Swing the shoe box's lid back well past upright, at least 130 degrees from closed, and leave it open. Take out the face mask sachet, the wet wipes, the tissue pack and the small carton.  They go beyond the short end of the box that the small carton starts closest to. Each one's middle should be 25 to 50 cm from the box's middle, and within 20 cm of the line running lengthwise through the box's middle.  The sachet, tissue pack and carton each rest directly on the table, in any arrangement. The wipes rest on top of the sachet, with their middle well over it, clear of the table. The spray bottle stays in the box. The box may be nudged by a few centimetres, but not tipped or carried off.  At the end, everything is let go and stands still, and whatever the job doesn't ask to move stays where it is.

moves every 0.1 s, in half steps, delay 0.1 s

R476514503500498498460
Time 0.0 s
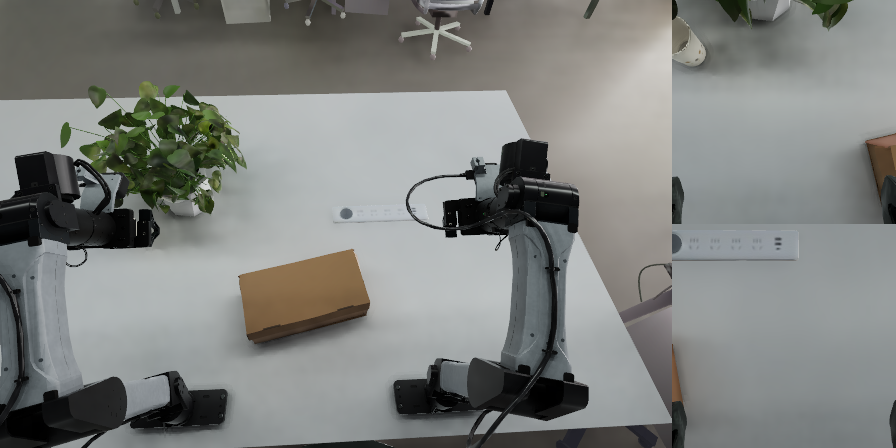C557 R573645348500590543600499504098 L404647341498587550600499505098

R452526507498496496460
R433536508498494496460
R435528508504498494460
R442522507508502494460
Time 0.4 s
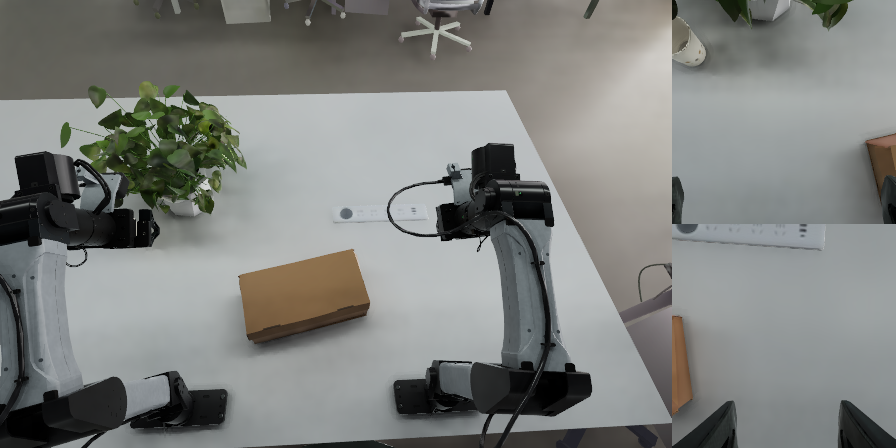C557 R564652349497593538599498511040 L404647341498587550600499505098

R442518505512504493471
R442516501514504493486
R442516499516504493500
R444516497516506495500
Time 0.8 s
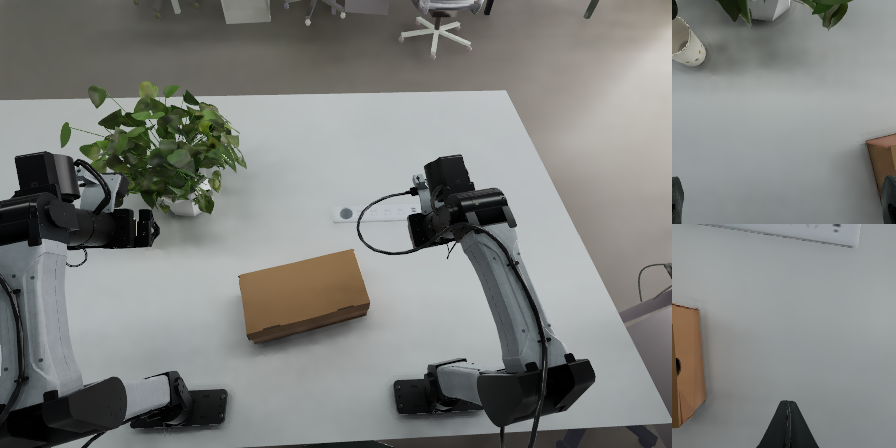C557 R551659348499593537598494517000 L404647341498587550600499505098

R444514495518506497500
R444514491520506497500
R445514487520506499500
R445514485522506501500
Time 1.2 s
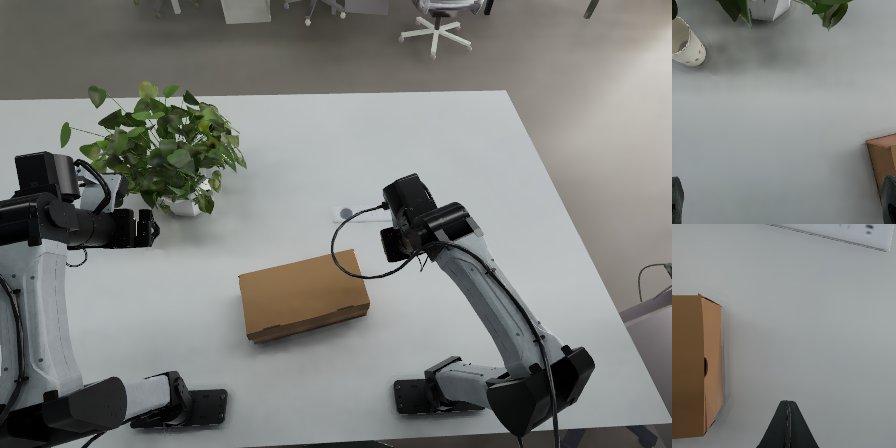C557 R541664346500592539597491521000 L404647341498587550600499505098

R447512483522506501500
R447512479524504503500
R449510477526504505500
R451510473526504507500
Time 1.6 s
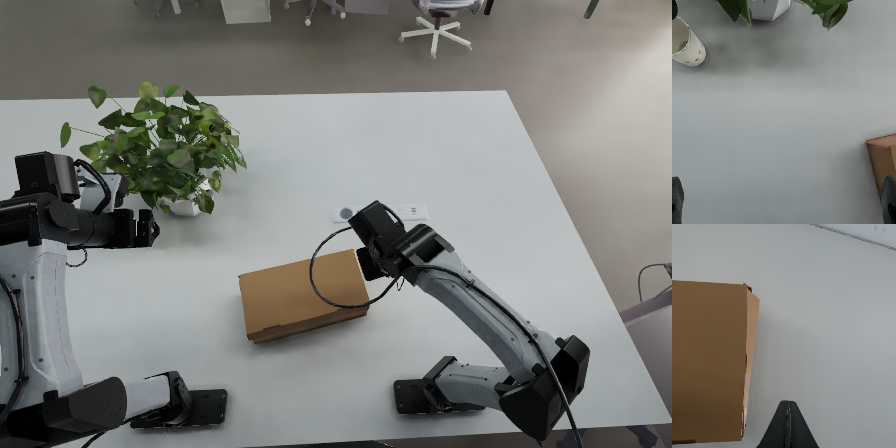C557 R528671340500590544595487527000 L404647341498587550600499505098

R452508471526504507500
R452508469526504509500
R454510465527504514500
R460510464527504516500
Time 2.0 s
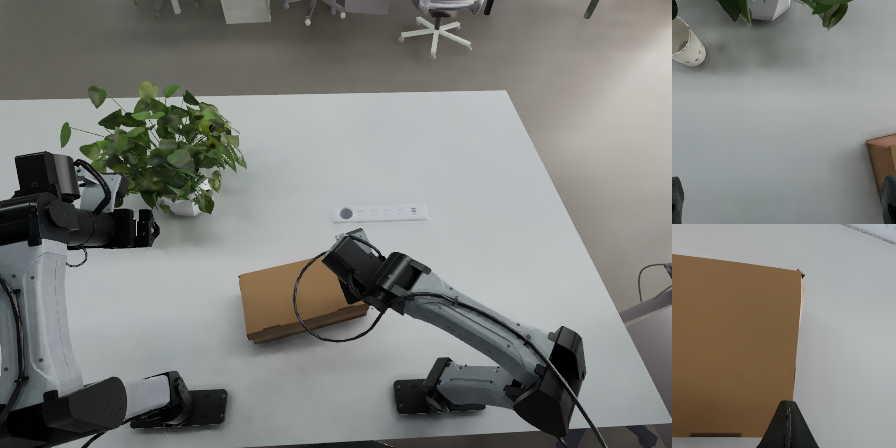C557 R518677332496586551594485532000 L404647341498587550600499505098

R462508460527504516500
R462504460527502520500
R464504456527500524500
R470504454527500526500
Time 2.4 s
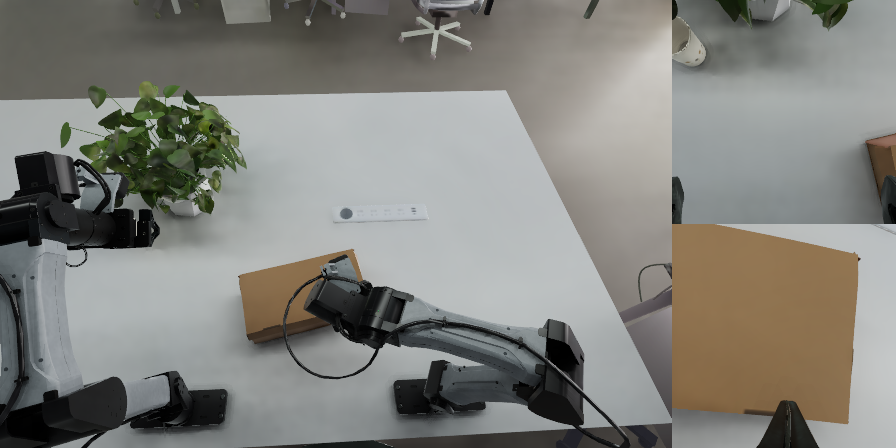C557 R511682323491582556592485536000 L404647341498587550600499505098

R473502452528498530500
R476500455524500529500
R482498463522502529500
R485492473518504529500
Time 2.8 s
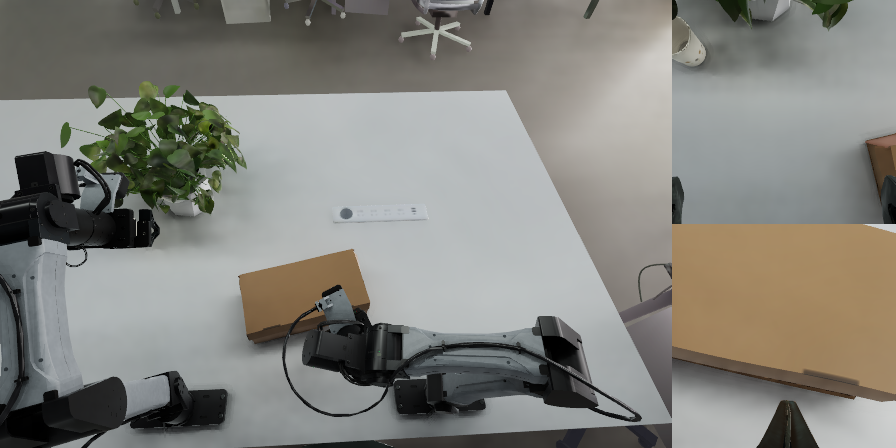C557 R506687311478575562589490544000 L404647341498587550600499505098

R493486490515506523500
R496484494513506521500
R496484494511506519500
R499488488511504517500
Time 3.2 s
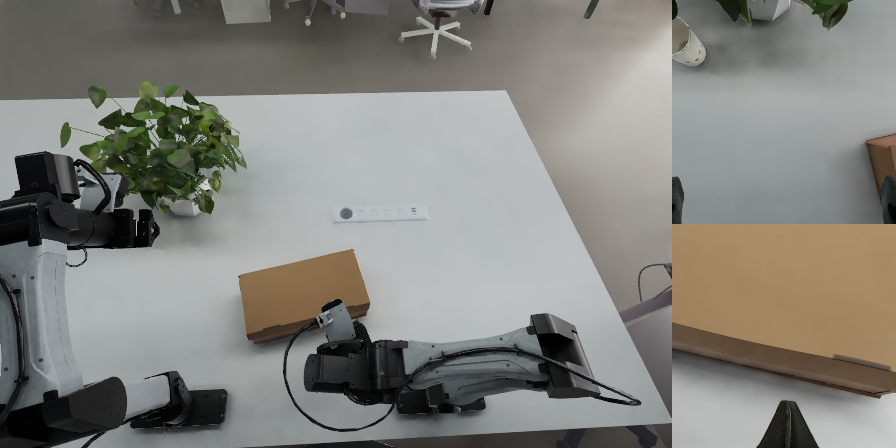C557 R504689307471570565589495545000 L404647341498587550600499505098

R501490490511504515500
R500490494511504515500
R502490496509506513500
R502488496509506513500
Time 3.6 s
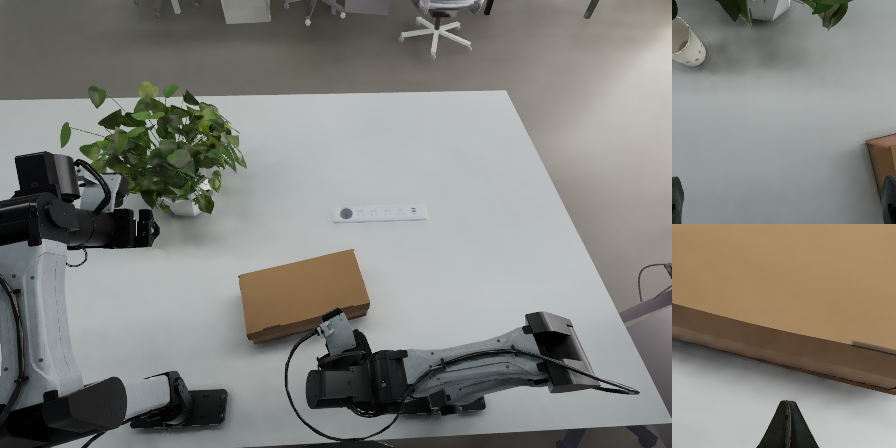C557 R503690303467568566588497547000 L404647341498587550600499505098

R500488496509504513500
R504490502510506509500
R506490508508506506500
R505488510508506506500
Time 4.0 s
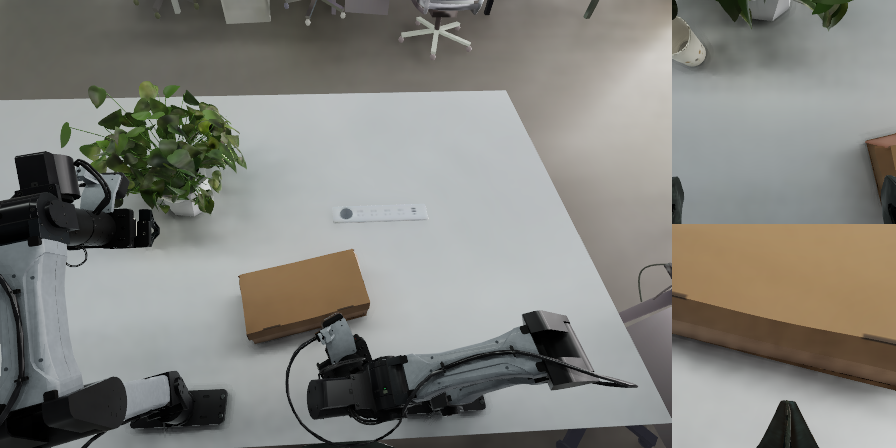C557 R502690301464566566588500548000 L404647341498587550600499505098

R505488510508506504500
R507490510508506504500
R507490510508506504500
R508492508506504502500
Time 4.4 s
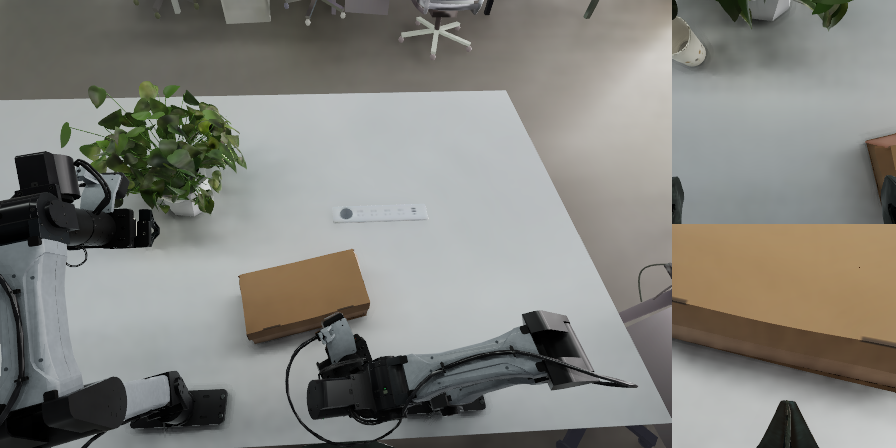C557 R502690302464565567588500547000 L404647341498587550600499505098

R504492504
R502492502
R502496500
hold
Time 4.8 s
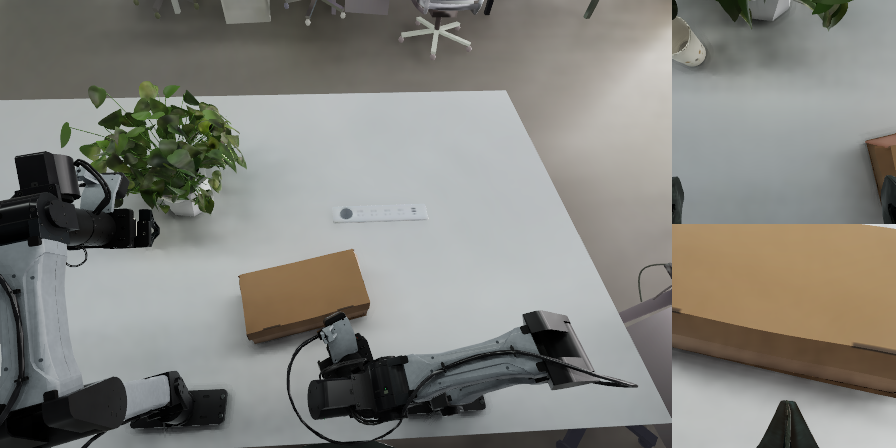C557 R502689303465563569589500546000 L404647341498587550600499505098

hold
hold
hold
R498528508502500500500 L500500500500500500472
R495556516 L500500500500500500472
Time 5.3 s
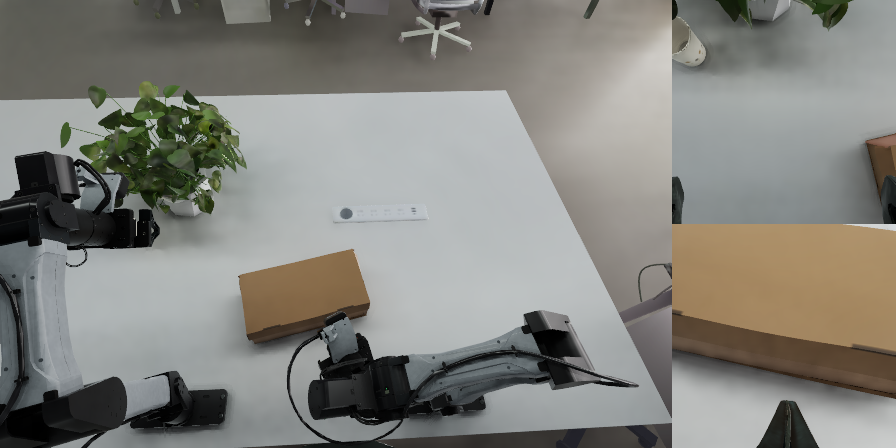C557 R502689303464563569589500546000 L404647341498587550600499505098

R493578522506500502500 L500500500500500500486
R483582525506498504500
R472578527508498508500
R467572526507498512500
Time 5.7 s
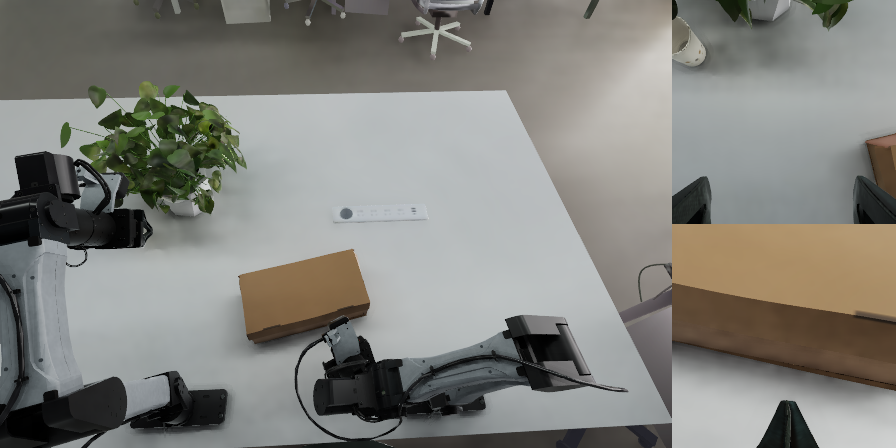C557 R505702305466562571589497545000 L404647341498587550600499505071

R460562532507496514500
R458554540507496516500
R455530546505496516500
R451512547501494516500
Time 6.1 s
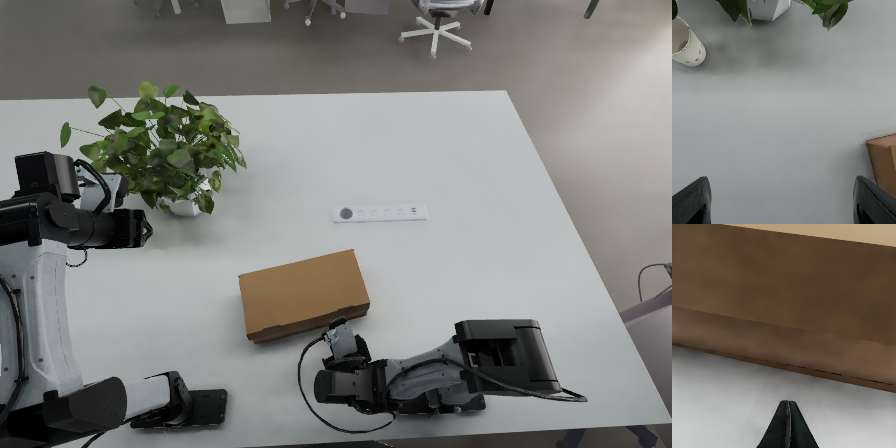C557 R505715311468559574590495543000 L404647341498587550600499505071

R452480531499490514500
R461464516499488510500
R470456500498488506500
R474444499498490506500
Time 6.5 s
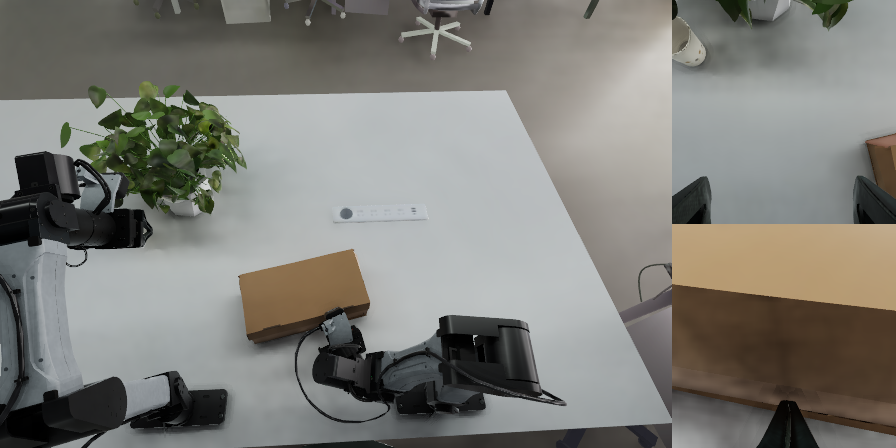C557 R502714316465556575590499543000 L404647341498587550600499505071

R480440499496492500500
R484440499496492496500
R484426505496494496500
R485416511496496496500
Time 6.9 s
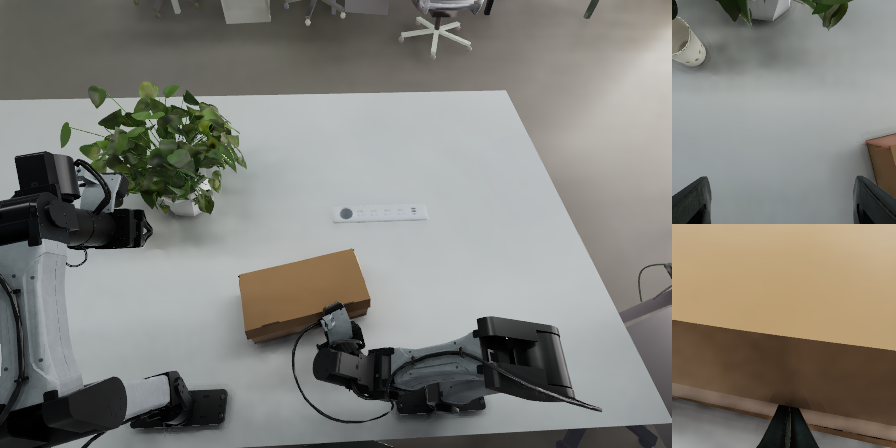C557 R500706316462556574590502544000 L404647341498587550600499505071

R485414521492496492500
R486418529489494487500
R488432529487492485500
R488438531485490485500
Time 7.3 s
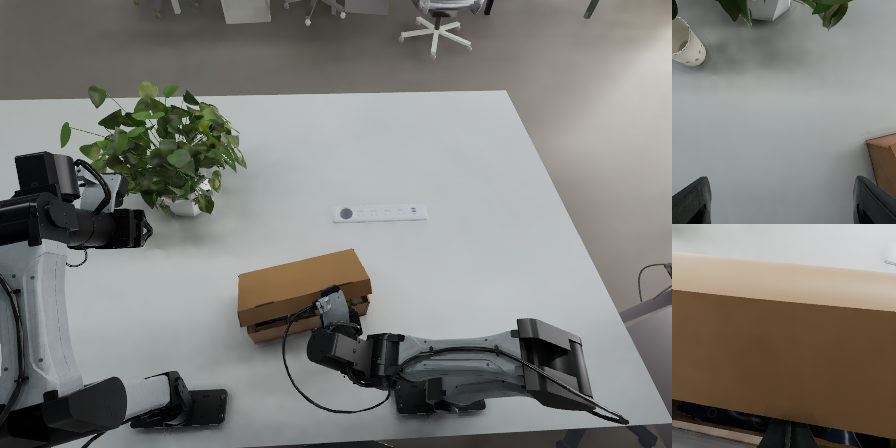C557 R498690320463557574591504542000 L404647341498587550600499505071

R486438533485488485500
R484436535485488489500
R478438539485488489500
R476448543483488487500
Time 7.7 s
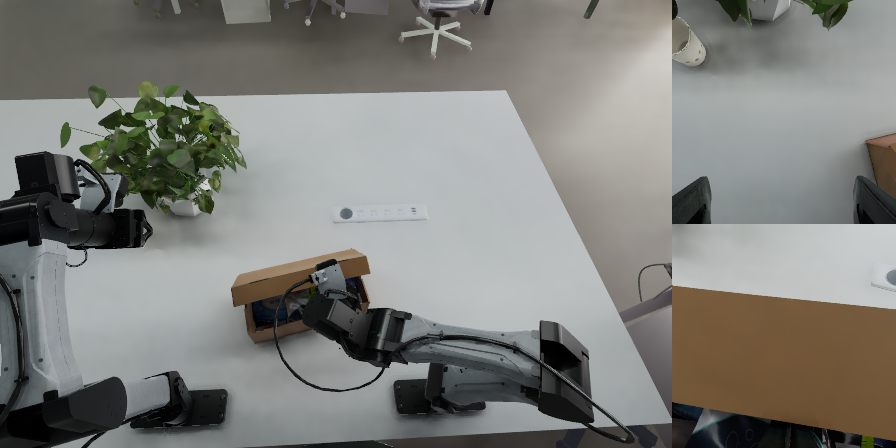C557 R497680327466561572591503541000 L404647341498587550600499505071

R471460552479486483500
R469464558477486483500
R467472562475484485500 L518508503500516504500
R465478562475484487500 L534516506499530510500
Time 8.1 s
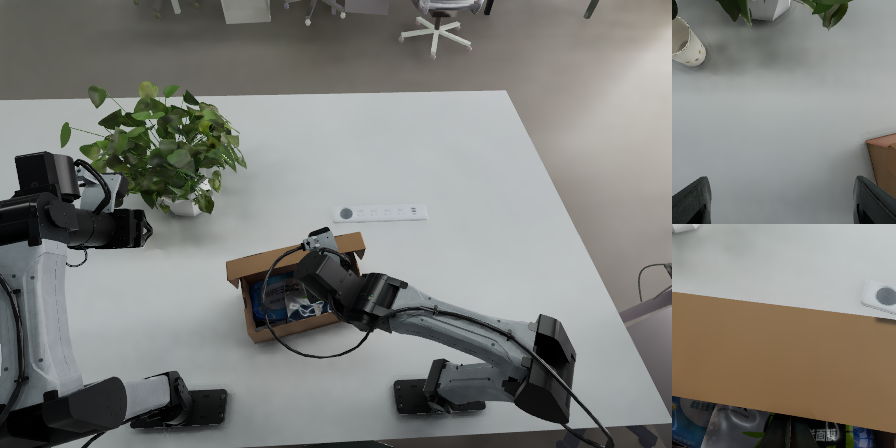C557 R495669338470568567592501540000 L404648341498587550600499505071

R464488564473484486500 L548520509501544514500
R464494566473484486500 L550516509505550516500
R464502568473484488500 L546508509509552517500
R466510570473484488500 L544504506511554517500
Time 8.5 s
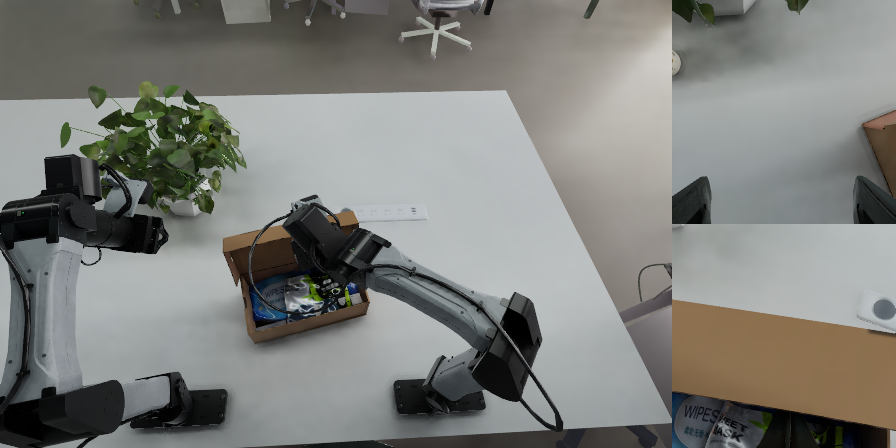C557 R491665351474576560592499540000 L411653342504589546599503486071

R466520570472486490500 L544500504513556517500
R466528570472486490500 L546500505513558517500
R469536560472486490500 L550502503513560515500
R473540553472484490500 L554504501513560513500
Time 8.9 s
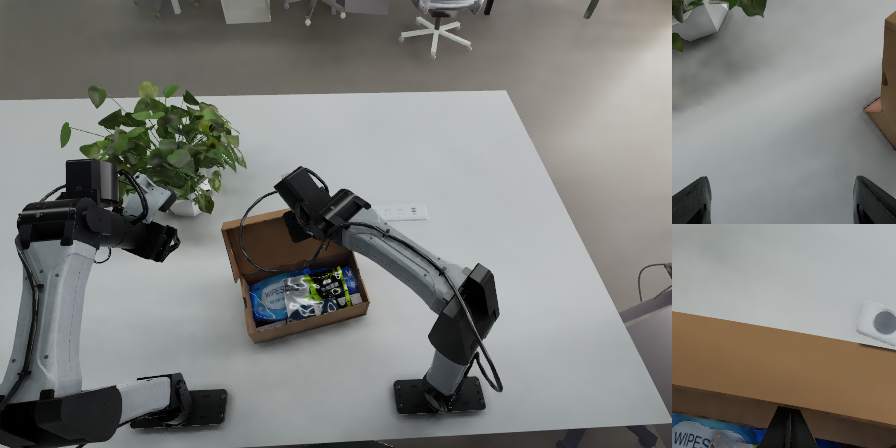C557 R487665364478583552591499540000 L416656343507589546592512462071

R488524501480482495500 L556506499513560511500
R502504458488482499500 L558504497513560511500
R510488424494482504500 L558504497515560511500
R515468413498482508500 L558504495515560511500
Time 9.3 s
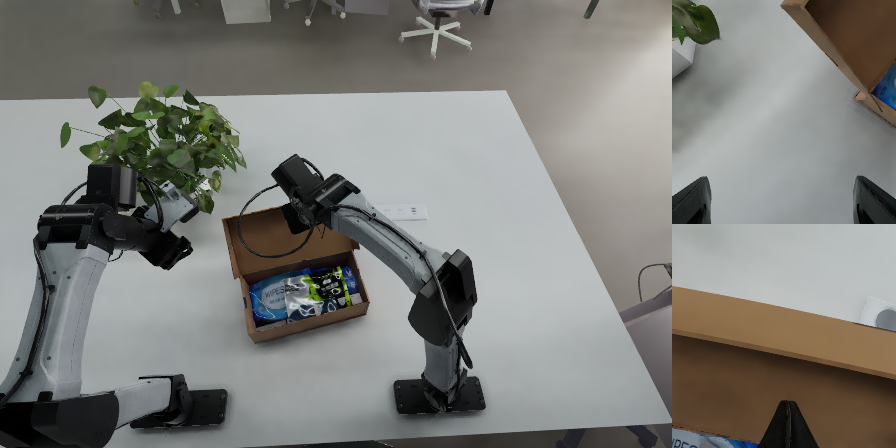C557 R488669367482587545590497542000 L422659343514589544577519438071

R509452408503482514500 L558506493516560509500
R509456412505484514500 L559504491516560509500
R509472412505484512500 L559506489516560509500
R507482418505486512500 L557506487516558509500
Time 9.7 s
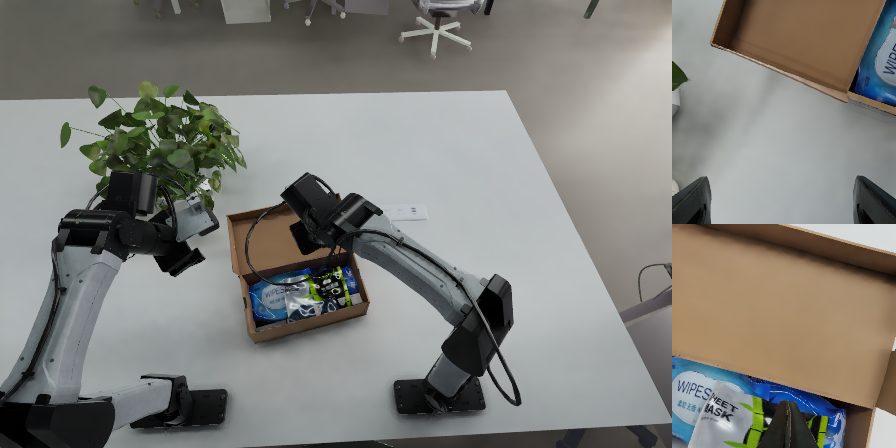C557 R492664352477586545587498549000 L429663342520589542555525421071

R504488422505488514500 L557506487516558507500
R504488428509492517500 L555506485516558507500
R504492430509494517500 L555506483518560507500
R504496430511494517500 L555506481518560505500
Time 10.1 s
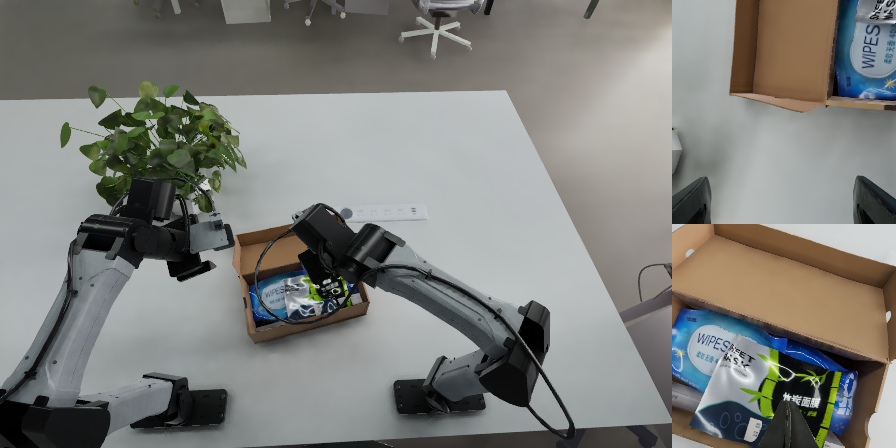C557 R496664337472585545584498555000 L436667341525589539531531410071

R502502432509496517500 L555506479518560505500
R502508434509496517500 L555506477518560505500
R502512436509498517500 L555508475516560505500
R502514436509498517500 L554508473516560503500
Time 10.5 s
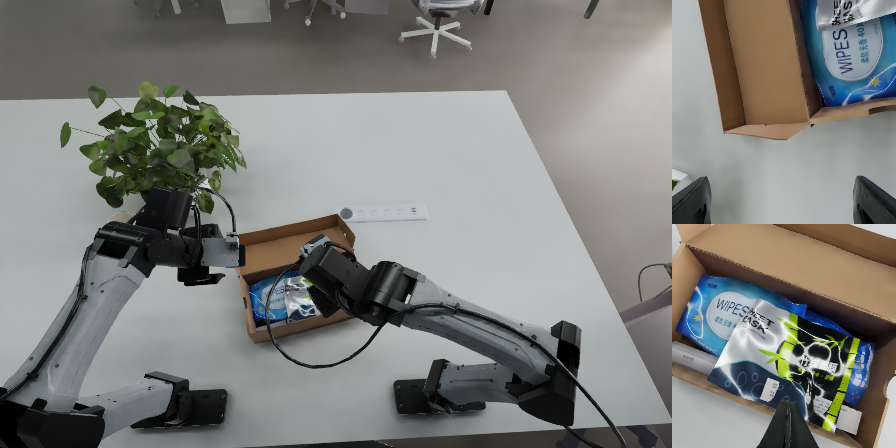C557 R499667323468583546581498559000 L443670339530588536503536407071

R502514436509498519500 L554508473518558503500
R502514436509498519500 L552508471518560503500
R504514436507500518500 L550506471518560501500
R504516436507502516500 L546504470518560501500
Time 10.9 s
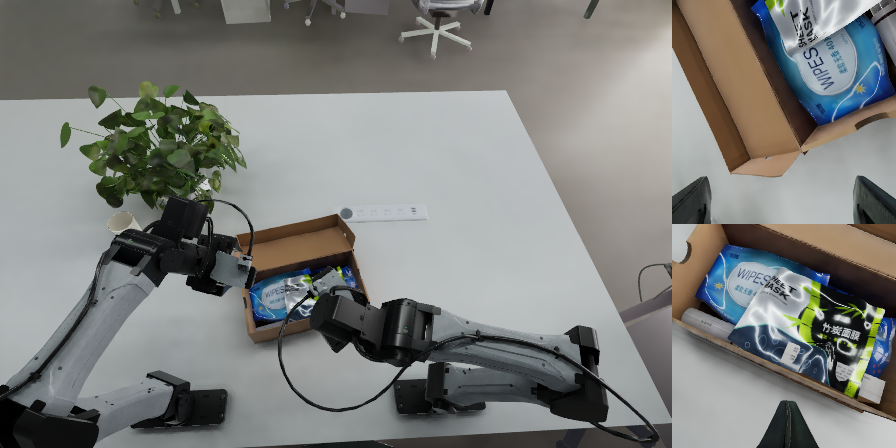C557 R502672310463579548577498564000 L449674336535588531477541412071

R506516436507502516500 L544506468518560501500
R510520434505504514500 L546508464518560501500
R513520441505504512500 L544508464516556499500
R515520451503508510500 L542506466516550499500
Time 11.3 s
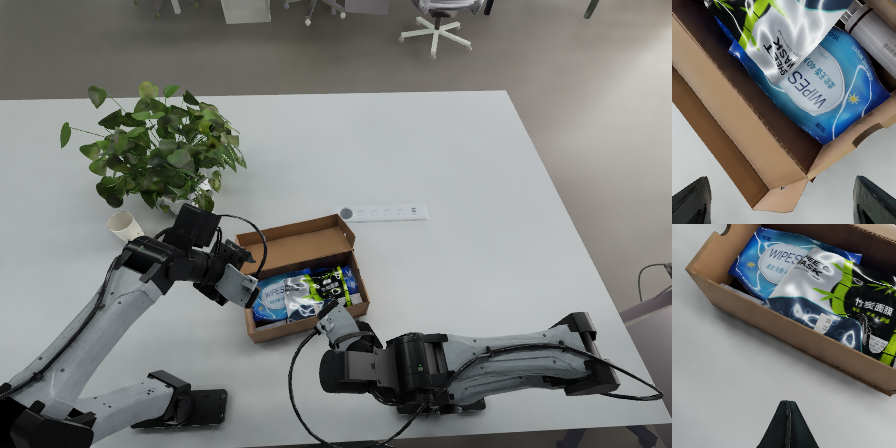C557 R503675297455575549573500568000 L454677332539588527452544424071

R518520465504508506500 L538502470514544497500
R515512483502510504500 L527498475510532495500
R515512489502510502500 L523496479508526494500
R513512487502508500500 L523496479506524494500
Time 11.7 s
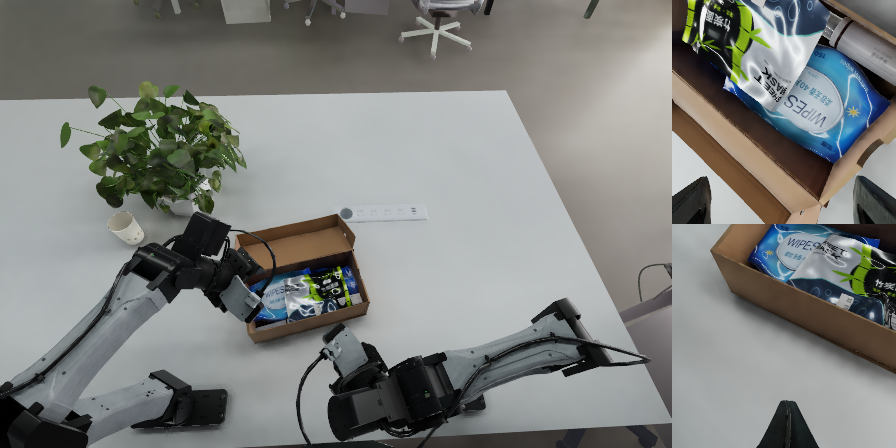C557 R504678290452572549573502569000 L458679330542588524439546435071

R513516483504504498500 L523498475506524494500
R513518487504504496500 L521498477504522494500
R513520491504504494500 L519496477504520494500
R510520493504504494500 L519494479504520494500
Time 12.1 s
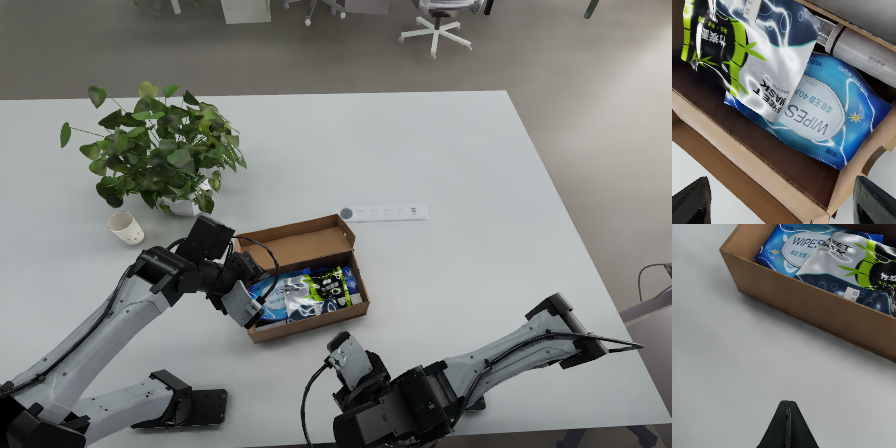C557 R505678286449570550573505568000 L460680328543587523433548442071

R511520491504502494500 L519496479502518494500
R511520491504502492500 L517498477502518494500
R510516495504502492500 L515496479502514494500
R508514500504504492500 L513494483500512494500
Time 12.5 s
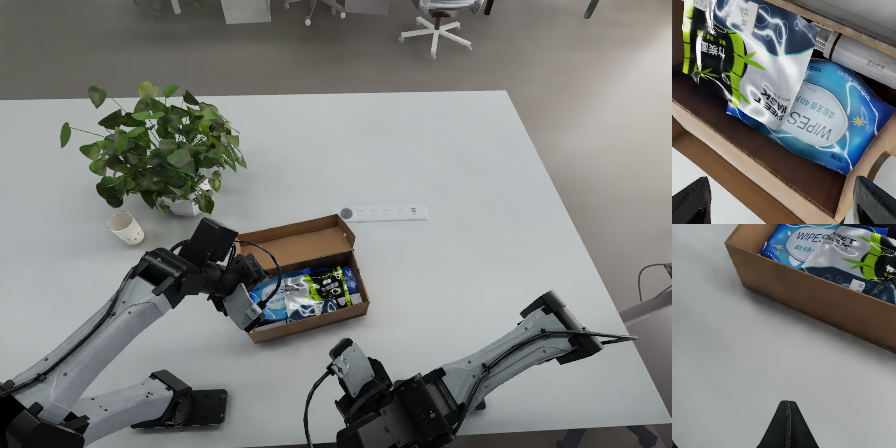C557 R506679284448570550573506568000 L461681327543587522430548447071

R508512506506504492500 L511490485500510492500
R506512506506502492500 L511490487500508492500
R506512504507500490500 L511490487500508492500
R506512504505500490500 L509490486500506492500
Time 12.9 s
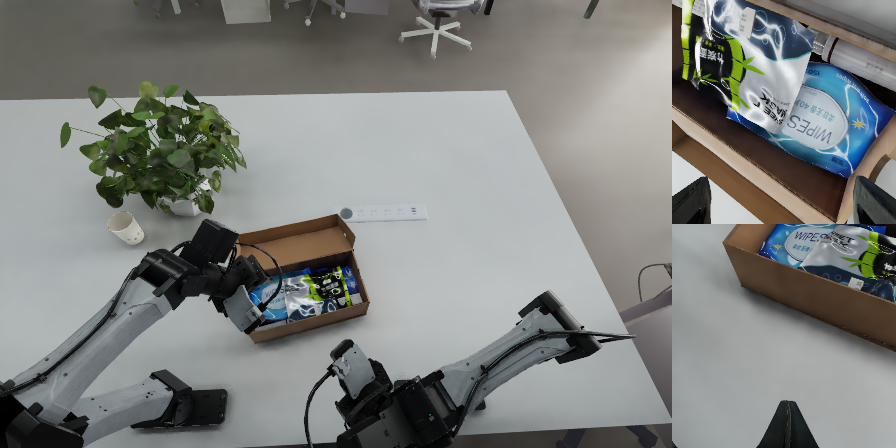C557 R506679283449569551574506567000 L462681327544587521429548449071

R506510504504500492500 L509492488500506494500
R504506502 L507496490
R504504502 L504500494
hold
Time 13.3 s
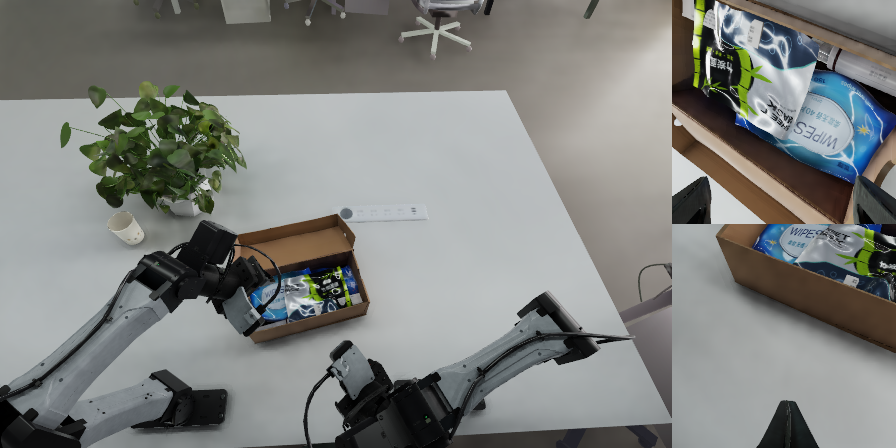C557 R507681284451570552574502567000 L463680326547586521429551451071

hold
hold
hold
L514522505500504500500
L528544510500508498500
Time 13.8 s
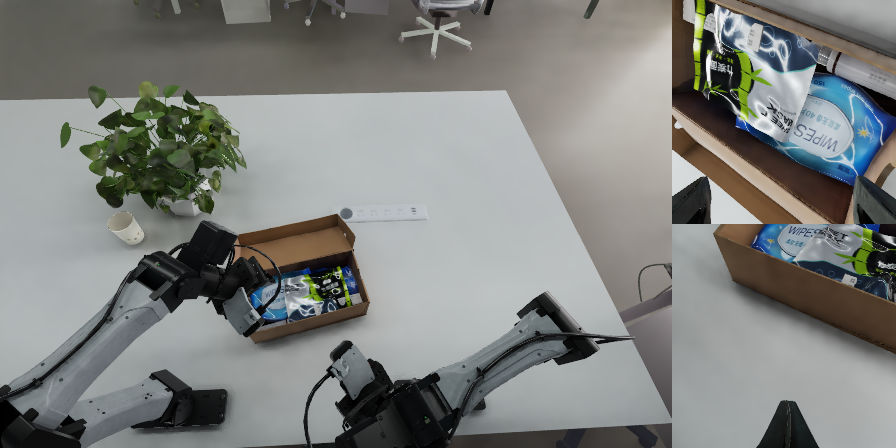C557 R507681284452570552574501567000 L463680325547586520429551451071

L539560514500510496500
L547566523500512496500
L550564529502512494500
L552562531504512492500
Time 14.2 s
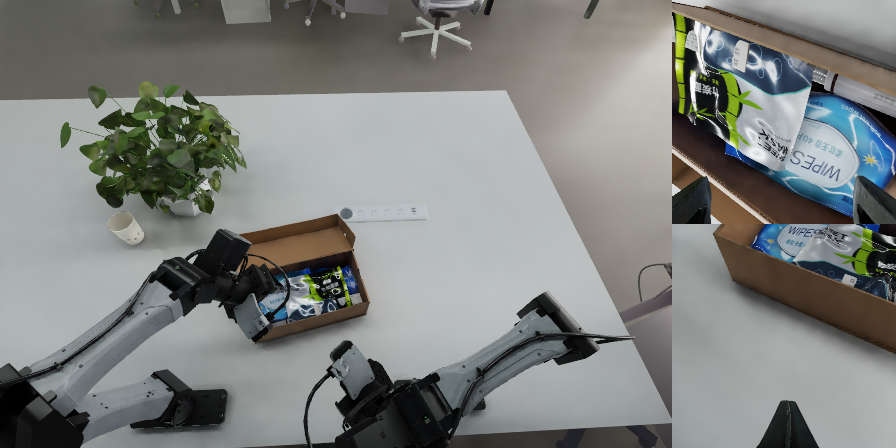C557 R507681284452570552574501567000 L468690325549586516426550454071

L543558526505508490500
L535552524505504490500
L527546520507502488500
L525542519507500488500
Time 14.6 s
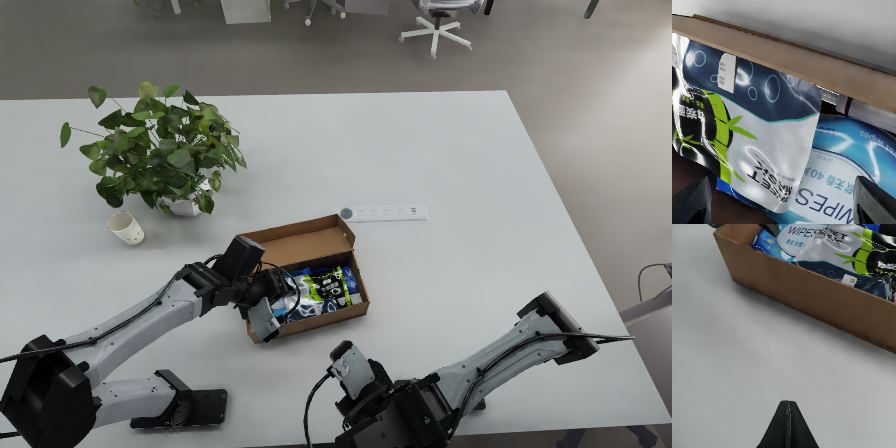C557 R507681284452570552574501567000 L473699327552584514426552458071

L527534518507500482500
L531524520507500478500
L535512522507498476500
L537504524507498476500
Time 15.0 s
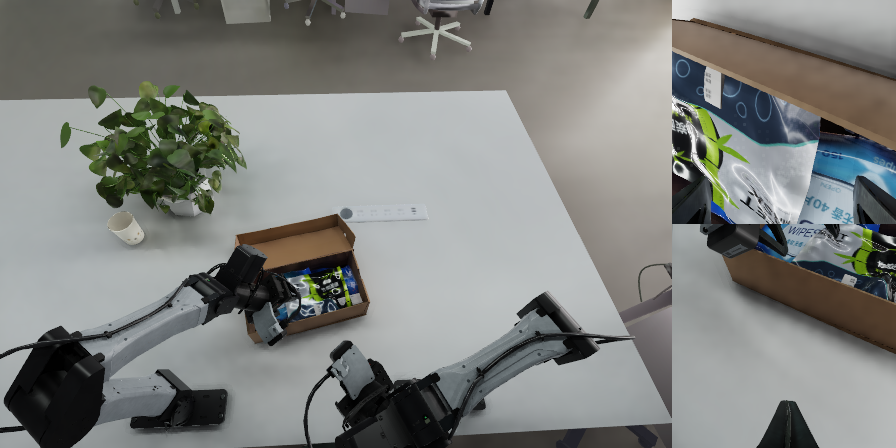C557 R507681284452570552574501567000 L476705328558580516429559461071

L535500522505496478500
L527500518503496484500
L525500513501496486500
L523502513499496486500
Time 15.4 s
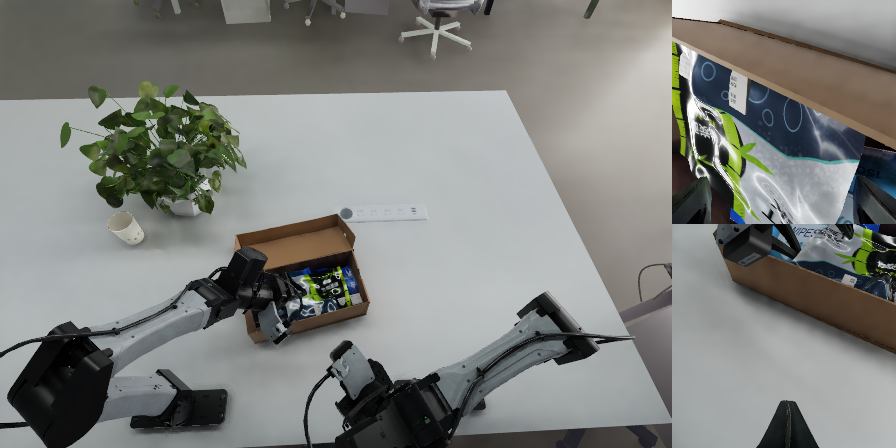C557 R507681284452570552574501567000 L480705330565574519435567464071

L523506513499496486500
L523508511499496486500
L519506511499496488500
L516504509498496492500
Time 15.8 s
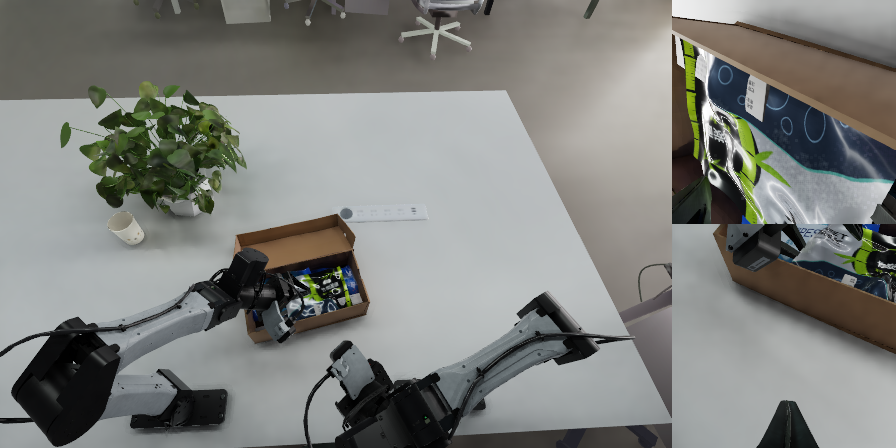C557 R507681284452570552574501567000 L483705331569569520439571465071

L512502509498496494500
L508504508496496496500
L506508506
L504508506
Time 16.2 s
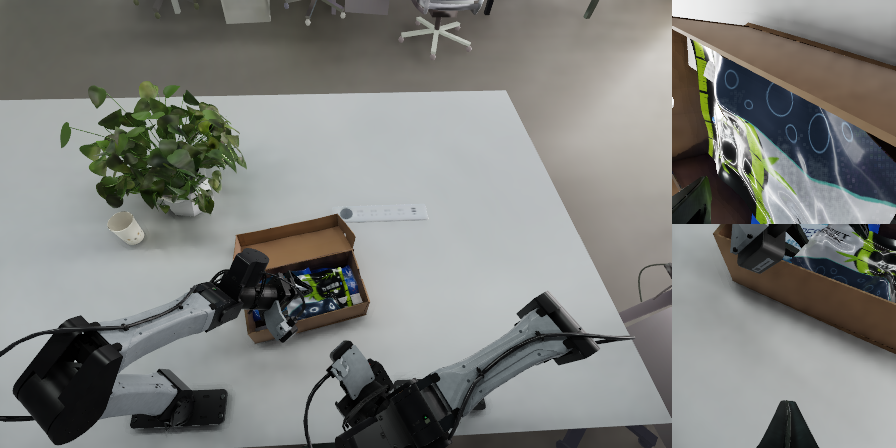C557 R507681284452570552574501567000 L484705331571567521441573466071

L502508504
L502502504
hold
hold
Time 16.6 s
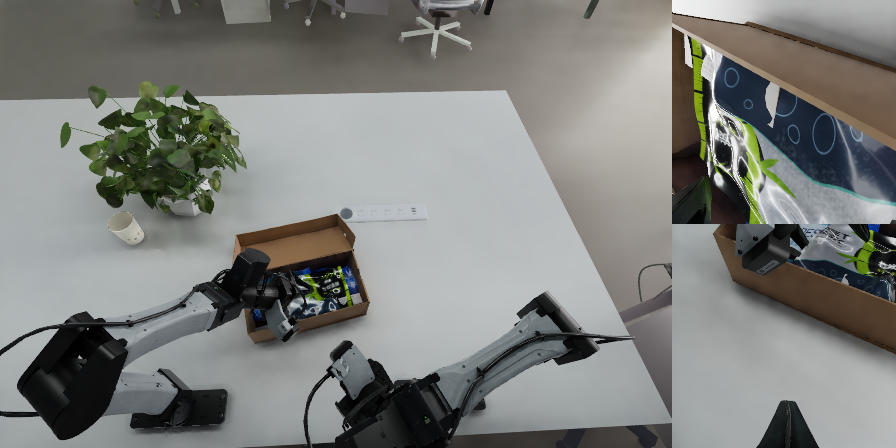C557 R507681284452570552574501567000 L485706332571567520442573463071

hold
hold
L496488498507502488460
L494476496511504475460
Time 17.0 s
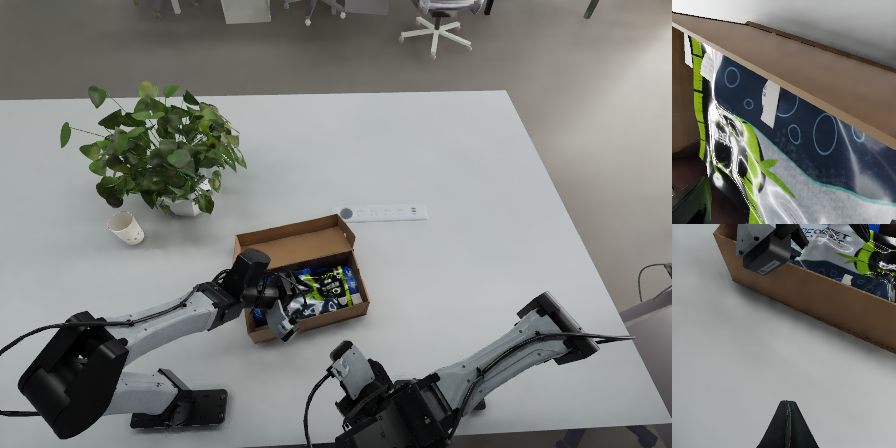C557 R507681284452570552574501567000 L485706332571567520442573463061

L496462492516504463460
L504436502521502455469
L520416509525502451479
L520434499516502459490
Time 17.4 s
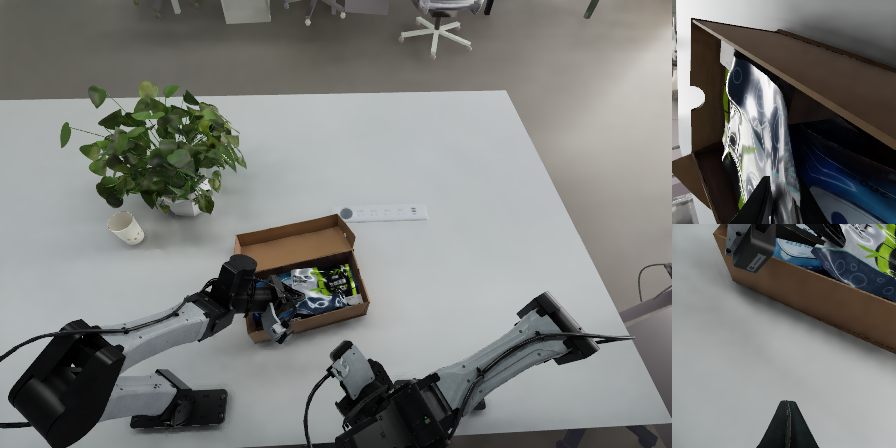C557 R507681284452570552574501567000 L485701332582551524456585469009

L520428493509504474495
L534376506517506481500
L532380510519506485500
L524404507517504489500
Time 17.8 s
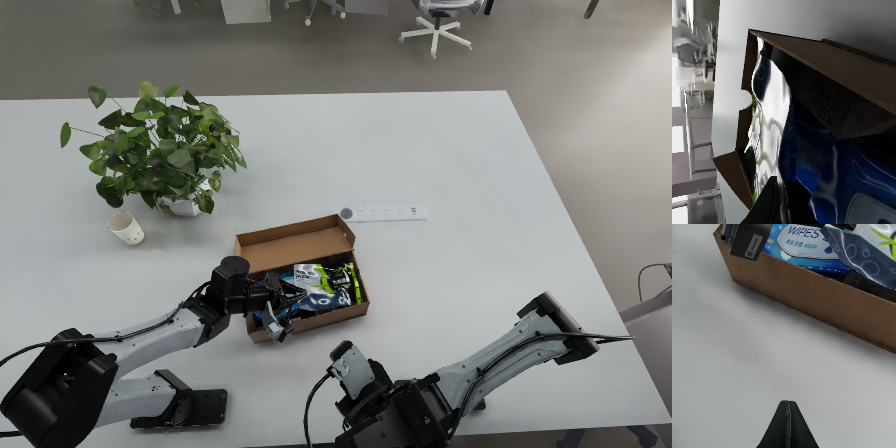C557 R507681284452570552574501567000 L487693332588541525466590473005

L510452503508502494496
L502482498
L502480498
L504478500
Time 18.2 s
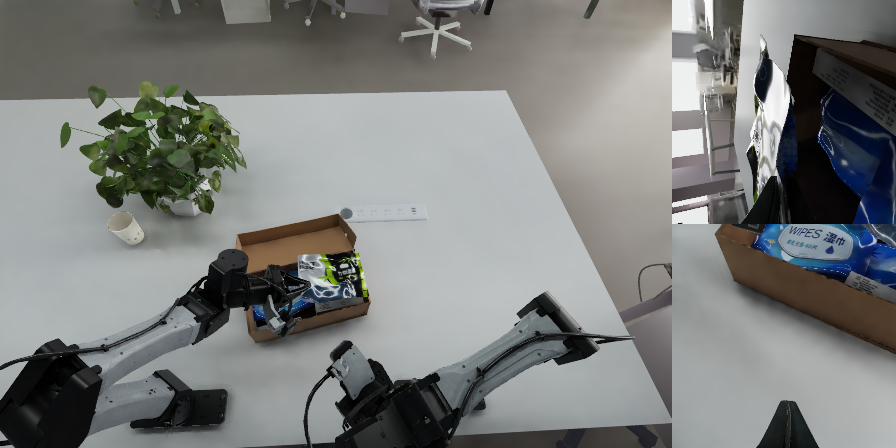C557 R507681284452570552574501567000 L489686332589537526468592477005

L504476502
L504476502506500498497
L502482504
L500492502
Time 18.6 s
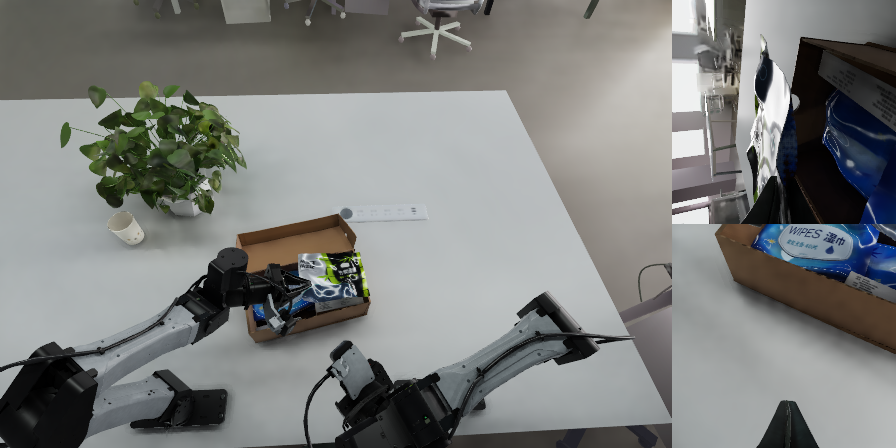C557 R507681284452570552574501567000 L490685332589537526468592477005

hold
hold
hold
hold
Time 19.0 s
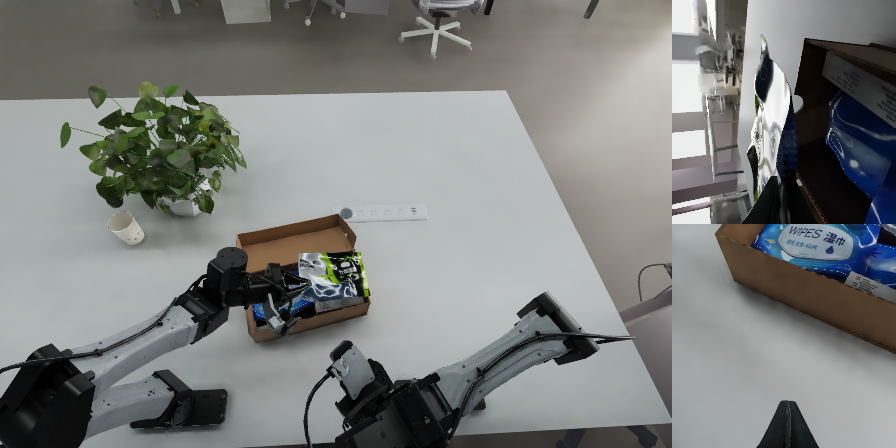C557 R507681284452570552574501567000 L490684332590537526469592478004

hold
L528502508
L555502513
L577504518500500502497
L583506529
L580504532502494500497
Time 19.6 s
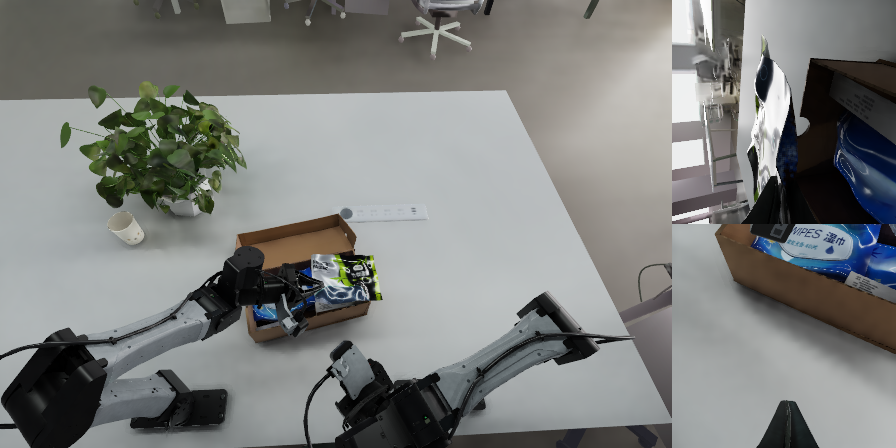C557 R507681284452570552574501567000 L499684331590539522466592479004

L582500535502492500497
L582502533502492500497
L582502533502492500497
L580506532500492500497
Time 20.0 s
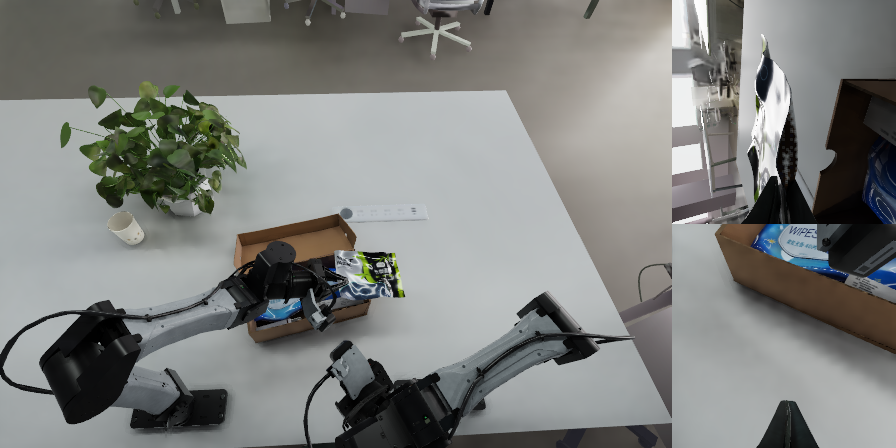C557 R507681284452570552574501567000 L512684334589540521464591480004

L580510532500492500497
L580512530500492502497
L581516528498492502497
L581518526498494504497
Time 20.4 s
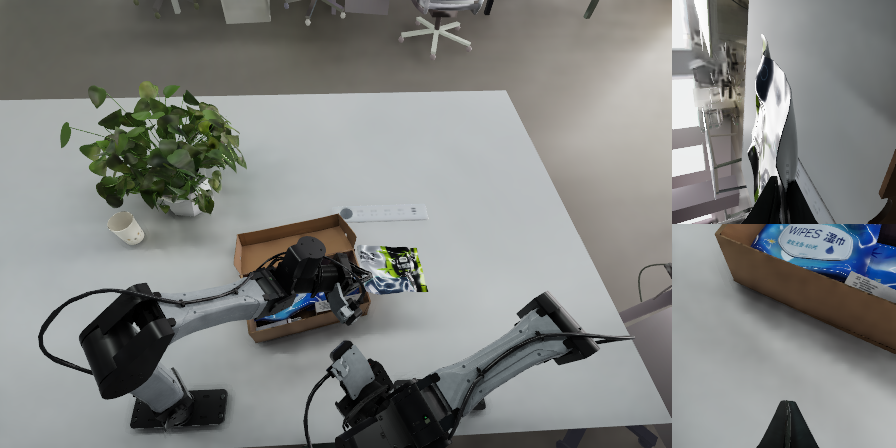C557 R507681284452570552574501567000 L526683337589540522463591482004

L579526526496494506497
L577534524494494508497
L577538524493494510497
L577544522493494512497
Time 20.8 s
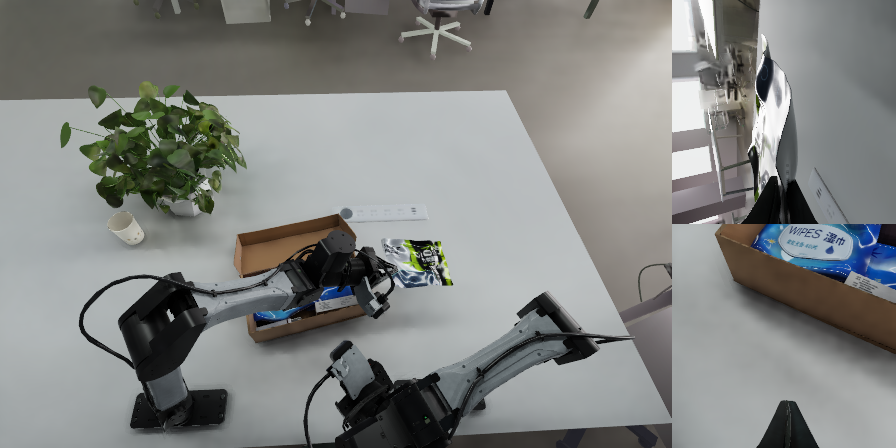C557 R507681284452570552574501567000 L540681340589539522464592484004

L577546522493494512497
L575552520491494512497
L573558522491494512497
L571568522491494512497
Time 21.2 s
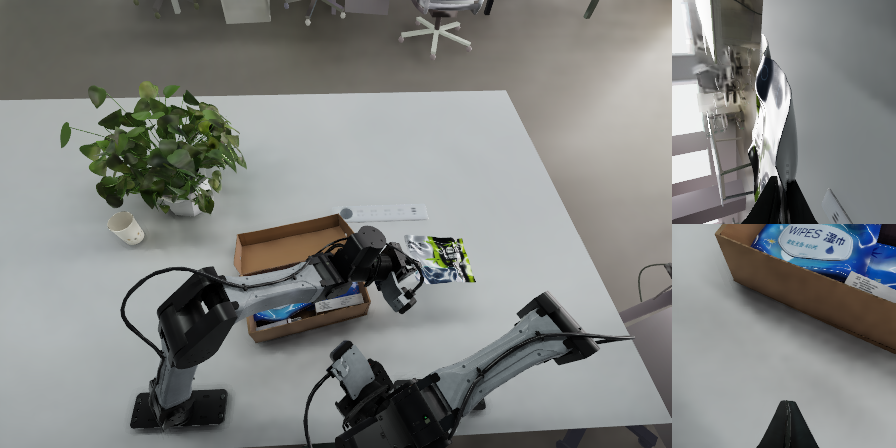C557 R507681284452570552574501567000 L554681342589540521463591485004

L571576522491494514497
L565590520491494516497
L561600517491494518497
L545612517491494520497
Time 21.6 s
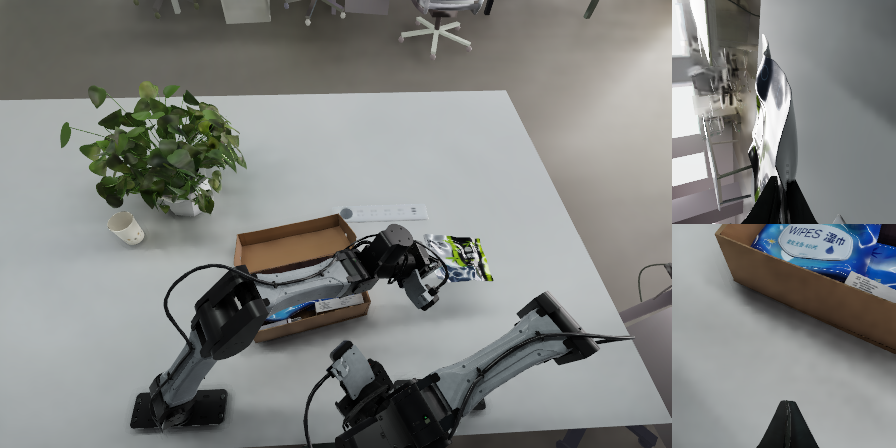C557 R507681284452570552574501567000 L567685345588542521461591484004

L533618514491494520497
L517606513491494518497
L511596511491494516497
L511584511493494514497
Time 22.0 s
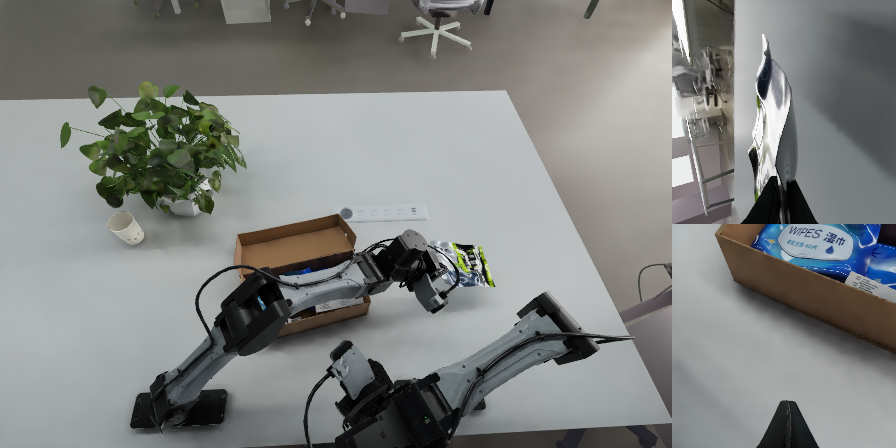C557 R507681284452570552574501567000 L572695346585548520455587482004

L512576509495494510497
L510576507495494510497
L508578504495496510497
L506570506495496510497
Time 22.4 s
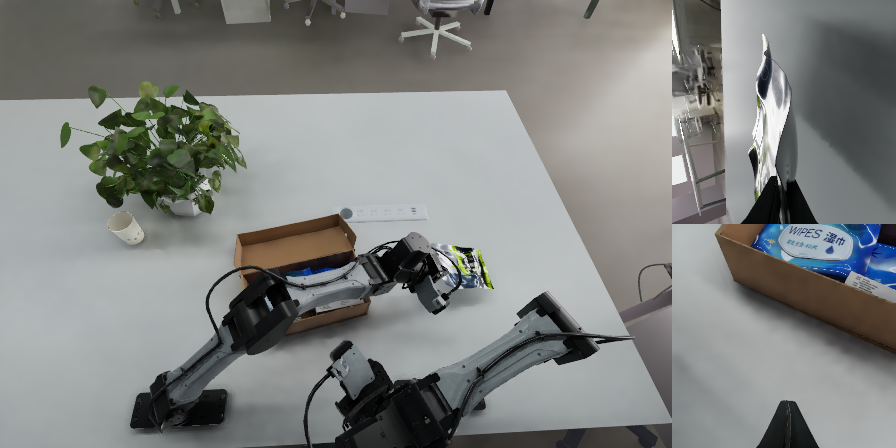C557 R507681284452570552574501567000 L574700347584550521453586481004

L502568506496496508497
L500566504496496508497
L498568504496496508497
L500572504496496506497
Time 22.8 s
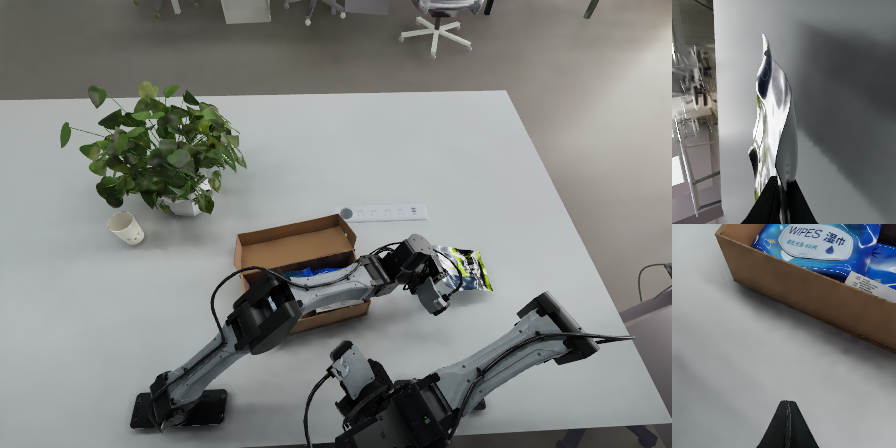C557 R507681284452570552574501567000 L575702347583551520452586481004

L500568504496496506497
L500562504496496506497
L500554504498496504497
L500552506498496504497
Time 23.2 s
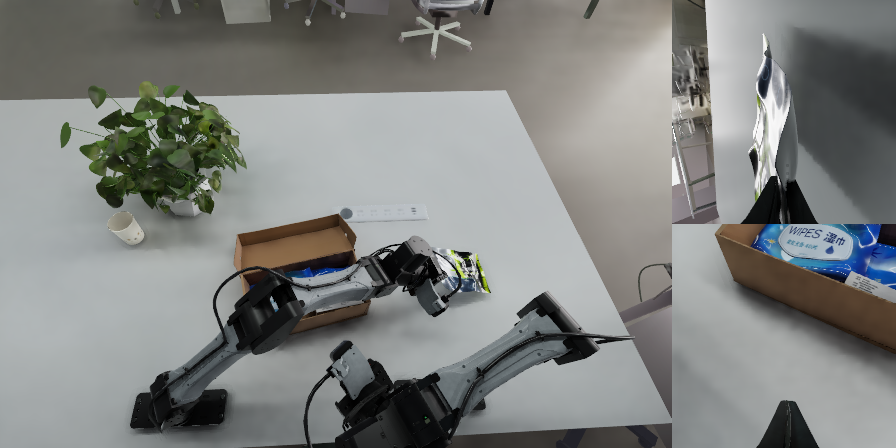C557 R507681284452570552574501567000 L575705347583552520451585480004

L500550504498496504497
L500550506498496504497
L500546504
L500530502
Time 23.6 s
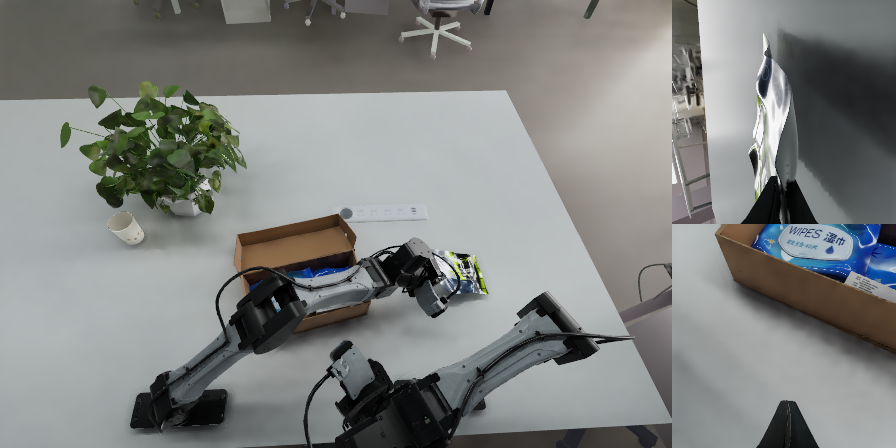C557 R507681284452570552574501567000 L574709347582554520450584480004

L500510502
hold
L498504498
L498506498
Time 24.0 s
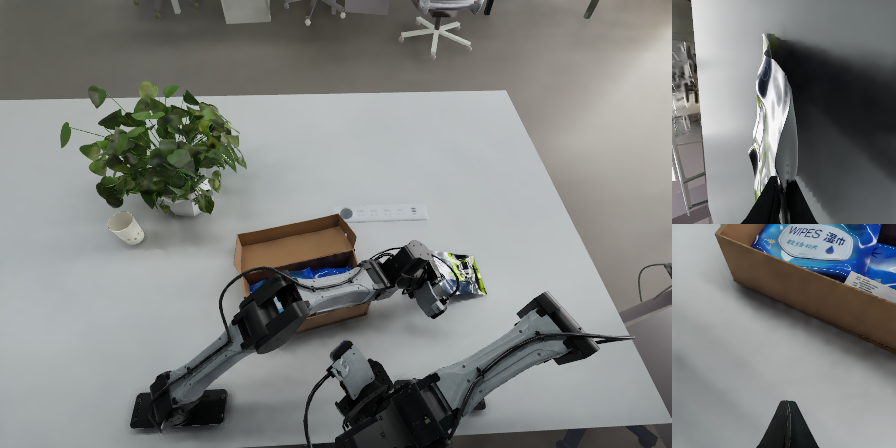C557 R507681284452570552574501567000 L575710348582553521451584479004

L496506498
L496508498
L498506498
hold
hold
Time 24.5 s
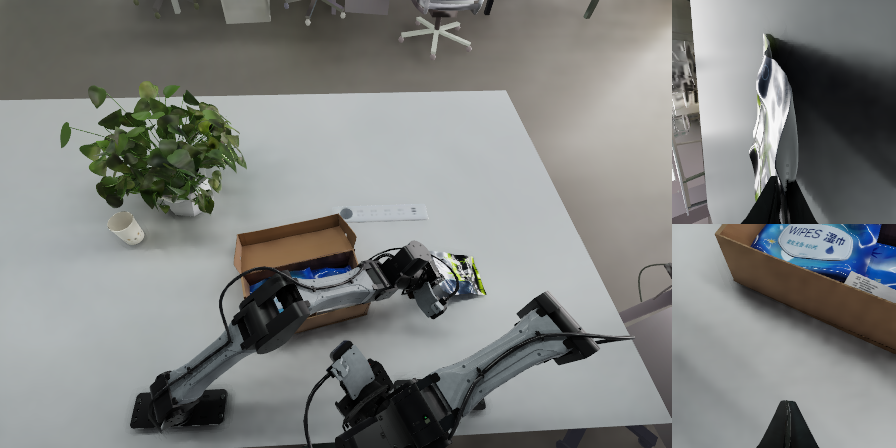C557 R507681284452570552574501567000 L575711348582553521451584479004

R500500500500500500540 L488510497495498510537
R500500500500500500540 L476520497491498520537
R500500500500500500528 L456506492484494527523
R500500500500500500505 L441486487478490529500
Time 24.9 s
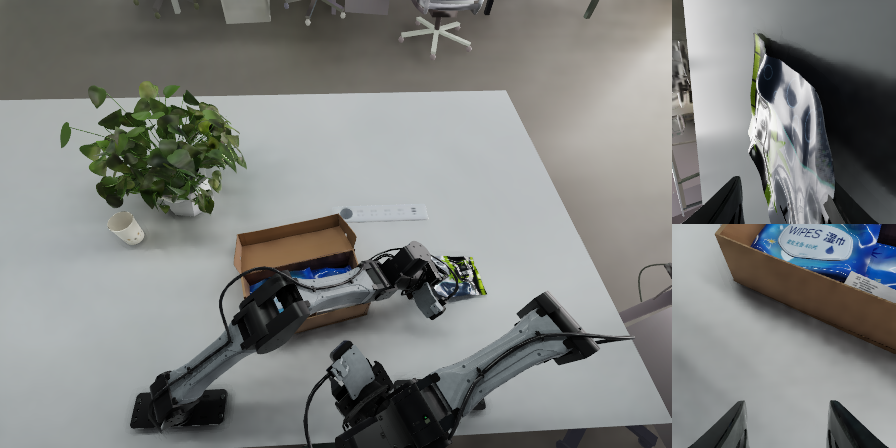C557 R507681284452570552574501567040 L573713347580557520447582477040

L444440491477484521500
L452392493475480511500
L460352496476478503500
L472360500484482497500
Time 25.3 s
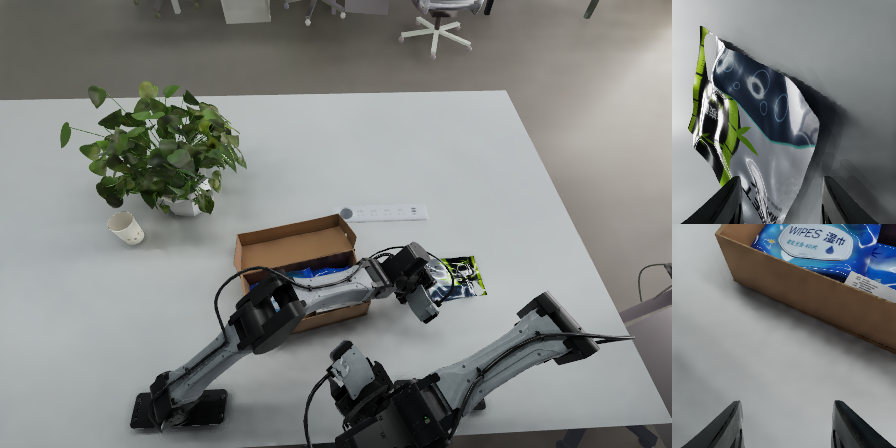C557 R507681284452570552574501567043 L566715344570569517439571464040

L468358502482480495500
L456366500478478497500
L450366499476476499500
L440364505474472495500
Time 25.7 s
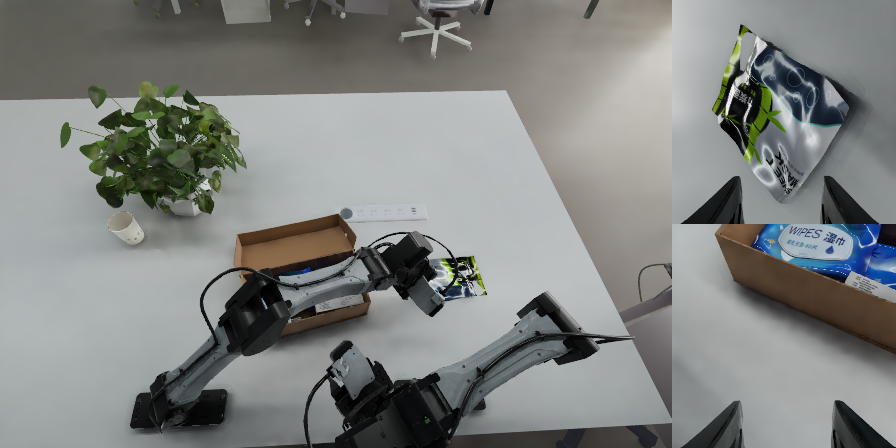C557 R507681284452570552574501567043 L563704343569571516443566452040

L429366512472466490500
L415384515469462488500
L403410513465460488500
L397436508461458488500
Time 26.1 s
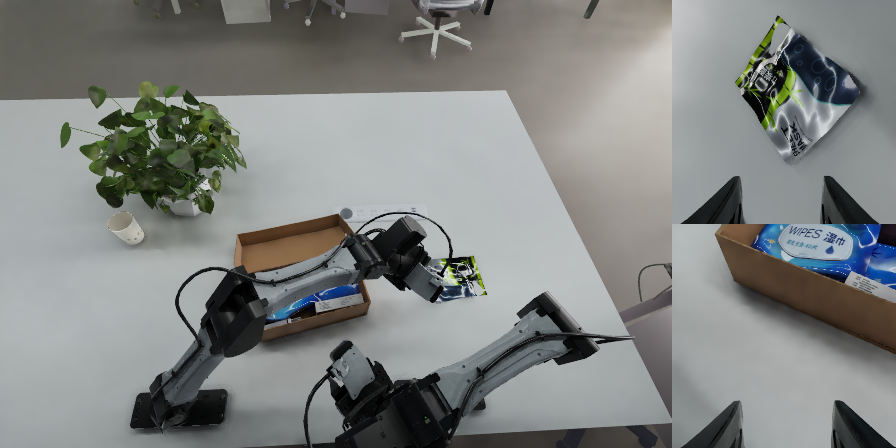C557 R507681284452570552574501567043 L555690344569570519455562436040

L399448506459458486500
L403444507461460482500
L409434509465460476500
L413428511467460474500
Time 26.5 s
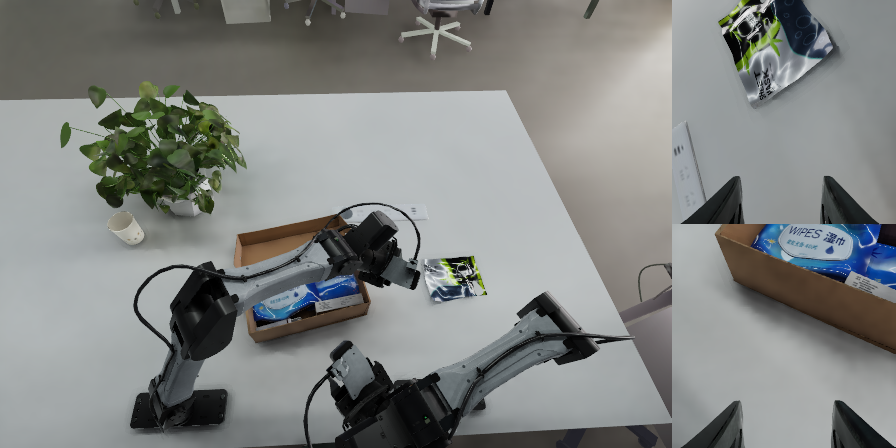C557 R507681284452570552574501567043 L541691344564574520469549418040

L415426509467460472500
L415428509467462472500
L413436507467462472500
L414438505467462474500
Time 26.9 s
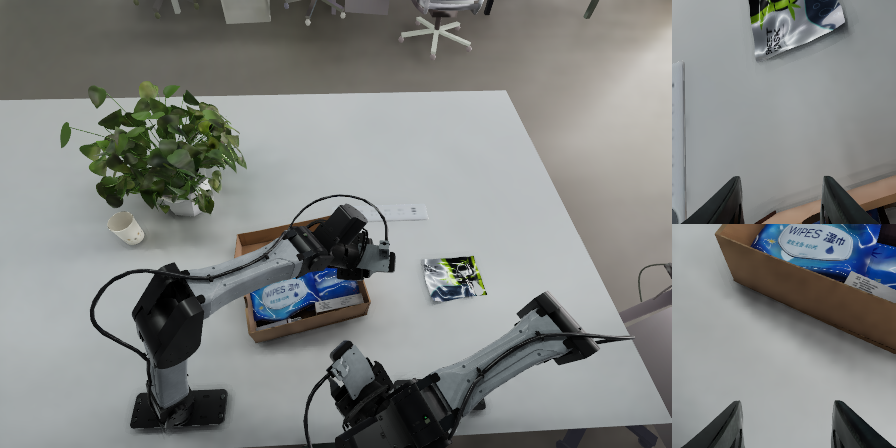C557 R507681284452570552574501567043 L525688346564573523495534406040

L414440503467462474500
R499500522494488494500 L414442503467462474500
R499500546491474485500 L412444501467462474500
R499502562485462481500 L412448501467462476500
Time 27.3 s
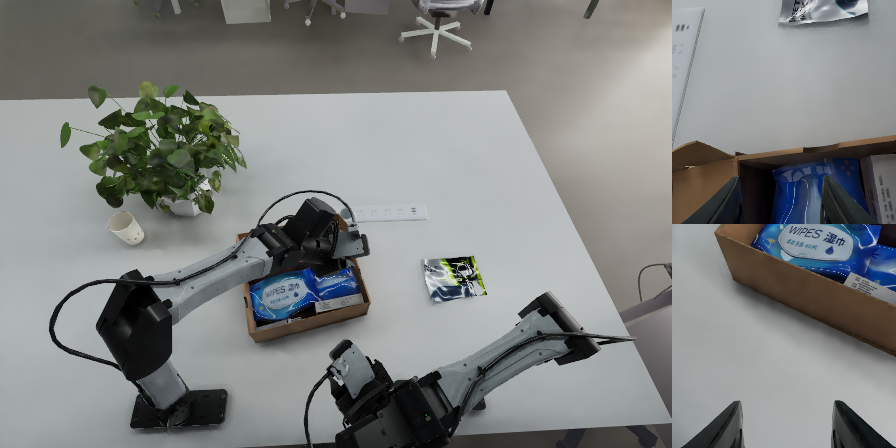C557 R508681287453571552574500567043 L511685348564572526519518403040

R489504551483448477500 L412450497465464476500
R478508537483434475500 L410454495465464478500
R470510528481426477500 L406462489463466480500
R465500526479424483500 L405466485461466482500
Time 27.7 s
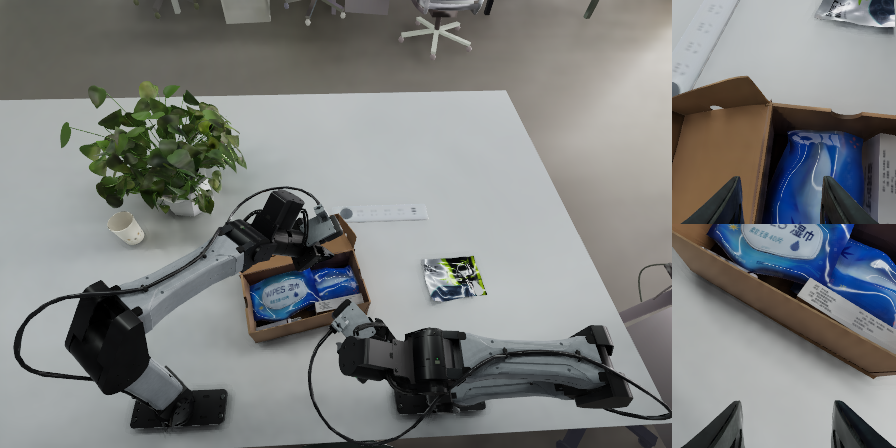C557 R512682302459581542568496573044 L498681352565570530541501409040

R456488528479422489500 L405470483459466482500
R450478531478422493500 L407470481459466482500
R458478536478424493500 L405472477459466482500
R466482534476426493500 L407472475459466482500
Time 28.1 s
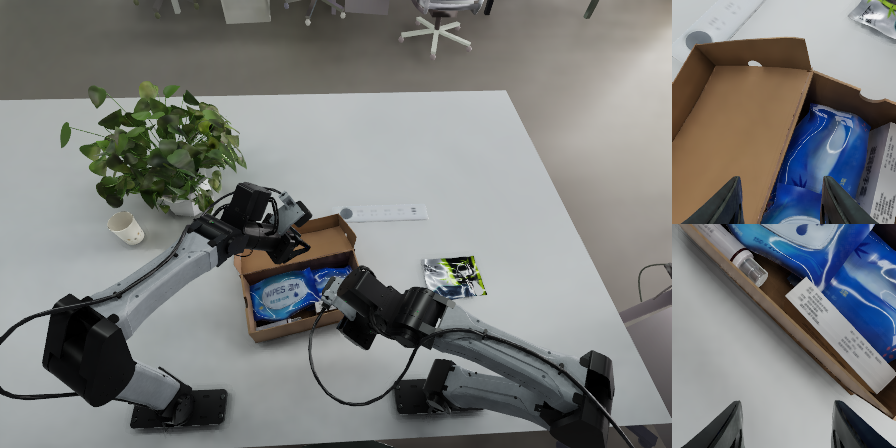C557 R511684313464591523549497587044 L484679354563571532559483421040

R472482537476430493500 L407474473459466482500
R478488539476432493500 L409474471459468482500
R482494541476436491500 L411476471457468482500
R486502535474438491500 L414474469459468482500
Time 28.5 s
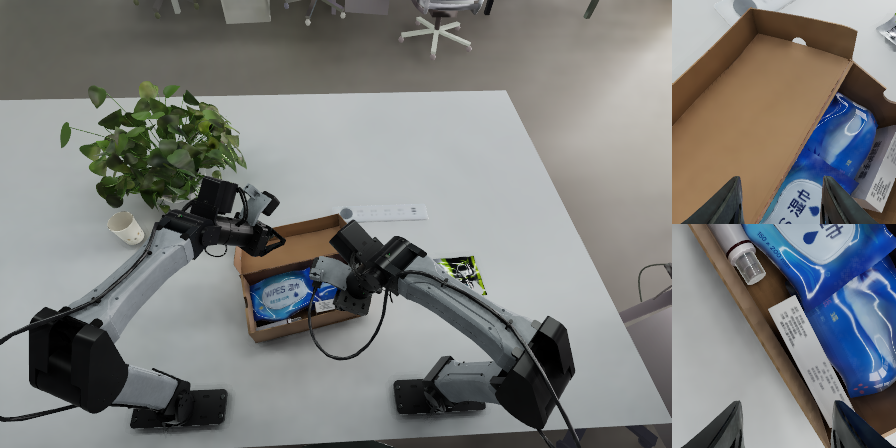C557 R508683323470595507528502596044 L471678356561572534571469437040

R488508529473440488500 L415466471459468480500
R491520516471444488500 L419458474463468478500
R494526504471448488500 L423450478467468478500
R497520490474462495500 L451456475475480483500
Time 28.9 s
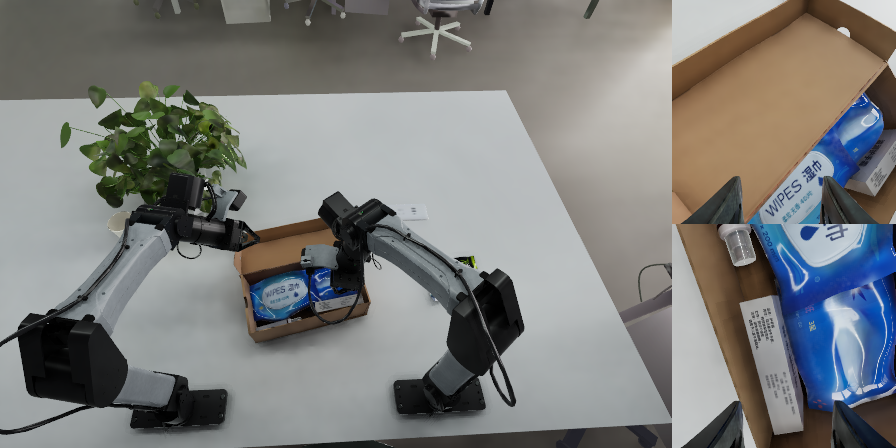C557 R506686334482598490500510600044 L454678356558575532581453464040

R497526488476464495500 L481464473483492485500
R496530492476468493500 L502470472489500489500
R494534496478470493500 L505472474493502490500
R496534494480478495500 L505472478494502492500
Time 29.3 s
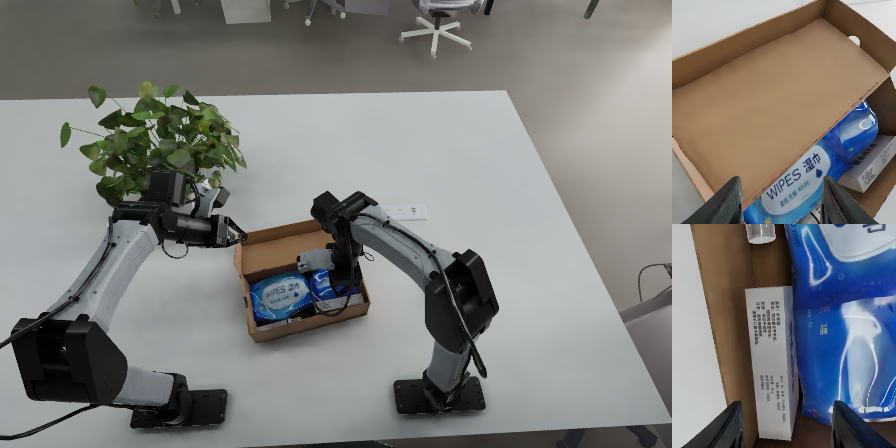C557 R506692335491598481484518597044 L449677356558575532581448474040

R499528488484486497500 L507472480496504492500
R499522488488492501500 L505472480496504492500
R497516488488494501500 L505474484498502492500
R497522488488496501500 L501480486
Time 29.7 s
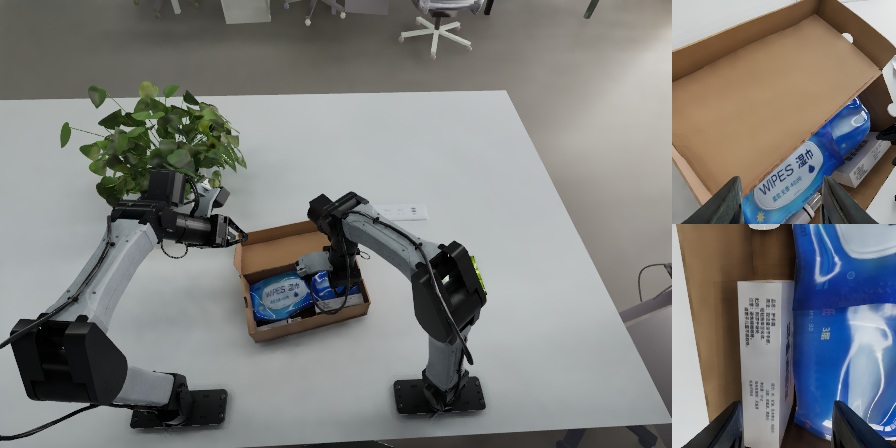C557 R506695336495597478478521595044 L450675354560574530580446474040

R497528490488498501500 L499486490
R497532490488498501500 L498488494
R495536490488498501500 L498488498
R493532490488498503500 L500492500
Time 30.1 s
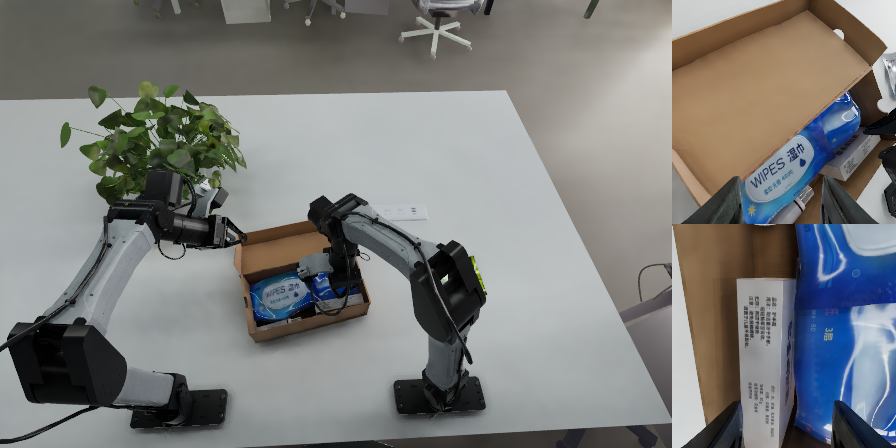C557 R506697335495597477478521595044 L450674353562574529579444475040

R492526492490498503500
R494520492490498503500
R495516490490498503500
R495516490488500501500
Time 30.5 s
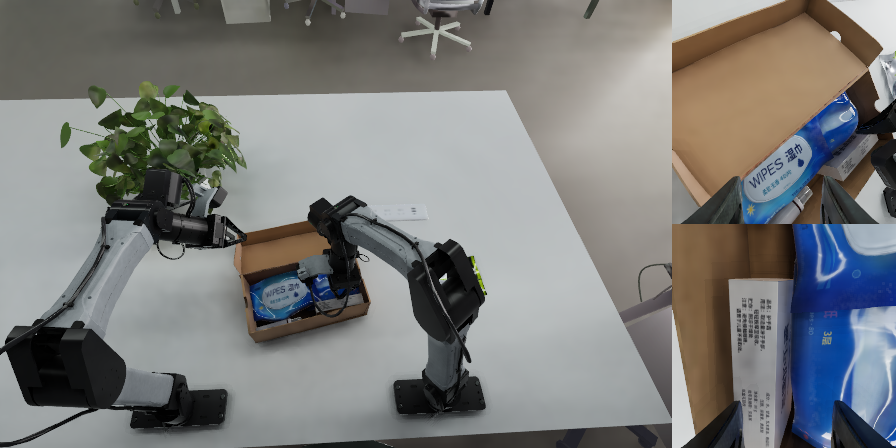C557 R506699335495597478477521595044 L450673353562573529579444475040

R495516488488500501500
R495512490490500503500
R495504490492500504500
R494500492494500506500
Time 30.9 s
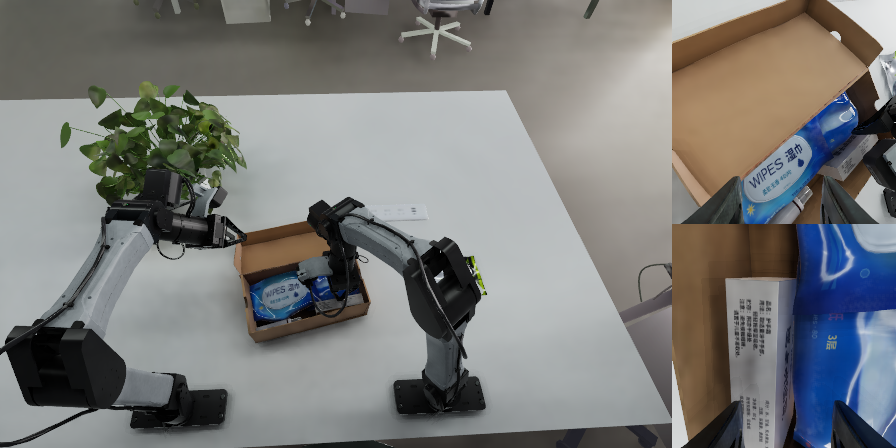C557 R506701335496597475477524594044 L450673353562573529579444475040

R494498494496500504500
R498500496
hold
hold
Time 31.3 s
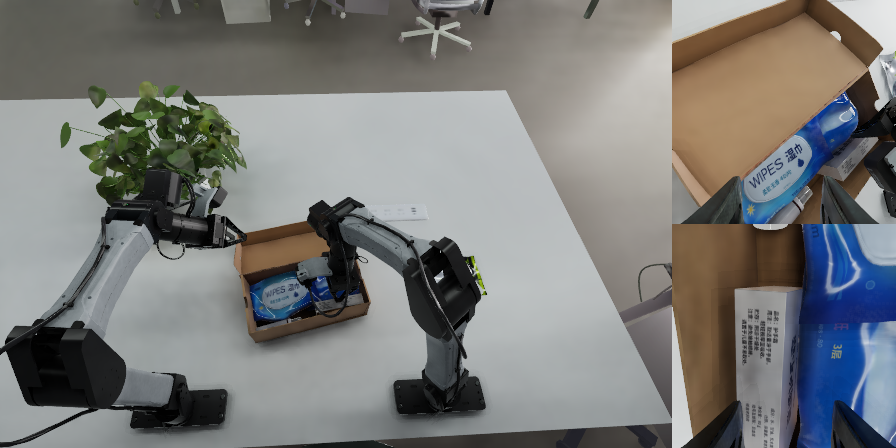C557 R505701334494596473476525594044 L450673353562573529579444475040

hold
hold
R502504494
R501506486
R499508482
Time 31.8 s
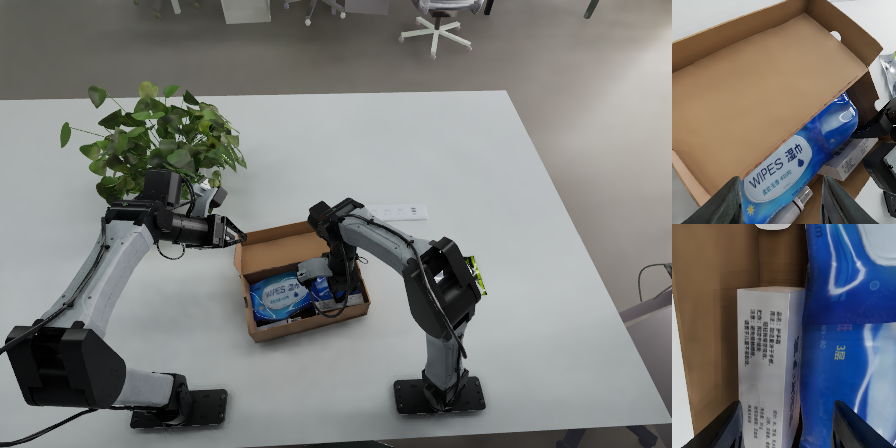C557 R505701333495596472476526594044 L450673353562573529579444475040

R495506484
R493502490
R488500491506502504500
R486498497508504504500
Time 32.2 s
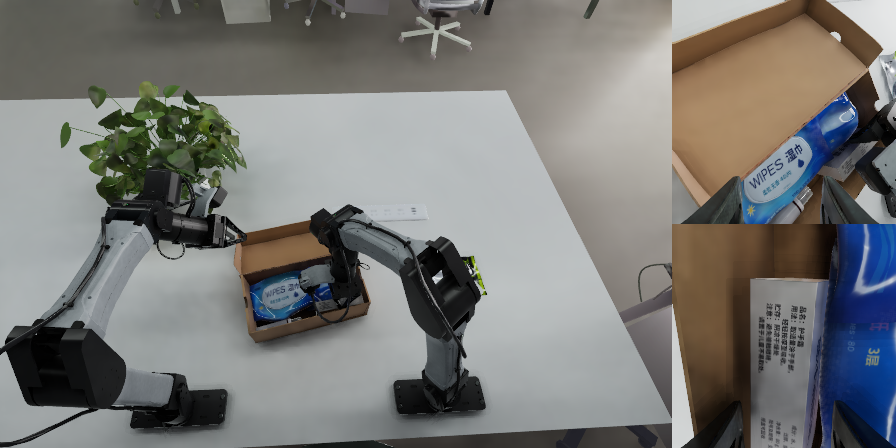C557 R507705331497595469476529593044 L450673353562573530579444474040

R486498501508504504500
R488500501508504504500
R490502501506504504500
R490500501506502504500
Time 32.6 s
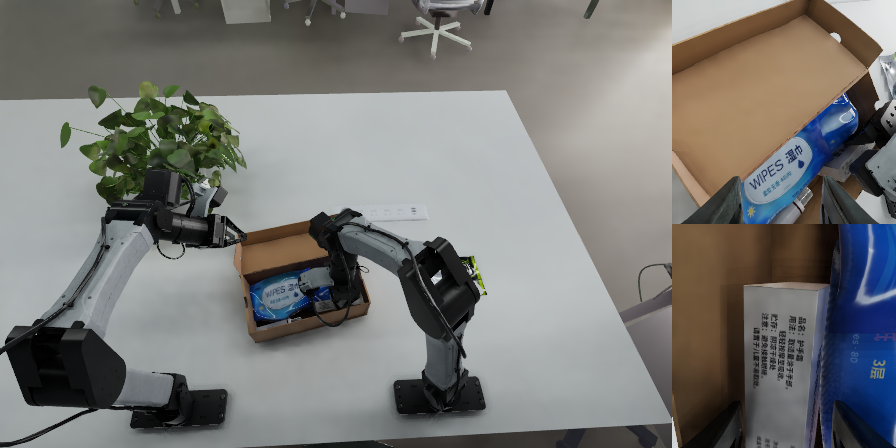C557 R507707330496595470477528593044 L450673353562573530579444474040

R490500501506502504500
R490504503506502502500
R492508504506502502500
R492510504506502502500
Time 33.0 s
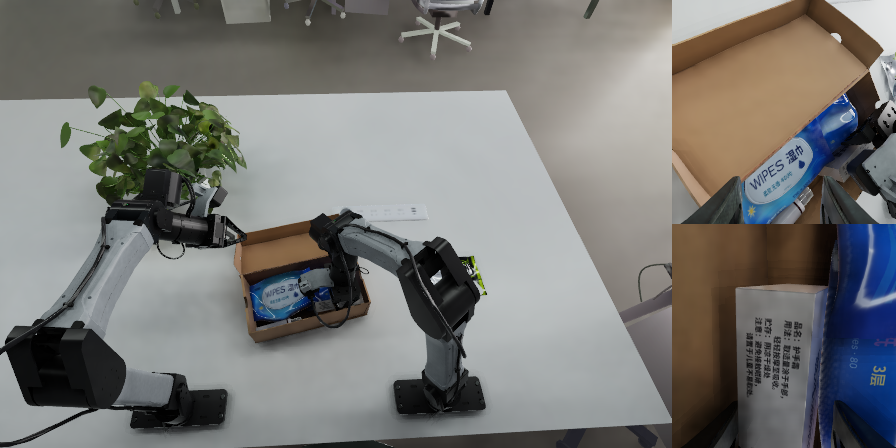C557 R506708330496595470477528593044 L450673353562573530579444474040

R492508504
R492504504
R492504504
R492504504
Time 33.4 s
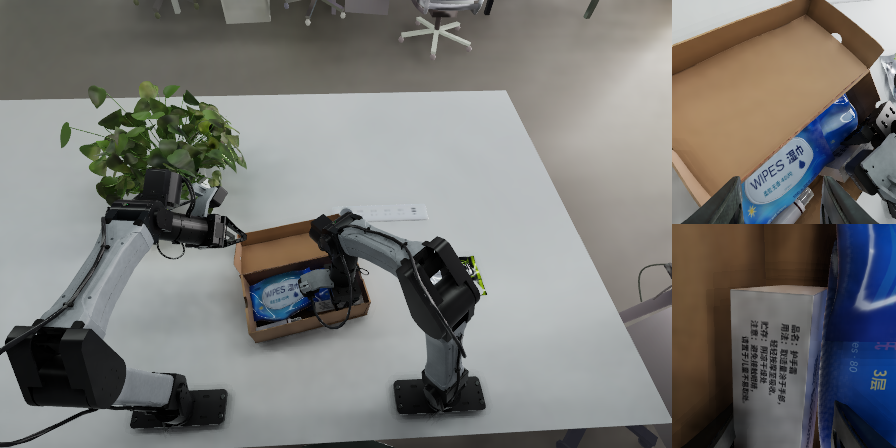C557 R506709330495596471476527593044 L450673353561573530579444474040

R492502504
R492502504
R492502504
R494502504
R496500504
R496500504
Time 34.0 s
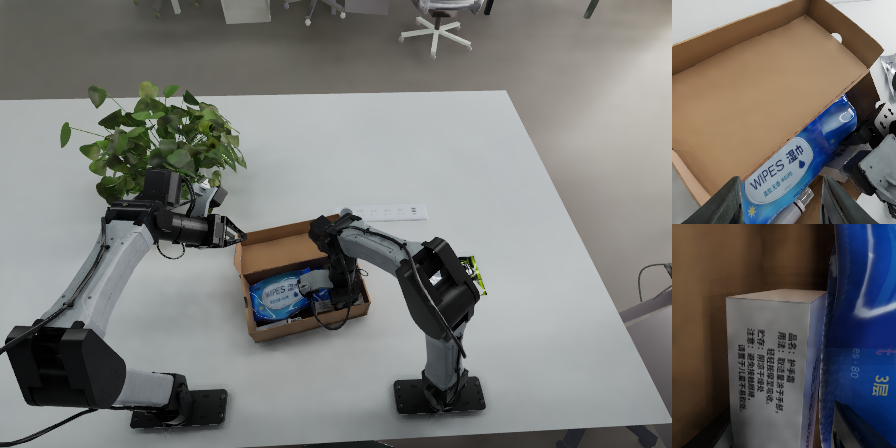C557 R506710330495596471477527594044 L450673353561573530579444474040

R498498504
R498498504
R500498504
R500498504
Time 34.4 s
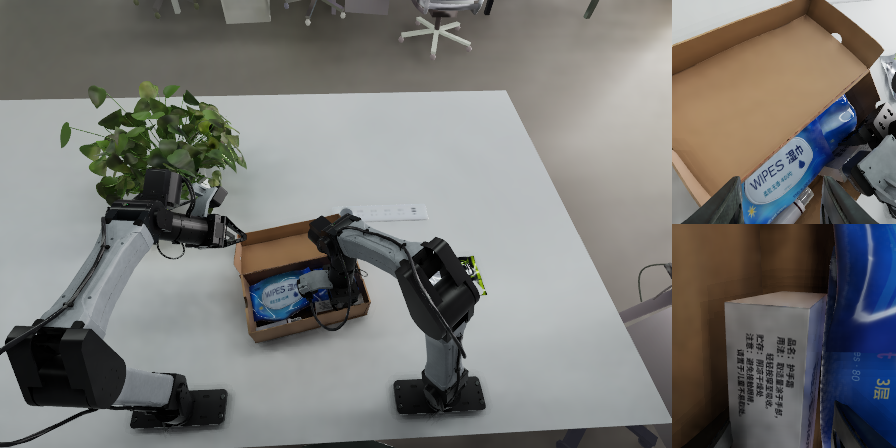C557 R505710330495596472477527594044 L450673353561573530579444474040

R500498504
R500498504
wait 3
R502494500510502503460
R502490496520504505460
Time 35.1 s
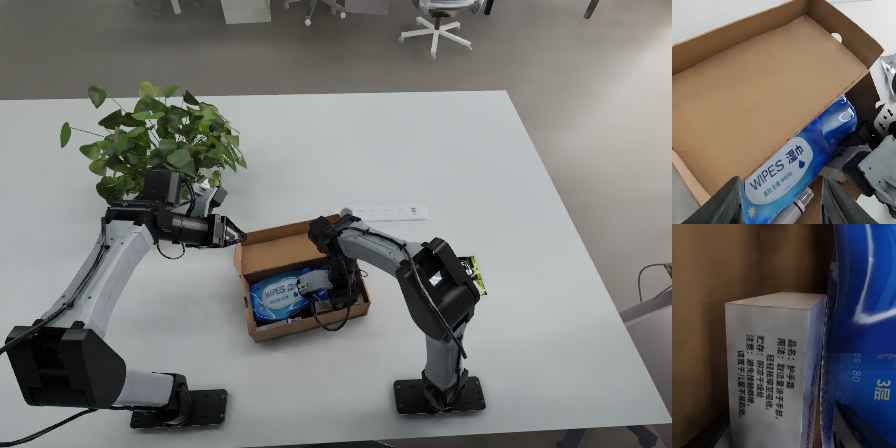C557 R505710330494596473477526594035 L450673353561573530579444474040

R504448498522506505476
R502406504520506505476
R499372512518506505476
R503350510516506503490
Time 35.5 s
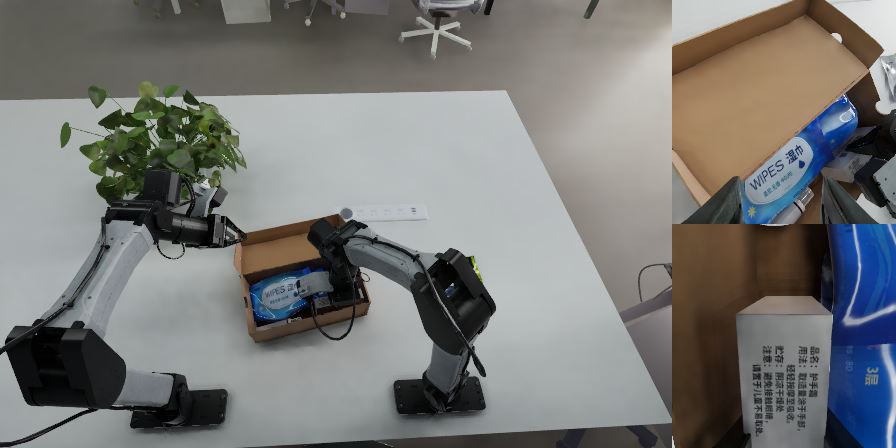C557 R505705330491598484477514596025 L450673353561573530579444474040

R508344500514506501490
R514346497514506501490
R523392485504506496490
R527438477496504494490
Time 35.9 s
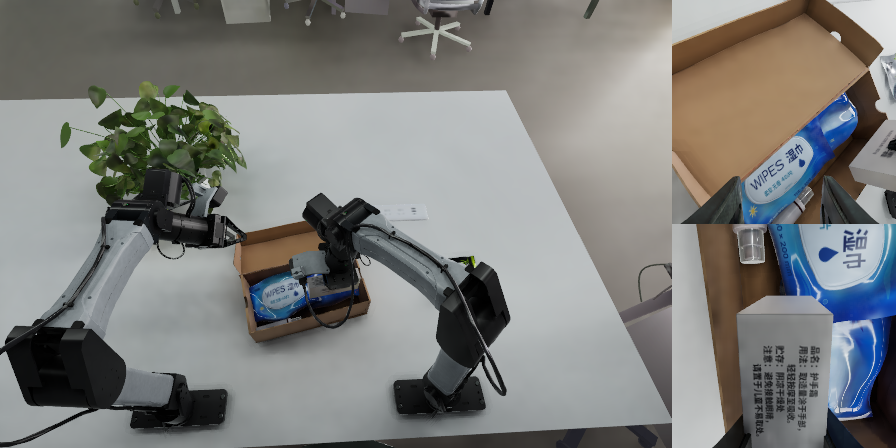C557 R502684335485599496478500598025 L450673353561573530579444474040

R529472476492504492490
R523480481492502494490
R517478485494502496490
R515478487
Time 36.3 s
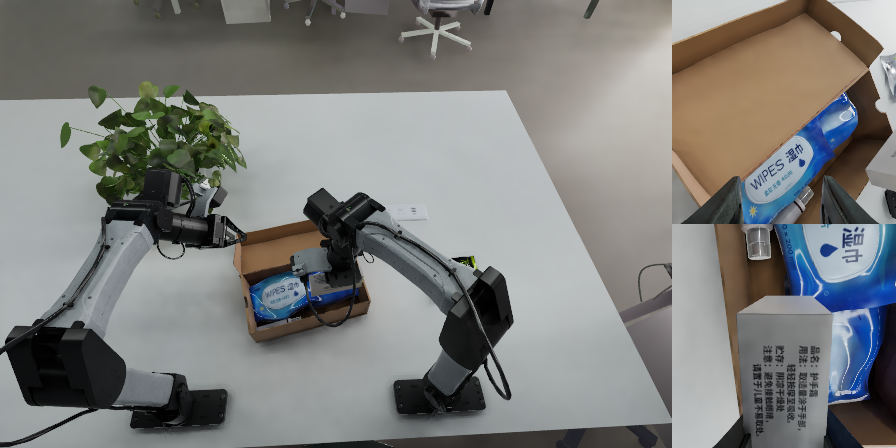C557 R503681333487599496479502598025 L450673353561573530579444474040

R513478491
R508482494
R506488494
R502494496
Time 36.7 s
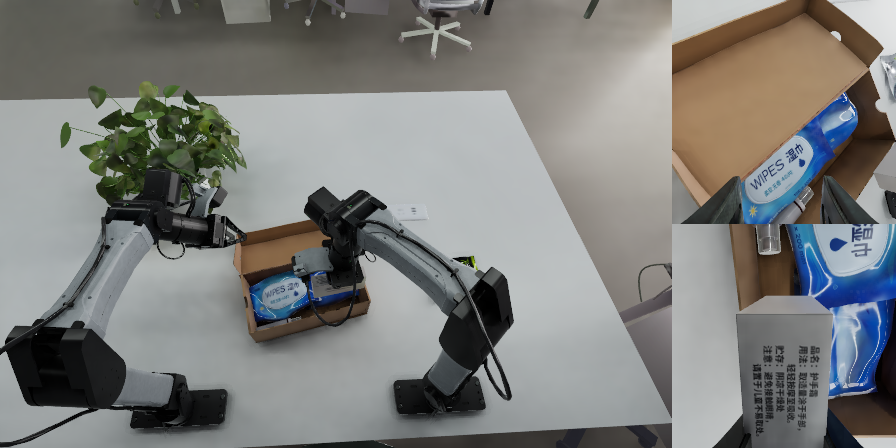C557 R505679332489599494479504598025 L450673353561573530579444474040

R500496498
R498496502
R498498502
hold
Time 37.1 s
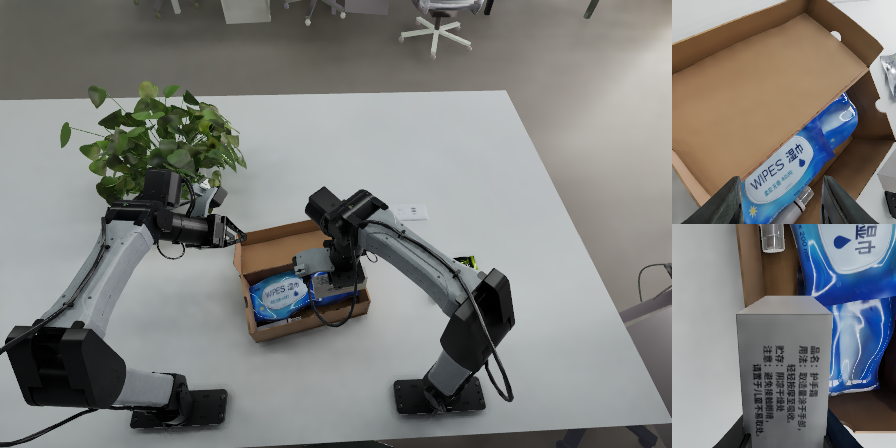C557 R505678331489599494479504598025 L450673353561573530579444474040

hold
hold
R523500515502512500490
R546500529502524500490
R570502542502534500490
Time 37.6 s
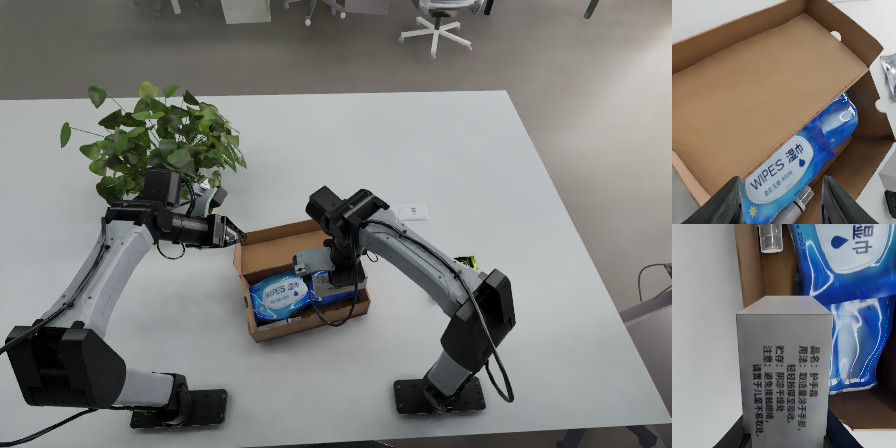C557 R506677332488599495482503598025 L450673353561573530579444474040

R580510544500536498490
R580518542496534496490
R576522544496532496490
R574522546496534496490
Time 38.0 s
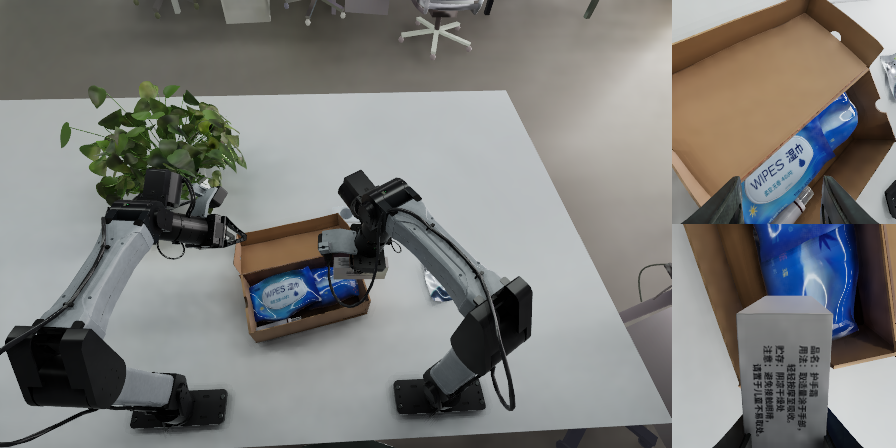C557 R517675339486599499499501600025 L450673353561573530579444474040

R573522548496534496490
R569524552498536496490
R567524558498538496490
R560526569498540496490
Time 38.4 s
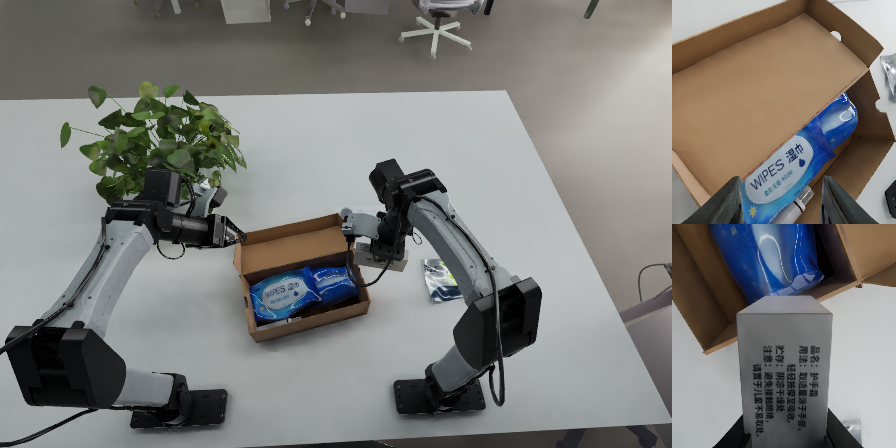C557 R530675347486599501521502598025 L450673353561573530579444474040

R554528581498542496490
R545530593500546496490
R541534596500548496490
R537538600500548496490
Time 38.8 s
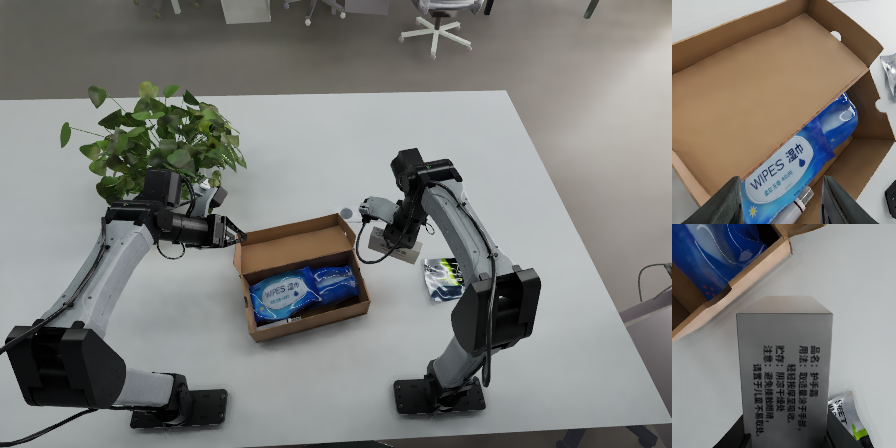C557 R539676356487599503542502591025 L450673353561573530579444474040

R536544604500546496490
R533560598502548496490
R531572590502552496490
R526588574502554496490
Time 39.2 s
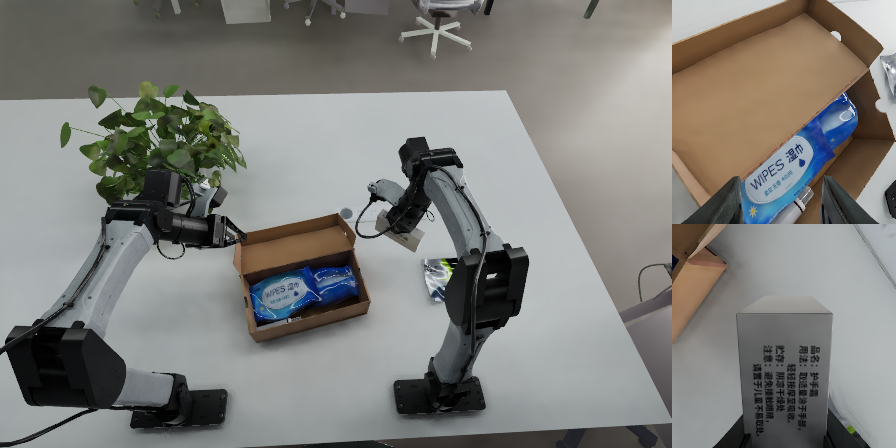C557 R544680368489599506562502579025 L450673353561573530579444474040

R523602563502554496490
R520618545500552496490
R516622533498546496490
R514602531500536496490
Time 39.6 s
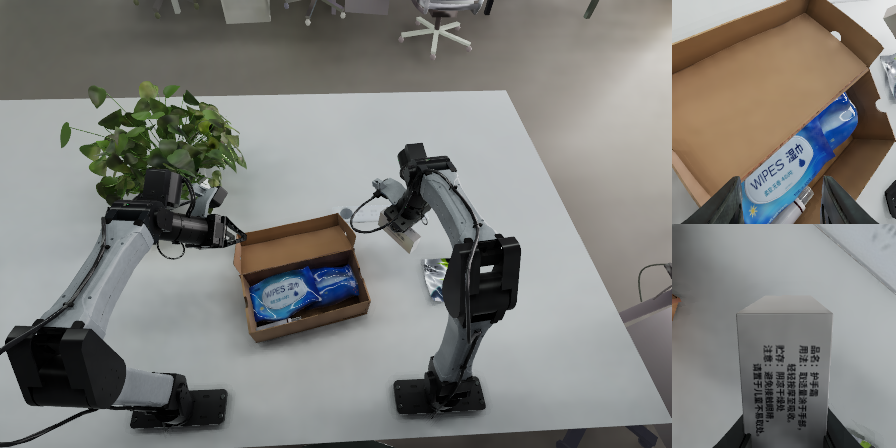C557 R546688373491599509577501564025 L450673353561573530579444474040

R512588531502530496490
R510578529504526496490
R511580523500524496490
R511576517498520496490
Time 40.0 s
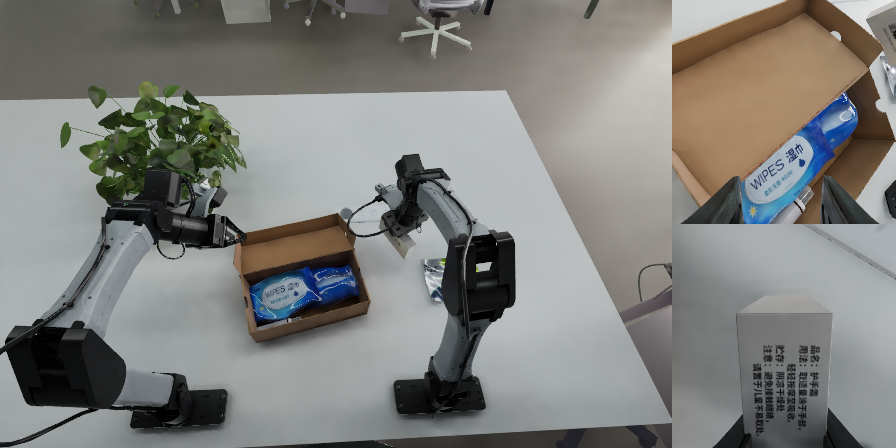C557 R546698375492599511587501550025 L450673353561573530579444474040

R509572515498518496490
R509564513498514496490
R509562511498510494490
R508562508498506494490
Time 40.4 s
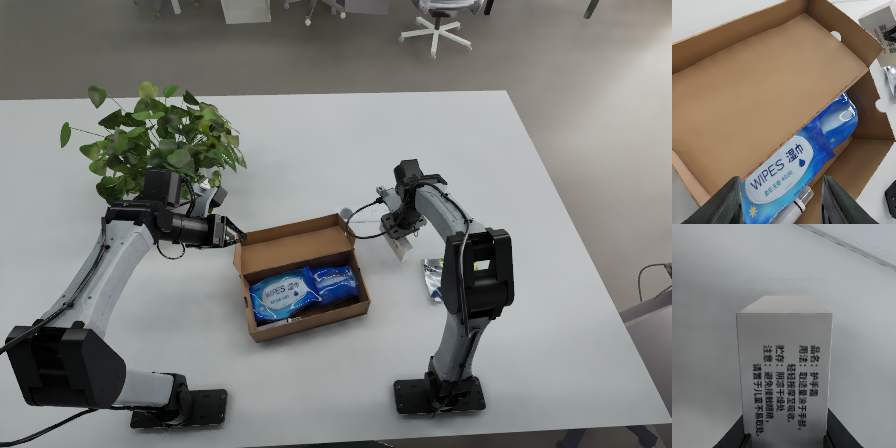C557 R546702376492599512590502543025 L450673353561573530579444474040

R508566506496504494490
R508566504496502494490
R508560504496502494490
R508554504496502494490
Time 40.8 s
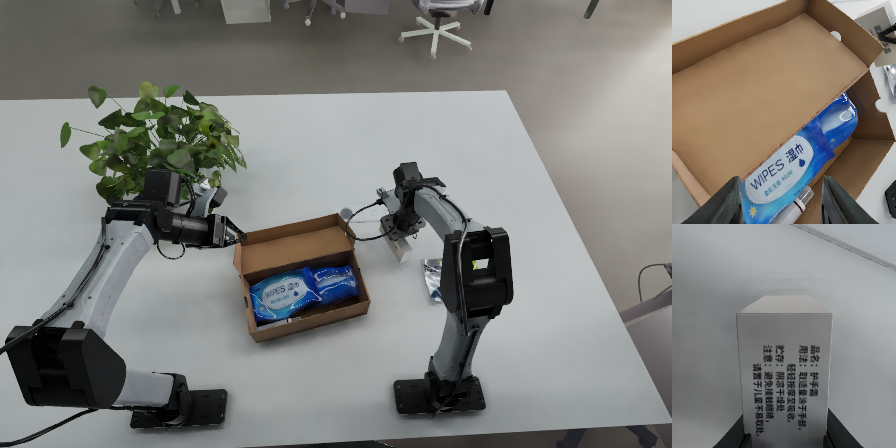C557 R547704376492599513591502542025 L450673353561573530579444474040

R508548504496502494490
R508548504494500494490
R508548502494500494490
R510548503494500494490
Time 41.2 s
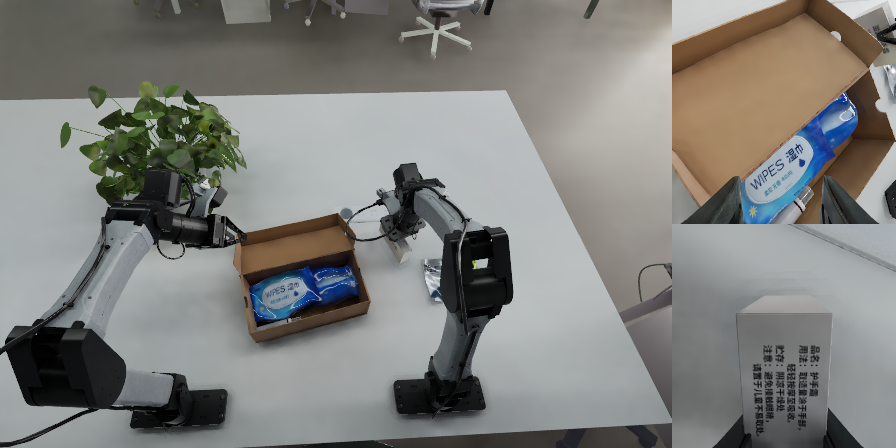C557 R547706376493599513591501541025 L450673353561573530579444474040

R508538500496500496490
R506522500
R502508502
hold
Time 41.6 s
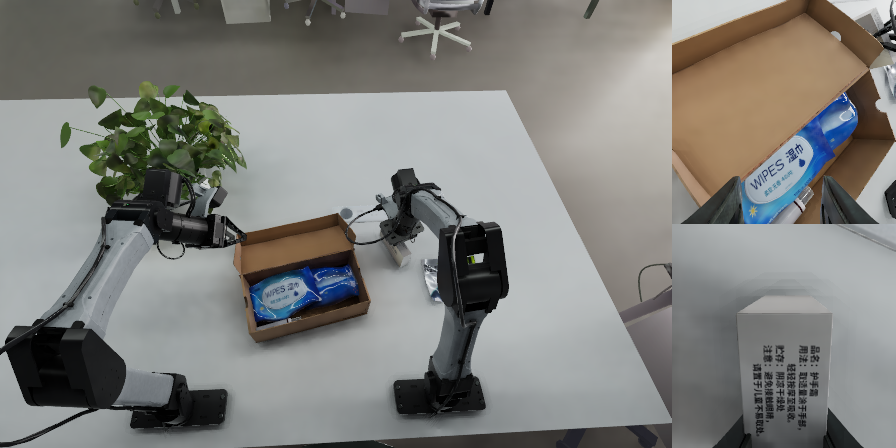C557 R547711376495599511591500541025 L450673353561573530579444474040

hold
hold
R500502496
R500502496
R500502496
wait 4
R500484496498500500540
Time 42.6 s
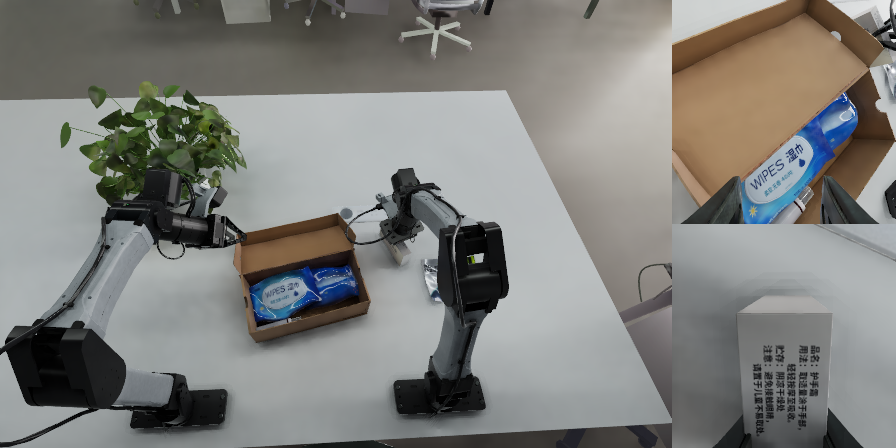C557 R547711377495599512591500541025 L450673353561573530579444474040

R500466496498500500540
R500418498500500500533
R500372500
R485350489502498504500
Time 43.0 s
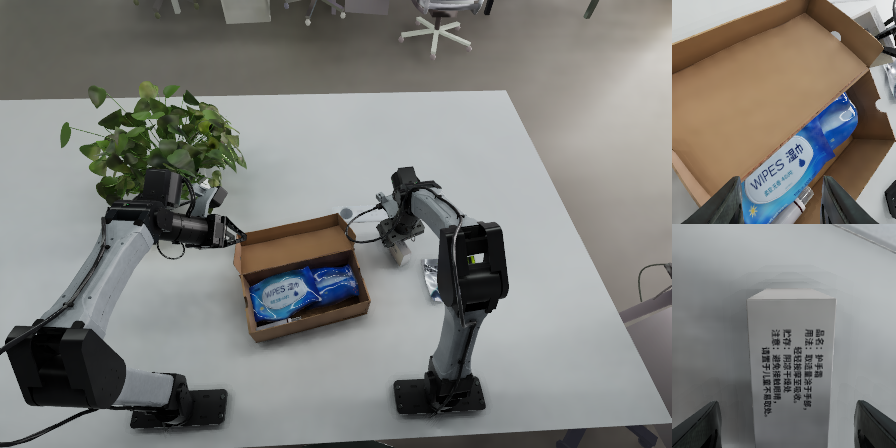C557 R547708377495599510591500541065 L450673353561573530579444474040

R474348467500498506500
R458384434491494516500
R442414419487492525500
R429442412484492533500
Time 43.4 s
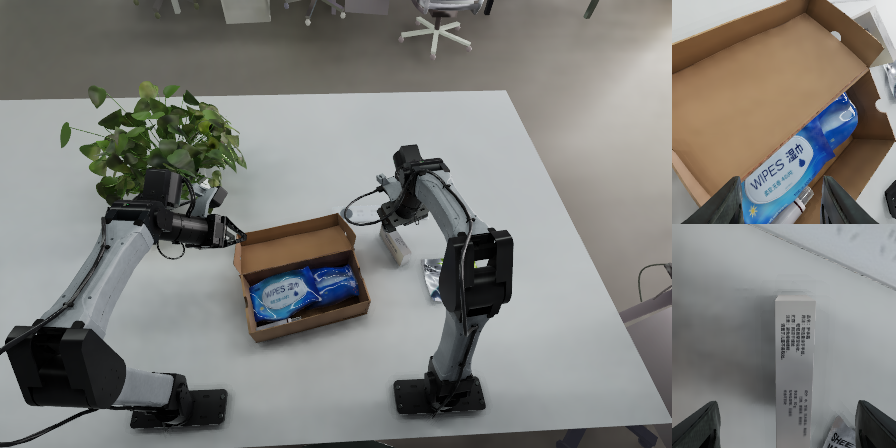C557 R545692376493599510590502543066 L450673353561573530579444474040

R423458414484494535500
R419468411484494535500
R417470411484494537500
R417468415486496537500
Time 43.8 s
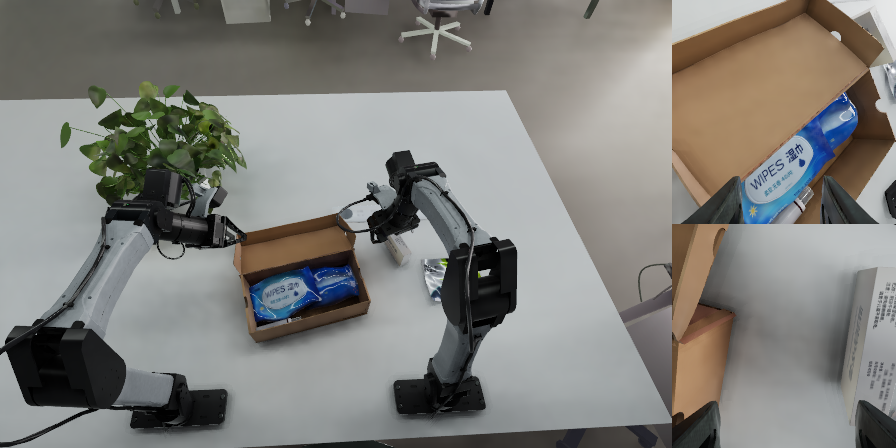C557 R535690365480598502587517547066 L450673353561573530579444474040

R418466419486496539500
R416466423488496539500
R416466427490496539500
R414466429490496539500
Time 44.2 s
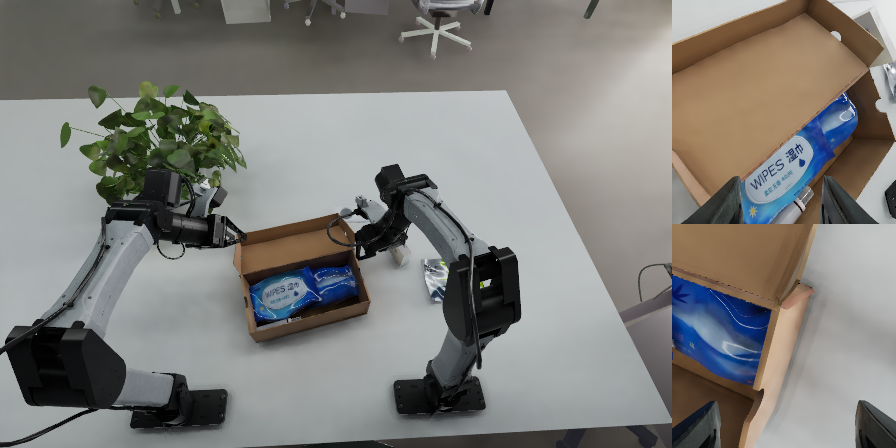C557 R525690353468594491581532548066 L450673353561573530579444474040

R414462433492496542500
R413464437492498542500
R413468437492498542500
R413480445494498538500
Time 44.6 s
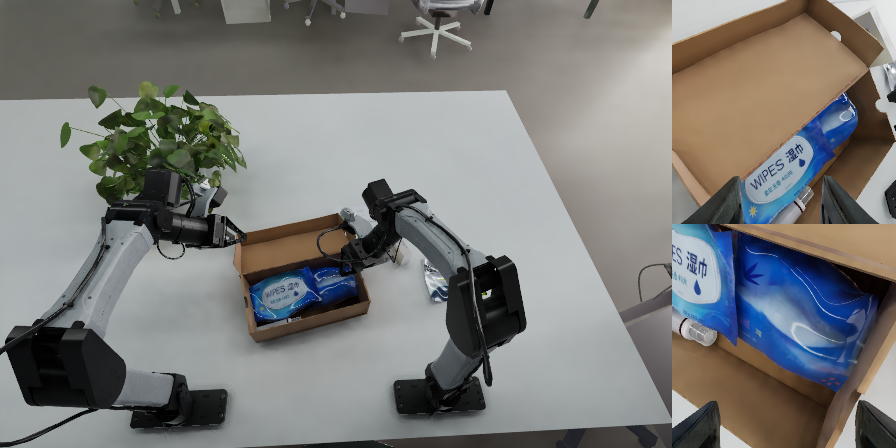C557 R515691343456588483574546548066 L450673353561573530579444474040

R416488455496500534500
R435484474498502528500
R445486489501504524500
R452488497505504520500
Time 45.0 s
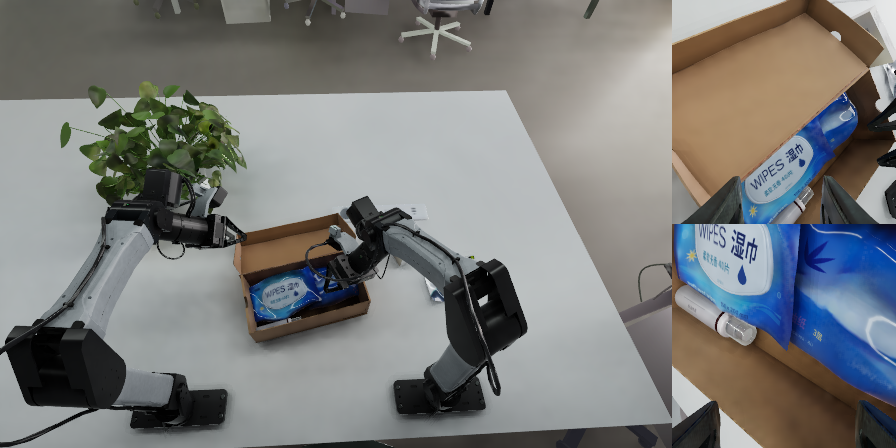C557 R506696335449583478569555547066 L450673353561573530579444474040

R454494495503504516500
R458496492503502514500
R464490496501502514500
R472492498501502512500
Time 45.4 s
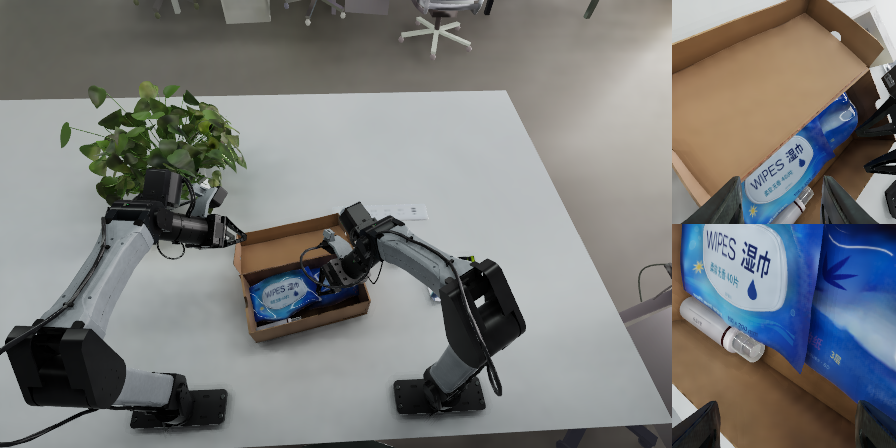C557 R501698334447582480568556547066 L450673353561573530579444474040

R476494499499502512500
R478500497499502510500
R480502495497500510500
R478504495497500510500
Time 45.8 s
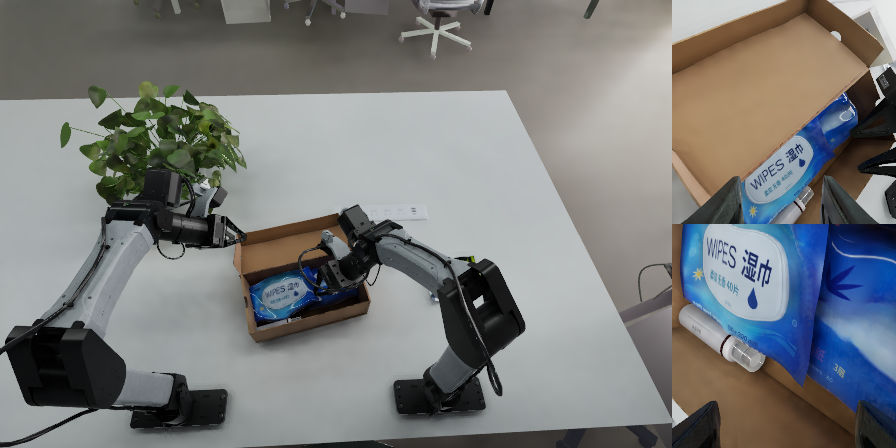C557 R500700335445582481568556548066 L450673353561573530579444474040

R480502495498500508500
R482498495496500508500
R484492495496500508500
R484490495498500508500
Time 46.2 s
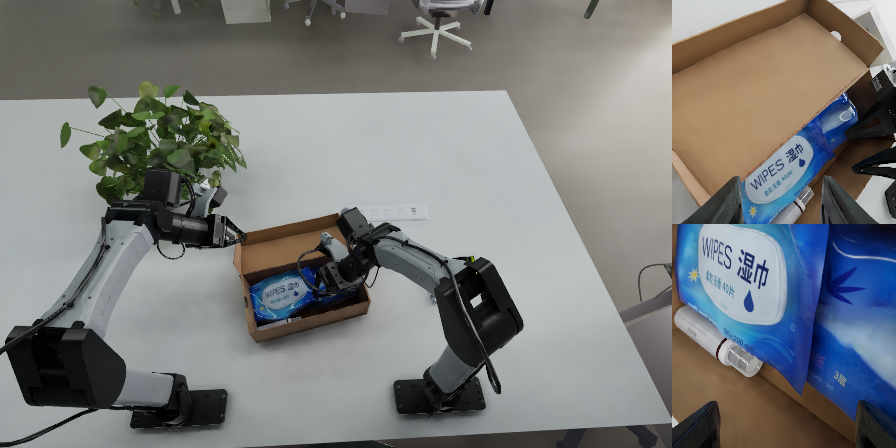C557 R499702335445581482567556548066 L450673353561573530579444474040

R486488495498500508500
R486488495498500508500
R488490495496500508500
R490492495498500506500
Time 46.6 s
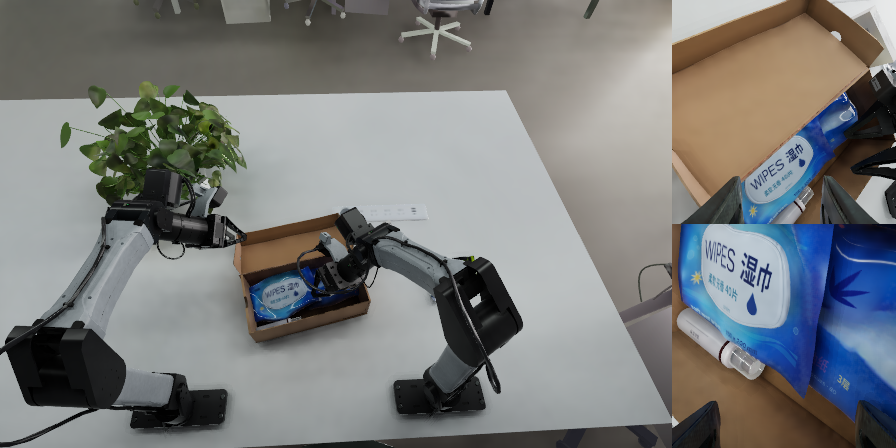C557 R498701335444581482567557548066 L450673353561573530579444474040

R494494498
R496496498
hold
hold
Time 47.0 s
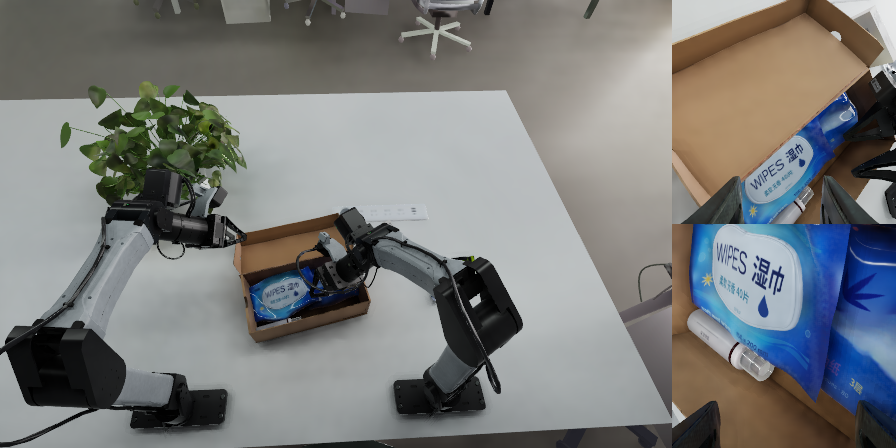C557 R497701334442579481566559547066 L450673353561573530579444474040

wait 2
R498508500
R496516500
R496516500
R496518502
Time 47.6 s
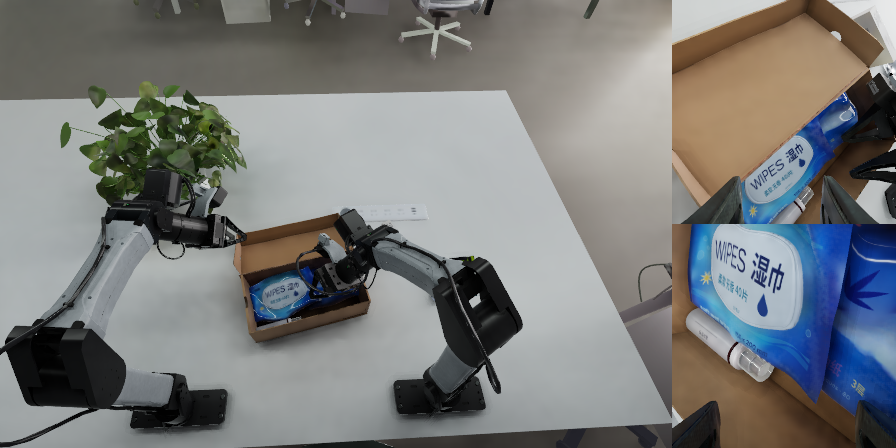C557 R497702334442579480565559547066 L450673353561573530579444474040

R496520504
R496524504
R496526504
R496528504498502500500
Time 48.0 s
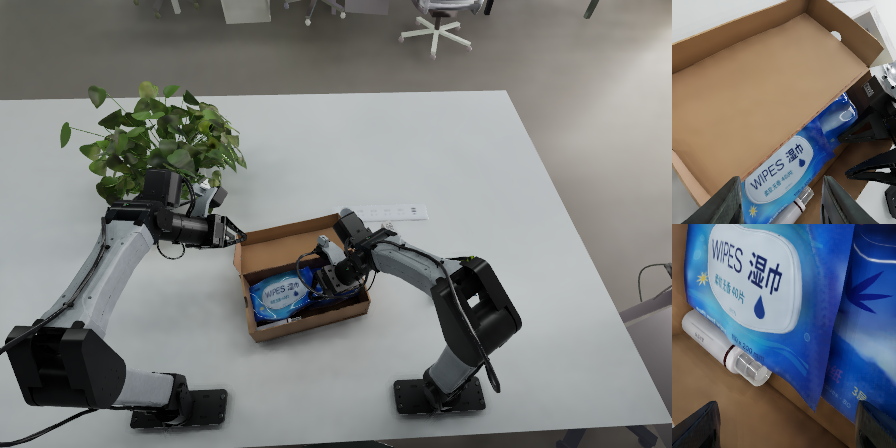C557 R496703333442579481565559548066 L450673353561573530579444474040

R496528502
R496524502
R498522502
R502520502
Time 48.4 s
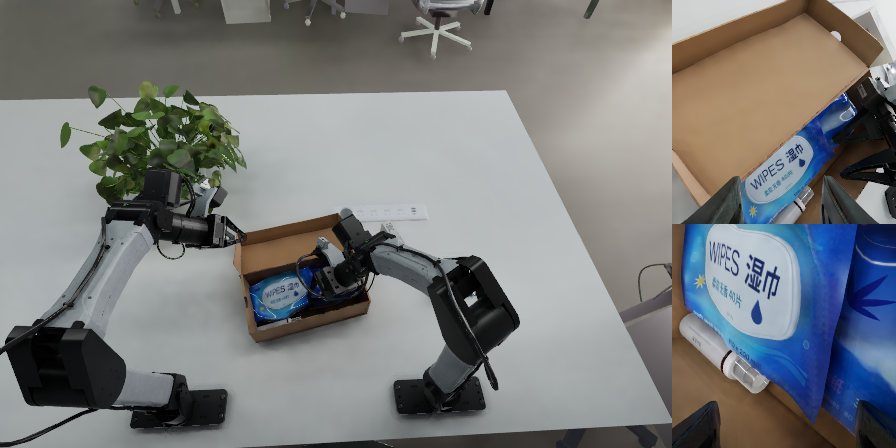C557 R495705333440578481564561547066 L450673353561573530579444474040

R504520502
R504518502
R506516502
R506514502
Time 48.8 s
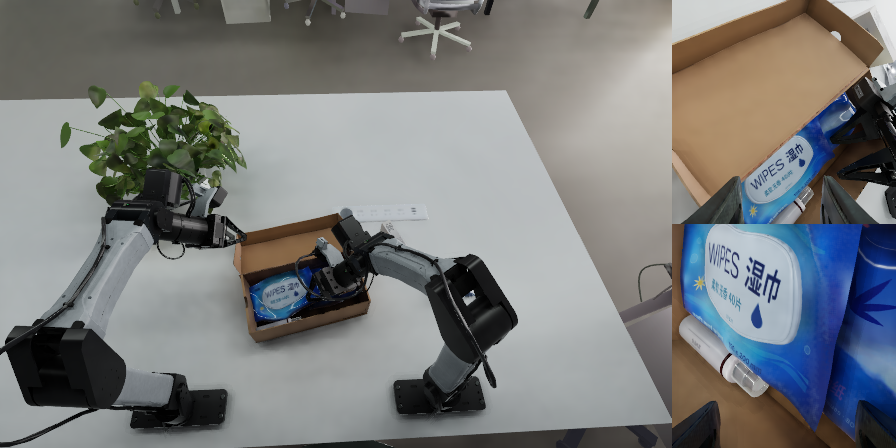C557 R495706333440577481563561547066 L450673353561573530579444474040

R508512502500502494500
R508512502500502494500
R508512502500502494500
R508510502500502494500
R506510500
R506510500
R506510500
R506510500
R506510500
R506510500
R506510500
R506510500
R506510500
R500510498500500494500
R494512498500500492500
R488514495500500492500
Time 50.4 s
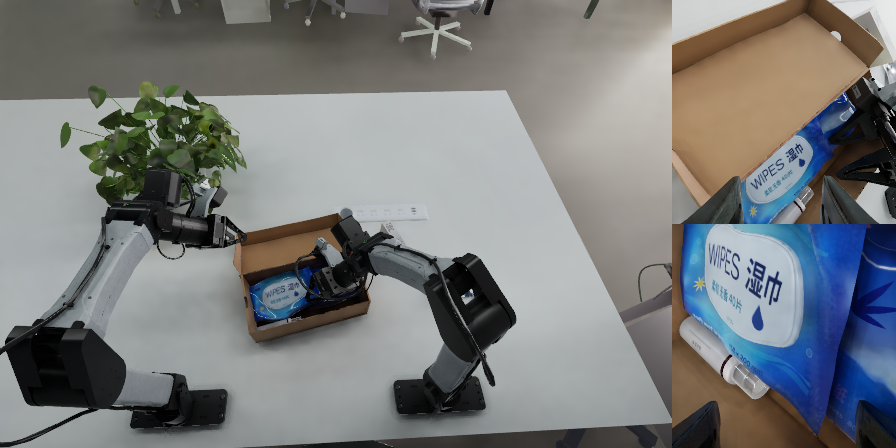C557 R494706333439577480563562547066 L450673353561573530579444474040

R486514497500502492500
R486510499500504496500
R486506503500504498500
R488502505502504502500
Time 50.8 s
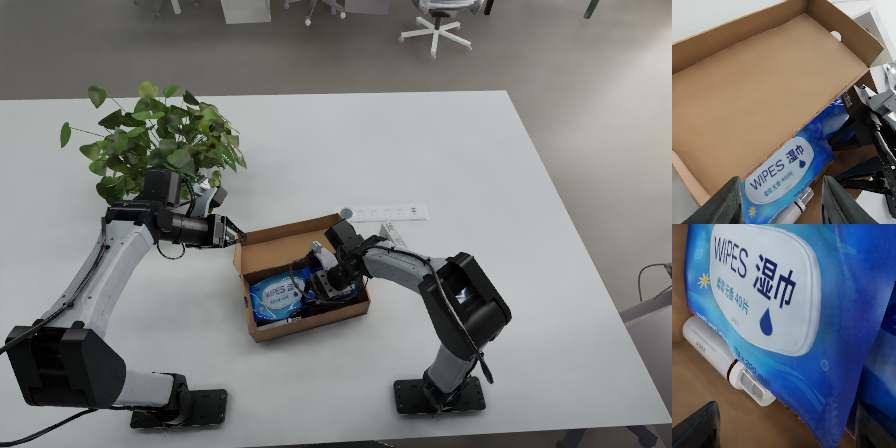C557 R491707331440577478563563546066 L450673353561573530579444474040

R486498503502504504500
R484496503502502506500
R482496501502502508500
R484494503502500508500
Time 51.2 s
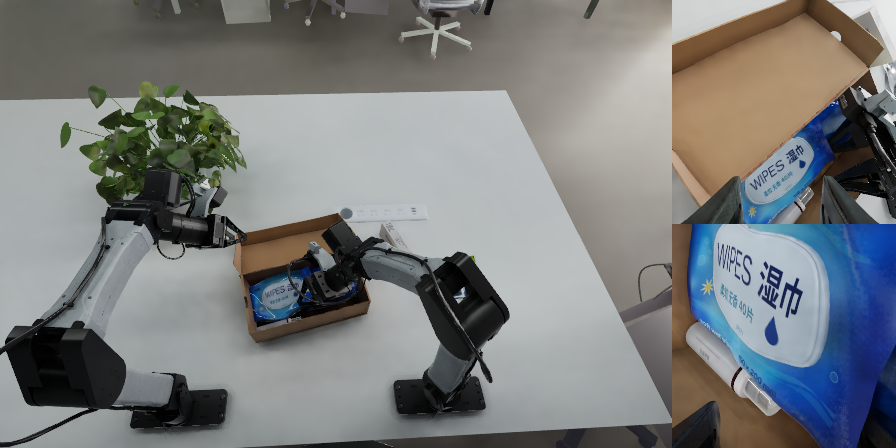C557 R489708331438576479563563545066 L450673353561573530579444474040

R488494501502500506500
R492494502
R492492502
R492492502
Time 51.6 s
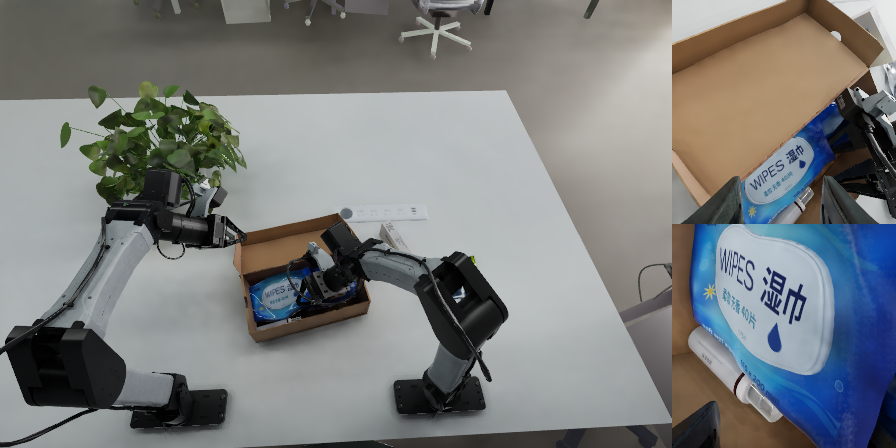C557 R489708331438575479563564544066 L450673353561573530579444474040

R492492502
R494492502
R494494502
R494494502
R496494502
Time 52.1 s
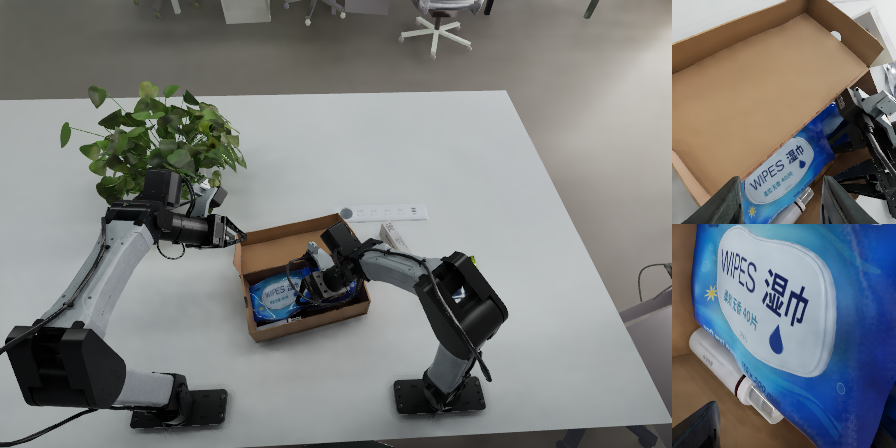C557 R488708331437575480562564545066 L450673353561573530579444474040

R496494502
R498494500
R498494500
R498496500
R498496500
R498496500
R498496500
R498496500
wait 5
R506492502500500504460
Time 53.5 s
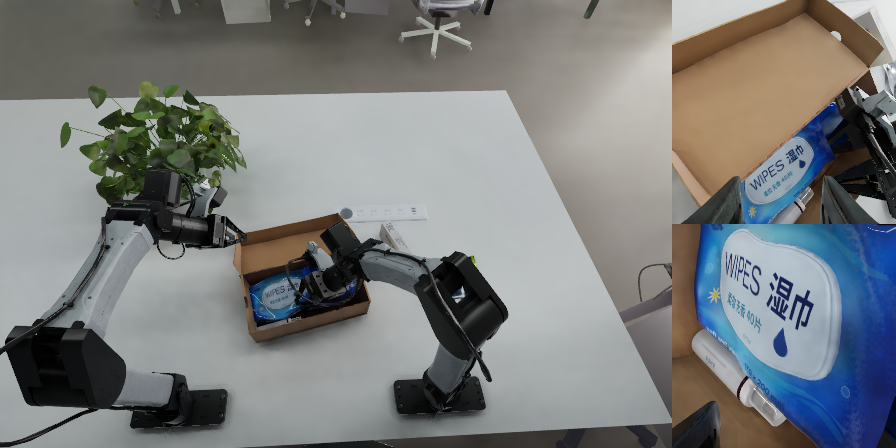C557 R488708332437575480562565545066 L450673353561573530579444474040

R512488505498502508460
R518478507495500520460
R520470505492500530474
R518458507494498540482
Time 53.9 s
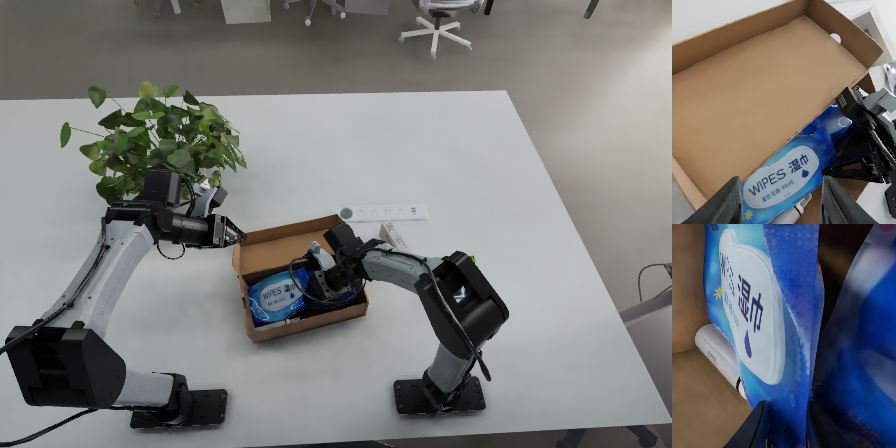C557 R489707331433571477559569542017 L450673353561573530579444474040

R516452507496498544487
R518412509494498542488
R522378507490500536489
R524344503486500535490
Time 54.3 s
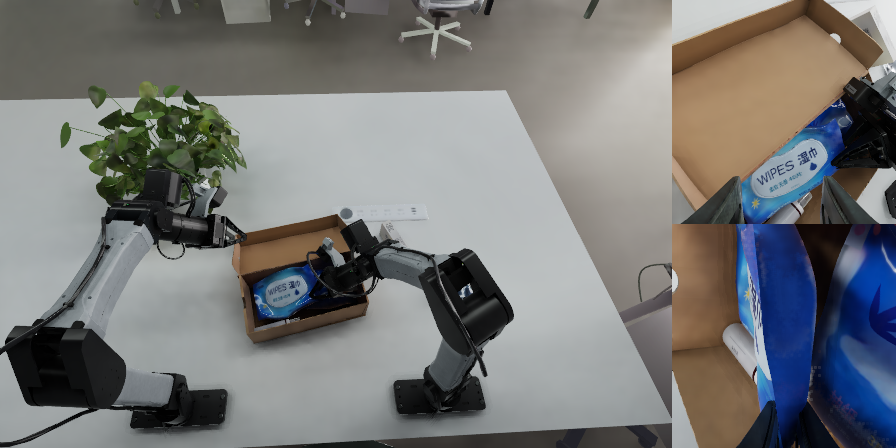C557 R493705333423559475550580534012 L450673353561573530579444474040

R522318503486500537490
R512352501492498532490
R506396494497496524490
R503438484497494516490
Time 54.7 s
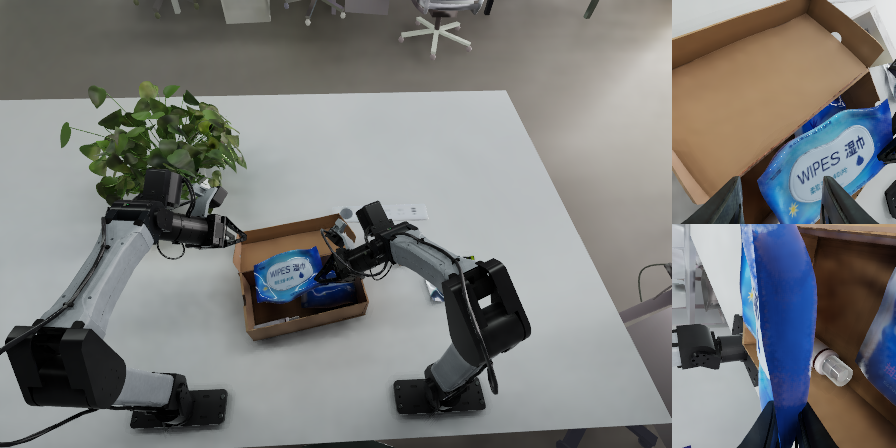C557 R496688336416548475541587528011 L450673353561573530579444474040

R503454484497494512490
R501452490501496514490
R498452494503496514490
R498454498505496512490
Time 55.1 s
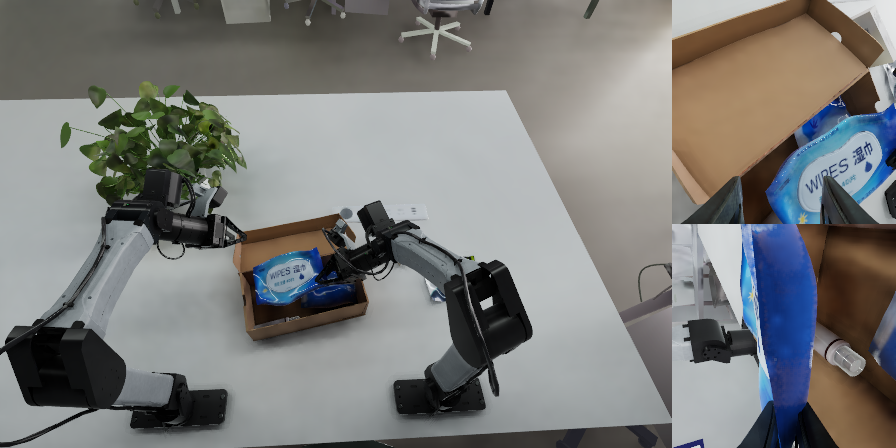C557 R496687334416546472540588524011 L450673353561573530579444474040

R498462500507498510490
R500478502506498506490
R502494500
R502504500
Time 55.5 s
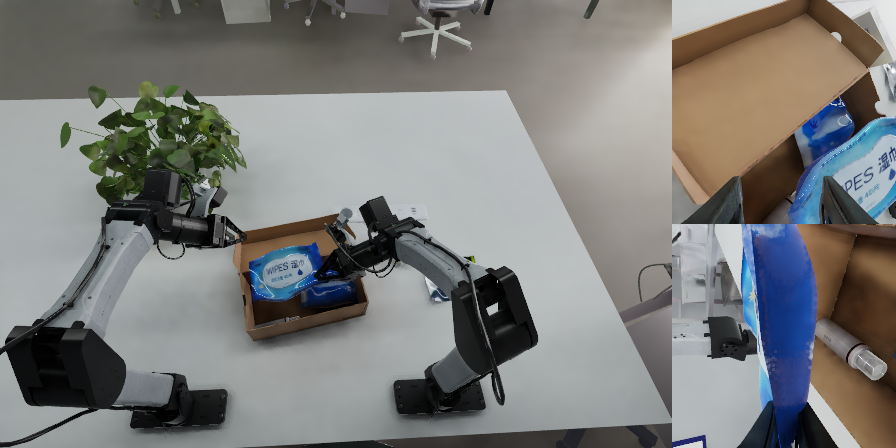C557 R496681334414542472535590528011 L450673353561573530579444474040

R500506502
R500506502
R500506502
R500506502
R500506502
R500506502
R500504502
R500504502
R528506504498510500490 L500500500500500500540
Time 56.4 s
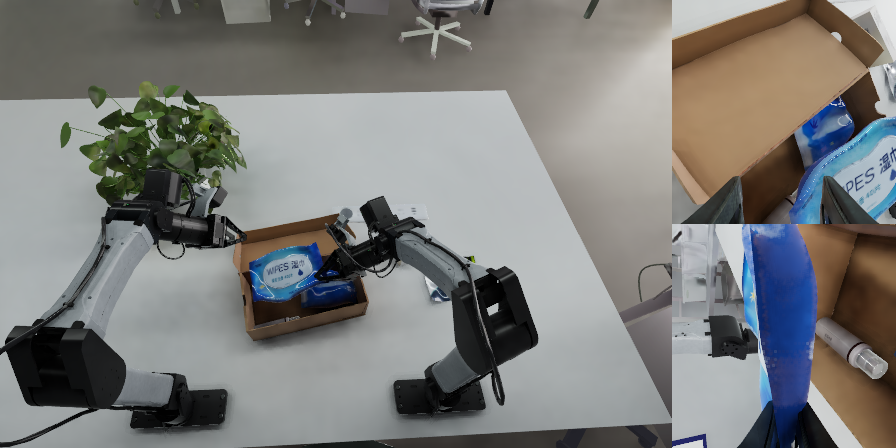C557 R496681334414542472534590528011 L450673353561573530579444474040

R558506503498516500490 L500500500500500500540
R582506501498522500490 L500500500500500500520
R591504487498522500490
R587502477498520502490 L526506495498496500500
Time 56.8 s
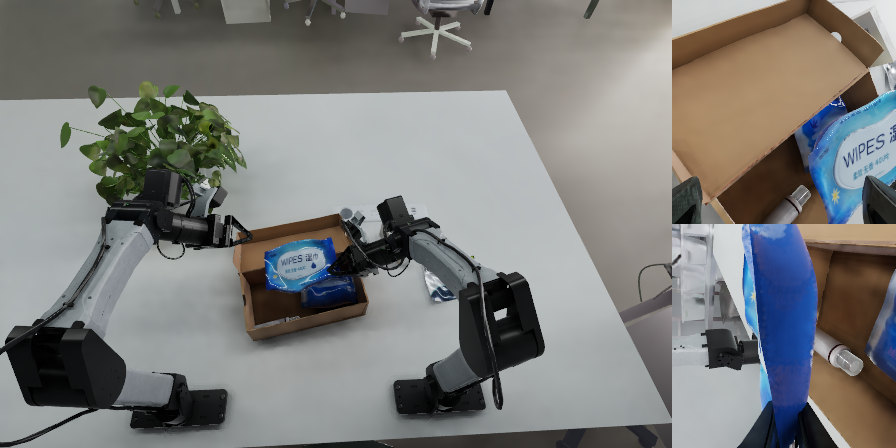C557 R505681337411542481538589525011 L450673353561573530579444474080

R586506473496518502490 L553512491498490498500
R586508473494518504490 L573516490500484498500
R584508471492518504490 L576508494504480498500
R582506466492518506490 L572498508508474496500
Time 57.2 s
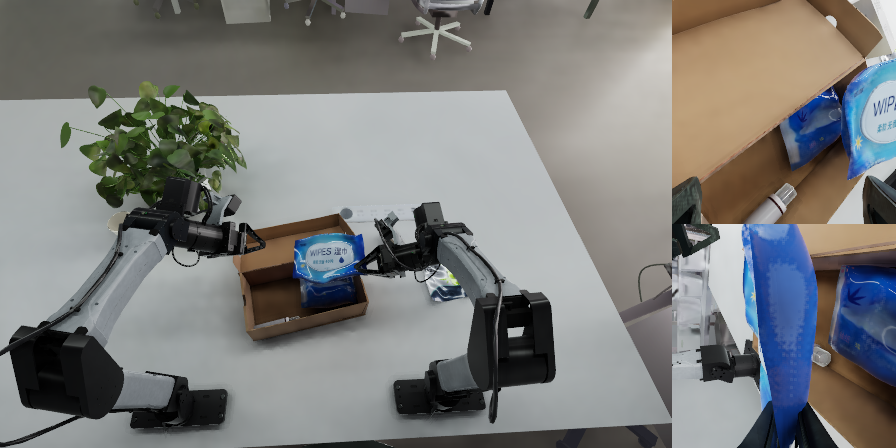C557 R520681339410543496541589521011 L459677349562574526579442478080

R578502462492516508490 L569498516508470496500
R576500460492516508490 L569500516508468496500
R572500462491516510490 L569500516508468496500
R570502464489516509490 L569498516510468495500
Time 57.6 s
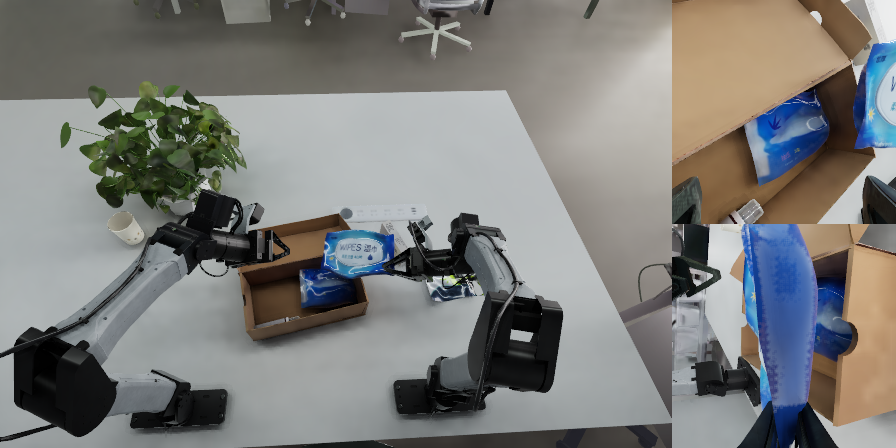C557 R536681339410543509544588517011 L472680346559575530580442485080

R570504468487516509490 L569496518510468495500
R570504470485516511490 L571498520510468495500
R572500474485516509490 L573500520510466495500
R572498474486516507490 L573510522508466494500
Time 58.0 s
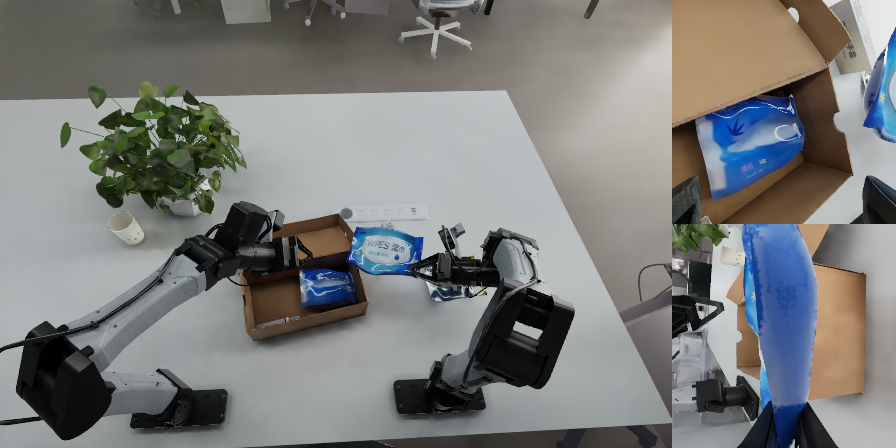C557 R551682338411541523544589512011 L485680343558573535580441492080

R570498472486516507490 L573518522506466496500
R566498472484518505490 L573518522506466496500
R566500472482520505490 L575512522506466494500
R564500473482522505490 L579504526508466492500
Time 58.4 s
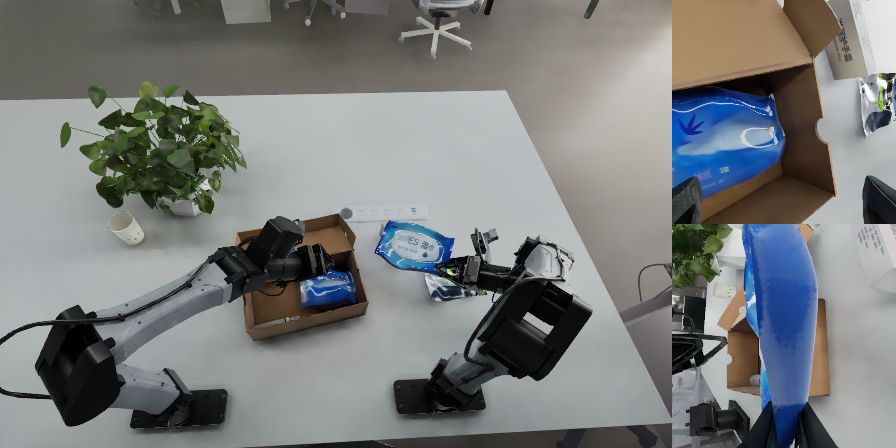C557 R566682338417541537547588508011 L497686341553575539581442501080

R565502476480522507490 L582494533513466489500
R563510475479520511490 L584496539515470489500
R561516477479520515490 L582504541515476489500
R555530479481514521490 L576514544513480491500
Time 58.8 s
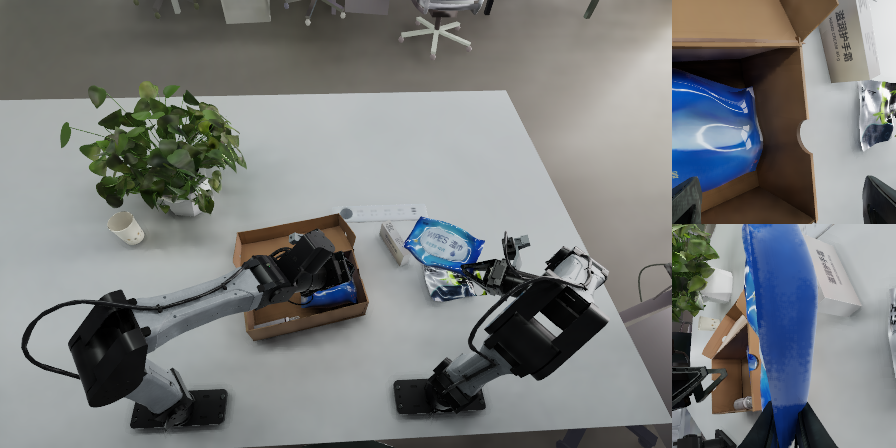C557 R581682338426544550552586500011 L509691340549576543581442509080

R549540479485510525490 L572522546513484491500
R533558482488502529490 L568526544515488491500
R519568481490498532490 L564532542515490491500
R505576482493496526490 L550536537515492491500
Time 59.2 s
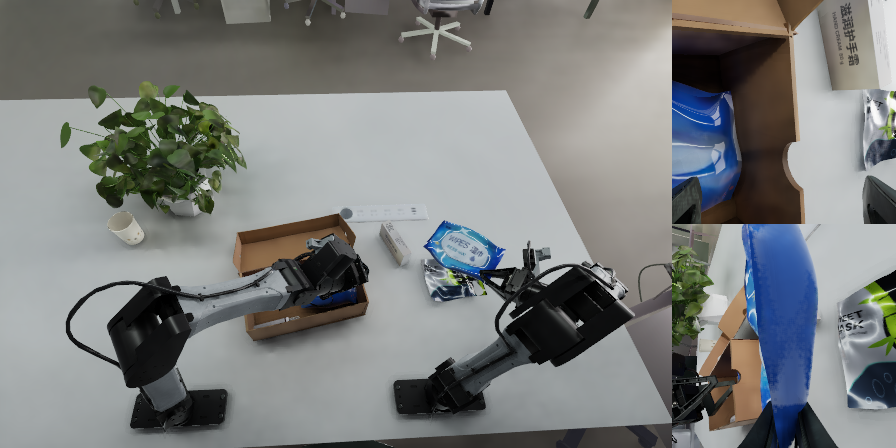C557 R592690337428541556546589495011 L517700342547576545580442513080

R501578486495498520490 L538538534515492491500
R495570486495500514490 L526518531515492491500
R489566485493500514490 L517510523512492495500
R481556485491500516490 L489508513510492499500
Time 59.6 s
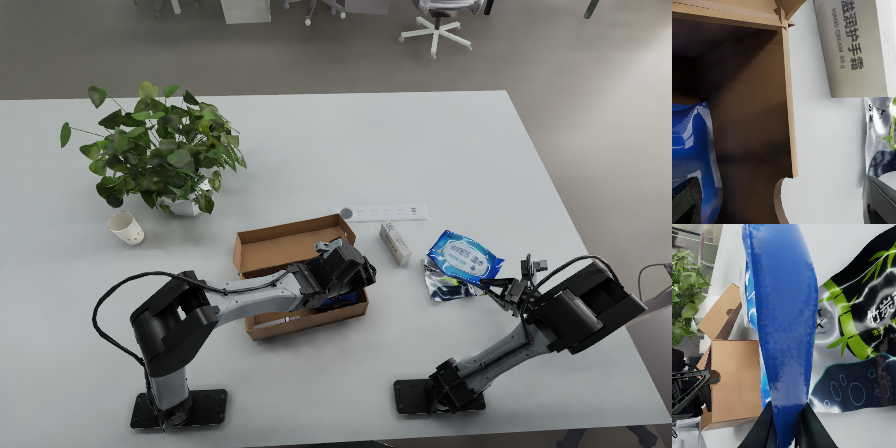C557 R596701337426538556543590496011 L522705345550573547578439512080

R475550485489500519490 L470508506510494501500
R471542482489498519490 L454506501508494500500
R469536482489498521490 L442498497508494502500
R467524480489498521490 L434480496506494504500
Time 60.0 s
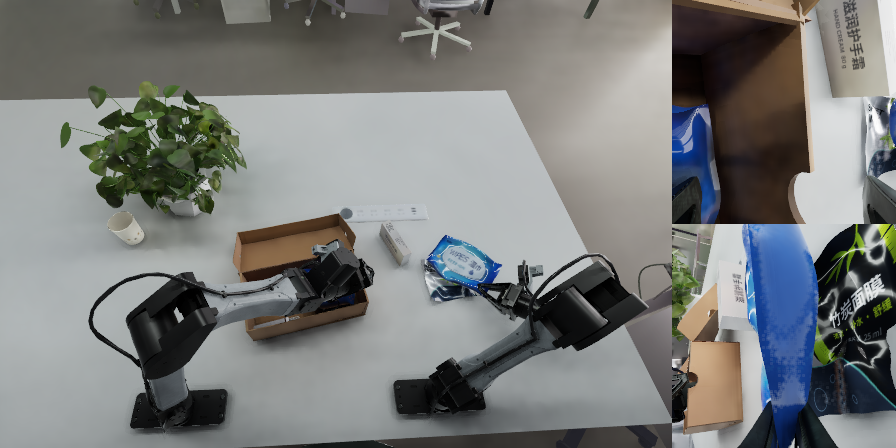C557 R598709338427538557544590497011 L520706344551571548577437512080

R465514480489500521490 L432464500506494504500
R465510480487498519490 L428456500506496504500
R465508480487498519490 L424454496506498504500
R465508480487498519490 L418468491506500504500
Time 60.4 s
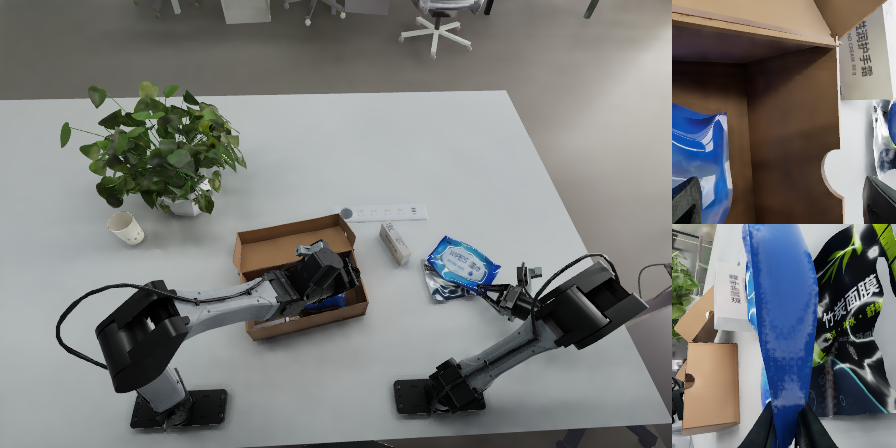C557 R598710338427537558544590497011 L510701342550571550577437513080

R465508480487498519490 L416484491
R469508480487496517490 L414494489
R479506485489496513490 L418496489
R483504487489496511490 L426490490
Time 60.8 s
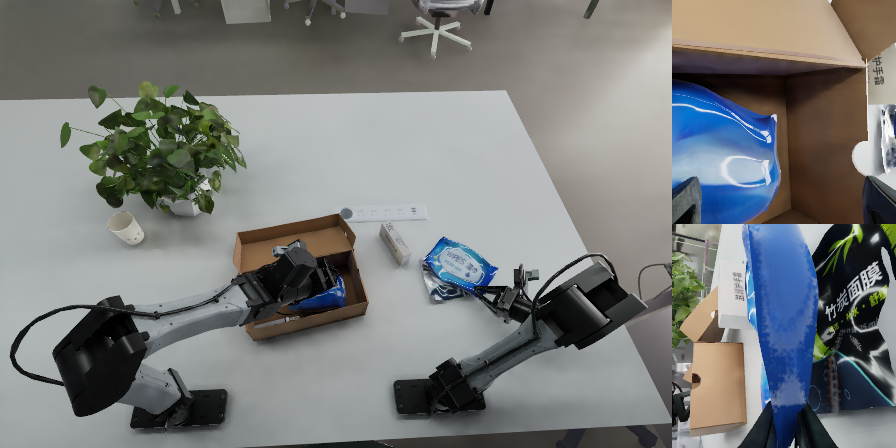C557 R596710337426535558540592496011 L497699340548572551577438514080

R485502487490496507490 L436488492506504500500
R487502489492494506490 L448490493504504500500
R492502492494496504490 L466494496504504502500
R494502494494496502490 L472496496504504502500
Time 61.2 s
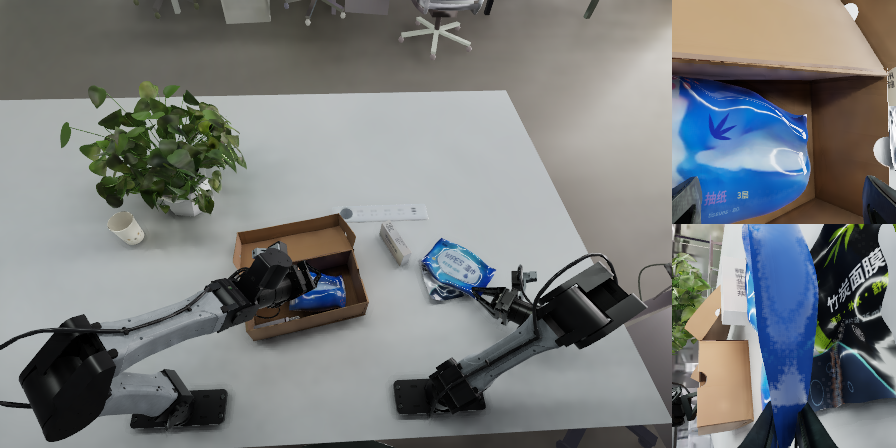C557 R594711336425533557536593494011 L488698339548571551577437514080

R498502496 L474496497504504502500
L470496496
L472494498
L476494499506502502500
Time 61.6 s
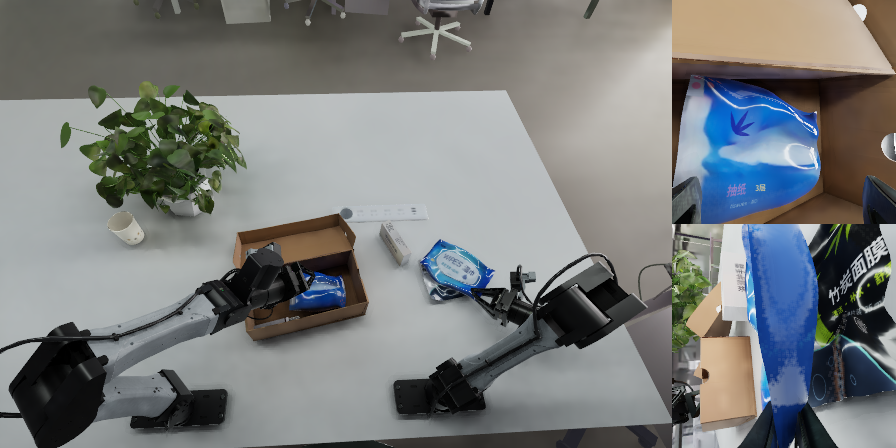C557 R593711335424533556535593493011 L484698338549571550577437514080

L476496499
L476496499
L478496499
L484496501
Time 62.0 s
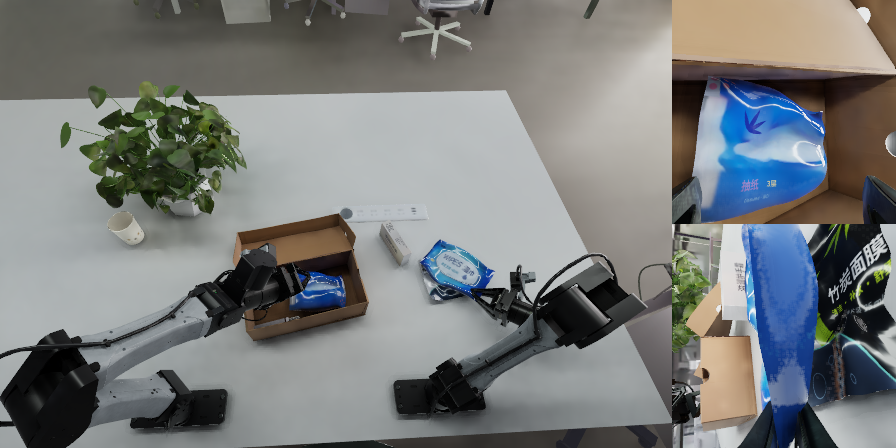C557 R593711335424533556535593492011 L481698337549571551577437514080

L488496501
L492496502
L492496502
L492496504
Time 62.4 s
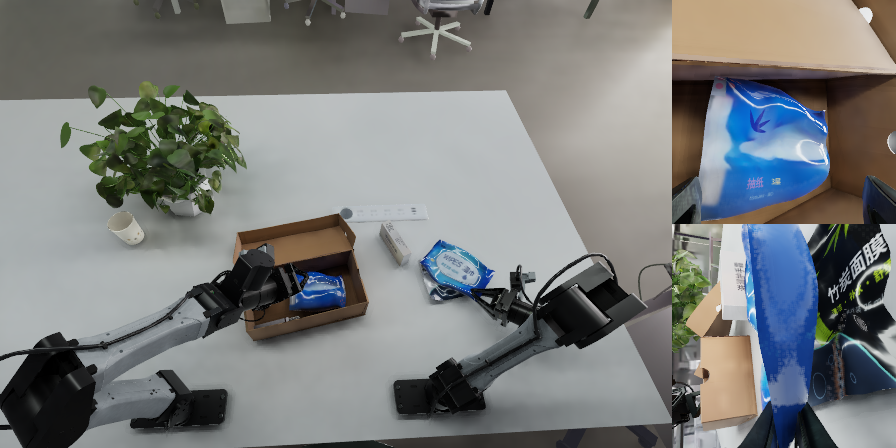C557 R593711335424533556535593492011 L481698337549571550577438513080

L492496504
L492496504
L496496502
hold
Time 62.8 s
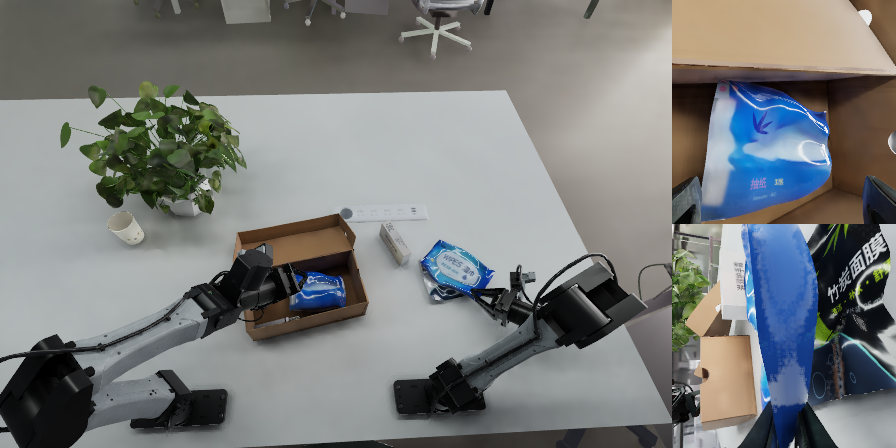C557 R593711335424534555535593492011 L480697337549571551577438512080

hold
hold
hold
R509500488495500488540 L500520504500504500500
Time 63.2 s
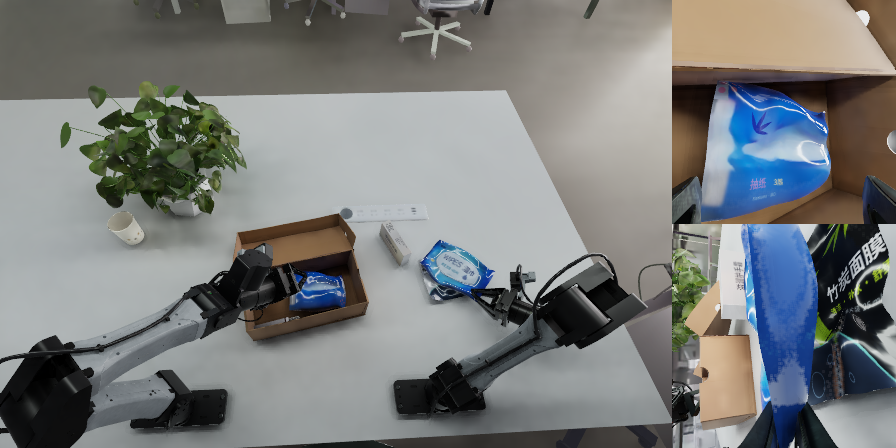C557 R593711335424534555535593492011 L480697337549571551577438512080

R515498477489498479540 L498540506500508500500
R532490468488500471528 L500556508500512500500
R548478465490502465500 L509558513500514498500
R547450475498504460500 L519546513502512496500
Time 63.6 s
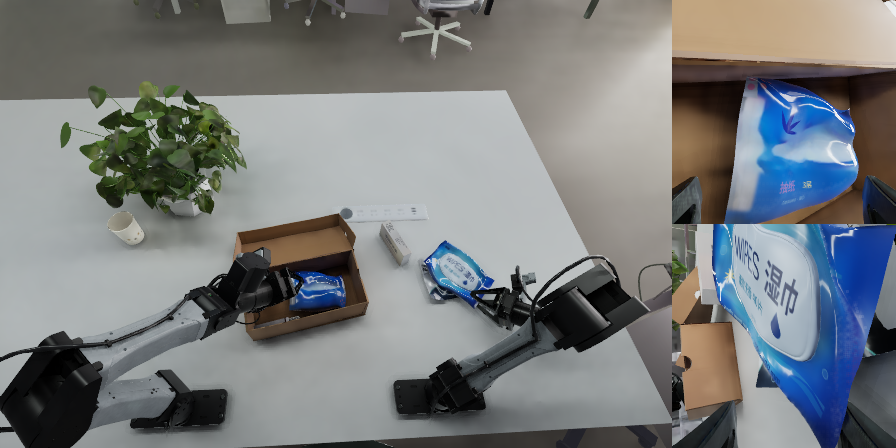C557 R596712331425544550544589487050 L477704337548573549579440511080

R545428488504502456500 L523530513506510492500
R528434500508502466500 L523512513508506492500
R522426505510504468500 L527506516506504492500
R514420505512504473500 L535506516504504492500
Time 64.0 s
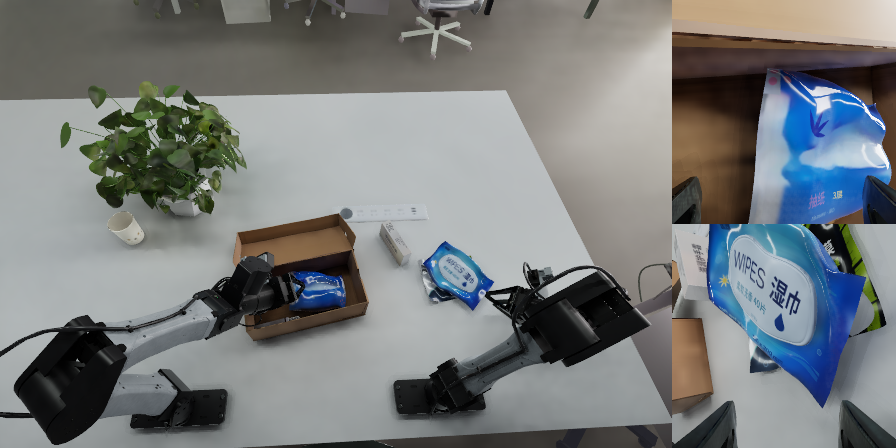C557 R602704329436560549562577487050 L478710337549573547580440509080

R512424505511504477500 L533506514504504494500
R516410509514504471500 L537502514504502494500
R514410509514504471500 L545494515504502494500
R510418509513504475500 L545492517504500494500
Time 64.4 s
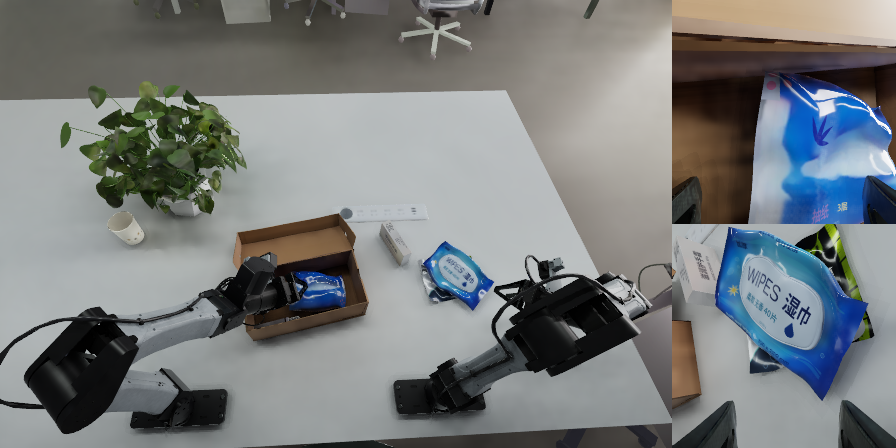C557 R606694329446568550574567489050 L479712337550573546580441508080

R508422508513504477500 L543488522504498492500
R504432508511504481500 L541482528506496492500
R504436508511502483500 L539482528506496492500
R501440510513502483500 L537482528506496492500
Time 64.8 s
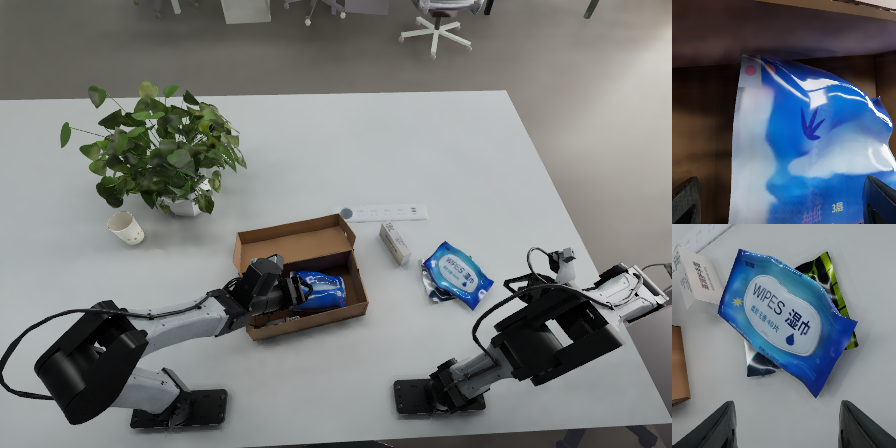C557 R608685329456573552582557490050 L483714337551574544580441507080

R501446510513502485500 L533484526506496492500
R500454508513502489500 L531484526506496494500
R500462508511502491500 L533488524506496494500
R497468510510502495500 L535490526508496494500
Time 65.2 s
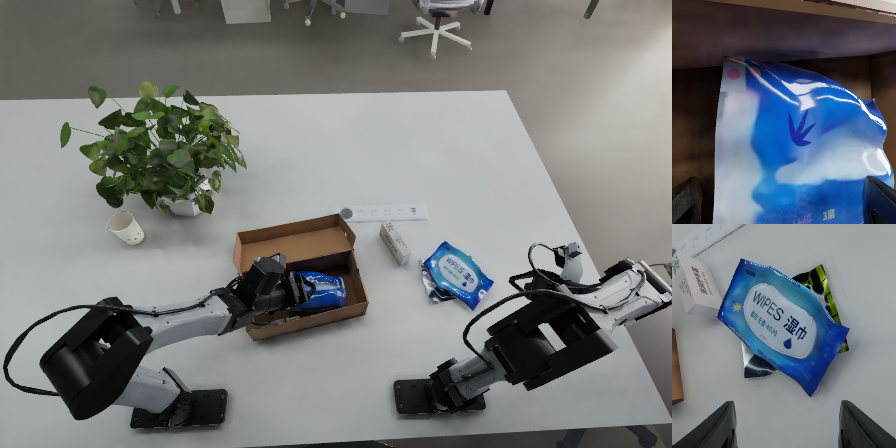C557 R609681329460575553585552491050 L484714338551574544580440507080

R495472510510502495500 L533492524506494494500
R495472510512502495500 L533492526506494494500
R495472510512502495500 L535490528506494492500
R495472510512500495500 L533488528508496492500
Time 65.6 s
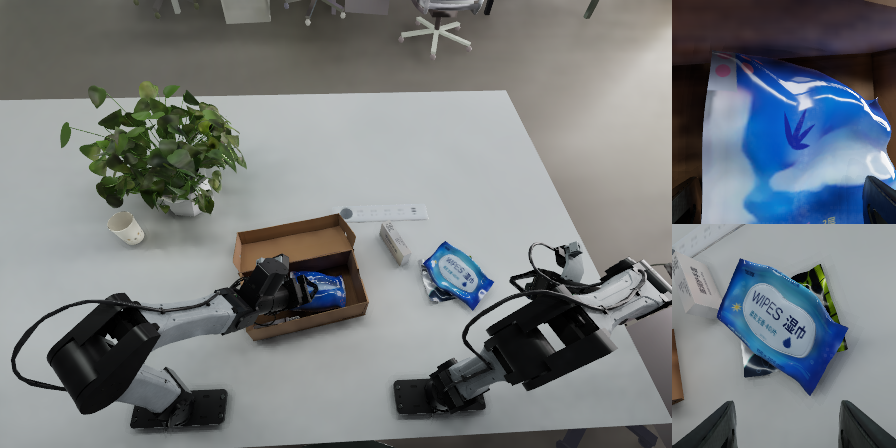C557 R609680329461575553585551490050 L486715338551574544580441507080

R497476510512500497500 L531486526508496492500
R497484510510500499500 L527486524506496494500
R499490510508500500500 L525486521506496494500
R500494506 L525486521506496494500
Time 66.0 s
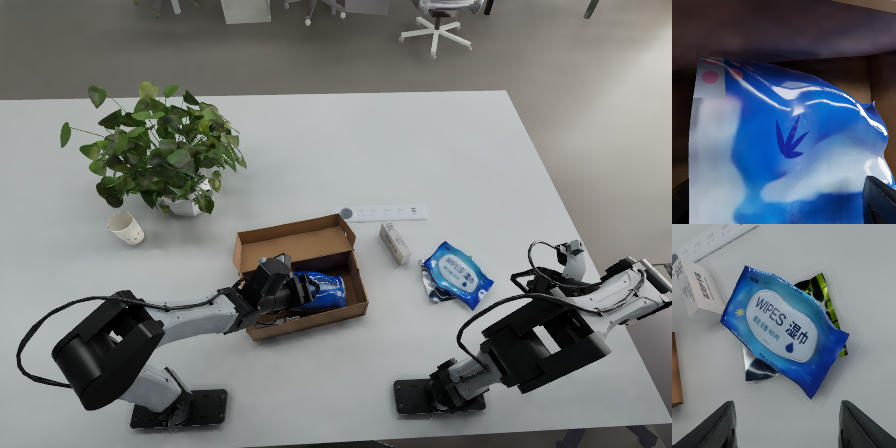C557 R609678329463575555586550491050 L487715338551573545580440507080

R500496504 L523486521506496494500
L519488517506496494500
L511490513504496496500
L508494506
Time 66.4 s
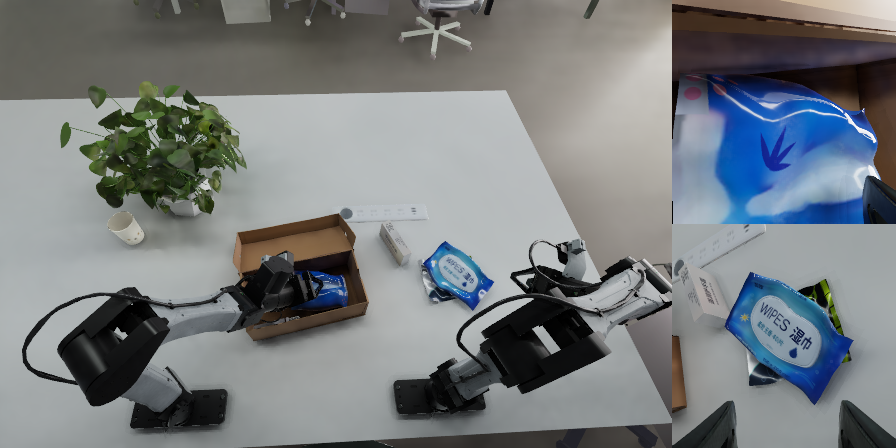C557 R609677330462573557586550492050 L489714340552572547579439506080

L504496504
hold
hold
hold
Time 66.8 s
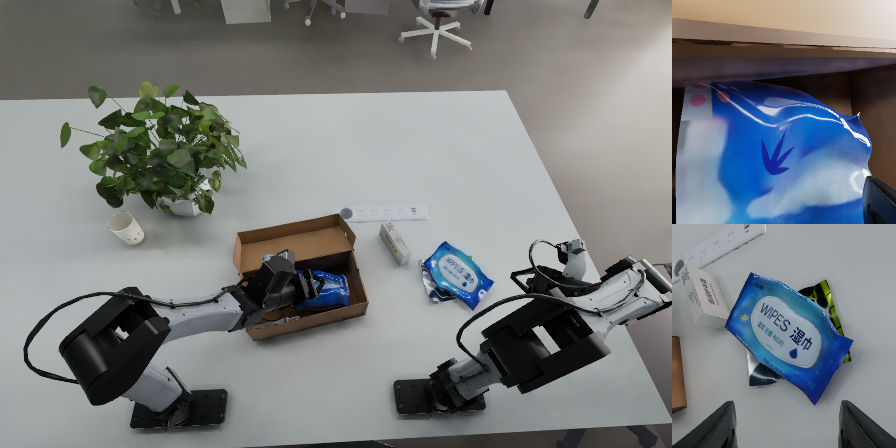C557 R609677330462573557586550492050 L490714341552571548578438507080

L506502500
L512502503
L510500501
L506500500
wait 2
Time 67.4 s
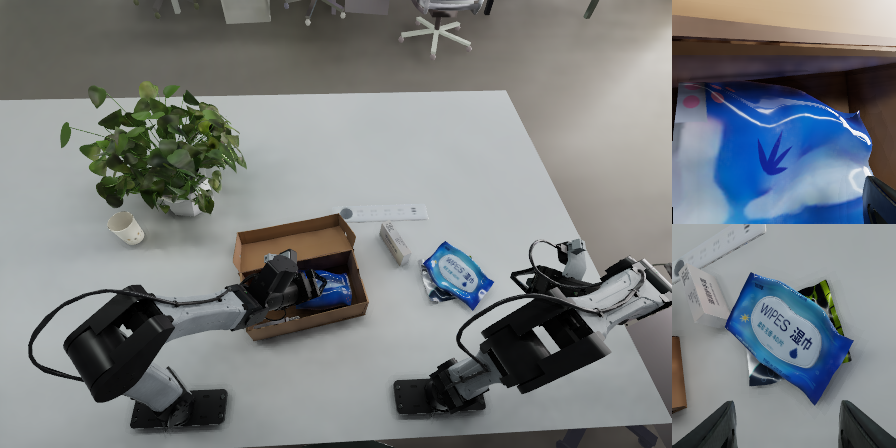C557 R609677330462573557586550492050 L491714342552571548578438507080

hold
L500500500500500500460
L500500500500500500460
L500500500500500500460
L496506494498502502460
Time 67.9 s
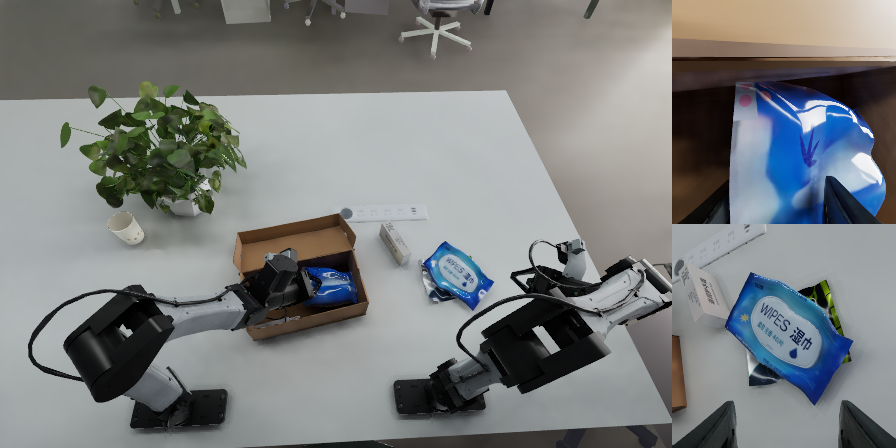C557 R609677330462573557586550492050 L492713342553570549577437506038

L496508494496502502467
L491516487494502506474
L491516487494502506475
L491516487494502506475
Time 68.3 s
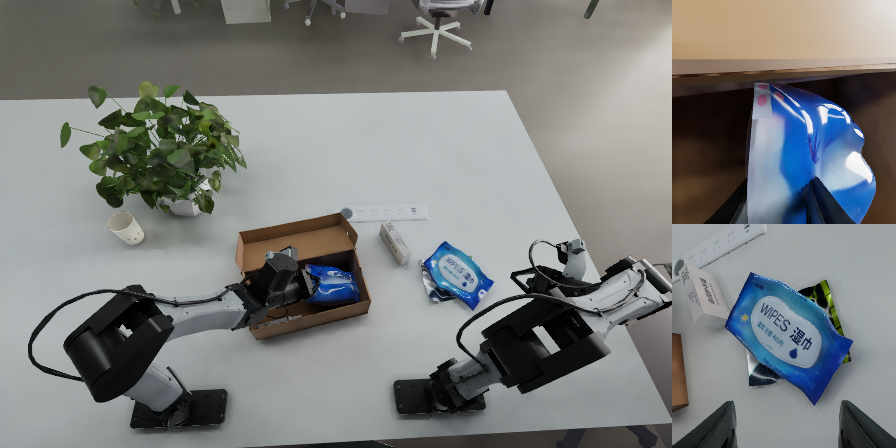C557 R609677330462573557586550492050 L492711343554568550576436506026

L491512487494502506490
L491508487494502506490
L491490485494502506490
L493472486496502506490
L493446482496504498490
L493426482497504490476
L497390486501508474476
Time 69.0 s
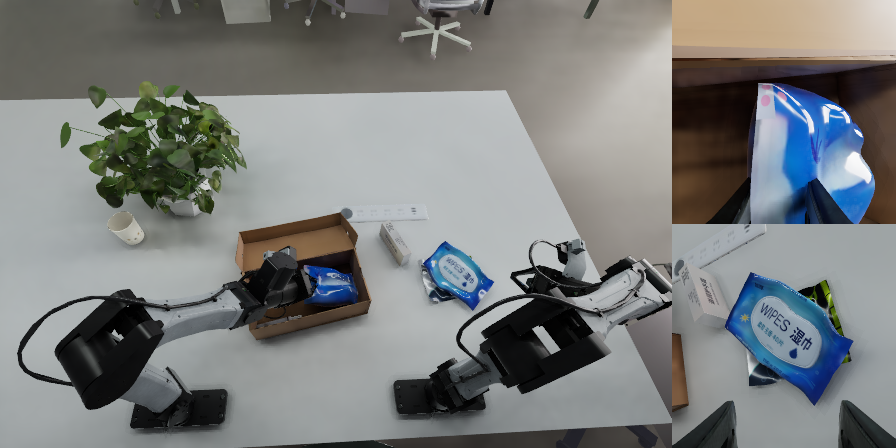C557 R609677330462573557586550492050 L491709341552571547578438507025

L502358494506510460476
L506336502509512448490
L508328502509512444490
L514368501506512456490
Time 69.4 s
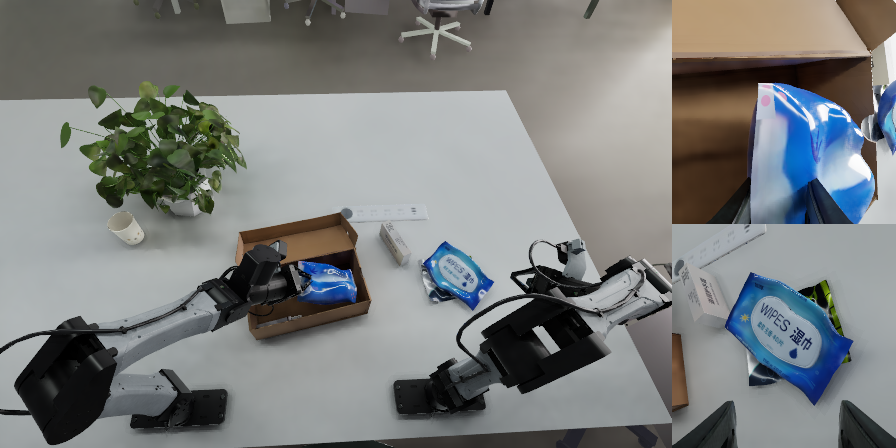C557 R609677330462573557586550492050 L489695339562564545570429505025

L516408499506510468490
L516442499505508480490
L512452503507504484490
L510450509509502484490
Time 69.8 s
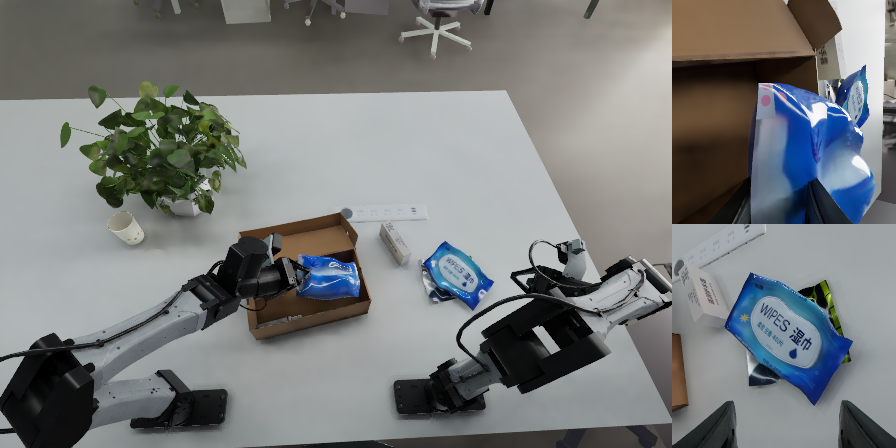C557 R609677330462573557586550492050 L489687337569559542563422504025

L509448511511502485490
L509450513511500485490
L509454513511500487490
L507466510511500491490
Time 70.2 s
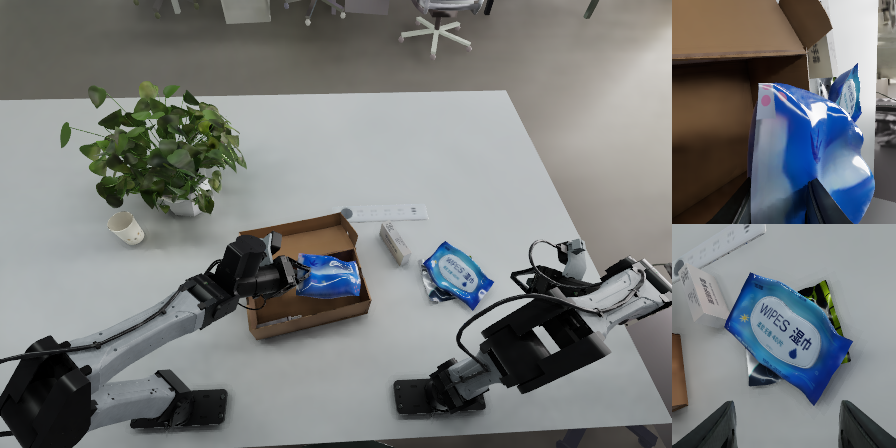C557 R609677330462573557586550492050 L490684337572556542560420504025

L506480508506500494490
L502492506
L502496504
hold
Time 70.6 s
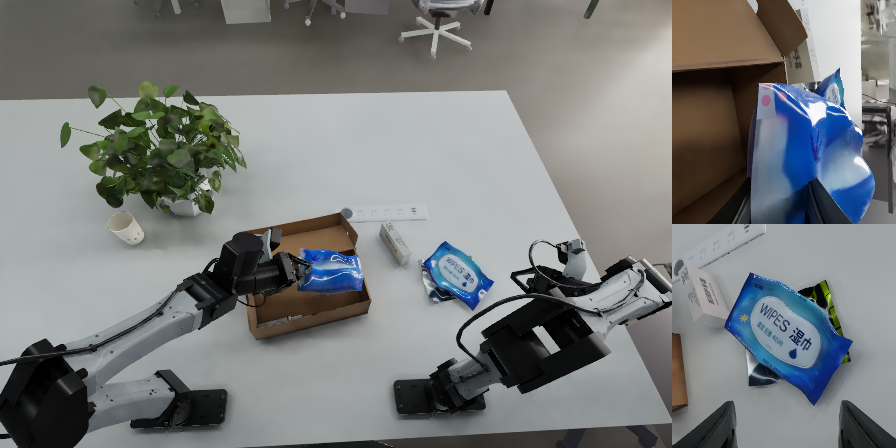C557 R609677330462573557586550492050 L491681339573552543558418501025

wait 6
L500504500
L500504500
L525504489500502502490
L551506481500504504490
L571506476500504504490
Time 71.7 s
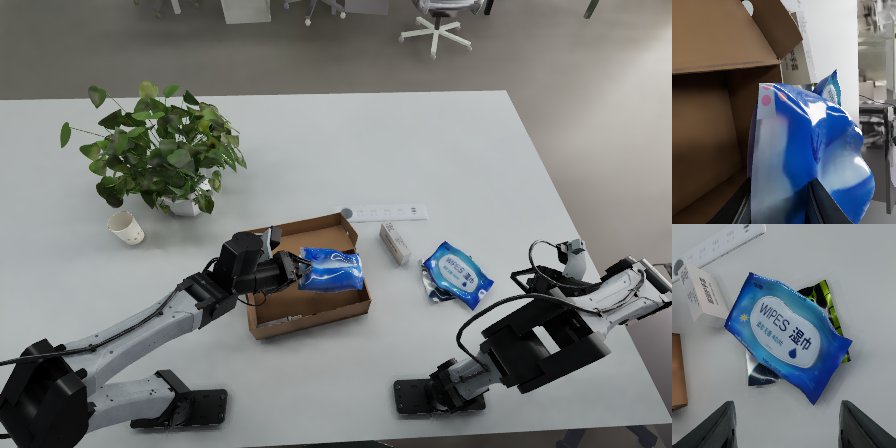C557 R609677330462573557586550492050 L492680338574551543557418500025

L577512478498504506490
L571516484500498508490
L571514488500498508490
L571514486500498508490
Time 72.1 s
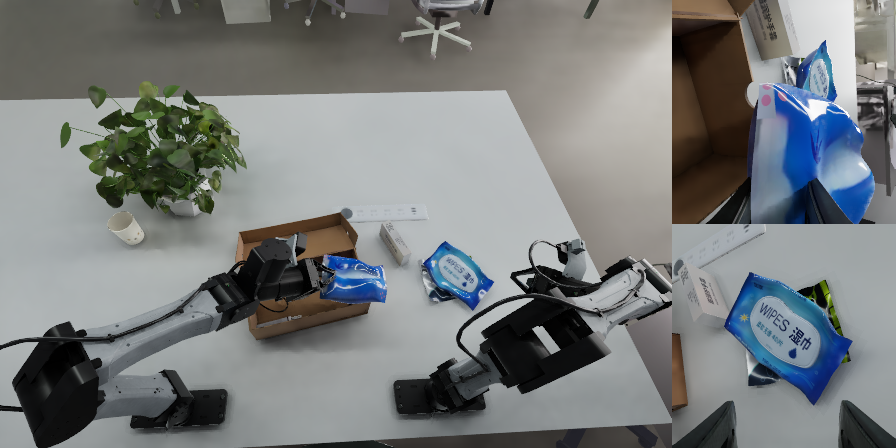C557 R609677330462573557586550492050 L506679332576553537558419496025

L571514488500496506490
L571518486500496508490
L571520484500498508490
L571520484502498508490
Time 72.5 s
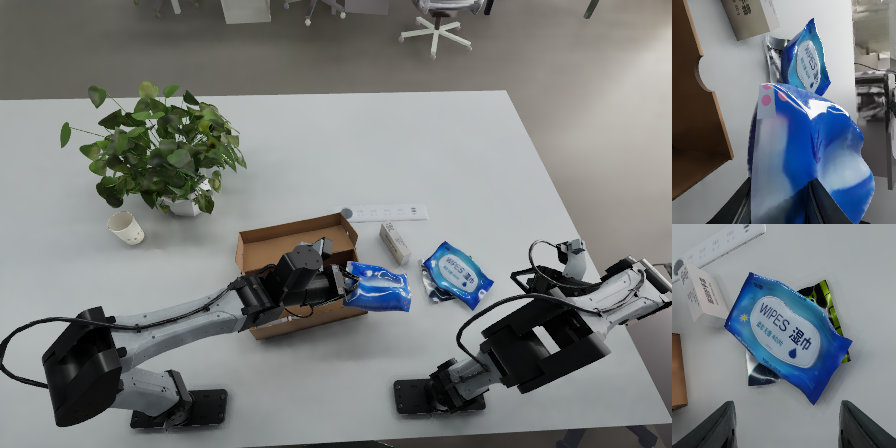C557 R609677330462573557586550492050 L519679328577554535559419495025

L569520484501498510490
L569524482499498510490
L569526482499498512490
L565538482499498514490
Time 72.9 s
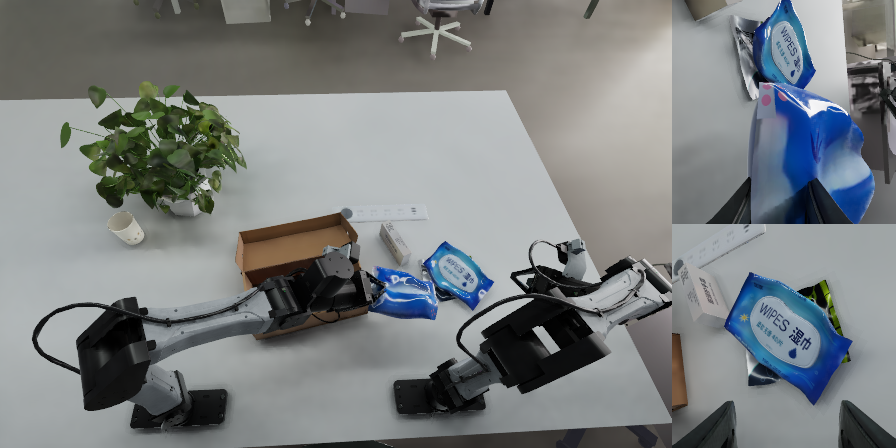C557 R609677330462573557586550492050 L532677324578553533558419491025

L563546479497498516490
L559560477497498520490
L555568477497500520490
L549582479497498520490
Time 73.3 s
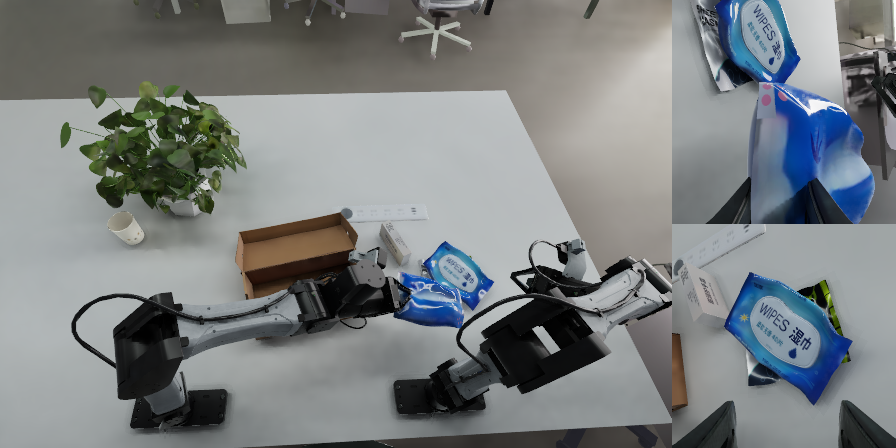C557 R609677330462573557586550492050 L545678321579553531558419489025

L543594482497498518490
L531608488499496518490
L525610491499494514490
L518604497502494508490
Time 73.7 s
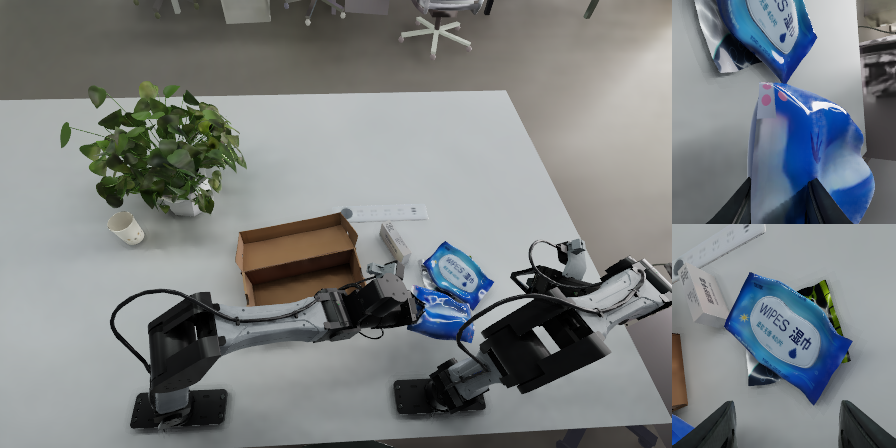C557 R609677330462573557586550492050 L553689317576558528563423489025

L514594501504494504490
L506580500504494504490
L498582500502494506490
L492584496502496508490
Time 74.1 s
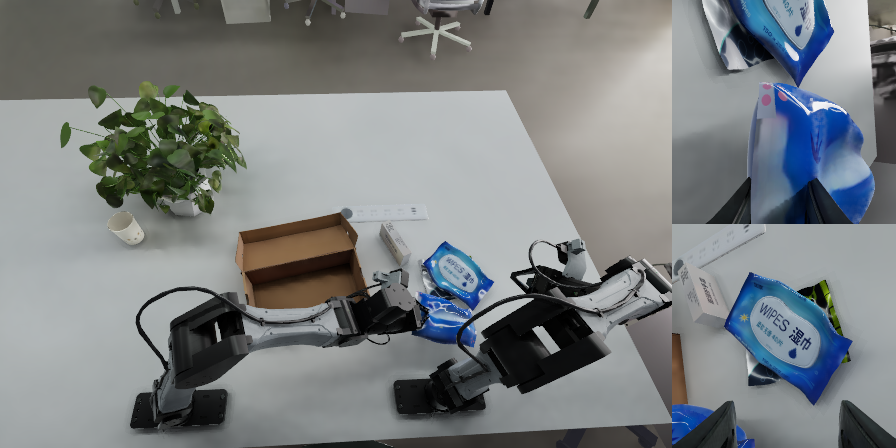C557 R609677330462573557586550492050 L557696317577557529562422489025

L490588493501496510490
L486588493499496512490
L486582493499496512490
L484574493499496512490
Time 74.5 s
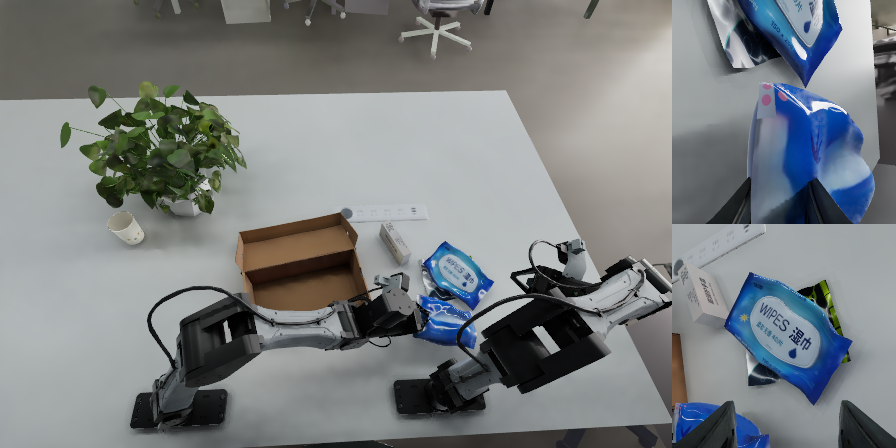C557 R609677330462573557586550492050 L558701317578556529561421489025

L482572493499496512490
L480574493499496514490
L478580493499496514490
L476582493499496514490
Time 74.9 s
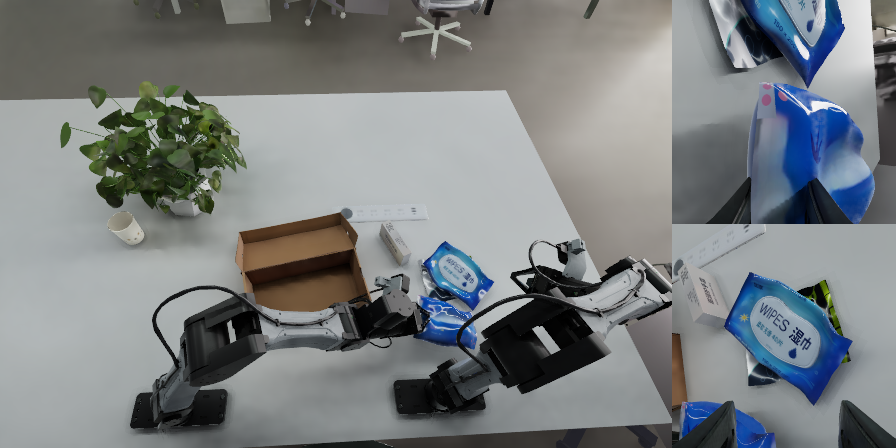C557 R609677330463573557586550492050 L559703317578555529560421489025

L476576493499496514490
L478568493499496514490
L478562493501496514490
L478560493501496514490
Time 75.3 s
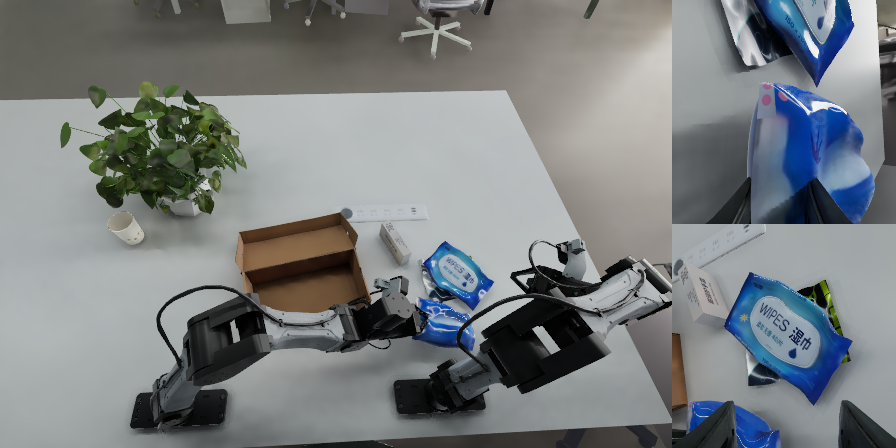C557 R609677330463573557586550492050 L559705317578555529560421489025

L478562493499496514490
L478562493499496514490
L480556495499496514490
L484536497499498510490
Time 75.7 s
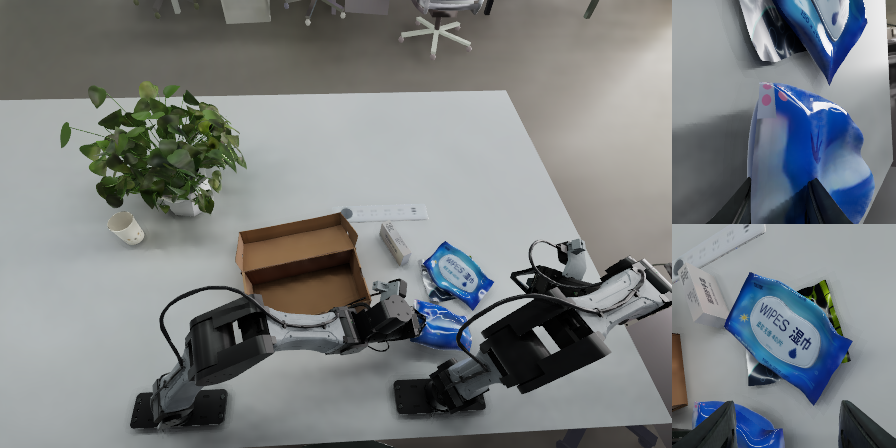C557 R609677330463573557586550492050 L557710316576558530563423490025

L492512500
hold
hold
hold
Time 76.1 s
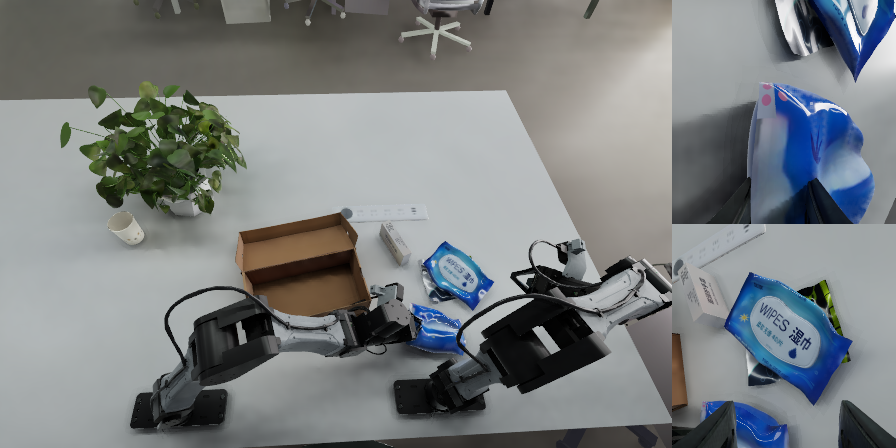C557 R609677330463573557586550492050 L556713316574560530565425490025

hold
L490496497500498508540
L482496495501498518540
L466482494501496522531
L456460496501498522500
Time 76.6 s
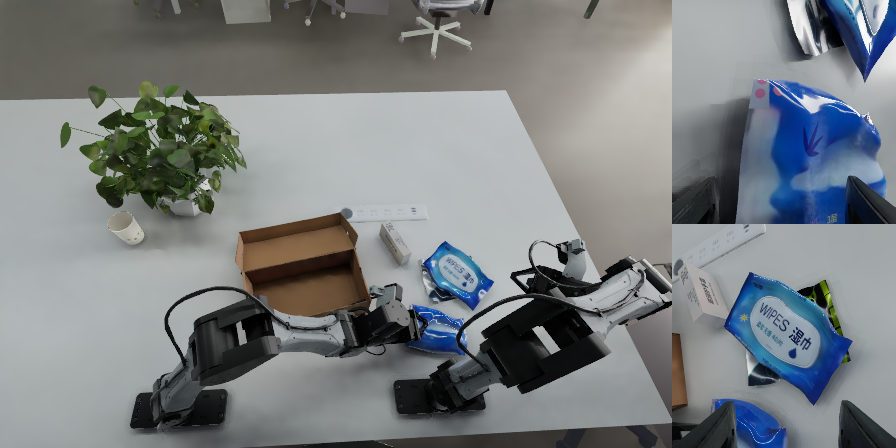C557 R609677330463573557586550492050 L554715316571563531568427491064

L464408498501498514500
L472372498502500508500
L480350501
L484342501
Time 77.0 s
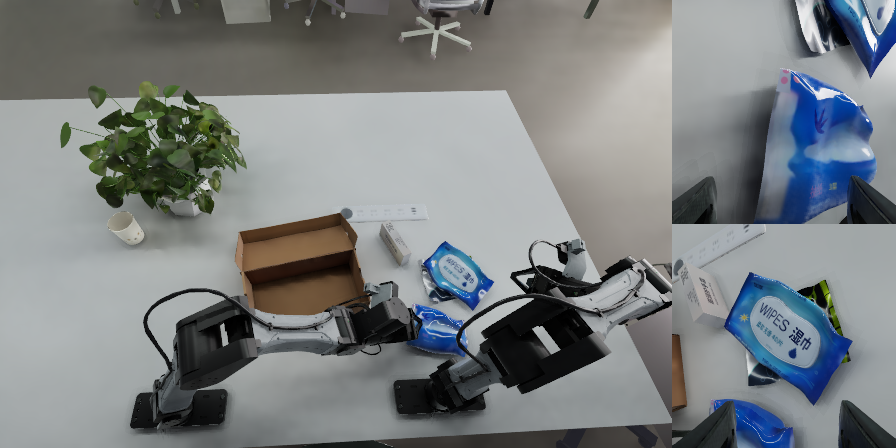C557 R609677330463573557586550492050 L550707315566568531573432493065

L480346501
L472356498502500506500
L472400498502500508500
L472440498502502508500
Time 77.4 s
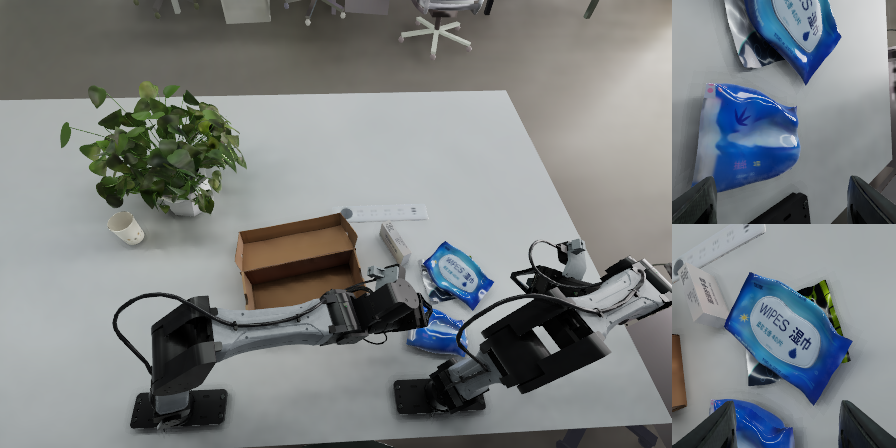C557 R609677330463573557586550492050 L550685315568566532571430492065

L476472499500502508500
L480480499502502506500
L486474499
L490470499
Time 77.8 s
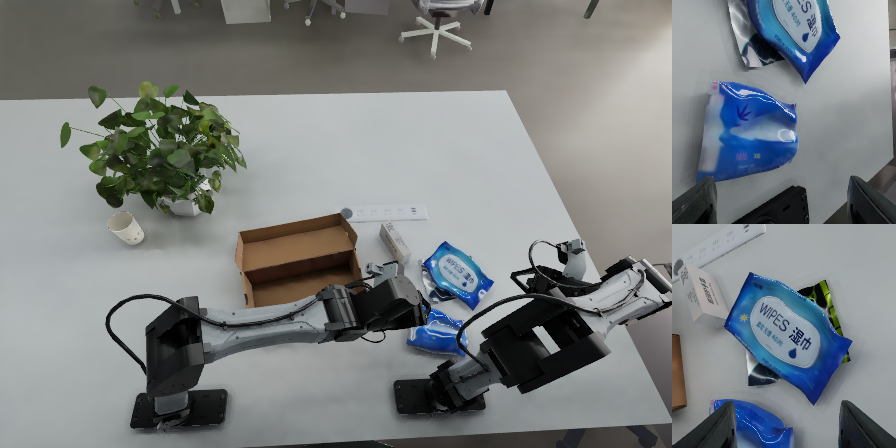C557 R609677330463573557586550492050 L548684315566569531574433492065

L492468502
L496468502
L500474502
L502486500
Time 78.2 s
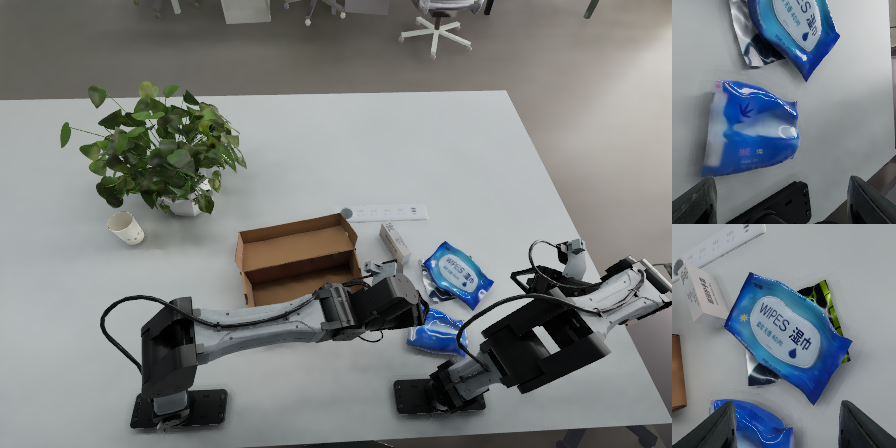C557 R609677330463573557586550492050 L547681314566569531574433491065

hold
L502504500
L502506500
L502504500
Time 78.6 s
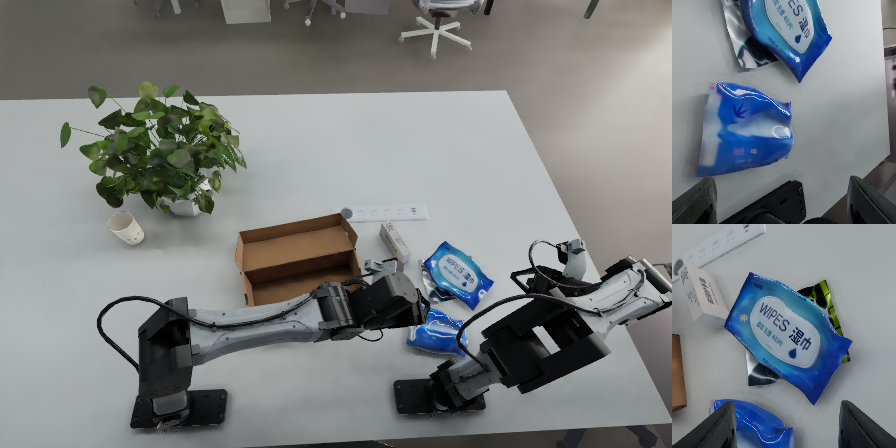C557 R609677330463573557586550492050 L547679314566568532573433490065

L502504500
L502504500
L502504500
L502504500
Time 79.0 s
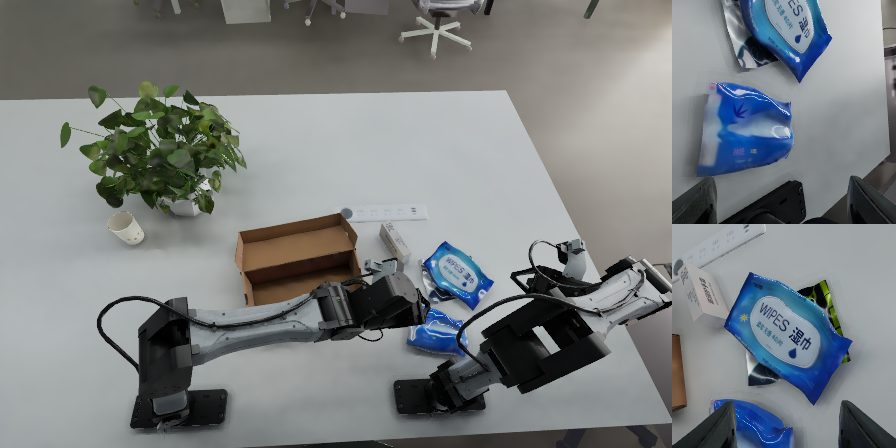C557 R609677330463573557586550492050 L547679314566568532573433490065

L502504502
L502504502
L502504500
L502504500
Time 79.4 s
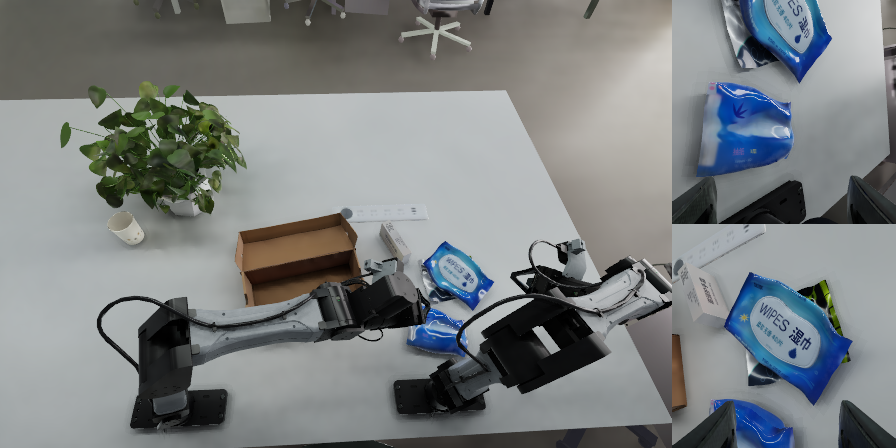C557 R609677330463573557586550492050 L547679314566568532573433490065

L502504500
L502504502
L502504500
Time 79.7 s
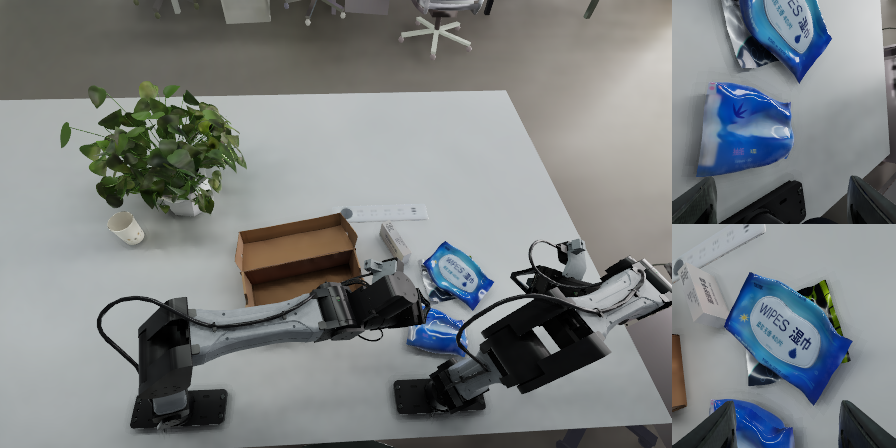C557 R609677330463573557586550492050 L547679314566568532573433490065

L502504500
L502506500
L502506500
L502506500
L502506500
done
